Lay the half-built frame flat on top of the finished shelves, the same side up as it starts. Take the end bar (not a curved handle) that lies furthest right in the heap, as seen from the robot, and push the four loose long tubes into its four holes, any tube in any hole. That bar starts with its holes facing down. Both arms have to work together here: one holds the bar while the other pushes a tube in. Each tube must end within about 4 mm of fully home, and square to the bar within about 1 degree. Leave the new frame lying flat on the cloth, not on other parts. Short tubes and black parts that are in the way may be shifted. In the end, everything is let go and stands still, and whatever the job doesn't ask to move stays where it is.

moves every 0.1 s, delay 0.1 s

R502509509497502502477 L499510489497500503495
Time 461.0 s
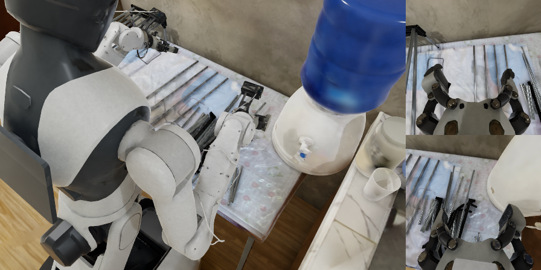C554 R549710426535559573590499457121e494702317 L467703518556557560574498433120e380694426

R504518517494504504477 L499520477495500505495
R503520523493504505485 L501525471494500506500
R503519524493504505474 L501525470494500506494
R504519524493504504476 L500525470494500506495
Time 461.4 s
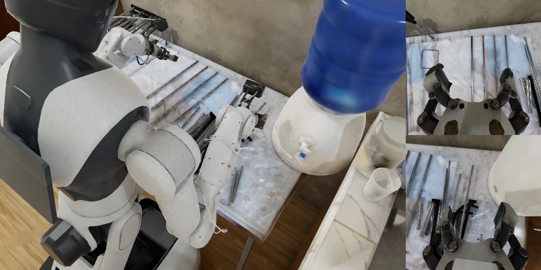C554 R550718433536568564587500451090e496703326 L467711509550566556575499434115e380695423

R504519523494504504485 L500525470493500506500
R503519523493504505475 L500525470493500506495
R503520524493505505477 L500524471494500506495
R504518524493504504485 L500524471494500506500
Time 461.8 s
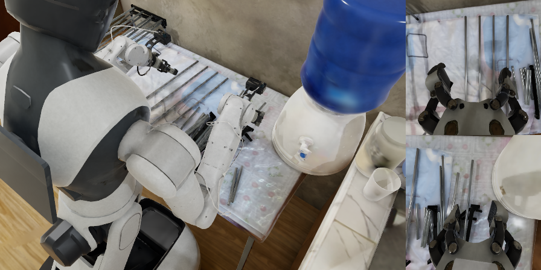C554 R552727441535576554584500445054e499702339 L466721497544575550576500435108e380697419

R503519523493504505474 L500524470494500506494
R504519523493505505476 L500524470493500506495
R504518522494504504485 L500523472494500505500e498501496
R502510515496502502500 L500515483496500503500e496500500
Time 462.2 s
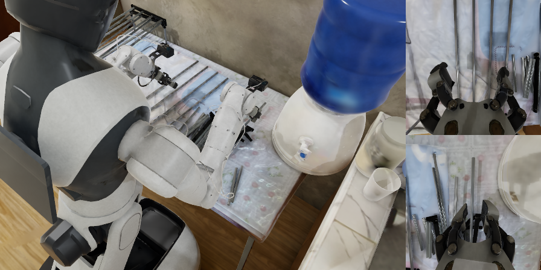C554 R553735449533583544580500440029e501699350 L466730486537582544576500435103e380697416

R501503506 L499514486497501504495
R500499502 L499513487497500504495
L500512486497500503500
L500510488497500502500
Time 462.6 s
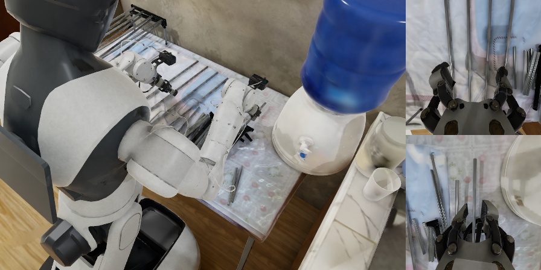C554 R554736451533584543580499440029e502698354 L466735482534585540576501435099e379698415

L499509490498500502500
Re505499498 L499507492498500502500
Re505499498 L500507492
L500506493498500501500e497499504
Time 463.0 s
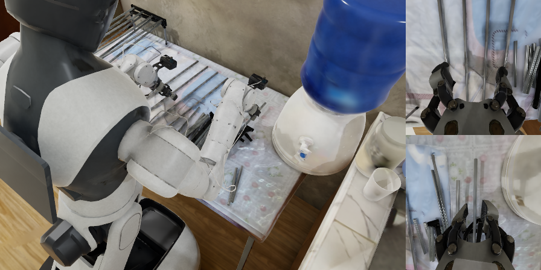C554 R554736451533584543580499440029e502698353 L466737479532587538576501435099e379698414

L500506492e497499505
L499505495499500502500
L500503497
hold
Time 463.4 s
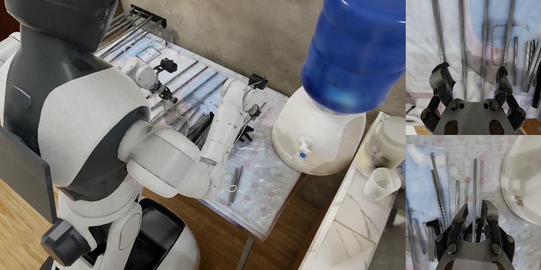C554 R554736451533584543580499440029e503698353 L466740476530588537576501435099e379698415

hold
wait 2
R502507503 L504511504
R505512505 L507520508
R503510504 L505516505
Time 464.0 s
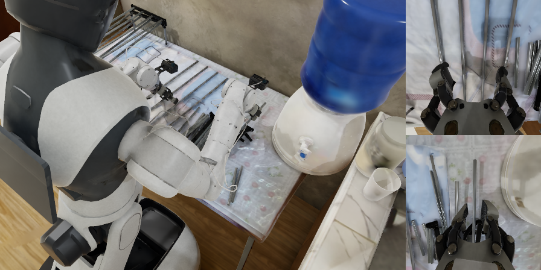C554 R555738452533584543580499440029e503697354 L467743478530588537576501435099e380698415

R502508504 L505513505
R503508505 L506513506
R503508504 L505513505
R502506504 L504511504
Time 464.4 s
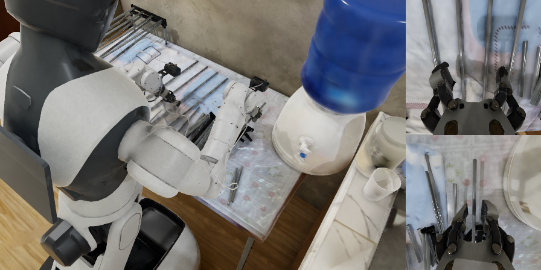C554 R556742453533584543580499440029e504697355 L469749480530588537576501435099e382698416

R502505504 L504509503
R501505503 L503507502
R501504502 L502505502
R501504503 L502503501
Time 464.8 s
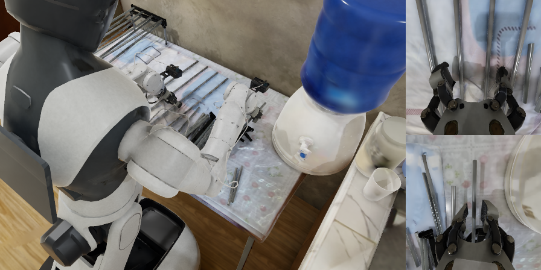C554 R556744454533584543580499440029e504696356 L470752481530588537576501435099e383697416

R502505504 L502502501
R502506504 L502501501e498499505
R501504502 Le497499505
R500501501500500501471 L499501501501500500460
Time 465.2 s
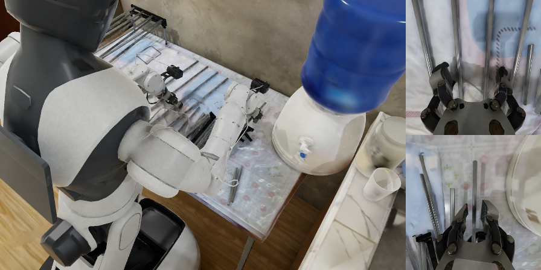C554 R557746455533584542580499440029e504696357 L470752481530588536576501435099e384697417

R500499501500500501471 L500500501500500500460
R500499501500500500484 L499501500500500500467
R500500501501500500492 L499501500500500500479
R499500500501500500492 L499501500500500500479
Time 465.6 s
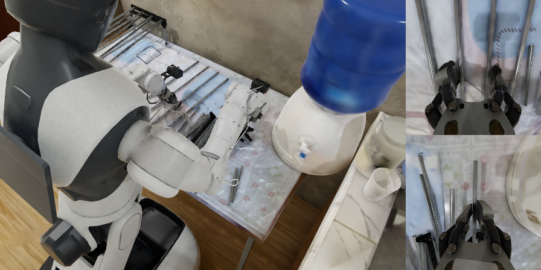C554 R558745456533584543580499440009e504696357 L470752481530588537576501435077e383697417

R499501499500500500492 L499501500500500500479
hold
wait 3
R499492501499500501492 L504490498
R499483501 L508480496
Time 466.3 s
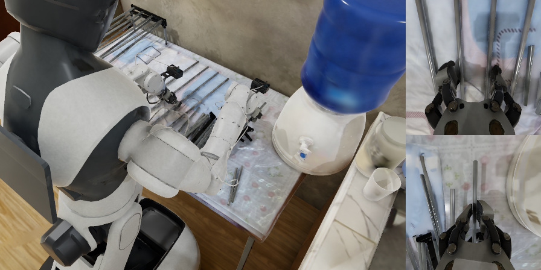C554 R557746455532585542580500440009e504695357 L470752481530588536576501435077e384697418

R500477504500500501492 L513468496500500498490
R499479504 L516460498500499497490
R499485503499500500492 L514465500500499497490
R497488504 L510464502
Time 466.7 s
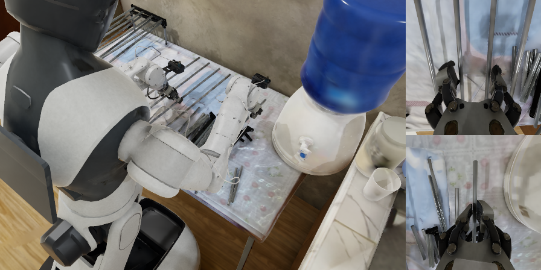C554 R556739455531586541580500440009e505695359 L474741479530588535577499436077e385696420

R494489505 L505461502500500498490
R494490505 L504461504e501494518
R492491506 L500462508501499498490e498493521
R490493507 L496461510
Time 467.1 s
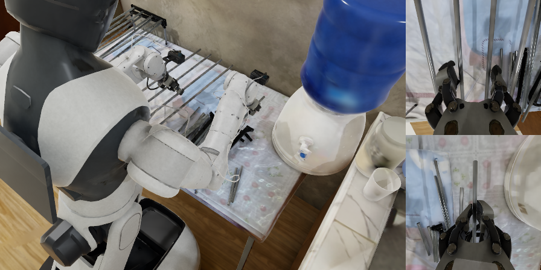C554 R554736457531586540580499440009e505694360 L474728479531589534577497436077e385693427

R490494507500500501492 L497464511501499498490
R489496507 L490466521504500500490
R489497508 L492468516
R488498507 L490469519
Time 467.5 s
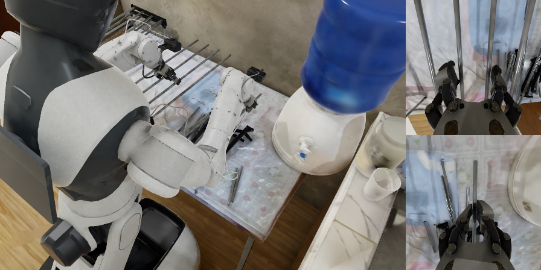C554 R549734459530586540580500439009e503694362 L470717483532589533578495437077e377684443

R493498505 L495478513
R494498504 L497482510
R494498504 L497484507500500499490e491482516
R494499504 L496482510e490481516
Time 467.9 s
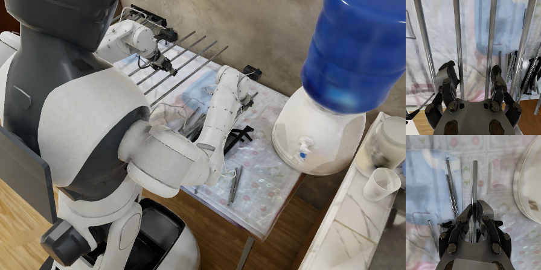C554 R547734461530586540580500440009e502693363 L468710487532589533578495437077e373677451

R495499503 L497484509
R496499503 L499487506
R497499503 L499489504e493485510
R497499502 L499489505e492482512
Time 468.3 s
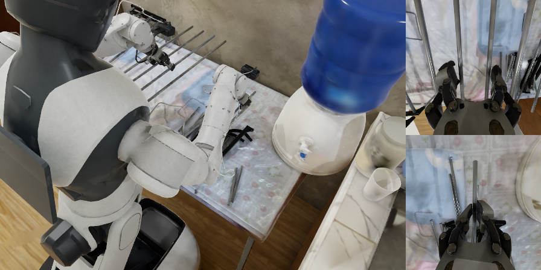C554 R545734462530587540580500440009e501693364 L466707489532589533578495438077e371672455

R498498502 L498489507
R497498502 L500490505
R498498502 L500491503
R499498502 L501493502e495488507
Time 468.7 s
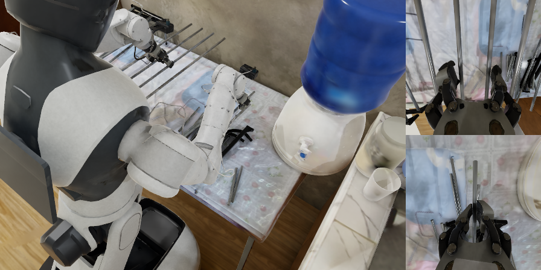C554 R544734462530587540580500440009e501693364 L465704491532588534578496438077e369668457

L502494501e495489506
L501495502
L502496501
L502496501
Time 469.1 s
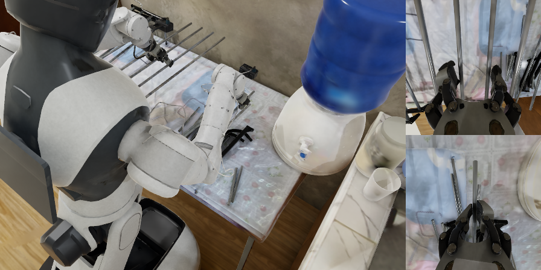C554 R544734462530586540580500440009e501693364 L465704491532588534578496437077e368665459

L502496501
L502497501
L501498500
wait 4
R490501505500499500492 L489500510
R481501510500498500492 L477500519
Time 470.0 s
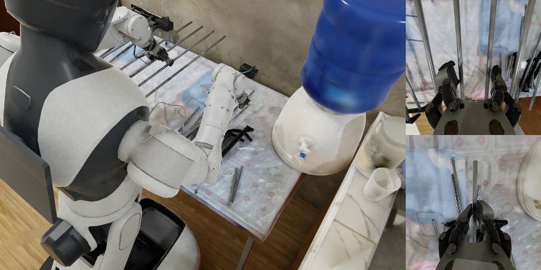C554 R543734463530586540580500440009e500693365 L464703492533588534577495437077e366665458

R475501514500497500492 L469501525
R485500509 L480503515e479487500
R485500508500498500492 L479503515e479484501
R482501510500498500492 L474501520
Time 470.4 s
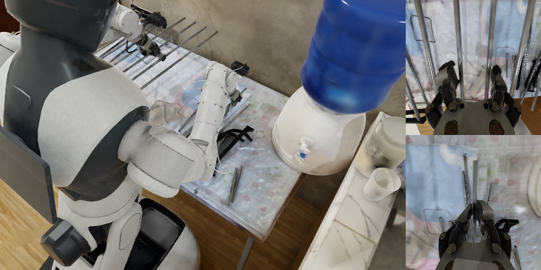C554 R536734467529587541581500442009e497692367 L456703499534588534577495437077e359661458

R476501514500497500492 L468500527
R485501509 L480502516
R486500508500498500492 L479503515
R482501510500498500492 L475502518e481485496
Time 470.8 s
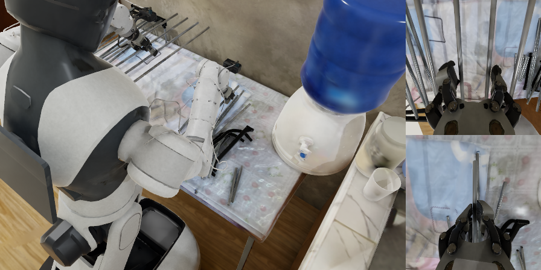C554 R528735470528587541583500444009e495691369 L447702506534588534577495436077e352657457

R476501514500497500492 L467502526e478482496
R485500509 L479501517
R486500508 L480501515
R482501511500498500492e502496505 L475502518
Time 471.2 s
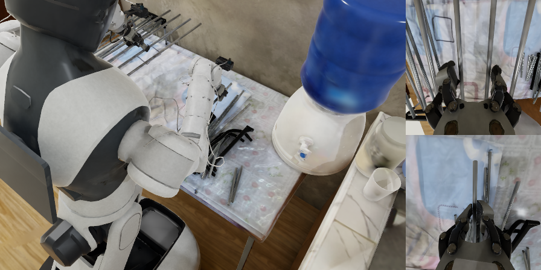C554 R522735474527587542584499446009e492690372 L438702513534588534577495436077e346652455

R475501514500497500492e501495507 L467502526
R488500508 L479502516
R486500508500498500492 L479502515
R481501511500498500492 L475502518
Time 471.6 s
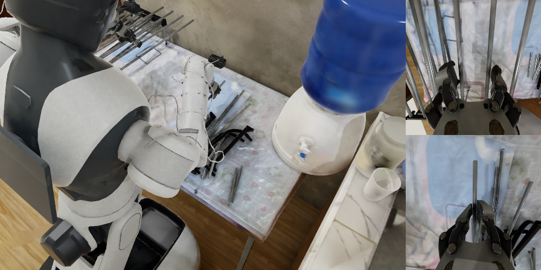C554 R514735478526587542586499449009e492688374 L429703520534588534577495436077e343649454

R475500514501497500492 L467501526
R485500508e504495505 L479501516
R487502507500498500492e506495505 L479501515
R489503508 L475502518
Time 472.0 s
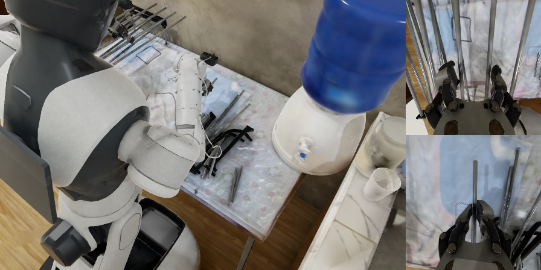C554 R507736482525587544587500451009e490686377 L421702527534588534577495436077e340647453

R482504511500498500492 L467502525
R487502507 L479501516
R492507504 L480501515
R493512504e504496504 L476500519
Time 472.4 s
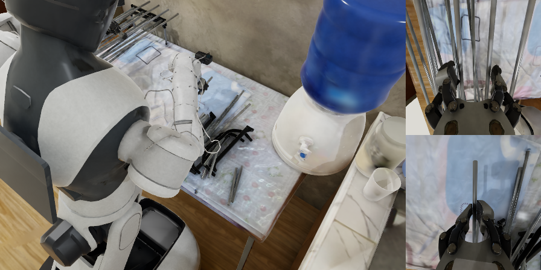C554 R502737485524586544588500453009e489684379 L411703534533588534577496436077e339646453

R491516504499499500492e504495505 L468499525
R498509502 L479499516
R500513500 L480501516
R499518501 L478502519
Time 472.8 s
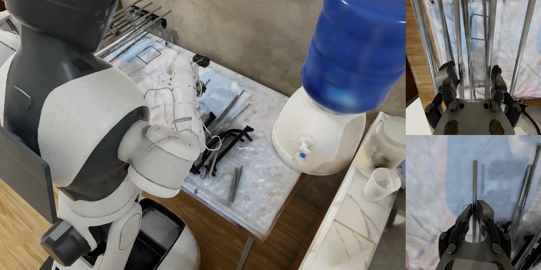C554 R500742487524586544589499454009e489683380 L402703542533588534577496436077e340645453

R499522499 L474503521
R499518498502500500492 L482509513
R499513499e505505495 L488514508
R499512498502500500492e506504495 L492515505
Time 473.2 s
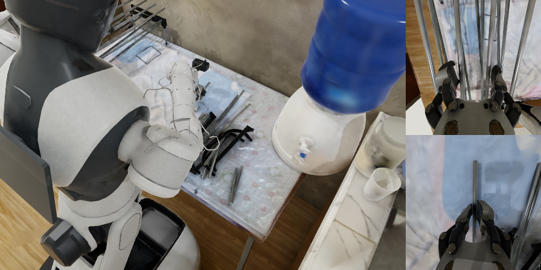C554 R499749487523586546589501454009e489683380 L395706548533588535578496437077e342646454

R503506499 L494510503
R501504499 L497508502
R500503499 L498509501
R500503499 L498509500
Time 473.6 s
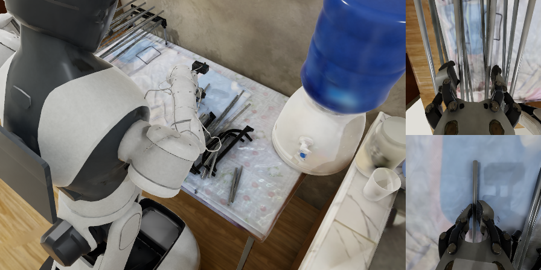C554 R500750487525585547589500454009e490684380 L393709549533588535578496437077e343648455

R500503499 L497509500
R500503499 L498510499
R499502499e507499500 L498510499
Re508499500 L499509499
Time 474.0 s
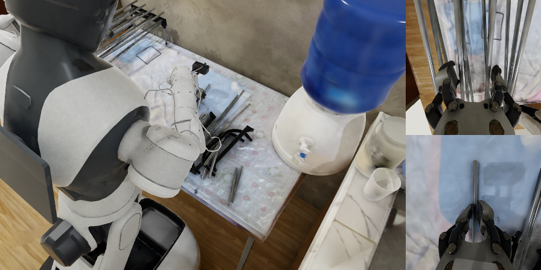C554 R499751486524585547589501454009e490684380 L393712549533588535578496437077e343648455

R503500500500500498518 L498506499499500499516
R502500500500500499518 L499503499499500499516
R499501500500500501515 L498502499499500500513
L499502499
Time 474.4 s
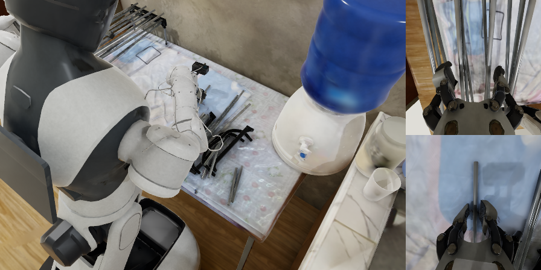C554 R499751487525585547589500454025e491683380 L393713549534588534578495437090e343649455

L499502499
L499502499
L499502499
hold
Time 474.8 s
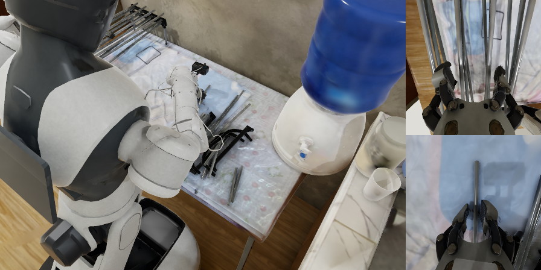C554 R499751487525585547589500454026e492684380 L393713549534588534578495437090e343648455

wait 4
R499494498 L498485498
R498487496 L495470496
R497486497 L495467498
R496484496 L499467496503501500500
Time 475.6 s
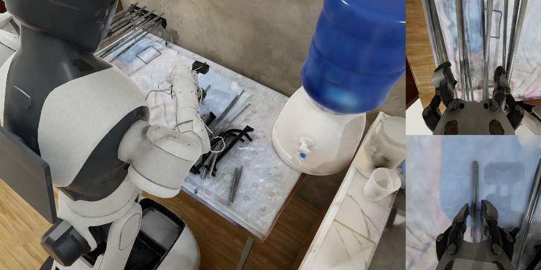C554 R499747485525585547589500454026e493684378 L391706548533588533578494437090e340645454

R495482494 L503464493504503500500
R495478495 L511473489507507500500
R495478495 L519486487510511500500
R497481494 L525497482511513500495
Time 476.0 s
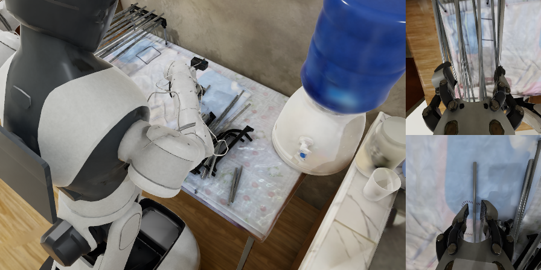C554 R498740483525585546588500453026e496686376 L396695544537584539572500430090e335639451

R498483492 L527499481512514501495
R501487488501501499500 L528501480512515501494
R503489485 L528501480512515501500
R505494481500501500500 L528501480512515501495
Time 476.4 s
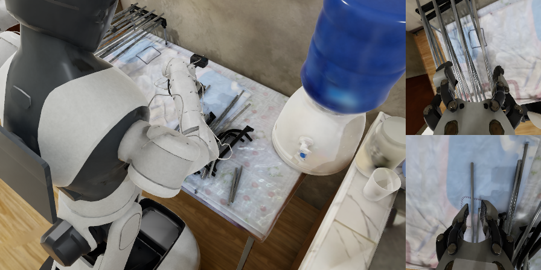C554 R499734478526585547588499452026e500688372 L407694538545577545556514419085e331634447

R508496478500502500500 L529501479512515500500
R509498477e500515478 L528501480512514500495
R509499477501502500500e497515477 L528501480512514500500
R507500476501503501500 L529500480512515500495
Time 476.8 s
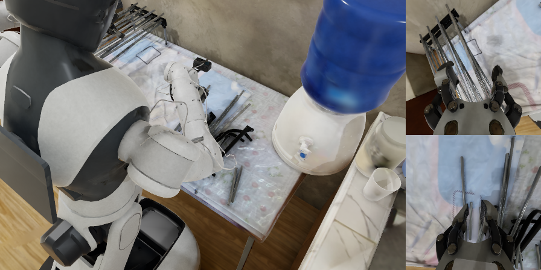C554 R503733469528584546587499450026e503692365 L419694531555568548539530413079e330631446

R510499475 L529500480512515500500
R510498476500502500500 L529501481512514500494
R510499476500503500500e494511478 L530502480512515499500
R510498477501503500500e490512478 L531502480513515499495
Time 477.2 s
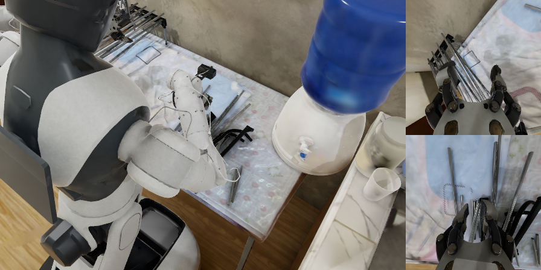C554 R508733460530584545585498447026e505696356 L430694524565560547520547414073e330633446

R508500476500503501500 L530502481513515499500
R510499476500502500505 L529503481512515499494
R511498476501502499505e493508477 L527503483511514500495
R511498476501503500500e489509477 L527503483511513500494
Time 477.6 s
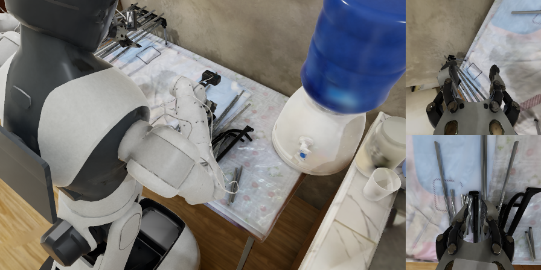C554 R512732450532583545583497445030e503699348 L441696517574552543502562422067e332639447

R508500475500503501500 L527501484511514499500e507523501
R510499476500503500500 L527502484511514498494e508523500
R511499476e491505478 L525504487511513498495
R511499476500503500500e487506478 L525505487512514499493
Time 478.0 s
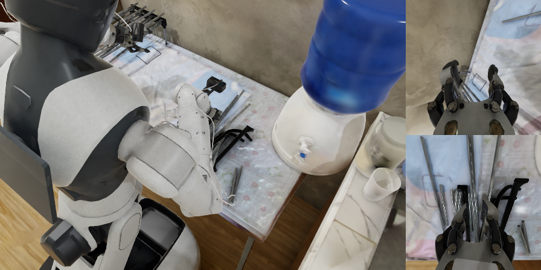C554 R516732441534583544582497442031e502701339 L452697511582544536488575435061e335647448

R509500475500504501500 L526504487512514499495
R509499475 L526504487512514499494
R511498475500502499500 L525504487512514499500
R511498475500503499500e489502478 L525503487512514499494
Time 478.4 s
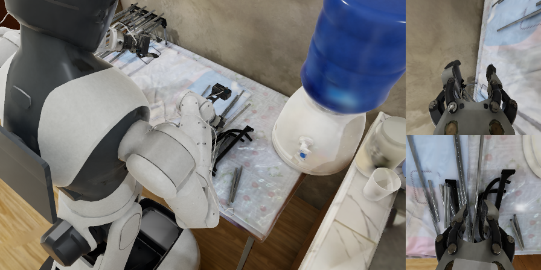C554 R520731431535583543579497439031e499702330 L462699505589539525476585453054e340654449

R511499476e485502478 L526503487513514499495
R509500476501503501505 L526503487513514499494
R510500477501503500505 L526503488512514499500
R510501479 L526503488512514499494
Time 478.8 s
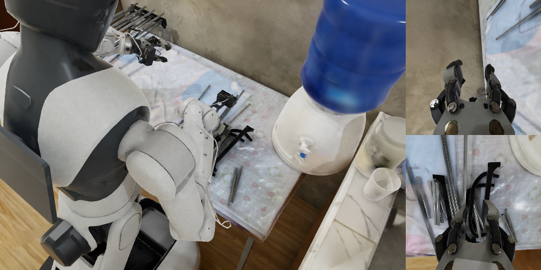C554 R524731422537583542577497437035e497703322 L472702499593535513469592475047e346659452

R509502482500502500500 L526503488512514499495
R506501490e493500492 L515501493507508500500
R506504493e491501495 L513500494506507500495
R506507494500502500500 L515501493508508499500
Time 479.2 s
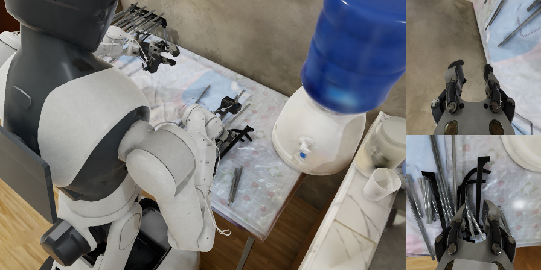C554 R527732418538583542576497436035e496702317 L479703496594534504466594492042e352662454

R506508493 L517502492508509499500
R504505496 L509501496505505500500
R503505500 L508499497504504499500
R503507502 L508499496504504499500
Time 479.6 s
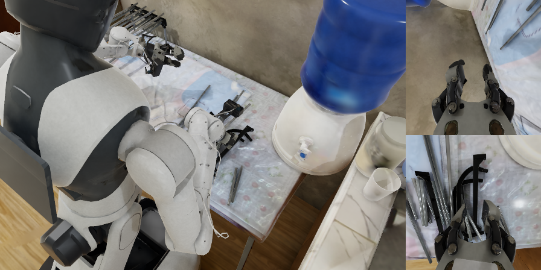C554 R529735416539583541575497434035e495702316 L484704493594534499466594503039e356663455

R503507502 L508500495504504500500
R503506502 L507499497504504500500
R502505502 L507499497503504499500
R502505502 L507499497503504499500
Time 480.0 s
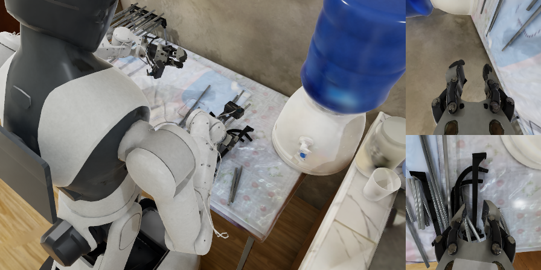C554 R530738417539583540575497434035e495702316 L486705492594534495467594509039e359664456

R502505503 L507500496503504500500
R502503502 L505499498502503500500
L502498499
hold
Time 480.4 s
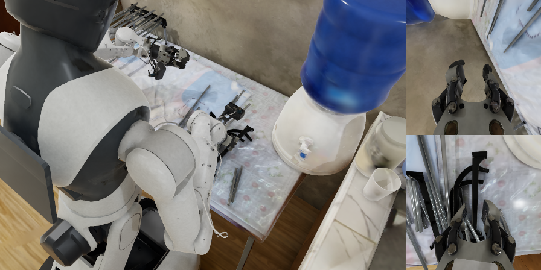C554 R530739417539583540575497434035e494702316 L488705491594534493467594512039e361664457

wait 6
R504507504
R507512506
R507514505
R506511504
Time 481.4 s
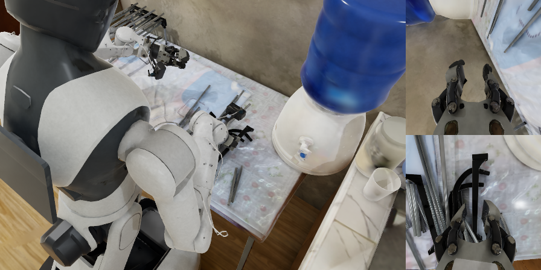C554 R532743419539583541575497434035e494702317 L488705491594534492467594513039e361664457

R503507502
R503505502
R502506503
R503507503
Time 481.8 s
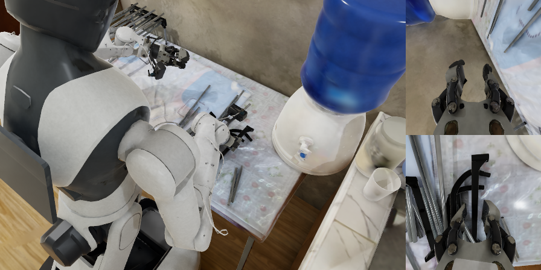C554 R534745421539583541575497434035e494703319 L488705491594534492467594513039e361664457

R503507502
R503506502
R503506502
R501503502500500500465
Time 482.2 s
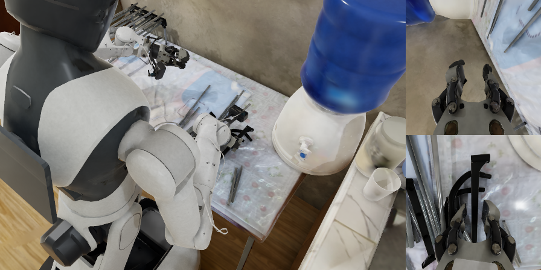C554 R535747422539583541575497434035e494703319 L488705491594534492467594513039e361664457

R500501500500500500465
R500500500500500500478
R500500500500500500486
R500501500500500500486
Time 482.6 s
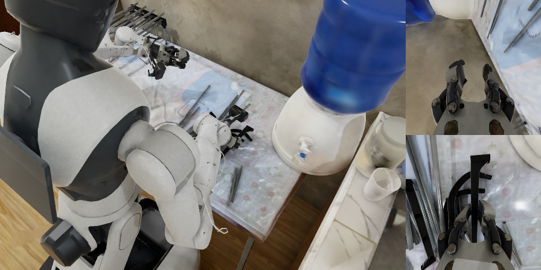C554 R535748422539583541575497434016e495703321 L488705491594534492467594513039e361664457

R500501500500500500486
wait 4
R503495502
R507490505
R517487514
R525487520
R522476521502496501490
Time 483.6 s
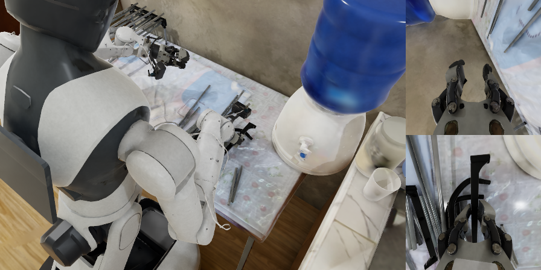C554 R540744426538583540575497434016e498702324 L488705491594534492467594513039e361664457

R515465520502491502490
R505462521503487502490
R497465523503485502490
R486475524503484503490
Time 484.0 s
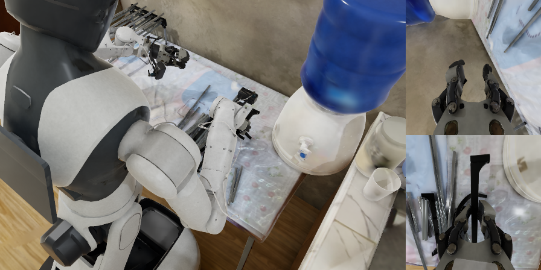C554 R541732434526584548586503449014e506701331 L488705491594534492467594513039e361664457

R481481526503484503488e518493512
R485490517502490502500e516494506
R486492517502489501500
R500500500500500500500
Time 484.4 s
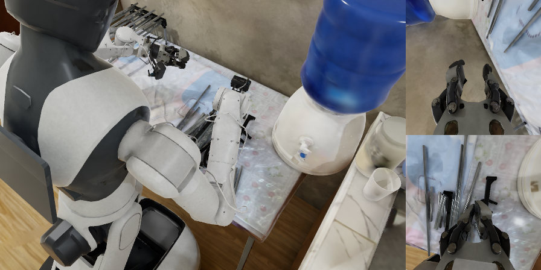C554 R534727443513583555594508466000e510699335 L488705491594534492467594513039e361664457

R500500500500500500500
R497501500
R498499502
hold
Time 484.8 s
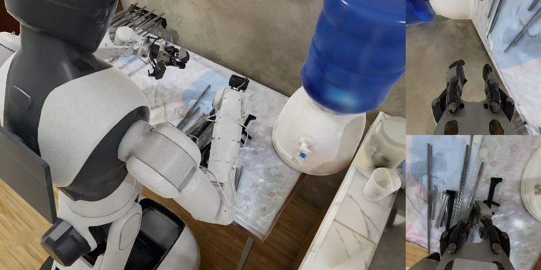C554 R534727443513583555594508466000e511699334 L488705491594534492467594513039e361664457

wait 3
R499506486498501499514
R499512473496503499510
R499518465495504499516
R500517464495504498508e505497469
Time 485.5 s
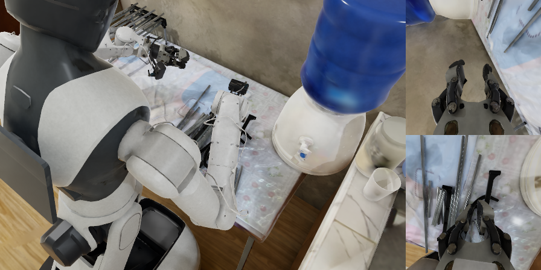C554 R533731435516584551593505463013e511699329 L488705491594534492467594513039e361664457

R500511477497502499505e510494479
R499509481497501499510
R499509480497502499510
R499511478496502499506
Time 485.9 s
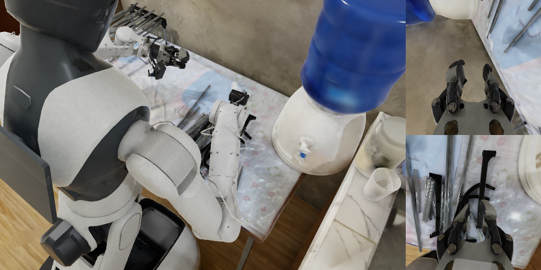C554 R534735426519586547592502460026e513697321 L488705491594534492467594513039e361664457

R500506486e509494488
R500504489498501500509e512492489
R501504489499500499509
R500504490499501499506
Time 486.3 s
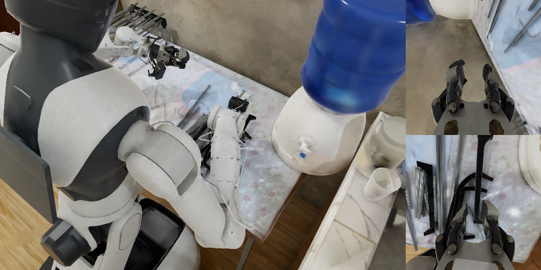C554 R534737421520587544591500458035e515696316 L488705491594534492467594513039e361664457

R499505490
R500504492499501499500e509494493
R501504492e512492493
R500503492498500499500
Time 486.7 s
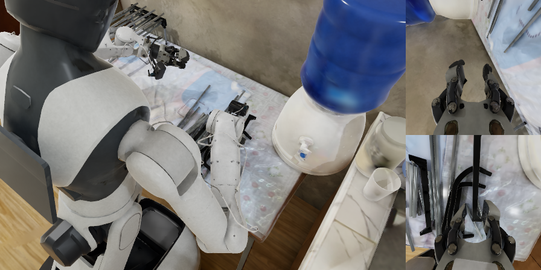C554 R534739417521588543590499457035e516694313 L488705491594534492467594513039e361664457

R500502493
R499502495
R500501497
Re506496499
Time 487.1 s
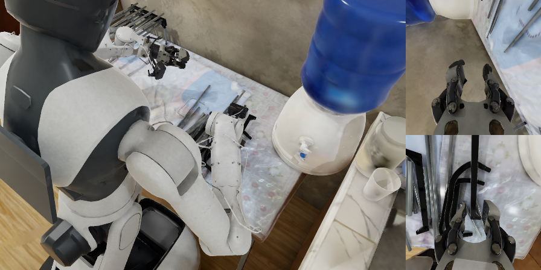C554 R533740416522588542590498457035e518693312 L488705491594534492467594513039e361664457

Re506496499
hold
hold
hold
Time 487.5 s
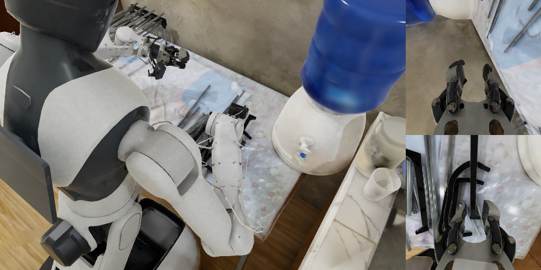C554 R534740415522588542590498457035e519693312 L488705491594534492467594513039e361664457

hold
R501507506501501501500
R503512511501502502500
R502511509
R502509507
R502509506e505498504
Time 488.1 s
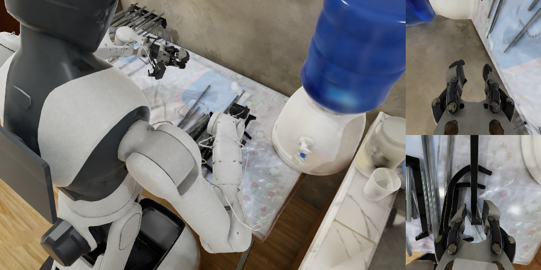C554 R535743419521588542589500455035e518693314 L488705491594534492467594513039e361664457

R502509505e506498503
R502506503500500500500
R502506502
R501506503
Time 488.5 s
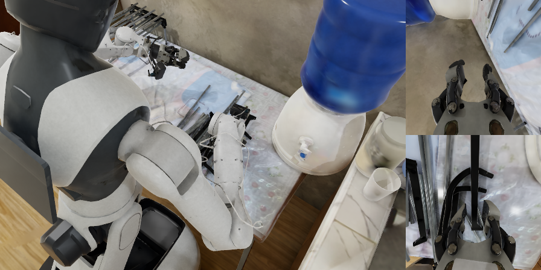C554 R535746421521588543589501455035e519693316 L488705491594534492467594513039e361664457

R501507503
R501507503
R501506502
R500503501500500500465
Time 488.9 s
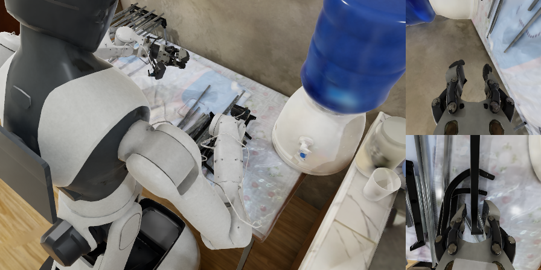C554 R536748421521588542589501455035e519694317 L488705491594534492467594513039e361664457

R499501501500500500465
R499501501500500500478
R500500500500500501486e504497500
R500501500500500501486e505497499
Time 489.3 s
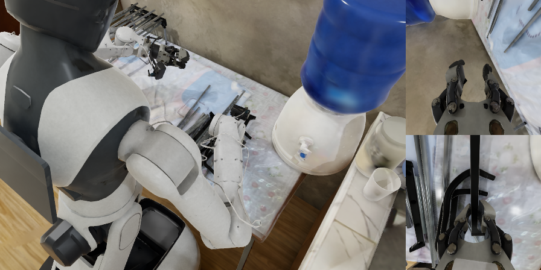C554 R535749422520588543589501455016e519694317 L488705491594534492467594513039e361664457

R501501499500500500486
hold
hold
hold
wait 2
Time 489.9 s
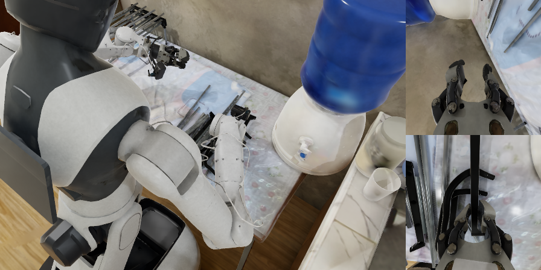C554 R536749422520588543589501455016e520693317 L488705491594534492467594513039e361664457

hold
R500488501
R500477502
R500471506501499499490
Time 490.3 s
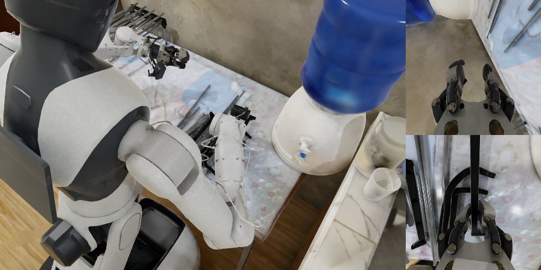C554 R535745421519589542589502455016e521693317 L488705491594534492467594513039e361664457

R500471508502498499490
R494474515503493501490
R489477521504489503490e514492512
R485480526505486504490e515492515
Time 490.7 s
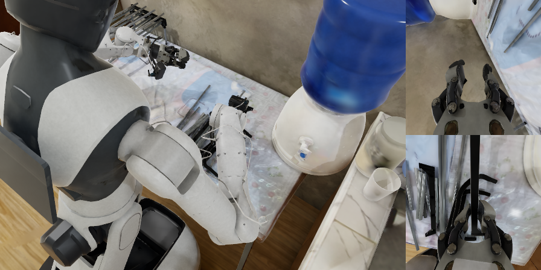C554 R531736426513588546593505464016e524691320 L488705491594534492467594513039e361664457

R484483528505483503490
R491490518503490501490
R490490519503490502490
R483488525504485504490
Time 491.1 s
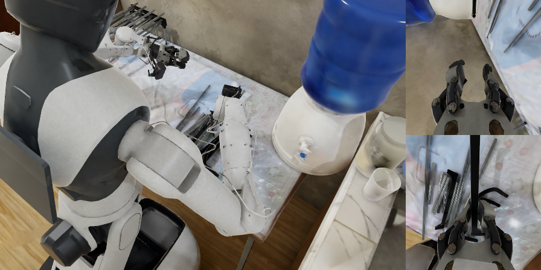C554 R526732434500586551598510483016e528689325 L488705491594534492467594513039e361664457

R489489519503491503490e509494514
R489489519503491502490e510493515
R485488524504485503490
R490490519504490502490
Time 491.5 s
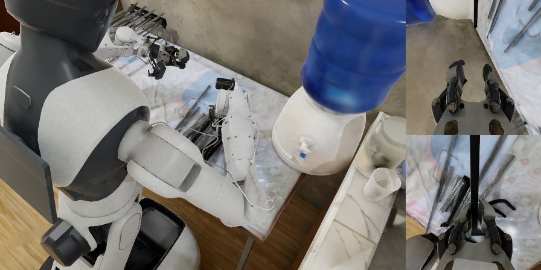C554 R518727443485583554599516502016e529688331 L488705491594534492467594513039e361664457

R490489519503491502490
R483488524504486504490
R488489520503490503490
R491491517503492502490e507491516
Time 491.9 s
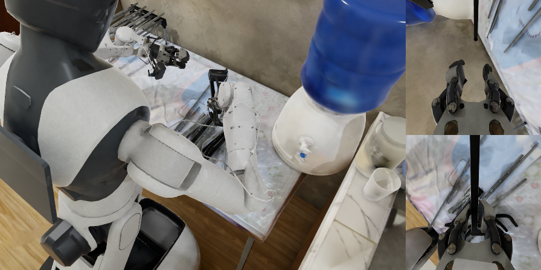C554 R513724450474580554597520517016e530687339 L488705491594534492467594513039e361664457

R488491518503489503490e507490518
R490490518503489502490
R495493512502495501490
R494494510502496501490
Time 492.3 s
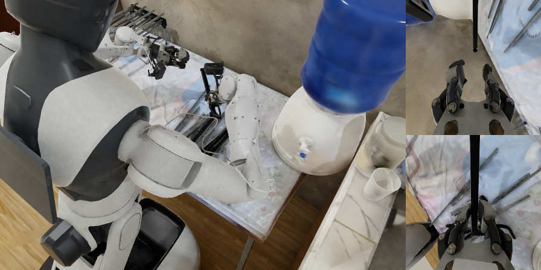C554 R509721456465577553593522530016e531684345 L488705491594534492467594513039e361664457

R493494510502494501490
R494493510502494502490e504492512
R496495509501496501490e505492509
R498496507501497500490
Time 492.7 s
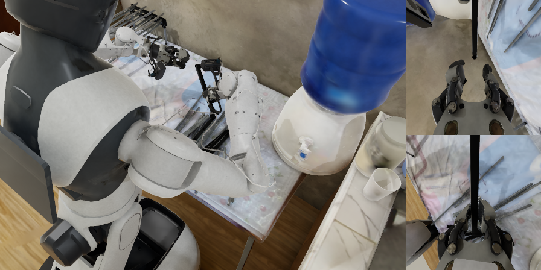C554 R506720459459575552590523537016e532683349 L488705491594534492467594513039e361664457

R496496507501497501490
R495495507501497501490
R496496507501496501490
R497496505501497501490
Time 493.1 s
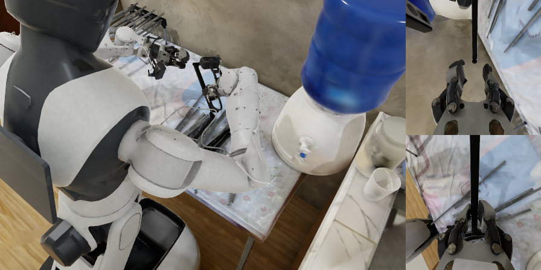C554 R505718461456574550588524542016e532681351 L488705491594534492467594513039e361664457

R499498503
R500498502e504496500
R500498501e504496500
R502499501
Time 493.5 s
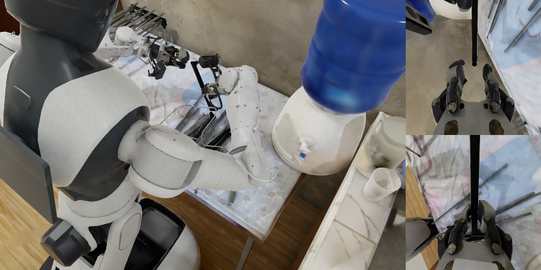C554 R504718462455574550587525542016e532681352 L488705491594534492467594513039e361664457

hold
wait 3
L508503502
L514505504501500501500
L513503502
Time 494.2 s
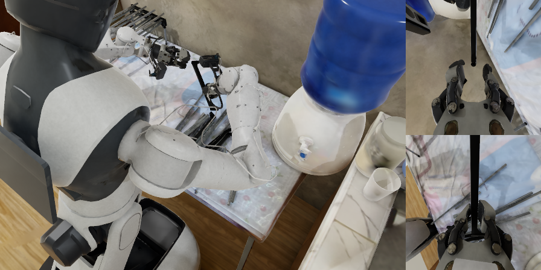C554 R504718462455574550587524542016e533680352 L491706491594534492467593513039e363665457

L510502503
L509503504
L509504504
L506502502
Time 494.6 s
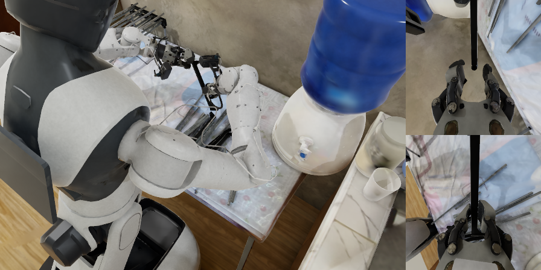C554 R504718462455574550587524542016e533680352 L494707493593535493466593514039e367666458

L506502502
L506502503
L507502503
L507502503
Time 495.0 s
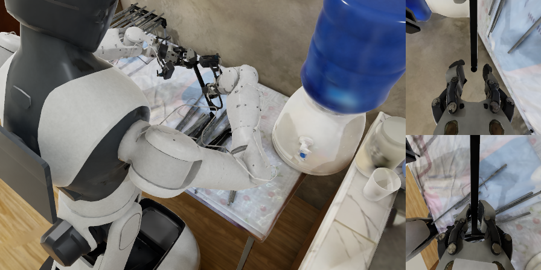C554 R504718462455574550587524542016e533680352 L496708494593535493466593514039e370667458

L505501502
L502501501501500500460
L501500500501500500460
L501500500500500500473
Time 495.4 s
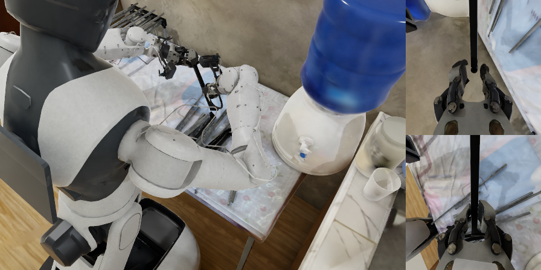C554 R504718462455574550587524542016e533680352 L497708494593535493466593514015e371667459

L501500500500500500485
L501500500500500500485
L501500500500500500485
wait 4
R499500500500500500520
R499500500500500500520
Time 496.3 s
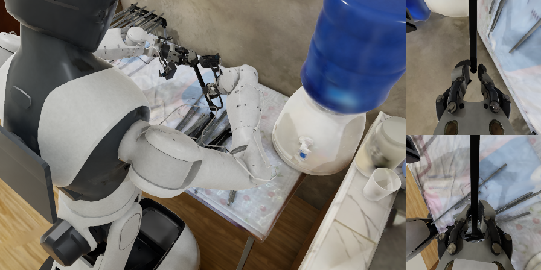C554 R505718462455574550587524542017e533680352 L498708494593535493466593514015e371667459

R500500500500500500516
hold
hold
hold
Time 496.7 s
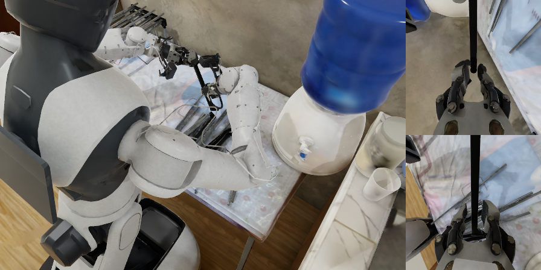C554 R504718462455574550587524542033e533680351 L498708494593535493466593514015e371667458

hold
R506488493500502499500 L495512502499499500490
R512476486500503499500 L491523504498498501490
R511480490 L492521503498498502490
R505490498499505498500 L490514501494495503490
R500494502498509497500 L487511502491491503490
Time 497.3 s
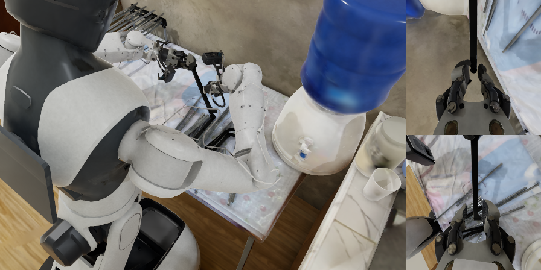C554 R508712458459575552590524537033e535679349 L495714496593536495464593509015e370668457

R497494505499510497500e504495500 L482513502488489505490
R494496506499510497500e504495502 L481513501487488506490
R495498506498511496500 L480511502487487506490
R494497508498512496500 L480511501487487506490
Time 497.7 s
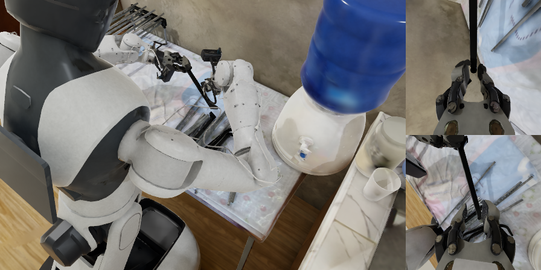C554 R507710461472578556596520521033e535678351 L488719497590544505458589485015e365669455

R491497509498512496500 L480511502487488506490
R491497509498513496500 L480510501487488506490
R491497509498513496496 L480510502487487506490
R491497510498512496500e499492517 L481510501487487506490
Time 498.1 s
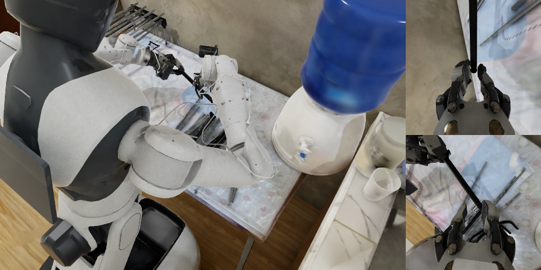C554 R505710464488581557599515500033e533678356 L480723498584553512455580460015e360669453

R491497510499512496500e500489518 L481511502487487506490
R494498510499512495500 L480511502487488505490
R494500509498510496500 L480511502487488505490
R493501508498509497500 L480511503487487506490
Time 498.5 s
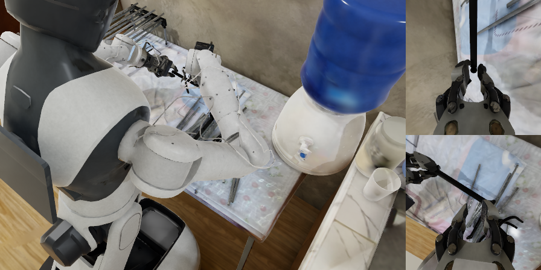C554 R502710468502583556598510483030e531675363 L472728499577562515459567438015e357670450

R494504509498510497500 L480510502487487506490
R494508510498511496500 L481510502487487506490
R495516510499508497500 L482510501486488506490
R495522510499505498500 L482510502486488506490
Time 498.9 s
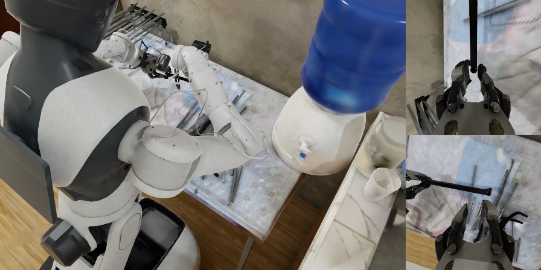C554 R500712472513584553595505469030e526675369 L464732500568572516467549419015e355672448

R498527508498504499500 L481511503487487506490
R497527508499504499500 L480511503487487506490
R498527508499504499500 L480511502487487506490e499496503
R496528507498504499500 L480511504487487506490e499494505
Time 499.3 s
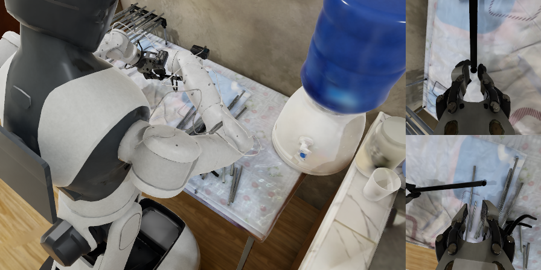C554 R499722475517584552593503464030e520678372 L456736501559580512480529406015e356672448

R497528508499504499500 L480511505488487506490
R497527508499504499500e474514503 L480510505488487506490
R497528507498504499500e472514503 L482510504488488506490
R495527506498504501500 L486509504490490505490
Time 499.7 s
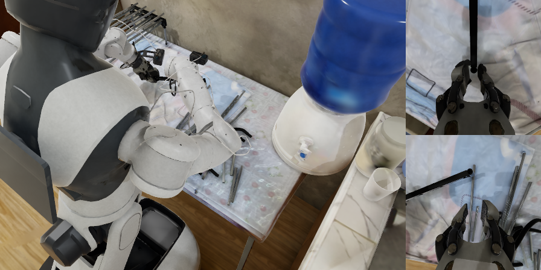C554 R498733479522584550591500459030e512681374 L448741501550586507496510401015e356672449

R498518503 L492505504495494502490
R499513503500502500500 L495508503497496501490
R499513504500502500500e482506502 L495511501496496501490
R498514503499502500500e480506502 L495512500496496502490
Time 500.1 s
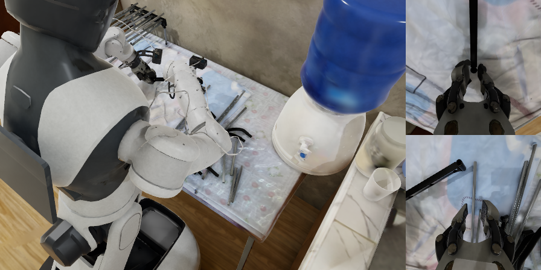C554 R498739481524584549590500456030e506683375 L445745502547588504503503400015e358672449

R498513501499503501500 L496510501497497502490
R499508502 L498507501e502497504
R500504501 L499506500e500497503
L499506501
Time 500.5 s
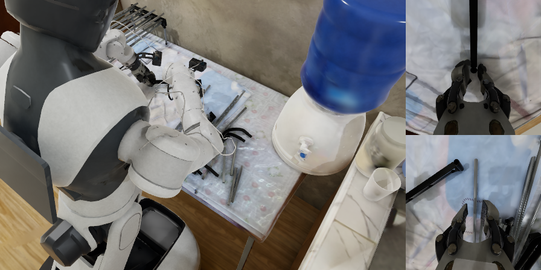C554 R497742482525584548589500454030e501685376 L444748502546589503505501400015e359672450

L499508501
Re492504498 L500508500
Re491505498 L500506499
R498502498 L500503499
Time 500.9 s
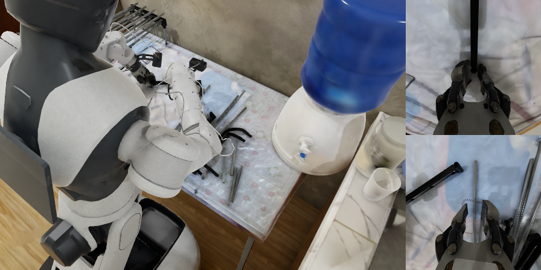C554 R497742482525584548589500454030e500685376 L444750503546589503505501400015e359672450

L499503498
L499503498
L499503498
L499503498
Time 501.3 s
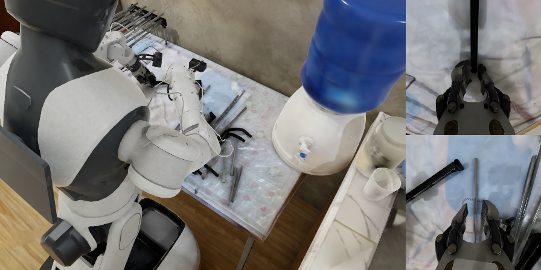C554 R497742482525584548589500454030e499686375 L445750503546589503505501400015e360673450

L499502498
L499502498
L499502498
L499502499
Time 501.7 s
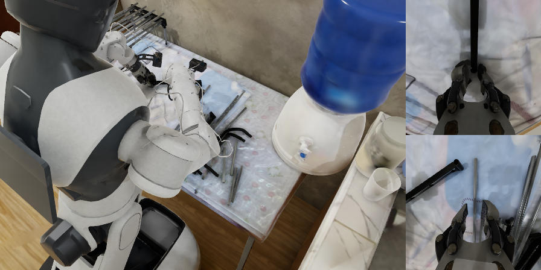C554 R497742482525584548589500454030e499686376 L445750503546589503505501400015e360673450

L499502499
L499502499
L499502499
L499502499
R503507505 L499502499
R505512508 L499502499
R506513507 L499502499
R506509506 L499502499
R504508505 L499502499
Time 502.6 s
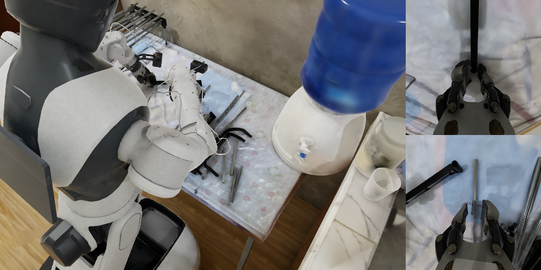C554 R498747484525584548589500454030e497685377 L445750503546589503505501400015e360673450

R504507504 L499502499
R503506504 L499502499
R503505504 L499502499
R503505504 L499502499
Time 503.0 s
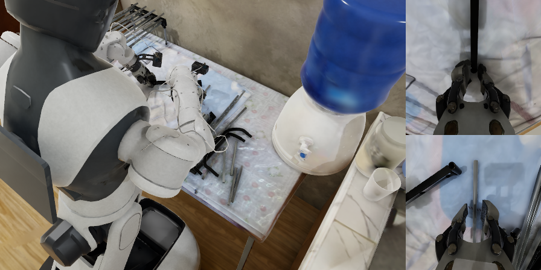C554 R499750486525584548589500454030e495684379 L445750503546589503505501400015e360673450

R503504503 L499502499
R503503502 L499502499
R502501502500500500470 L499502499
R501500501500500500470 L499502499
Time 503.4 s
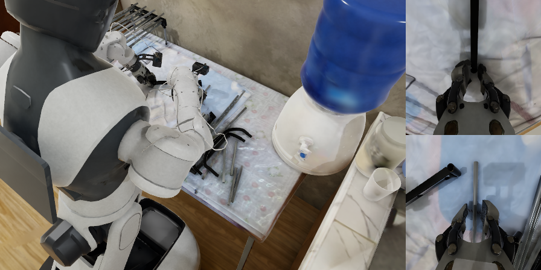C554 R500751487525584548589500454018e495683380 L445750503546589503505501400015e360673450

R501500500500500500483 L499502499
R500500500500500500493 L499502499
R500500500500500500493 L499502499
R501500500500500500493 L499502499
L499502499
L499502499
L499502499
L499502499
L499502499
L499502499
L499502499
L499502499
L499502499
L499502499
L499502499
L499502499
L499502499
R498487498498500500493 L499502499
R496474496497500501493 L499502499
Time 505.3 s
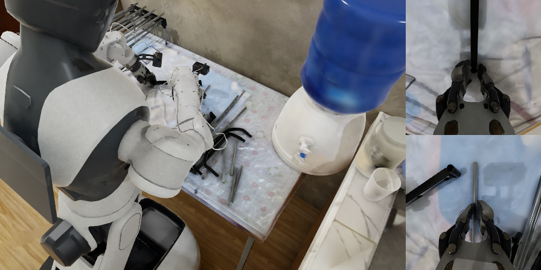C554 R500750486524586546589499454009e496683380 L445750503546589503505501400015e360673450

R490471498499498504493 L499502499
R485477498501496506493 L499502499
R477489496502493510493 L499502499
R470497495503491513493 L499502499
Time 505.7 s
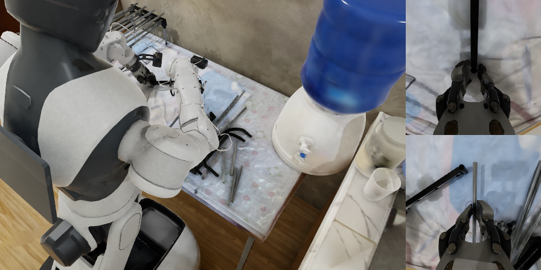C554 R493741485514587547591507460009e499684378 L445750503546589503505501400015e360673450

R468502493503491515493 L499502499
R467502494504490515493 L499502499
R467502495504490515493 L499502499
R467502494503491515493 L499502499
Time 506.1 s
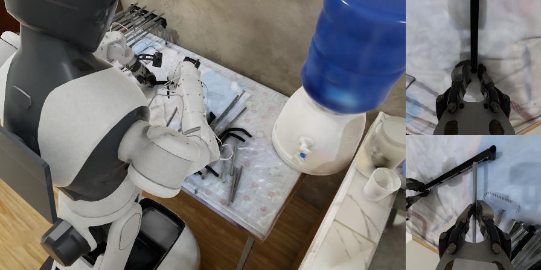C554 R479741483488585552593528475009e499688373 L445750503546589503505501400015e360673450

R467502494503491514493 L499502499
R467502494504491514493 L499502499
R468502494504491515493 L499502499
R468502494503491515493 L499502499
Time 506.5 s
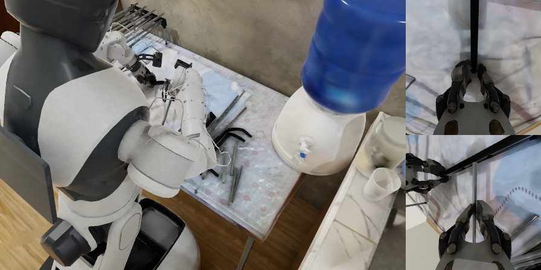C554 R465741480464577553587548490009e497691370 L445750503546589503505501400015e360673450

R470503495502492513493 L499502499
R473502496502493511493 L499502499
R479502497502495509493 L499502499
R484504499502497506493 L499502499
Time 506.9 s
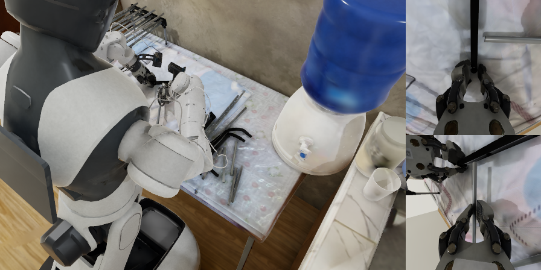C554 R455742479447568550579561501009e495692369 L445750503546589503505501400015e360673450

R487506500502499503493 L499502499
R488505501 L499502499
R489505500501499501493 L499502499
R491503500 L499502499
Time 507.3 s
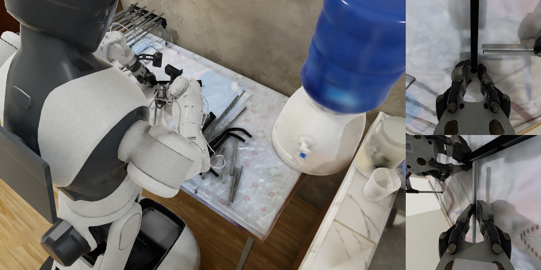C554 R451743479444565551577563504009e493692369 L445750503546589503505501400015e360673450

R493504501 L499502499
R493503503 L499502499
R493503503501500501493 L499502499
R494502504 L499502499
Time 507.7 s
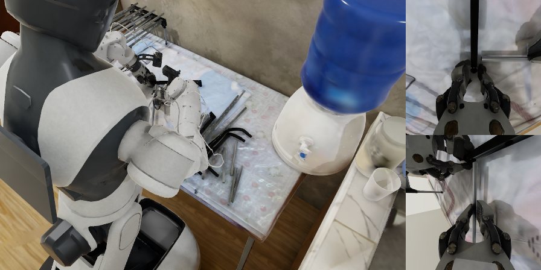C554 R448745480444565552577564504009e492691370 L445750503546589503505501400015e360673450

R496502502 L499502499
R498500500e504499501 L499502499
Re505499501 L499502499
L499502499
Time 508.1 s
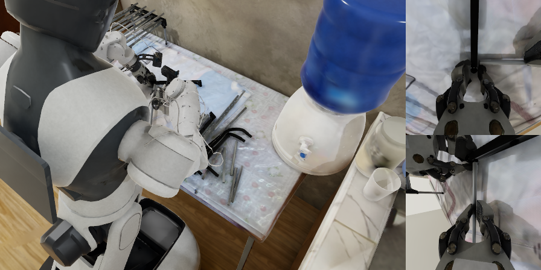C554 R447746480443564552577564505009e492691370 L445750503546589503505501400015e360673450

L499502499
L499502499
L499502499
L499502499
L499502499
L499502499
L499502499
L499502499
L499502499
L499502498
L499502497
L499502496
L499502496
L499502495
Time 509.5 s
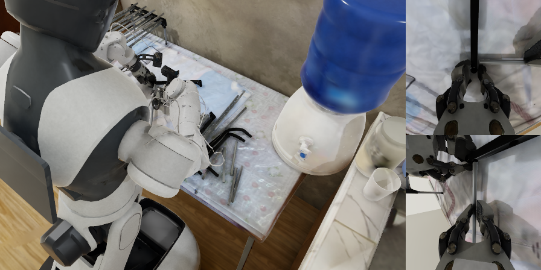C554 R448745480443564552577564505009e492691370 L445750503546589504506501400015e360673450

L499502495
L498502495
L498502495
L498502495
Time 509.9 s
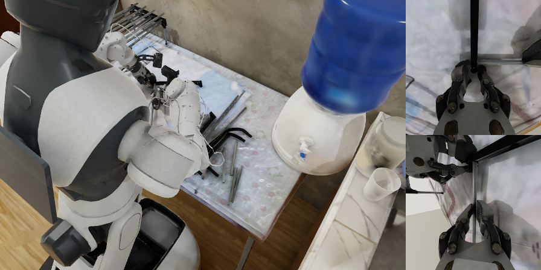C554 R448745480443564552577564505009e492691370 L445750502546589504506501400015e359673449

L498502495
L498502495
L498502495
L498502495
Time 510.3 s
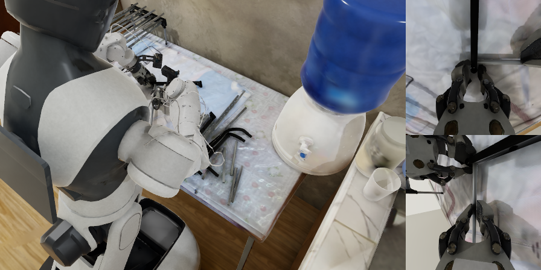C554 R448746480443564552577564504009e492691370 L445750501546589504506502400015e359673449

L498502494
L499502495
L499502496
L499502496
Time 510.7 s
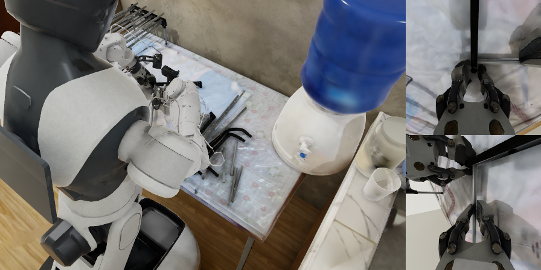C554 R448745480443564552577564504009e492691371 L445750501546589504506502400015e358673449

L499502496
L499502497
L499502497
L499502496
L499502496
L499502497
L499502497
L499502497
L499502497
L499502497
R500500502 L499502497
R500500504 L499502497
R499499506 L499502497
R500499507 L499502497
R500499504 L499502497
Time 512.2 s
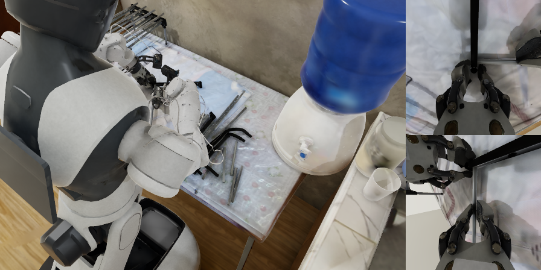C554 R447746481443565551577564505009e492690372 L445750501546589504506502400015e358673449

R500498503 L499502497
R501497503 L499502497
R501497503 L499502497
R501497503 L499502497
R501497503 L499502497
R501498503 L499502497
R501498503 L499502497
R501498503 L499502497
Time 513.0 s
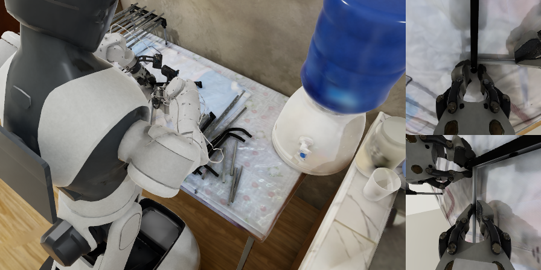C554 R447746481443565551577564505009e492689373 L445750501546589504506502400015e358673449

R501497503 L499502497
R501497503 L499502497
R501497503 L499502497
R501497503 L499502497
R501497503501500500522 L499502497
R501497503501500500522 L499502497
R501498502501501500517 L499502497
R501502498 L499502497
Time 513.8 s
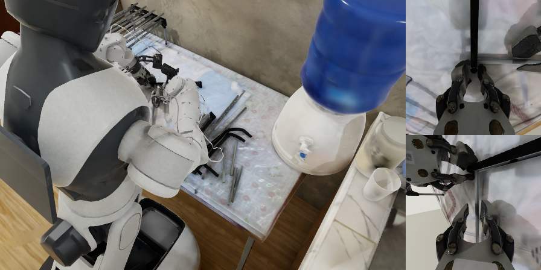C554 R447744483443564552577564505029e492689373 L445750501546589504506502400015e358673449

R501503498 L499502497
R502503498 L499502497
R501502499 L499502497
R510491491 L499502497
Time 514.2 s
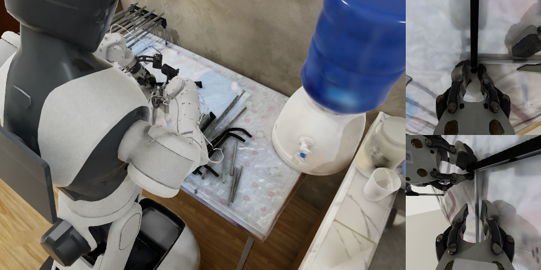C554 R447745482443564552577564505029e493690371 L445750501546589504506502400015e358673449

R518480483 L499502497
R527479482500502498500 L499502497
R529484483499504496500 L499502497
R522490488499504496500 L499502497
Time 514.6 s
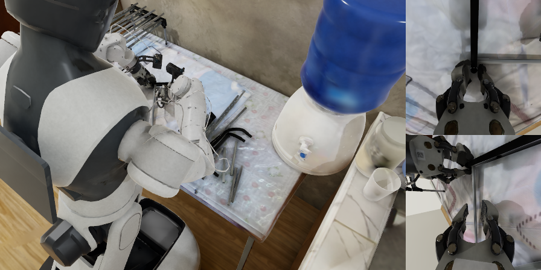C554 R457738476447566553579562502029e498693365 L445750501546589504506502400015e358673449

R524494489499506495500 L499502497
R530496488498508493500 L499502497
R534497487498509492500 L499502497
R533496488498509492500 L499502497
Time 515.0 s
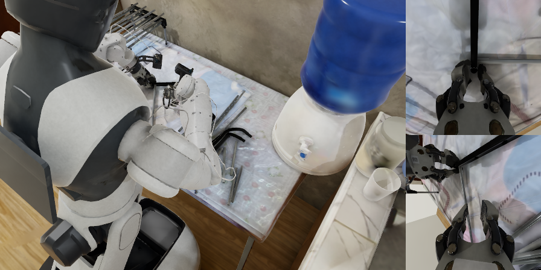C554 R469737471459572556584554491029e503695359 L445750501546589504506502400015e358673449

R533496487497509492500 L499502497
R532496487498508492500 L499502497
R532496488498508492500 L499502497
R534497487497509491500 L499502497
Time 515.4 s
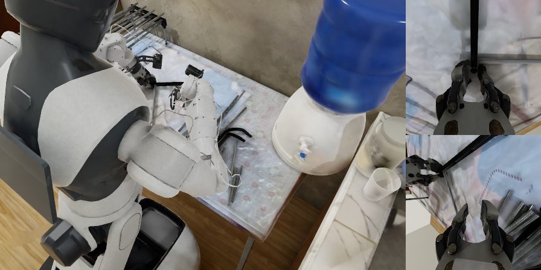C554 R483735467475578557588543478029e507696353 L445750501546589504506502400015e358673449

R533496488498509491500 L499502497
R532496488498508492500e507501490 L499502497
R532497487497508492500e507500491 L499502497
R532497487498509492500 L499502497
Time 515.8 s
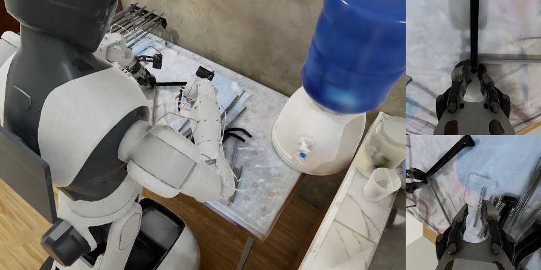C554 R497734462493583556589531465029e511696350 L445750501546589504506502400015e358673449

R533496487498509492500 L499502497
R533496487497509492500 L499502497
R532496488497508492500 L499502497
R532495489498508491500 L499502497
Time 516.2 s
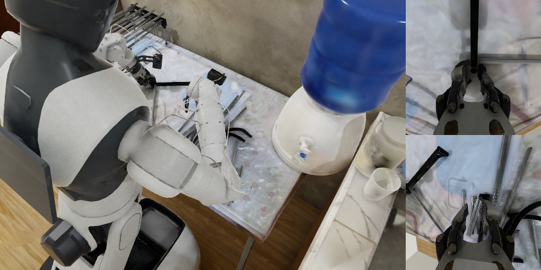C554 R511733456509585552586520453029e515695347 L445750501546589504506502400015e358673449

R534496488498509491500 L499502497
R532496488498508492500 L499502497
R530496489498507492500 L499502497
R526497490498507493500e499501498 L499502497
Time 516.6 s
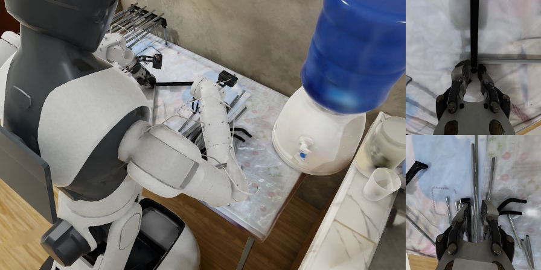C554 R524732451526584548581508442029e519693346 L445750501546589504506502400015e358673449

R522498492498506494500e495503499 L499502497
R515500494499505497500 L499502497
R510501496499503498500 L499502497
R507505498 L499502497
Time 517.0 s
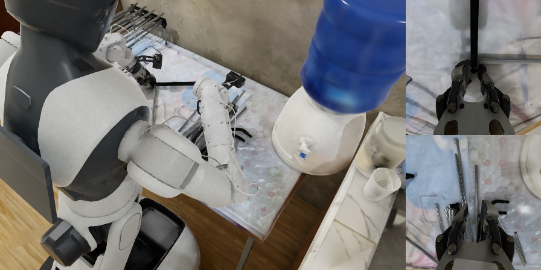C554 R532731449534583544577502437029e518694345 L445750501546589504506501400015e358673449

R506507500e489506500 L499502497
R505508501500501499500e486507501 L499502497
R502508500 L499502497
R502508500 L499502497
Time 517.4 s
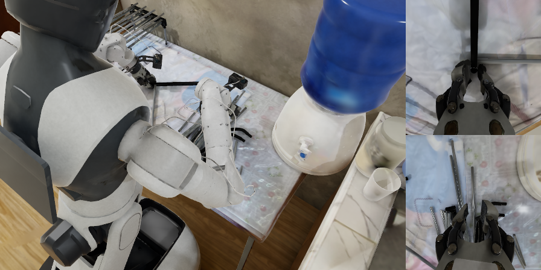C554 R534734449536583543577500436029e516695345 L445750501546589504506501400015e358673449

R503507500499501500500 L499502497
R502507500e489505502 L499502497
R501504501e487506502 L499502497
R498503500 L499502497
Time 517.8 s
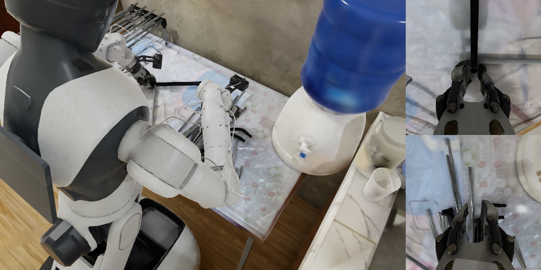C554 R535735449537583543576500435029e514696345 L445750501546589504506501400015e358673449

R499502500 L499502497
L499502497
L499502497
L499502497
L499502497
L499502497
L499502497
L499502497
L499502497
L499502497
L499502497
L499502497
R498513505496498497492 L499502497
R497524510493496495492 L499502497
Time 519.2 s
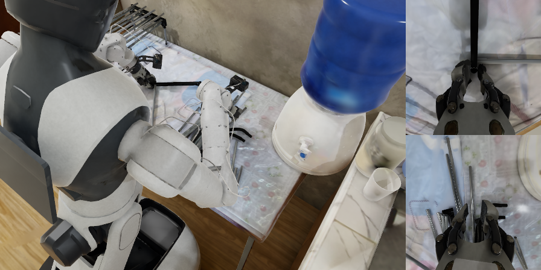C554 R535738450537583541576498436027e512696347 L445750501546589504506501400015e358673449

R496520509494496496495 L499502497
R500515508497498497500 L499502497
R503514508498499498500e491501509 L499502497
R502514506498499499500e490501509 L499502497
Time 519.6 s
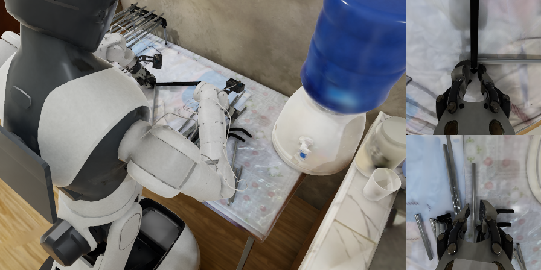C554 R535746453539584538579490439022e510696351 L445750501546589504506501400015e358673449

R502507503 L499502497
R503507502 L499502497
R504507503 L499502497
R503507503 L499502497
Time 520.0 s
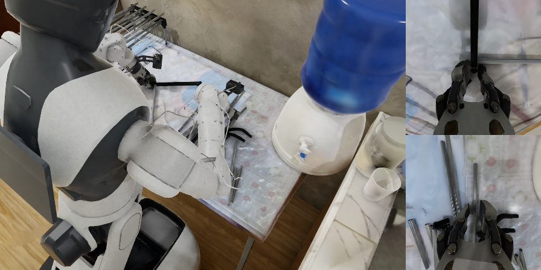C554 R536749455539584537579490440022e508696353 L445750501546589504506501400015e358673449

R504505503 L499502497
R504504503 L499502497
R503503503 L499502497
R502503503 L499502497
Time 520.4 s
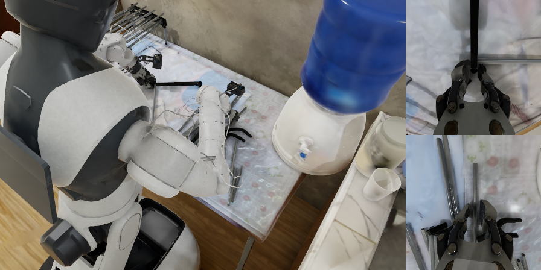C554 R537751456540584537579490439022e507696354 L445750501546589504506501400015e358673449

R502503502 L499502497
R502501501500500500479 L499502497
R501499501500500499479 L499502497
R501498501500500499490 L499502497
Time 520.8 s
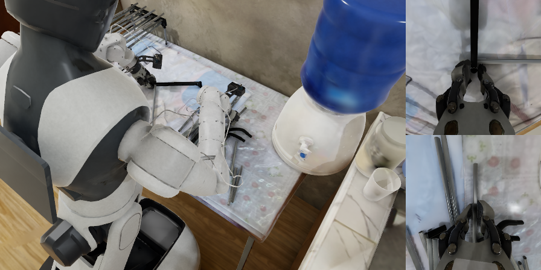C554 R537752456540584537579489439009e507696354 L445750501546589504506501400015e358673449

R501499501500500500493 L499502497
R501499501500500500493 L499502497
R500499501500500500493 L499502497
L499502497
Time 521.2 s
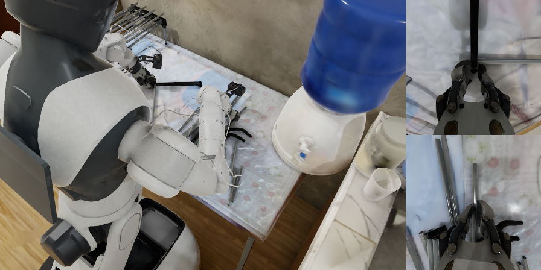C554 R537752456540584537579489439009e507695355 L445750501546589504506501400015e358673449

L499502497
L499502497
L499502497
L499502497
L499502497
L499502497
L499502497
L499502497
L499502497
L499502498
L499502497
L499502497
R496487499499500501493 L499502498
R493473499498500502493 L499502498
R488468504500498503493 L499502497
R484473506500496504493 L499502497
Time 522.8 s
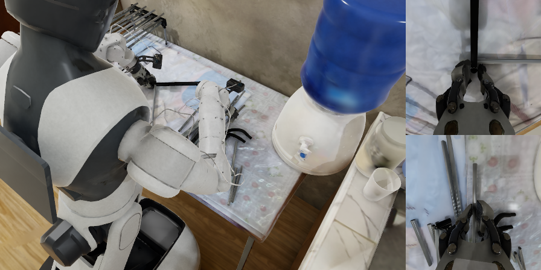C554 R534744456537586535580491440009e508695356 L445750501546589504506501400015e358673449

R475486508502493508493 L499502498
R468494512504491511493 L499502498
R476500508503493508493 L499502497
R475501508503493508493 L499502497
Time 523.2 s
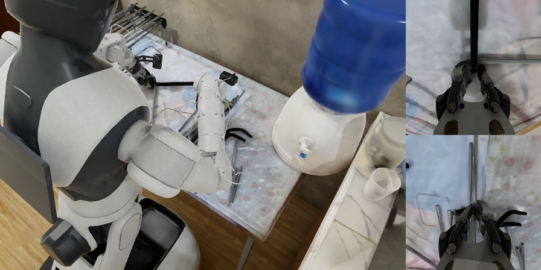C554 R523741460523588541586502449009e508695356 L445750501546589504506501400015e358673449

R469501510504492511493 L499502498
R473501508503493509493 L499502498
R474501508503493509493 L499502497
R469501510504491511493 L499502497
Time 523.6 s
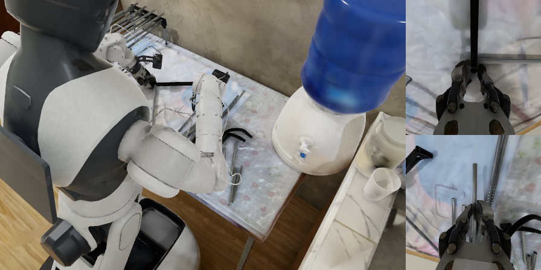C554 R512741463506588547590515460009e506695357 L445750501546589504506501400015e358673449

R475502507503494509493e500500501 L499502498
R475502507503494508493e501499502 L499502498
R471502510503491509493 L499502497
R475501509503493508493 L499502497
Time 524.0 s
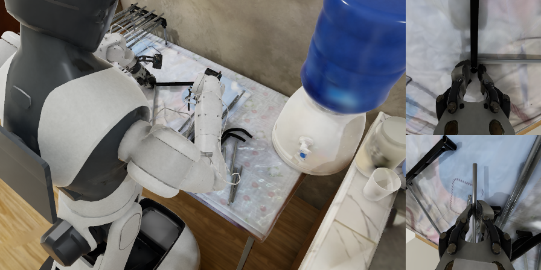C554 R499742467488586550591529472009e504695357 L445750501546589504506501400015e358673449

R475500509503493509493 L499502498
R470500510504491511493 L499502498
R475501508503494509493 L499502498
R476501509503494509493 L499502498
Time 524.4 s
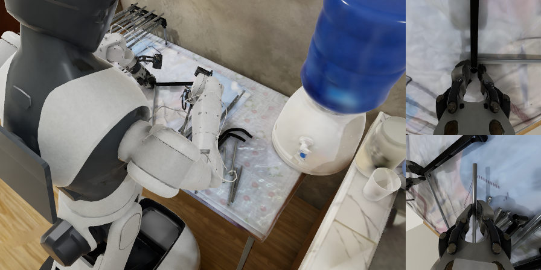C554 R488742471472581552589542483009e502695360 L445750501546589504506501400015e358673449

R470500511503491511493 L499502498
R475500509502493508493 L499502498
R477500509503494508493 L499502498
R475500509503493509493 L499502498
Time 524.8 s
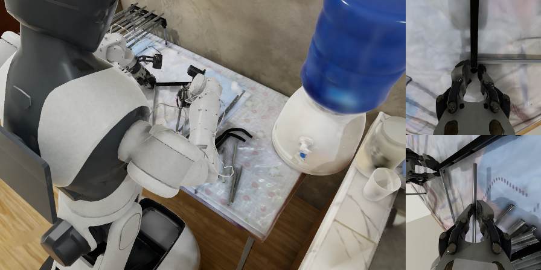C554 R477742474456574551585553495009e499694364 L445750501546589504506501400015e358673449

R476501508502494508493 L499502498
R487500506502497505493 L499502498
R490502504502499503493 L499502498
R490504504502499502493 L499502498
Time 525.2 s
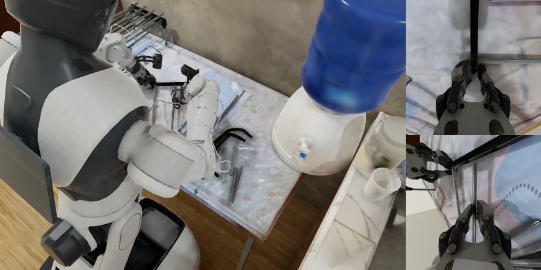C554 R470742476448569550580559502009e497692367 L445750501546589504506501400015e358673449

R488504503 L499502498
R490505501501499501493 L499502498
R492503501 L499502498
R493504501501500501493 L499502498
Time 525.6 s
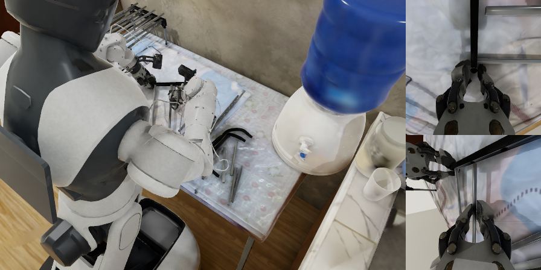C554 R466744478446567551580560504009e496692368 L445750501546589504506501400015e358673449

R493504503 L499502498
R493505503 L499502498
R494504503501500500493 L499502498
R497501502 L499502498
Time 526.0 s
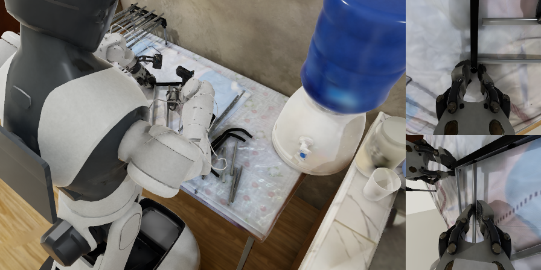C554 R464745479446566552579561505009e494692368 L445750501546589504506501400015e358673449

L499502498
L499502498
L499502498
L499502498
L499502498
L499502498
L499502498
L499502498
L499502498
L499502498
L499502498
L499502498
R500501500 L499502498
R500501501 L499502498
L499502498
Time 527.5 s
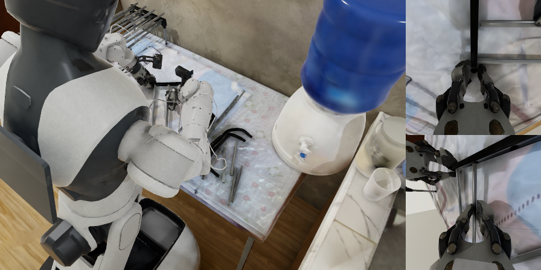C554 R463746479446566552579561505009e494692368 L445750501546589504506501400015e358673449

L499502498
L499502498
L499502498
L499502498
L499502498
L499502498
L499502498
L499502498
L499502498
L499502498
L499502498
L499502498
L498502497
L498502496
L498502495
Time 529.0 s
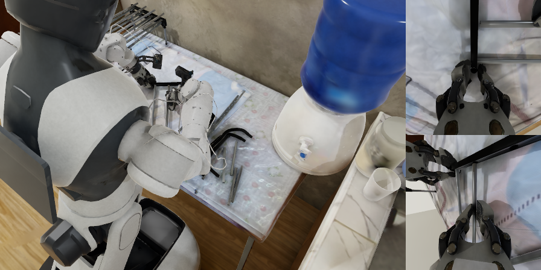C554 R463746479446566552579561505009e494692369 L445750500546589504505501400015e358673449

L498502495
L498502496
L498502496
L498502496
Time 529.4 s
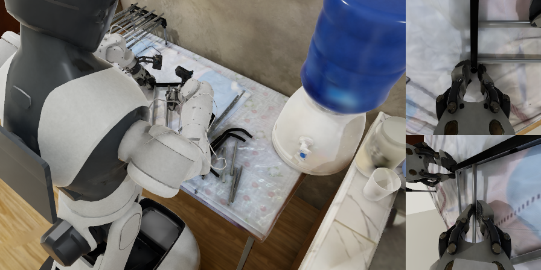C554 R463746479446566552579561505009e494692369 L445750499546589504505501400015e358673449

L498502496
L498502496
L498502495
L499502495
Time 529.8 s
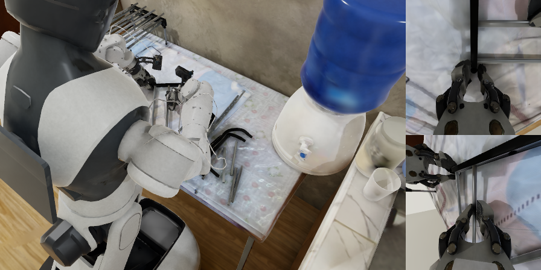C554 R464746479446566552579561505009e494692369 L445750499546589504506501400015e357673448

L499502495
L498502496
L498502496
L499502497
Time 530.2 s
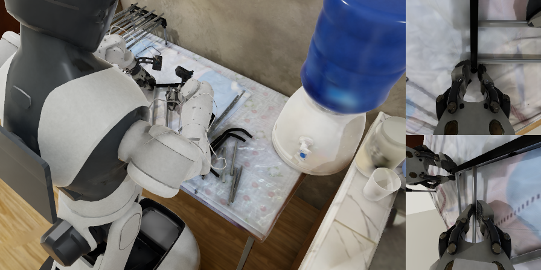C554 R464746479446566552579561505009e494692369 L445750498546589504506502400015e357673448

L499502497
L499502497
L499502497
L499502497
L499501497
L499501497
L499502497
L499502497
L499502497
L499502497
R500500502 L499501497
R500500504 L499501497
R500500505 L499502497
R500500505 L499502498
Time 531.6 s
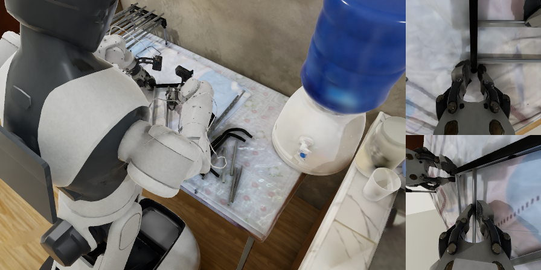C554 R464746480446566552579561505009e494691370 L445750498546589504506501400015e357673448

R500500503 L498502498
R500499502 L498502498
R501499502 L499502498
R501499502 L499501498
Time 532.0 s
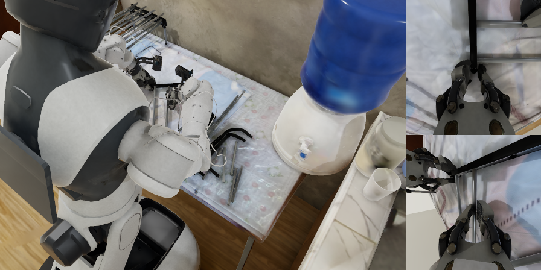C554 R463746480446566551579561505009e494691371 L445750498546589504506501400015e357673448

R501499502 L499501498
R501498501 L499502498
R501498501 L498502498
R501499501 L498501498
R501499501 L499501498
L499502498
L499502498
L499501498
L499501498
R501499501500500500522 L499502498499500500516
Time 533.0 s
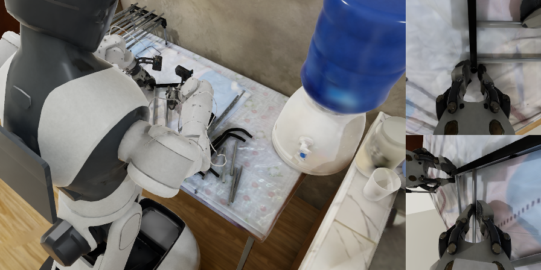C554 R463746480446566551579561505009e494690371 L445750498546589504506501400015e357673448

R501499501500500500522 L499502498499500500516
R500500500500500500517 L499501498499500500513
R498503497 L501496503
R498503497 L501496504
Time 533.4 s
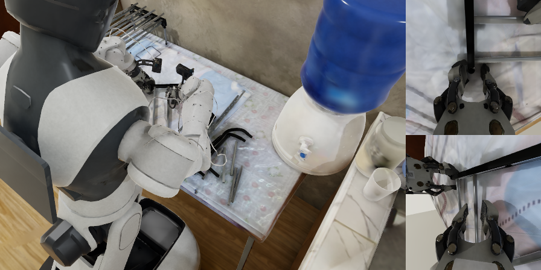C554 R464745482446566553579561505029e494690371 L444751496545589502505500400029e357673448

R498503498 L501497503
R499502498 L501498502
R507492491 L498492502
R516481484 L495487501
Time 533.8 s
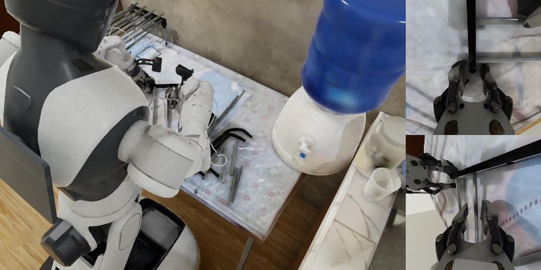C554 R464744480446566551579561505029e495691369 L444750497546589502506500400029e356673448

R515484489 L495490501
R521488492500503497500 L494492499
R528489490498505495500 L493490498
R523492493499504496500 L495492500
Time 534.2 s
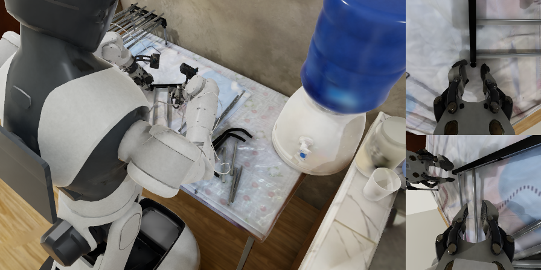C554 R473738475450569552581558502029e498694365 L442745497546589502505500400029e353671448

R524496497499505494500 L496494500
R532500497498508491500 L496493499
R531499498498508491500 L497493499
R530499498498508491500 L504495500501500499500
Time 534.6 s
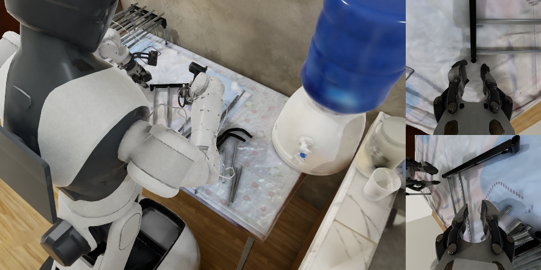C554 R484738474462574555586550492029e501694362 L441742497546589503505500400029e352669448

R534499498497509490500 L509497500
R531499498498507491500 L510498500501499498500
R531498499498507491496 L514498500501499497500
R535498498497509490500 L518500500501500497500
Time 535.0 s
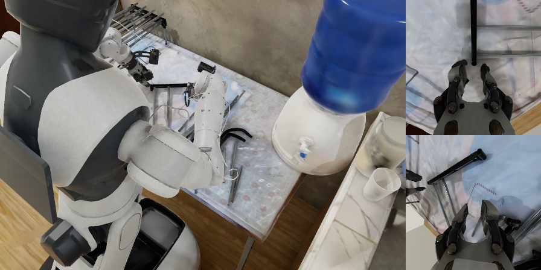C554 R496738473478580555590538480028e504694361 L444741497548588504506502400029e353670448

R531497499498508491500 L517500499
R531497499498507491500 L516500501501500497500
R535498498497509489500 L518500501501500496500
R532498499498508490500 L516501500
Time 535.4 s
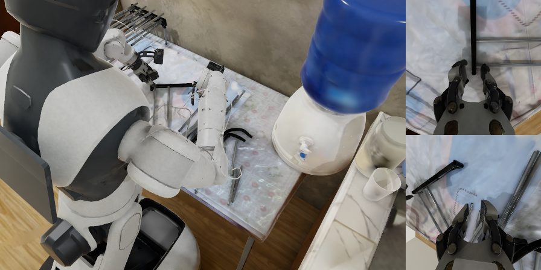C554 R510737472497584554591524467026e507693361 L452741498552585505506503400029e356672449

R530498499498507491500 L516501500501499497500
R535498498497509490500 L518501502501499497500
R532498499498508491500 L516501500
R527499500498506492495 L515500500501500498500
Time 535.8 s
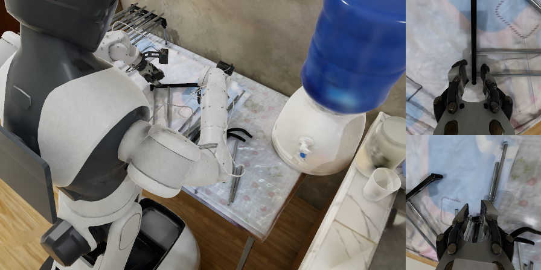C554 R522737472513585550589512457026e509691362 L458741498555583506506503400029e360674449

R526500499498506492495 L514500501501500497500
R524499499498506493500 L514501500
R519500499499504495500 L511501500500500498500
R513504501499503497500 L510500500
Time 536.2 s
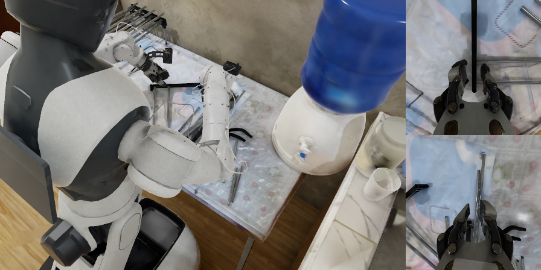C554 R531737471524585547587503450021e510690364 L463740498558581507506504400029e363675449

R509507502 L508501500501500499500
R505507503 L508501500
R504505503500500499500 L507501500500499499500
R504505502 L507500500
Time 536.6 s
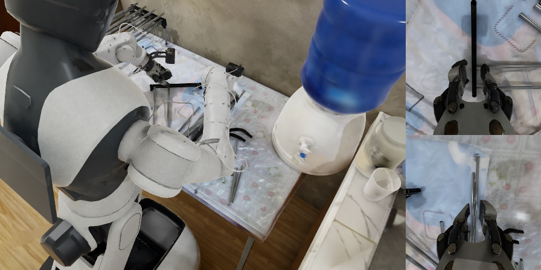C554 R533740472526585546586501449021e510689365 L466740498559580508507505400029e365676449

R504504502500501499500 L506501500500500499500
R504505502 L506501500
R504503502 L504501500500500499500
R503501501 L503500500
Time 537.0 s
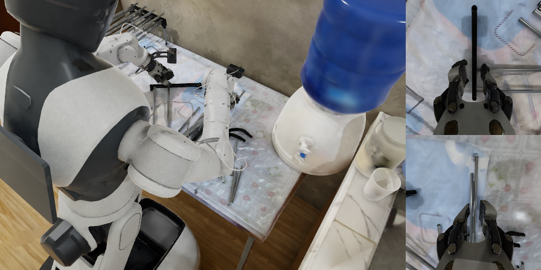C554 R534743472528585545585500448021e510689366 L468740499560579508507505400029e366677449

R502498501
R501498502
R501498501
hold
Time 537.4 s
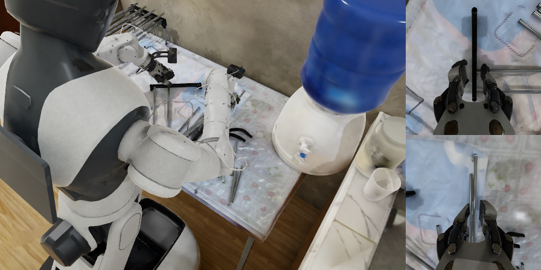C554 R535742472528585545585500448021e510689366 L468740499560579508507505400029e367677449

hold
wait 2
R506508504 L504506500
R510514507 L508510500
R508512505 L507508499
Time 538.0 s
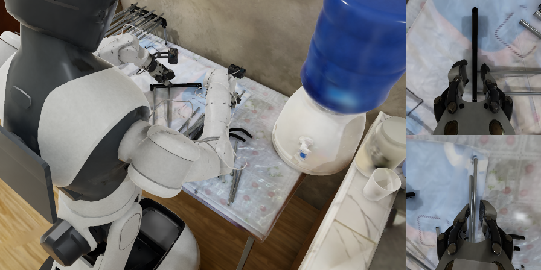C554 R537745474528585546585500448021e510688367 L470742499560579508507505400029e368677449

R506509505 L506507500500501500500
R505508506 L507508501
R504506504 L505507500
R502504503 L505506500
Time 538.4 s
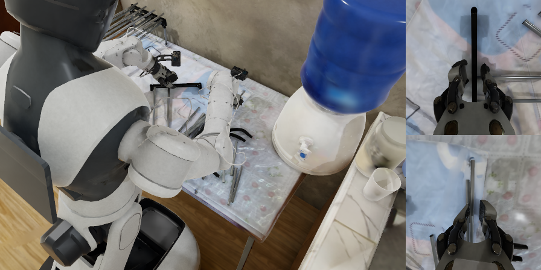C554 R539748475528585545585500448021e509687370 L472745499560579508506505400029e371678449

R501503503 L504506501
R500502502 L504505500
R500502502 L503504500
R501502502 L504505500
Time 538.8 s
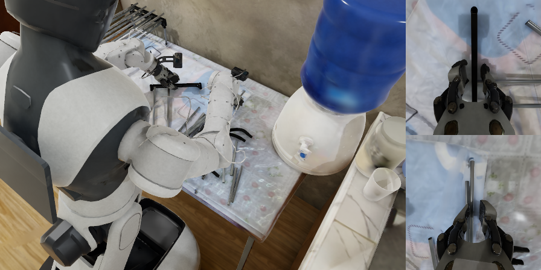C554 R539749476528585545585500448021e509686371 L474747499560579508506505400029e373679449

R501503502 L504505500
R501503503 L502503500
R500504503
R500502502500500499480 L500500500500501500471
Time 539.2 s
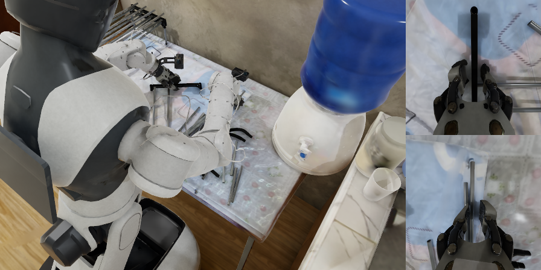C554 R540751477528585545585500448021e509685372 L475749499560579508506505400029e375679449

R500500501500500499480 L500500499500501500471
R500500500500500500490 L500500500500500500481
R499500500500500500493 L500500500500500500487
R500500500500500500493 L500500500500500500487
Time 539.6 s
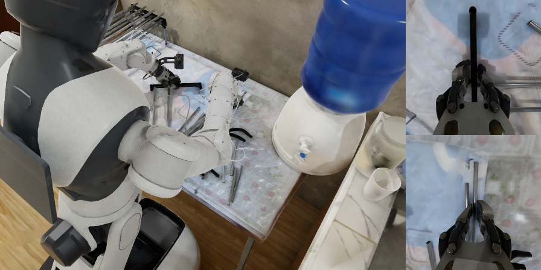C554 R540751477528585545585500448009e509685372 L475749499560579508506505400013e375679449

R500500500500500500493 L500500500500500500487
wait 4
R498487498499500501493 L499498500498502500490
R496473496498500502493 L499496500495503500490
R488471499499497503493 L497496505496502500490
R479477502500494504493 L495497509
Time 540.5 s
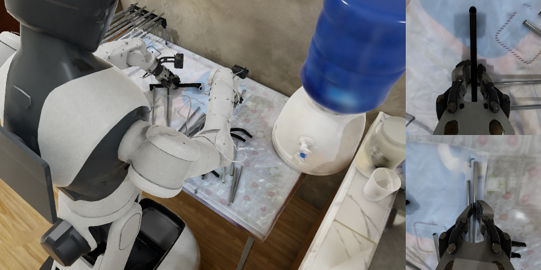C554 R537744476525587544586501449009e510685371 L474748499560580502503501400013e376678450

R470488504501492506493 L494498509
R465497505502491507493 L493499509499500500490
R463502504501491507493 L494499508
R462502504502491507493 L494499509
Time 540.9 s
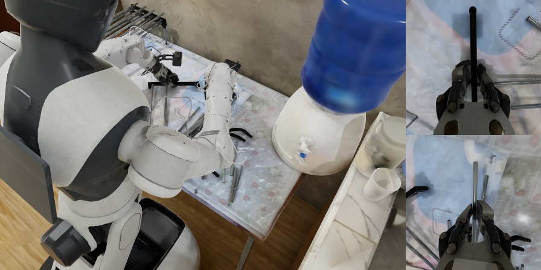C554 R524741478511587547591510460009e509686370 L472748502560580501502500400013e376677451

R462501505502491507493 L494498508499501499490
R462502505502491507493 L494499508
R462501505502491507493 L494499509
R462502505502491507493 L494499508e498492507
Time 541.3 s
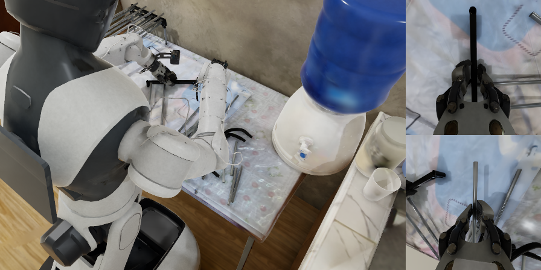C554 R509741480497586550594520472009e506688370 L470748504561579499501499400013e376675453

R462501505502491507493 L494499508e498491508
R462502505501491507493 L493500509
R462502504501490507493 L494500508499500500490
R463502504502491507493 L494499508
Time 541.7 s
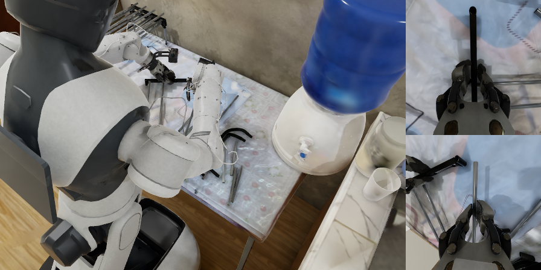C554 R494741482481584551594530486009e502688371 L467748507561579499501498400013e376673454

R463501505502491507493 L496500506
R464502504501491507493 L498500503
R469502504501493506493 L498501502
R478500504501495504493 L499500502e500493506
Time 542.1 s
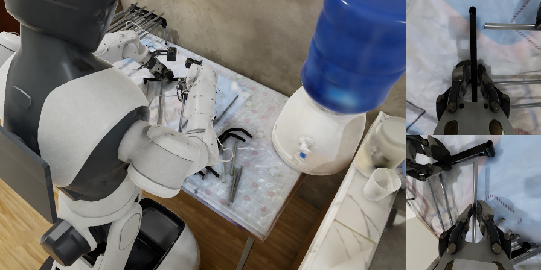C554 R480742483467580550592539498009e499687373 L466748508561579499501498400013e376672455

R483503503502497503493 L499501501e500492506
R486504503502498502493 L498501502
R487506501 L499502501
R489505500501499501493 L499502501
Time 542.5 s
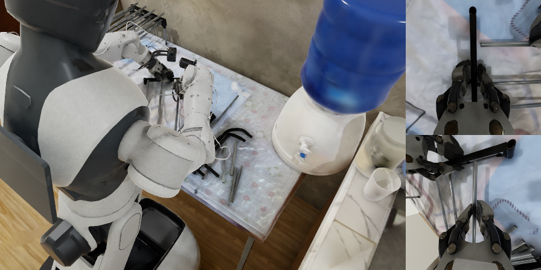C554 R474743485463578550591541502009e497687375 L466748508561579499501498400013e376671456

R491504501 L499502501
R494503500 L499502501
R495503501
R495504502 L498501500e500494504
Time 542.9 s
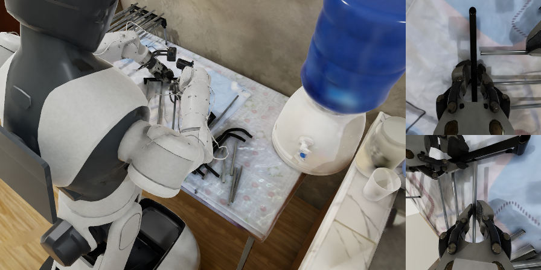C554 R472744485463578551591542502009e495687375 L466748509561579499501498400013e376671457

R494504503501500500493 L498501499e499494505
R495502504 L498502500
R497502502e504498501
Re505499500
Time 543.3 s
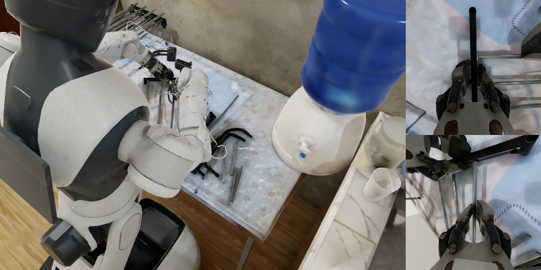C554 R469745486462577552590543503009e495687375 L466748509561579499501498400013e376670457

R502500500
hold
hold
hold
R502501500
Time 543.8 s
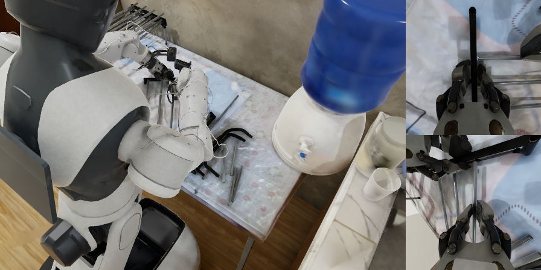C554 R469745486463577552591542503009e495687376 L466748509561579499501498400013e376670457

R503501500
R503501500
hold
hold
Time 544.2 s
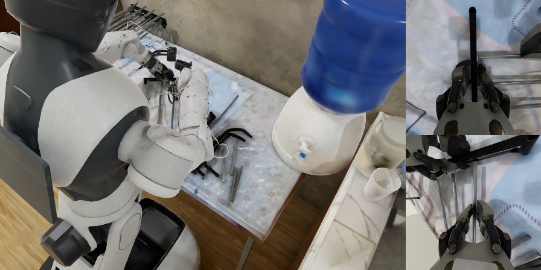C554 R470746486463577551591542503009e496686376 L466748509561579499501498400013e376670457

hold
R501499500
R501499501
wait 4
R499499500
R498498500
hold
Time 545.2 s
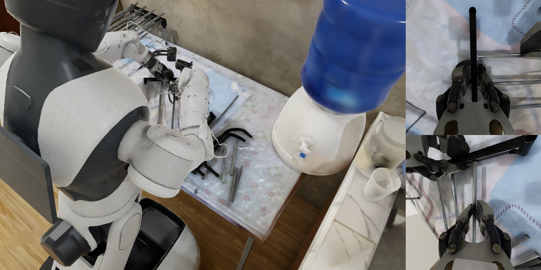C554 R470745486463577552591542503009e496686376 L466748509561579499501498400013e376670457

hold
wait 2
R500502499
R500503498
R501502498
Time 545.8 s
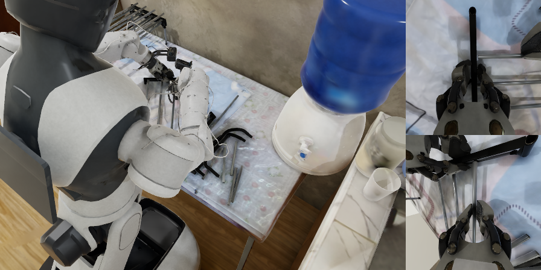C554 R470745486463577552591542503009e496686376 L466749509561579499501498400013e376670457

R501501499
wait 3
L499501499
L498501498
L498501497
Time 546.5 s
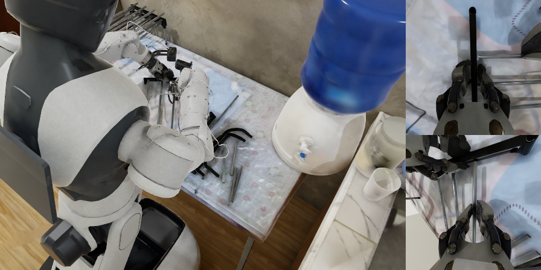C554 R470745486463577552591542503009e496687375 L466748509561579499501498400013e376670457

L499501496
L499501496
L499501495
L499501495
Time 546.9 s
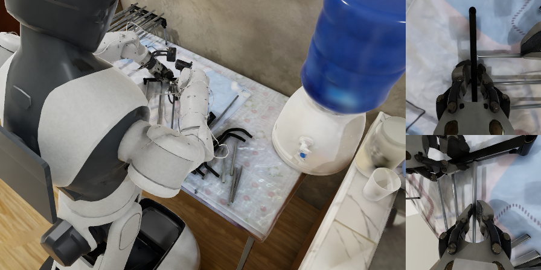C554 R470745486463577552591542503009e496687375 L466748508561579500501498400013e375669457

L500501495e498495503
L500501495e498495503
L499501495
L500501495
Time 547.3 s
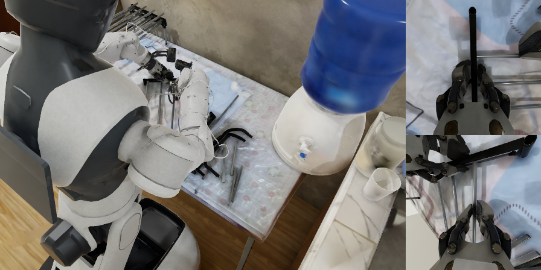C554 R470745486463577552591542503009e496687375 L466749507561579500502498400013e374668458

L500501495
L500501496
L499501496
L499501497
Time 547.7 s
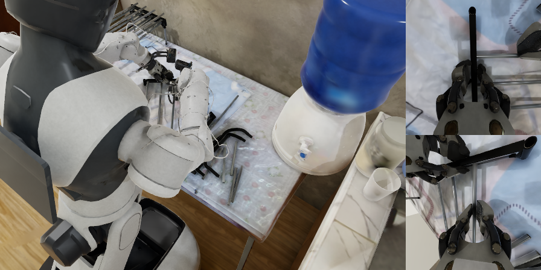C554 R470745486463577552591542503009e496687375 L466749507561579500501498400013e373668458

L499501498
L500501498
L500501498
L500501498
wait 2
R500500502
R500500505
R500500506
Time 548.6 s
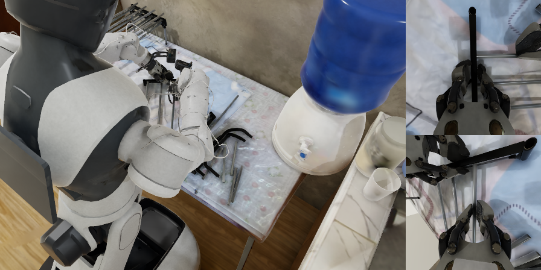C554 R470746486463577552591542503009e496686376 L466749506561579499501498400013e373668458

R500500506
R500499503
R501498503
R501498503
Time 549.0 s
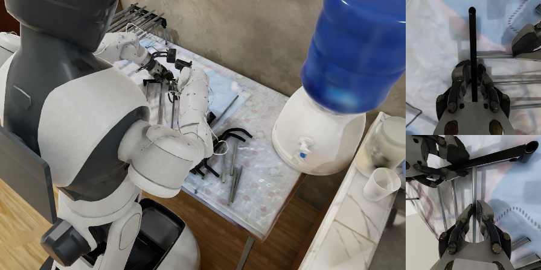C554 R470746487463578551591542503009e495685377 L466749506561579499502498400013e373668458

R501498503
R501497503
R501497502
R501497502
R501497503
R501498502
R501498502
R501498502
R501498502
R501498502
R501498502501500500522
R501498502501500500522
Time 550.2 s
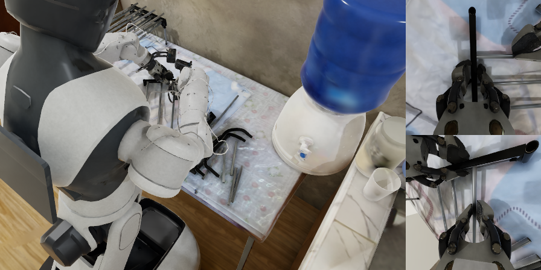C554 R470746488463577551591542503012e495685378 L466749507561579499502498400013e373668458

R500499501500500500517
R498502498
R498502498
R499501498
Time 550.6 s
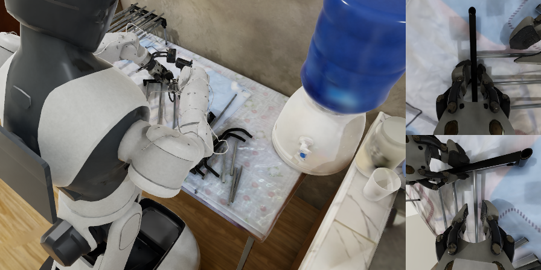C554 R471745488463577552591542503029e496685377 L466749506561579499502498400013e373668458

R499501499
R505489491
R512478483
R521476482501503498500
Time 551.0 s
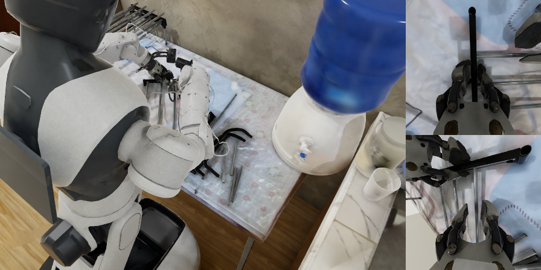C554 R472741485463578551591542503029e497687375 L466749506561579499502498400013e373668458

R527481483500506496500
R532491484499509493500
R535497487498511492500
R527501489498508494500
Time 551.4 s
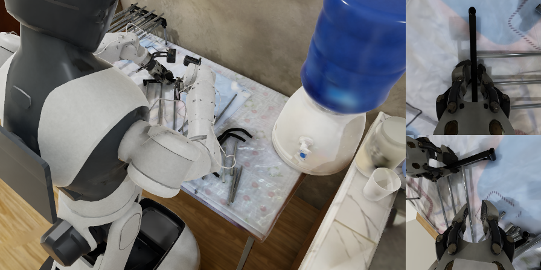C554 R485736479476581554594534491029e502691367 L466749506561579499502498400013e373668458

R527500490499508493500
R532501489498511492500
R528501490498509493500
R527500490498508493500
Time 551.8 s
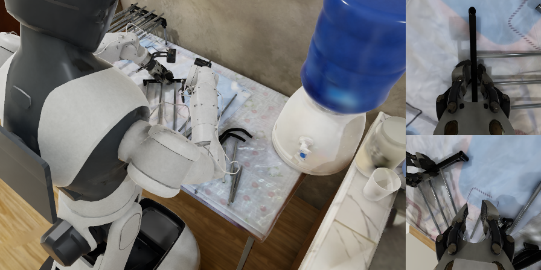C554 R497736475491584554594524478029e505692364 L466749506561579499502498400013e373668458

R532500488498510492500
R528501490498509493500
R527501490498509493500
R531501489498510492500
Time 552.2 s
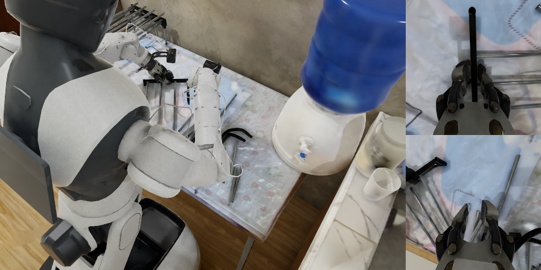C554 R509736472507585552592514464029e508692361 L466749506561579499502498400013e373668458

R528500490499509493500
R524501491498508494500
R522502492498507495500
R521502493499506495500
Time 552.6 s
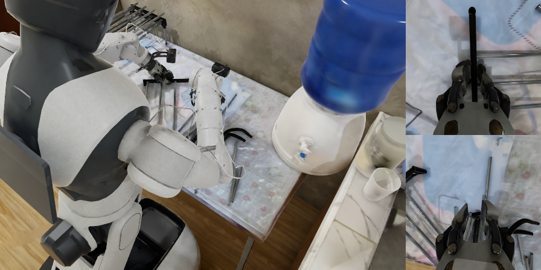C554 R520737468521585548588505453029e510692360 L466749506561579499502498400013e373668458

R518501495499505496500
R511505498499503498500e505497500
R507507500
R506508500500501499500
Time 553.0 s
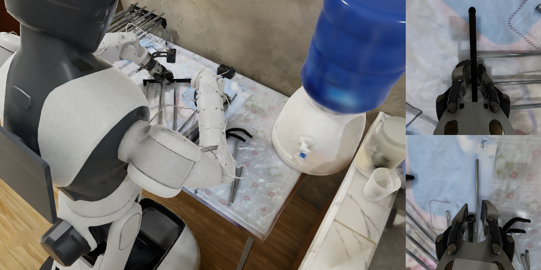C554 R525738467526585546586501448029e511692360 L466749506561579499502498400013e373668458

R505507501
R503507500499501499500
R502507500
R503506501
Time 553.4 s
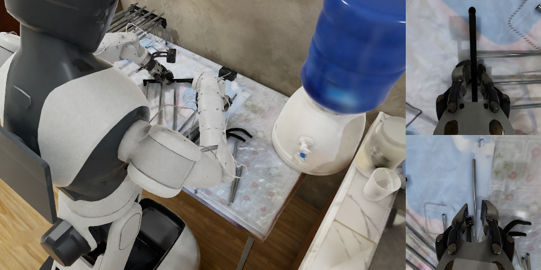C554 R526741467528585545585500447029e511692360 L466749506561579499502498400013e373668458

R502504501
hold
hold
hold
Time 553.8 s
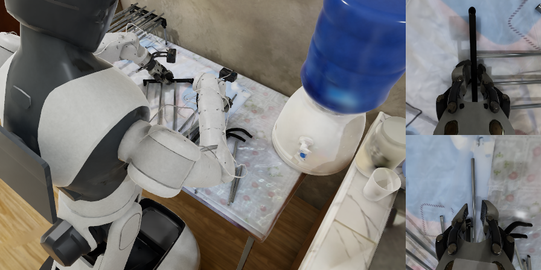C554 R527742467528585545585500447029e510692361 L466749506561579499502498400013e373668458

hold
R502506505500498500500
R504512508500497500500
R505513508500497500500
R504510506500497500500
R503508505
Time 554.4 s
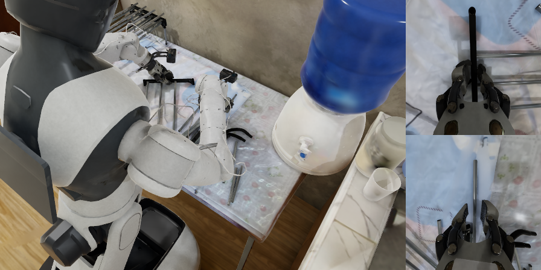C554 R528747470526585547588500452029e510691362 L466749506561579499502498400013e373668458

R503506504
R502505504
R502505503
R502506503
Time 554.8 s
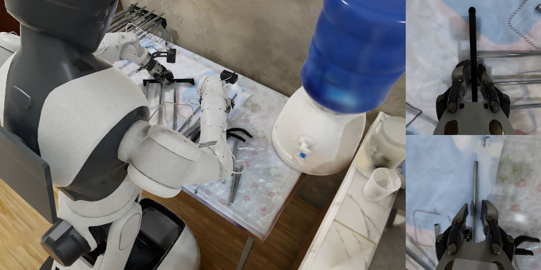C554 R529749472526585547588500452029e509690364 L466749506561579499502498400013e373668458

R502505503
R502503502
R501501502500500500472
R500500501500500500472
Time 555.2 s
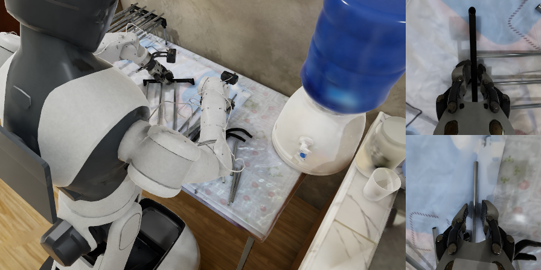C554 R529751472526585547588500452018e508690365 L466749506561579499502498400013e373668458

R500500500500500500483
R500500500500500500493
R500500500500500500493
R500500500500500500493
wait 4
R498487498499500501493
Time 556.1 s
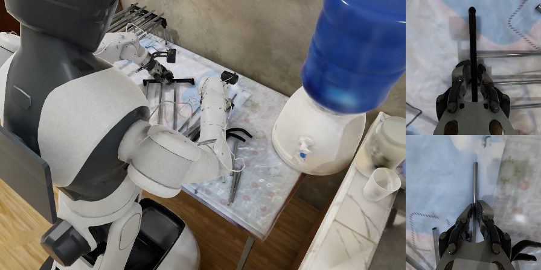C554 R529751473526585547588500452009e509690365 L466749506561579499502498400013e373668458

R496474496497500501493
R491470500499497502493
R485475504500493503493
R475488507500489505493
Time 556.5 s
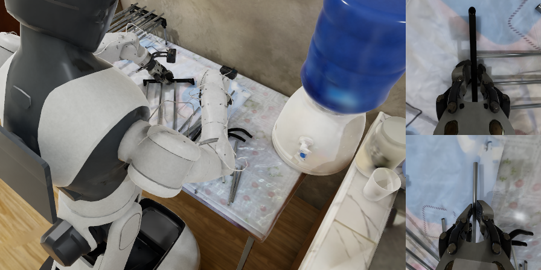C554 R525742472520587545590502456009e510689365 L466749506561579499502498400013e373668458

R469495511501486507493
R478500508501491505493
R479500508501491504493
R471500510501487506493
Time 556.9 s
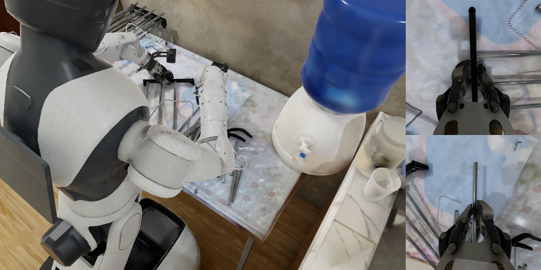C554 R515741475506588548595509471009e510688367 L466749506561579499502498400013e373668458

R477499508500490505493
R478499508500491504493
R471500511501487506493
R476500509501490505493
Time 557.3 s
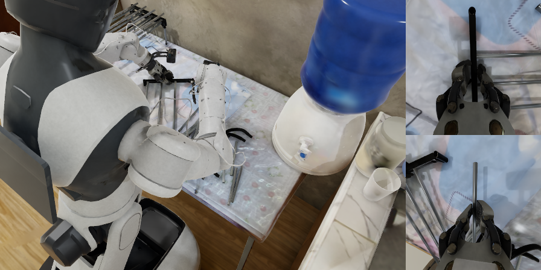C554 R503741479490587548598518488009e509687370 L466749506561579499502498400013e373668458

R480501507501492504493
R478501508501491504493
R477500508501491504493
R487500505500495502493
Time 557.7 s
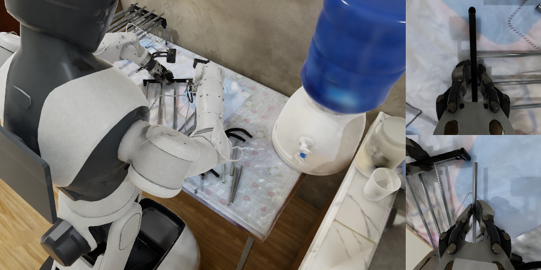C554 R494741482479585548597524501009e507685373 L466749506561579499502498400013e373668458

R490503503501498501493
R489504502501498501493
R488506501
R490505501501499500493
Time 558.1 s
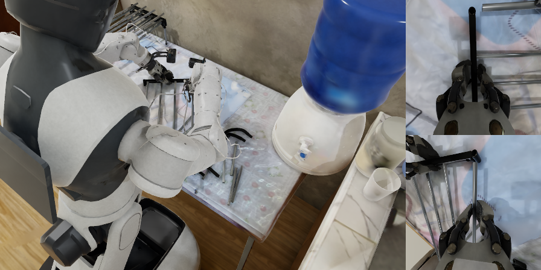C554 R490742483476585548597525503009e505685374 L466749506561579499502498400013e373668458

R492504501501499500493
R493505501
R493504503501499500493
R494504503
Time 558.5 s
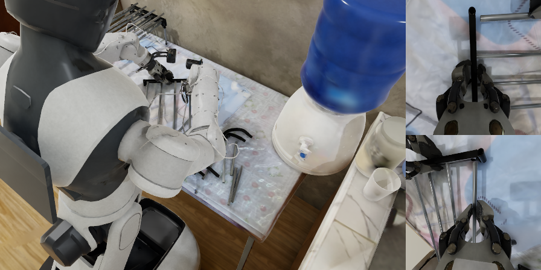C554 R487744484476584549597525505009e504685374 L466749506561579499502498400013e373668458

R495504502
R497503501
R498501500
hold
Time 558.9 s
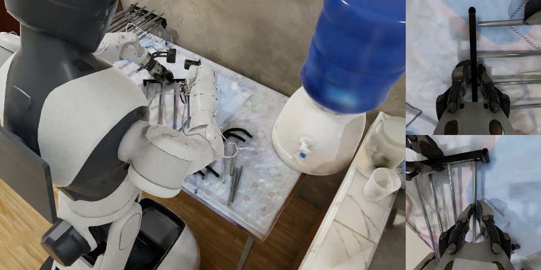C554 R486745484475584549597526505009e503685375 L466749506561579499502498400013e373668458

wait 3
R501500501
R502500502
R502500502
hold
hold
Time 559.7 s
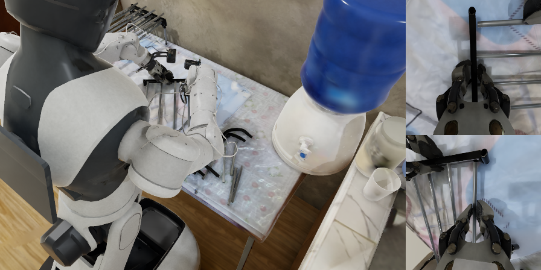C554 R487745484476584549597525505009e503685375 L466749506561579499502498400013e373668458

hold
R500498501
R500498501
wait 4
L500500498
L500500497
L500500497
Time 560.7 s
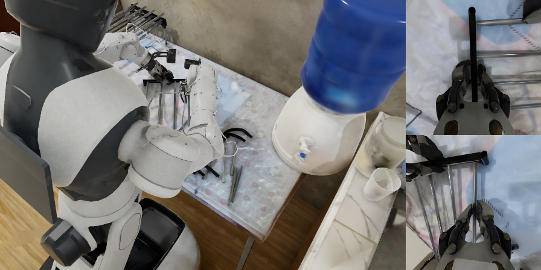C554 R487745485476584549597525505009e503684375 L466749506561579499501498400013e373668458

L500500497
L500500497
L500501497
L500500498
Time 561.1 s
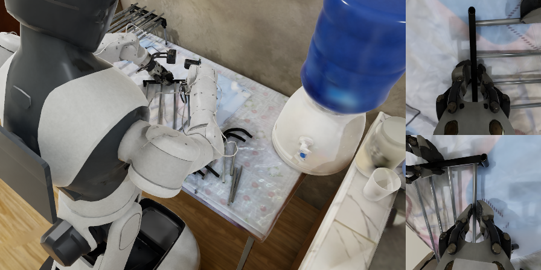C554 R487745485476584549597525505009e503684375 L466749505561579499501498400013e372669457

L500500497
L500500497
L500500497
L500500498
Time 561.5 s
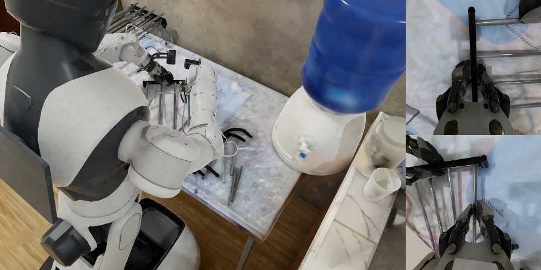C554 R487745485476584549597525505009e503684376 L466749504561579499501498400013e372669457

hold
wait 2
R500500502
R500500504
R500500505
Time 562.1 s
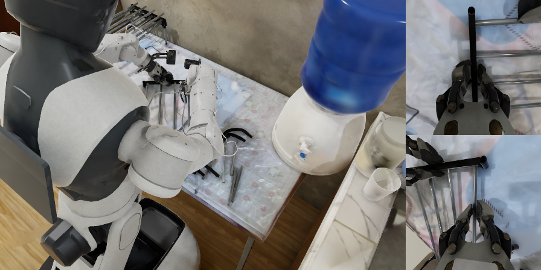C554 R487745485476584549597525505009e503684376 L466749504561579499501498400013e371669457

R500500505
R500499503
R500499502
hold
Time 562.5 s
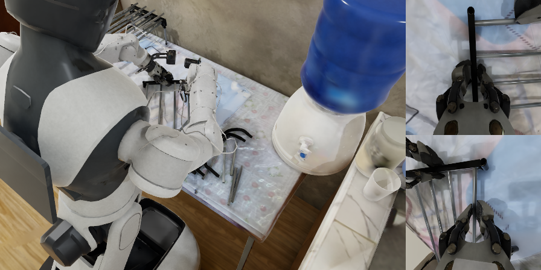C554 R486745486476584549597525505009e502683377 L466749504561579499502498400013e371669457

hold
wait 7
R500499501501500500519
R500499501501500500519
R500500500500500500515
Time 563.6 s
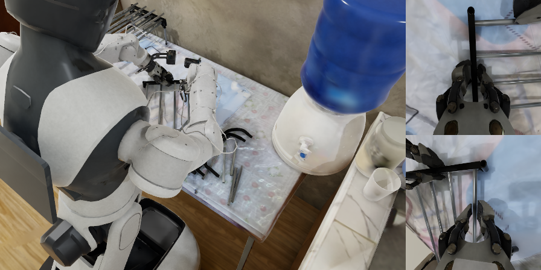C554 R486744487475583550597525505023e502683377 L466749504561579499501498400013e371669457

R501503498
R501502498
hold
hold
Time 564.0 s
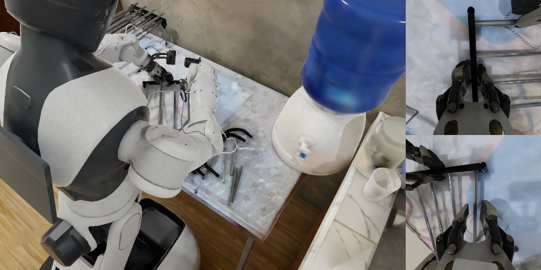C554 R486744487476583550597525505026e503683377 L466749504561579499501498400013e371669457

R503487494
R505473489
R505471492
R507473489501501500500
R510473484501502499500
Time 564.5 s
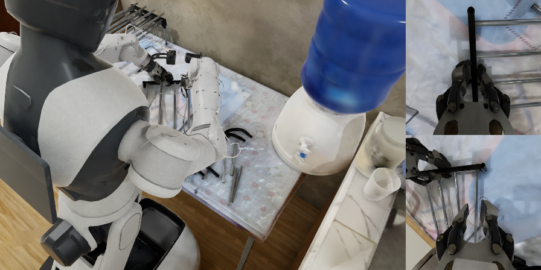C554 R489734483476584549597525505026e506685373 L466749504561579499501498400013e371669457

R510476486
R513481483502503498500 L500497500499501500490
R518483477502506497500 L500494501498501500490
R521483474503506496500 L500491503498500500490
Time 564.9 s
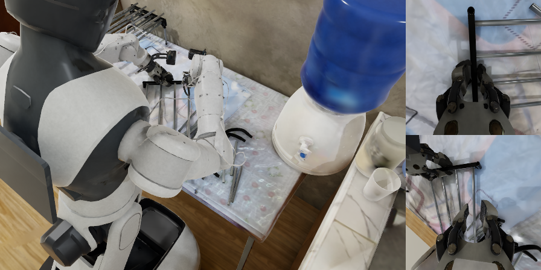C554 R494725475481583552598522500026e511688366 L466749503561579497500496400013e372668457

R521483474503506495500e522504473 L501488506498499500490
R521484474502506495500e524501473 L502486507498500499490
R521485473502505495500 L503484508498499498490
R512491484502503497500 L503488507
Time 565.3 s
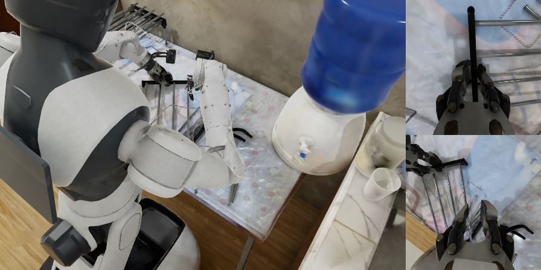C554 R503718465491582556598516492026e518689356 L465746502560580493500491400013e372668458

R513491483502504497500 L503488507
R517487478502505497500e521494479 L502486507499500499490e501490506
R522483474502506496500e527490475 L503483508498500498490e502489507
R514490484501503496500 L502487509
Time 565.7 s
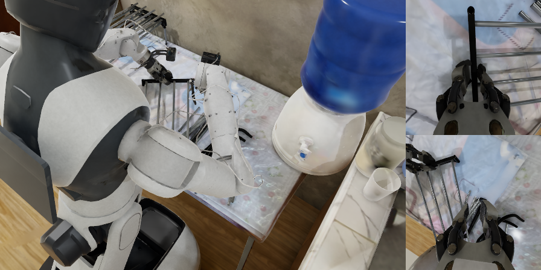C554 R510713457499581559598512485026e524689349 L466744503560579491499489401013e372666459

R512489484502503497500 L501489508500499499490
R517487478502505496500 L501487506499499499490
R522484474502506495500e523486474 L502484507498500498490
R513490484501503497500e521484483 L503487507
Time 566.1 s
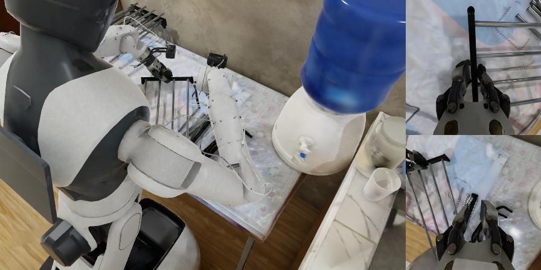C554 R516708449506579561597509479026e530686341 L465742503560579488499486401013e373665460

R514489484502503496500 L503487508499499499490
R517486479502505496500 L504486506
R520485476502506496500 L504484507499499498490
R514490483502504497500e515484482 L504487507
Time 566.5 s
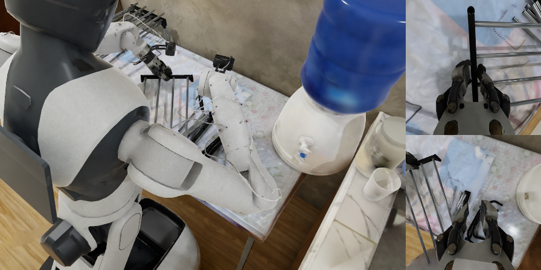C554 R523703442514577562596504473026e537681334 L465739503560579486499484401013e373663461

R511492486501503498500e515483484 L503488507499499498490e501491505
R511492487500502497500 L502488507e501491505
R510491488501502497500 L502489507
R508493490501503498500 L502490507500500499490
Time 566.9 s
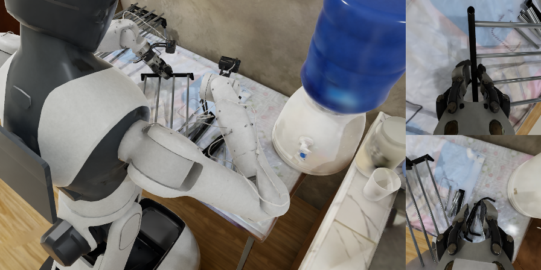C554 R527699437519575563595501470026e541676328 L465738504560579486500482402013e374662462

R507495492 L502490506
R505496493501501499500e507490492 L503490506
R505497494e507489492 L503491505
R505497494500501499500 L503491505500499498490
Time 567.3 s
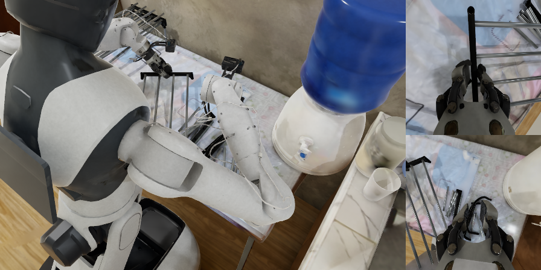C554 R530698434521574563595501468026e542674325 L465737504560579484499481402013e374661462

R504497495500502499500 L503491505
R504497495 L503491505
R503497497 L502491506e500492504
R502499498 L503491506e500492504
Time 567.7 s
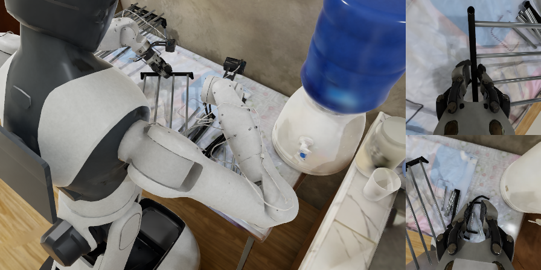C554 R532696433523574563594500466026e543672323 L465736504561578484499481402013e374661463

L502494504
L501497501
hold
hold
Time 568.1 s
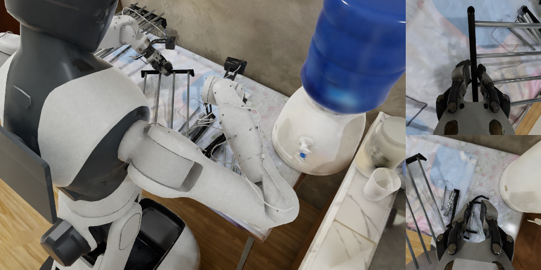C554 R532696432523574563594500466026e544672323 L466734505561578485499482402013e374660463

hold
hold
hold
hold
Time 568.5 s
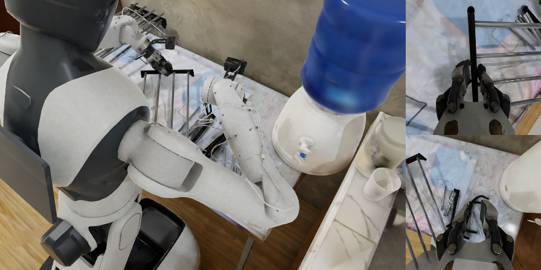C554 R532696432523574563594500466026e544672323 L466734505561578485499481402013e373659463

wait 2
L497500508500494500490
L495500515500489500490
L492501517500487501490
L492502516500486501490
L491502516501486501490
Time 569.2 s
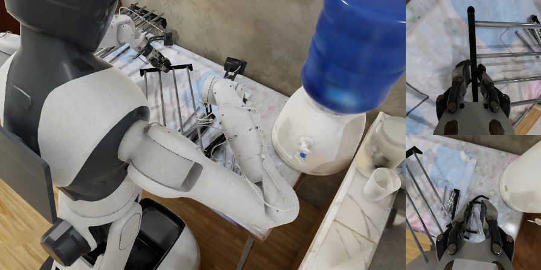C554 R532696432523574563594500466026e544672323 L464734513562578497518482403013e371659463

L491502516501487500490
L492501516500487500490
L492501516500487500490
L492501516500487501490
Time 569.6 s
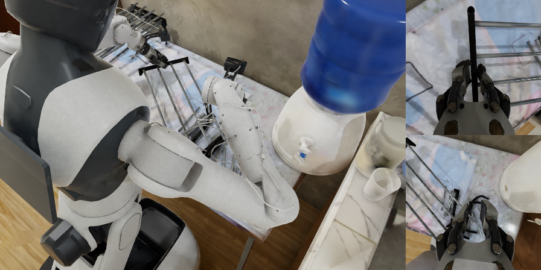C554 R532696432523574563594500466026e544672323 L460734520562578510536483408013e368659462

L492502516501487501490
L493501516501487500490
L492501516500487500490
L492501516500486500490
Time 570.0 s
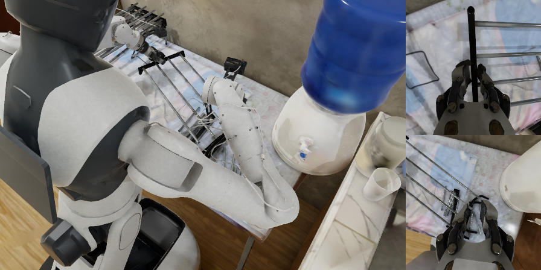C554 R532696432523574563594500466026e544672323 L457734528558578523553485417013e366660461

L492501517501486501490
L493501516501487501490
L494500516500487500490
L494501515500487500490
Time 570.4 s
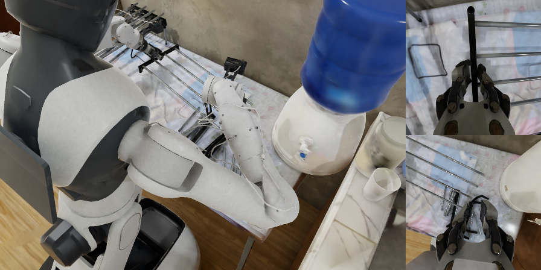C554 R532696432523574563594500466026e544672323 L454734535551579535569486429013e366661461

L493502516501487500490
L493506513501490501490
L494509510501493502490
L494514507502497503490
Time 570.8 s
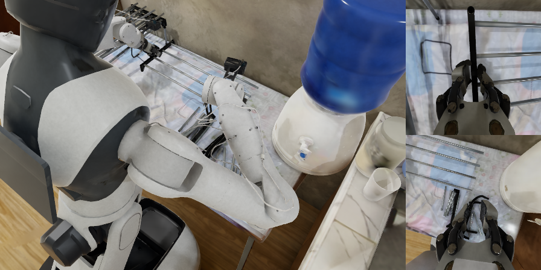C554 R532696432523574563594500466026e544672323 L451735541544579543579488440013e368662461

L494517504502499503490
L494518502502500504490
L494519502502500504490
L497518500502500504490e508510496
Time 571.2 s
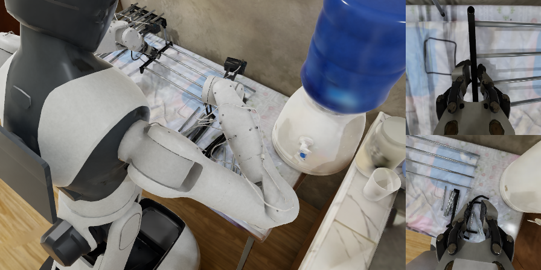C554 R532696432523574563594500466026e544672323 L449741543540579547580494440013e371664460

L499518499502499504490
L501517497501499503490
L499516498502499503490
L498512499
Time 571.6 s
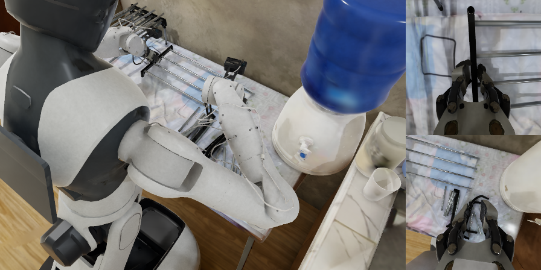C554 R532696432523574563594500466026e544672323 L449746543536579550581500441013e374666459

L499509498
L499505499500500501514
L499504499500500501509
L498503499500500501507
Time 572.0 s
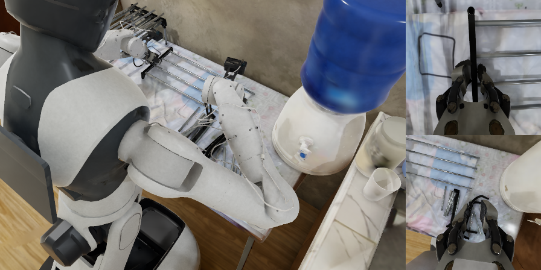C554 R532696432523574563594500466026e544672323 L449748543536579550581500442022e375667459

L498503499
L498503499
L498503499
L495502502501500503500
L491501504502500505500
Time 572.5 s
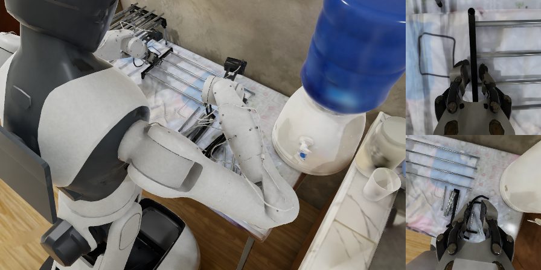C554 R532696432523574563594500466026e544672323 L448749543534579551581502442022e375667459

L490499506503500505500
L489498508504500505500
L490498508504500505500
L492498506503500504500
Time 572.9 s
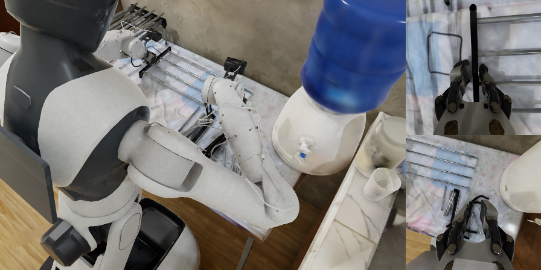C554 R532696432523574563594500466026e544672323 L444749546529579554581511442022e375666459

L493498506502500503500
L493498506502500503500
L493498506502500504500
L492498506502500504500
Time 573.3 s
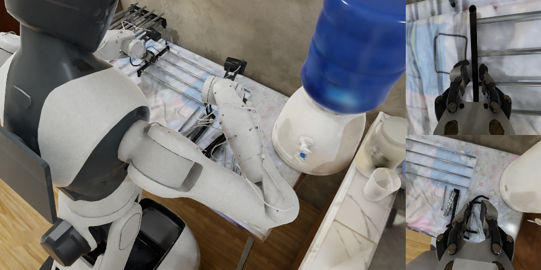C554 R532696432523574563594500466026e544672323 L442749547525579556580516442022e375666460

L494498504502500502500
L496499502
L498499501
hold
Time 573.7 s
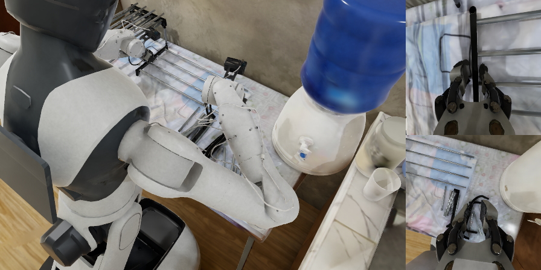C554 R532696432523574563594500466026e544672323 L441748548524578558579518442022e374665460

hold
L501499500
L502499499
L500492494
L497485489
L497481484
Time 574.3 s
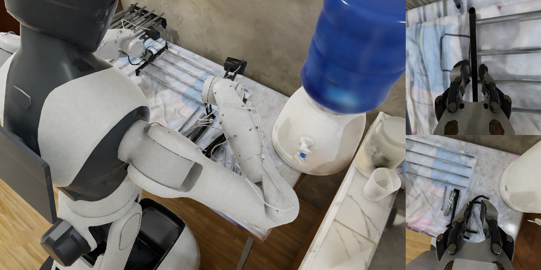C554 R532696432523574563594500466026e544672323 L440745546523578558579519442022e371664460

L499480481499500499500
L509474470498500495500
L516469462498500493500
L521467457497501492500
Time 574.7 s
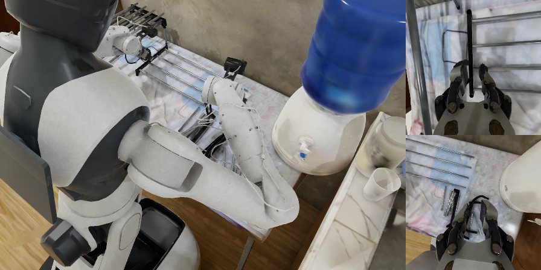C554 R532696432523574563594500466026e544672323 L442735536526578557581514443022e361661459

L521467456497500491500
L519466457497500491500
L520467456497501492500
L512479474499501496500
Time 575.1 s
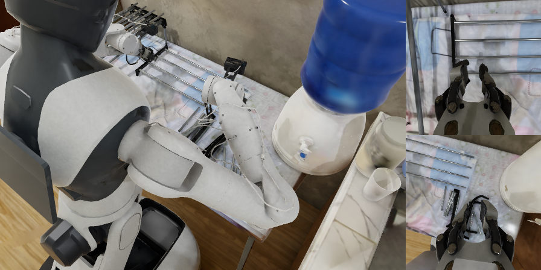C554 R532696432523574563594500466026e544672323 L450722519535576554582502443022e355659457

L505493490e498504497
Le500505497
hold
hold
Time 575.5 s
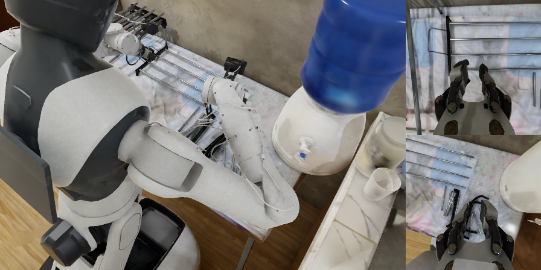C554 R532696432523574563594500466026e544672323 L451720517536576554582502443022e353659456

hold
hold
hold
hold
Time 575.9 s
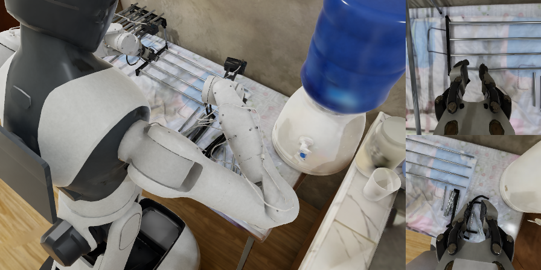C554 R532696432523574563594500466026e544672323 L451720517536576554582501443022e353659456

hold
hold
hold
hold
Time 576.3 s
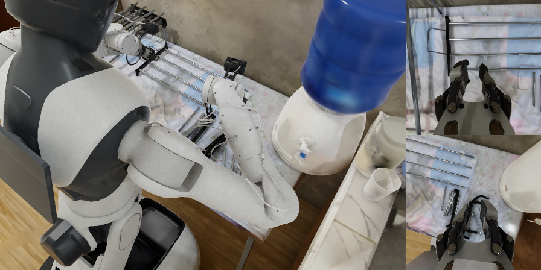C554 R532696432523574563594500466026e544672323 L451720517536576554582501443022e353659456

hold
hold
hold
hold
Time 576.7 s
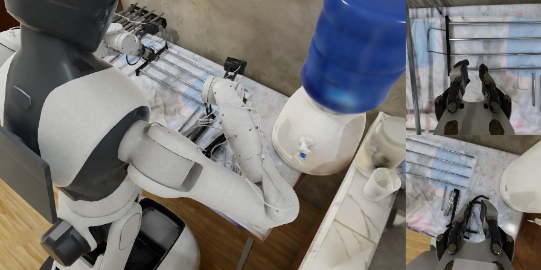C554 R532696432523574563594500466026e544672323 L451720517536576554582501443022e353659456

done
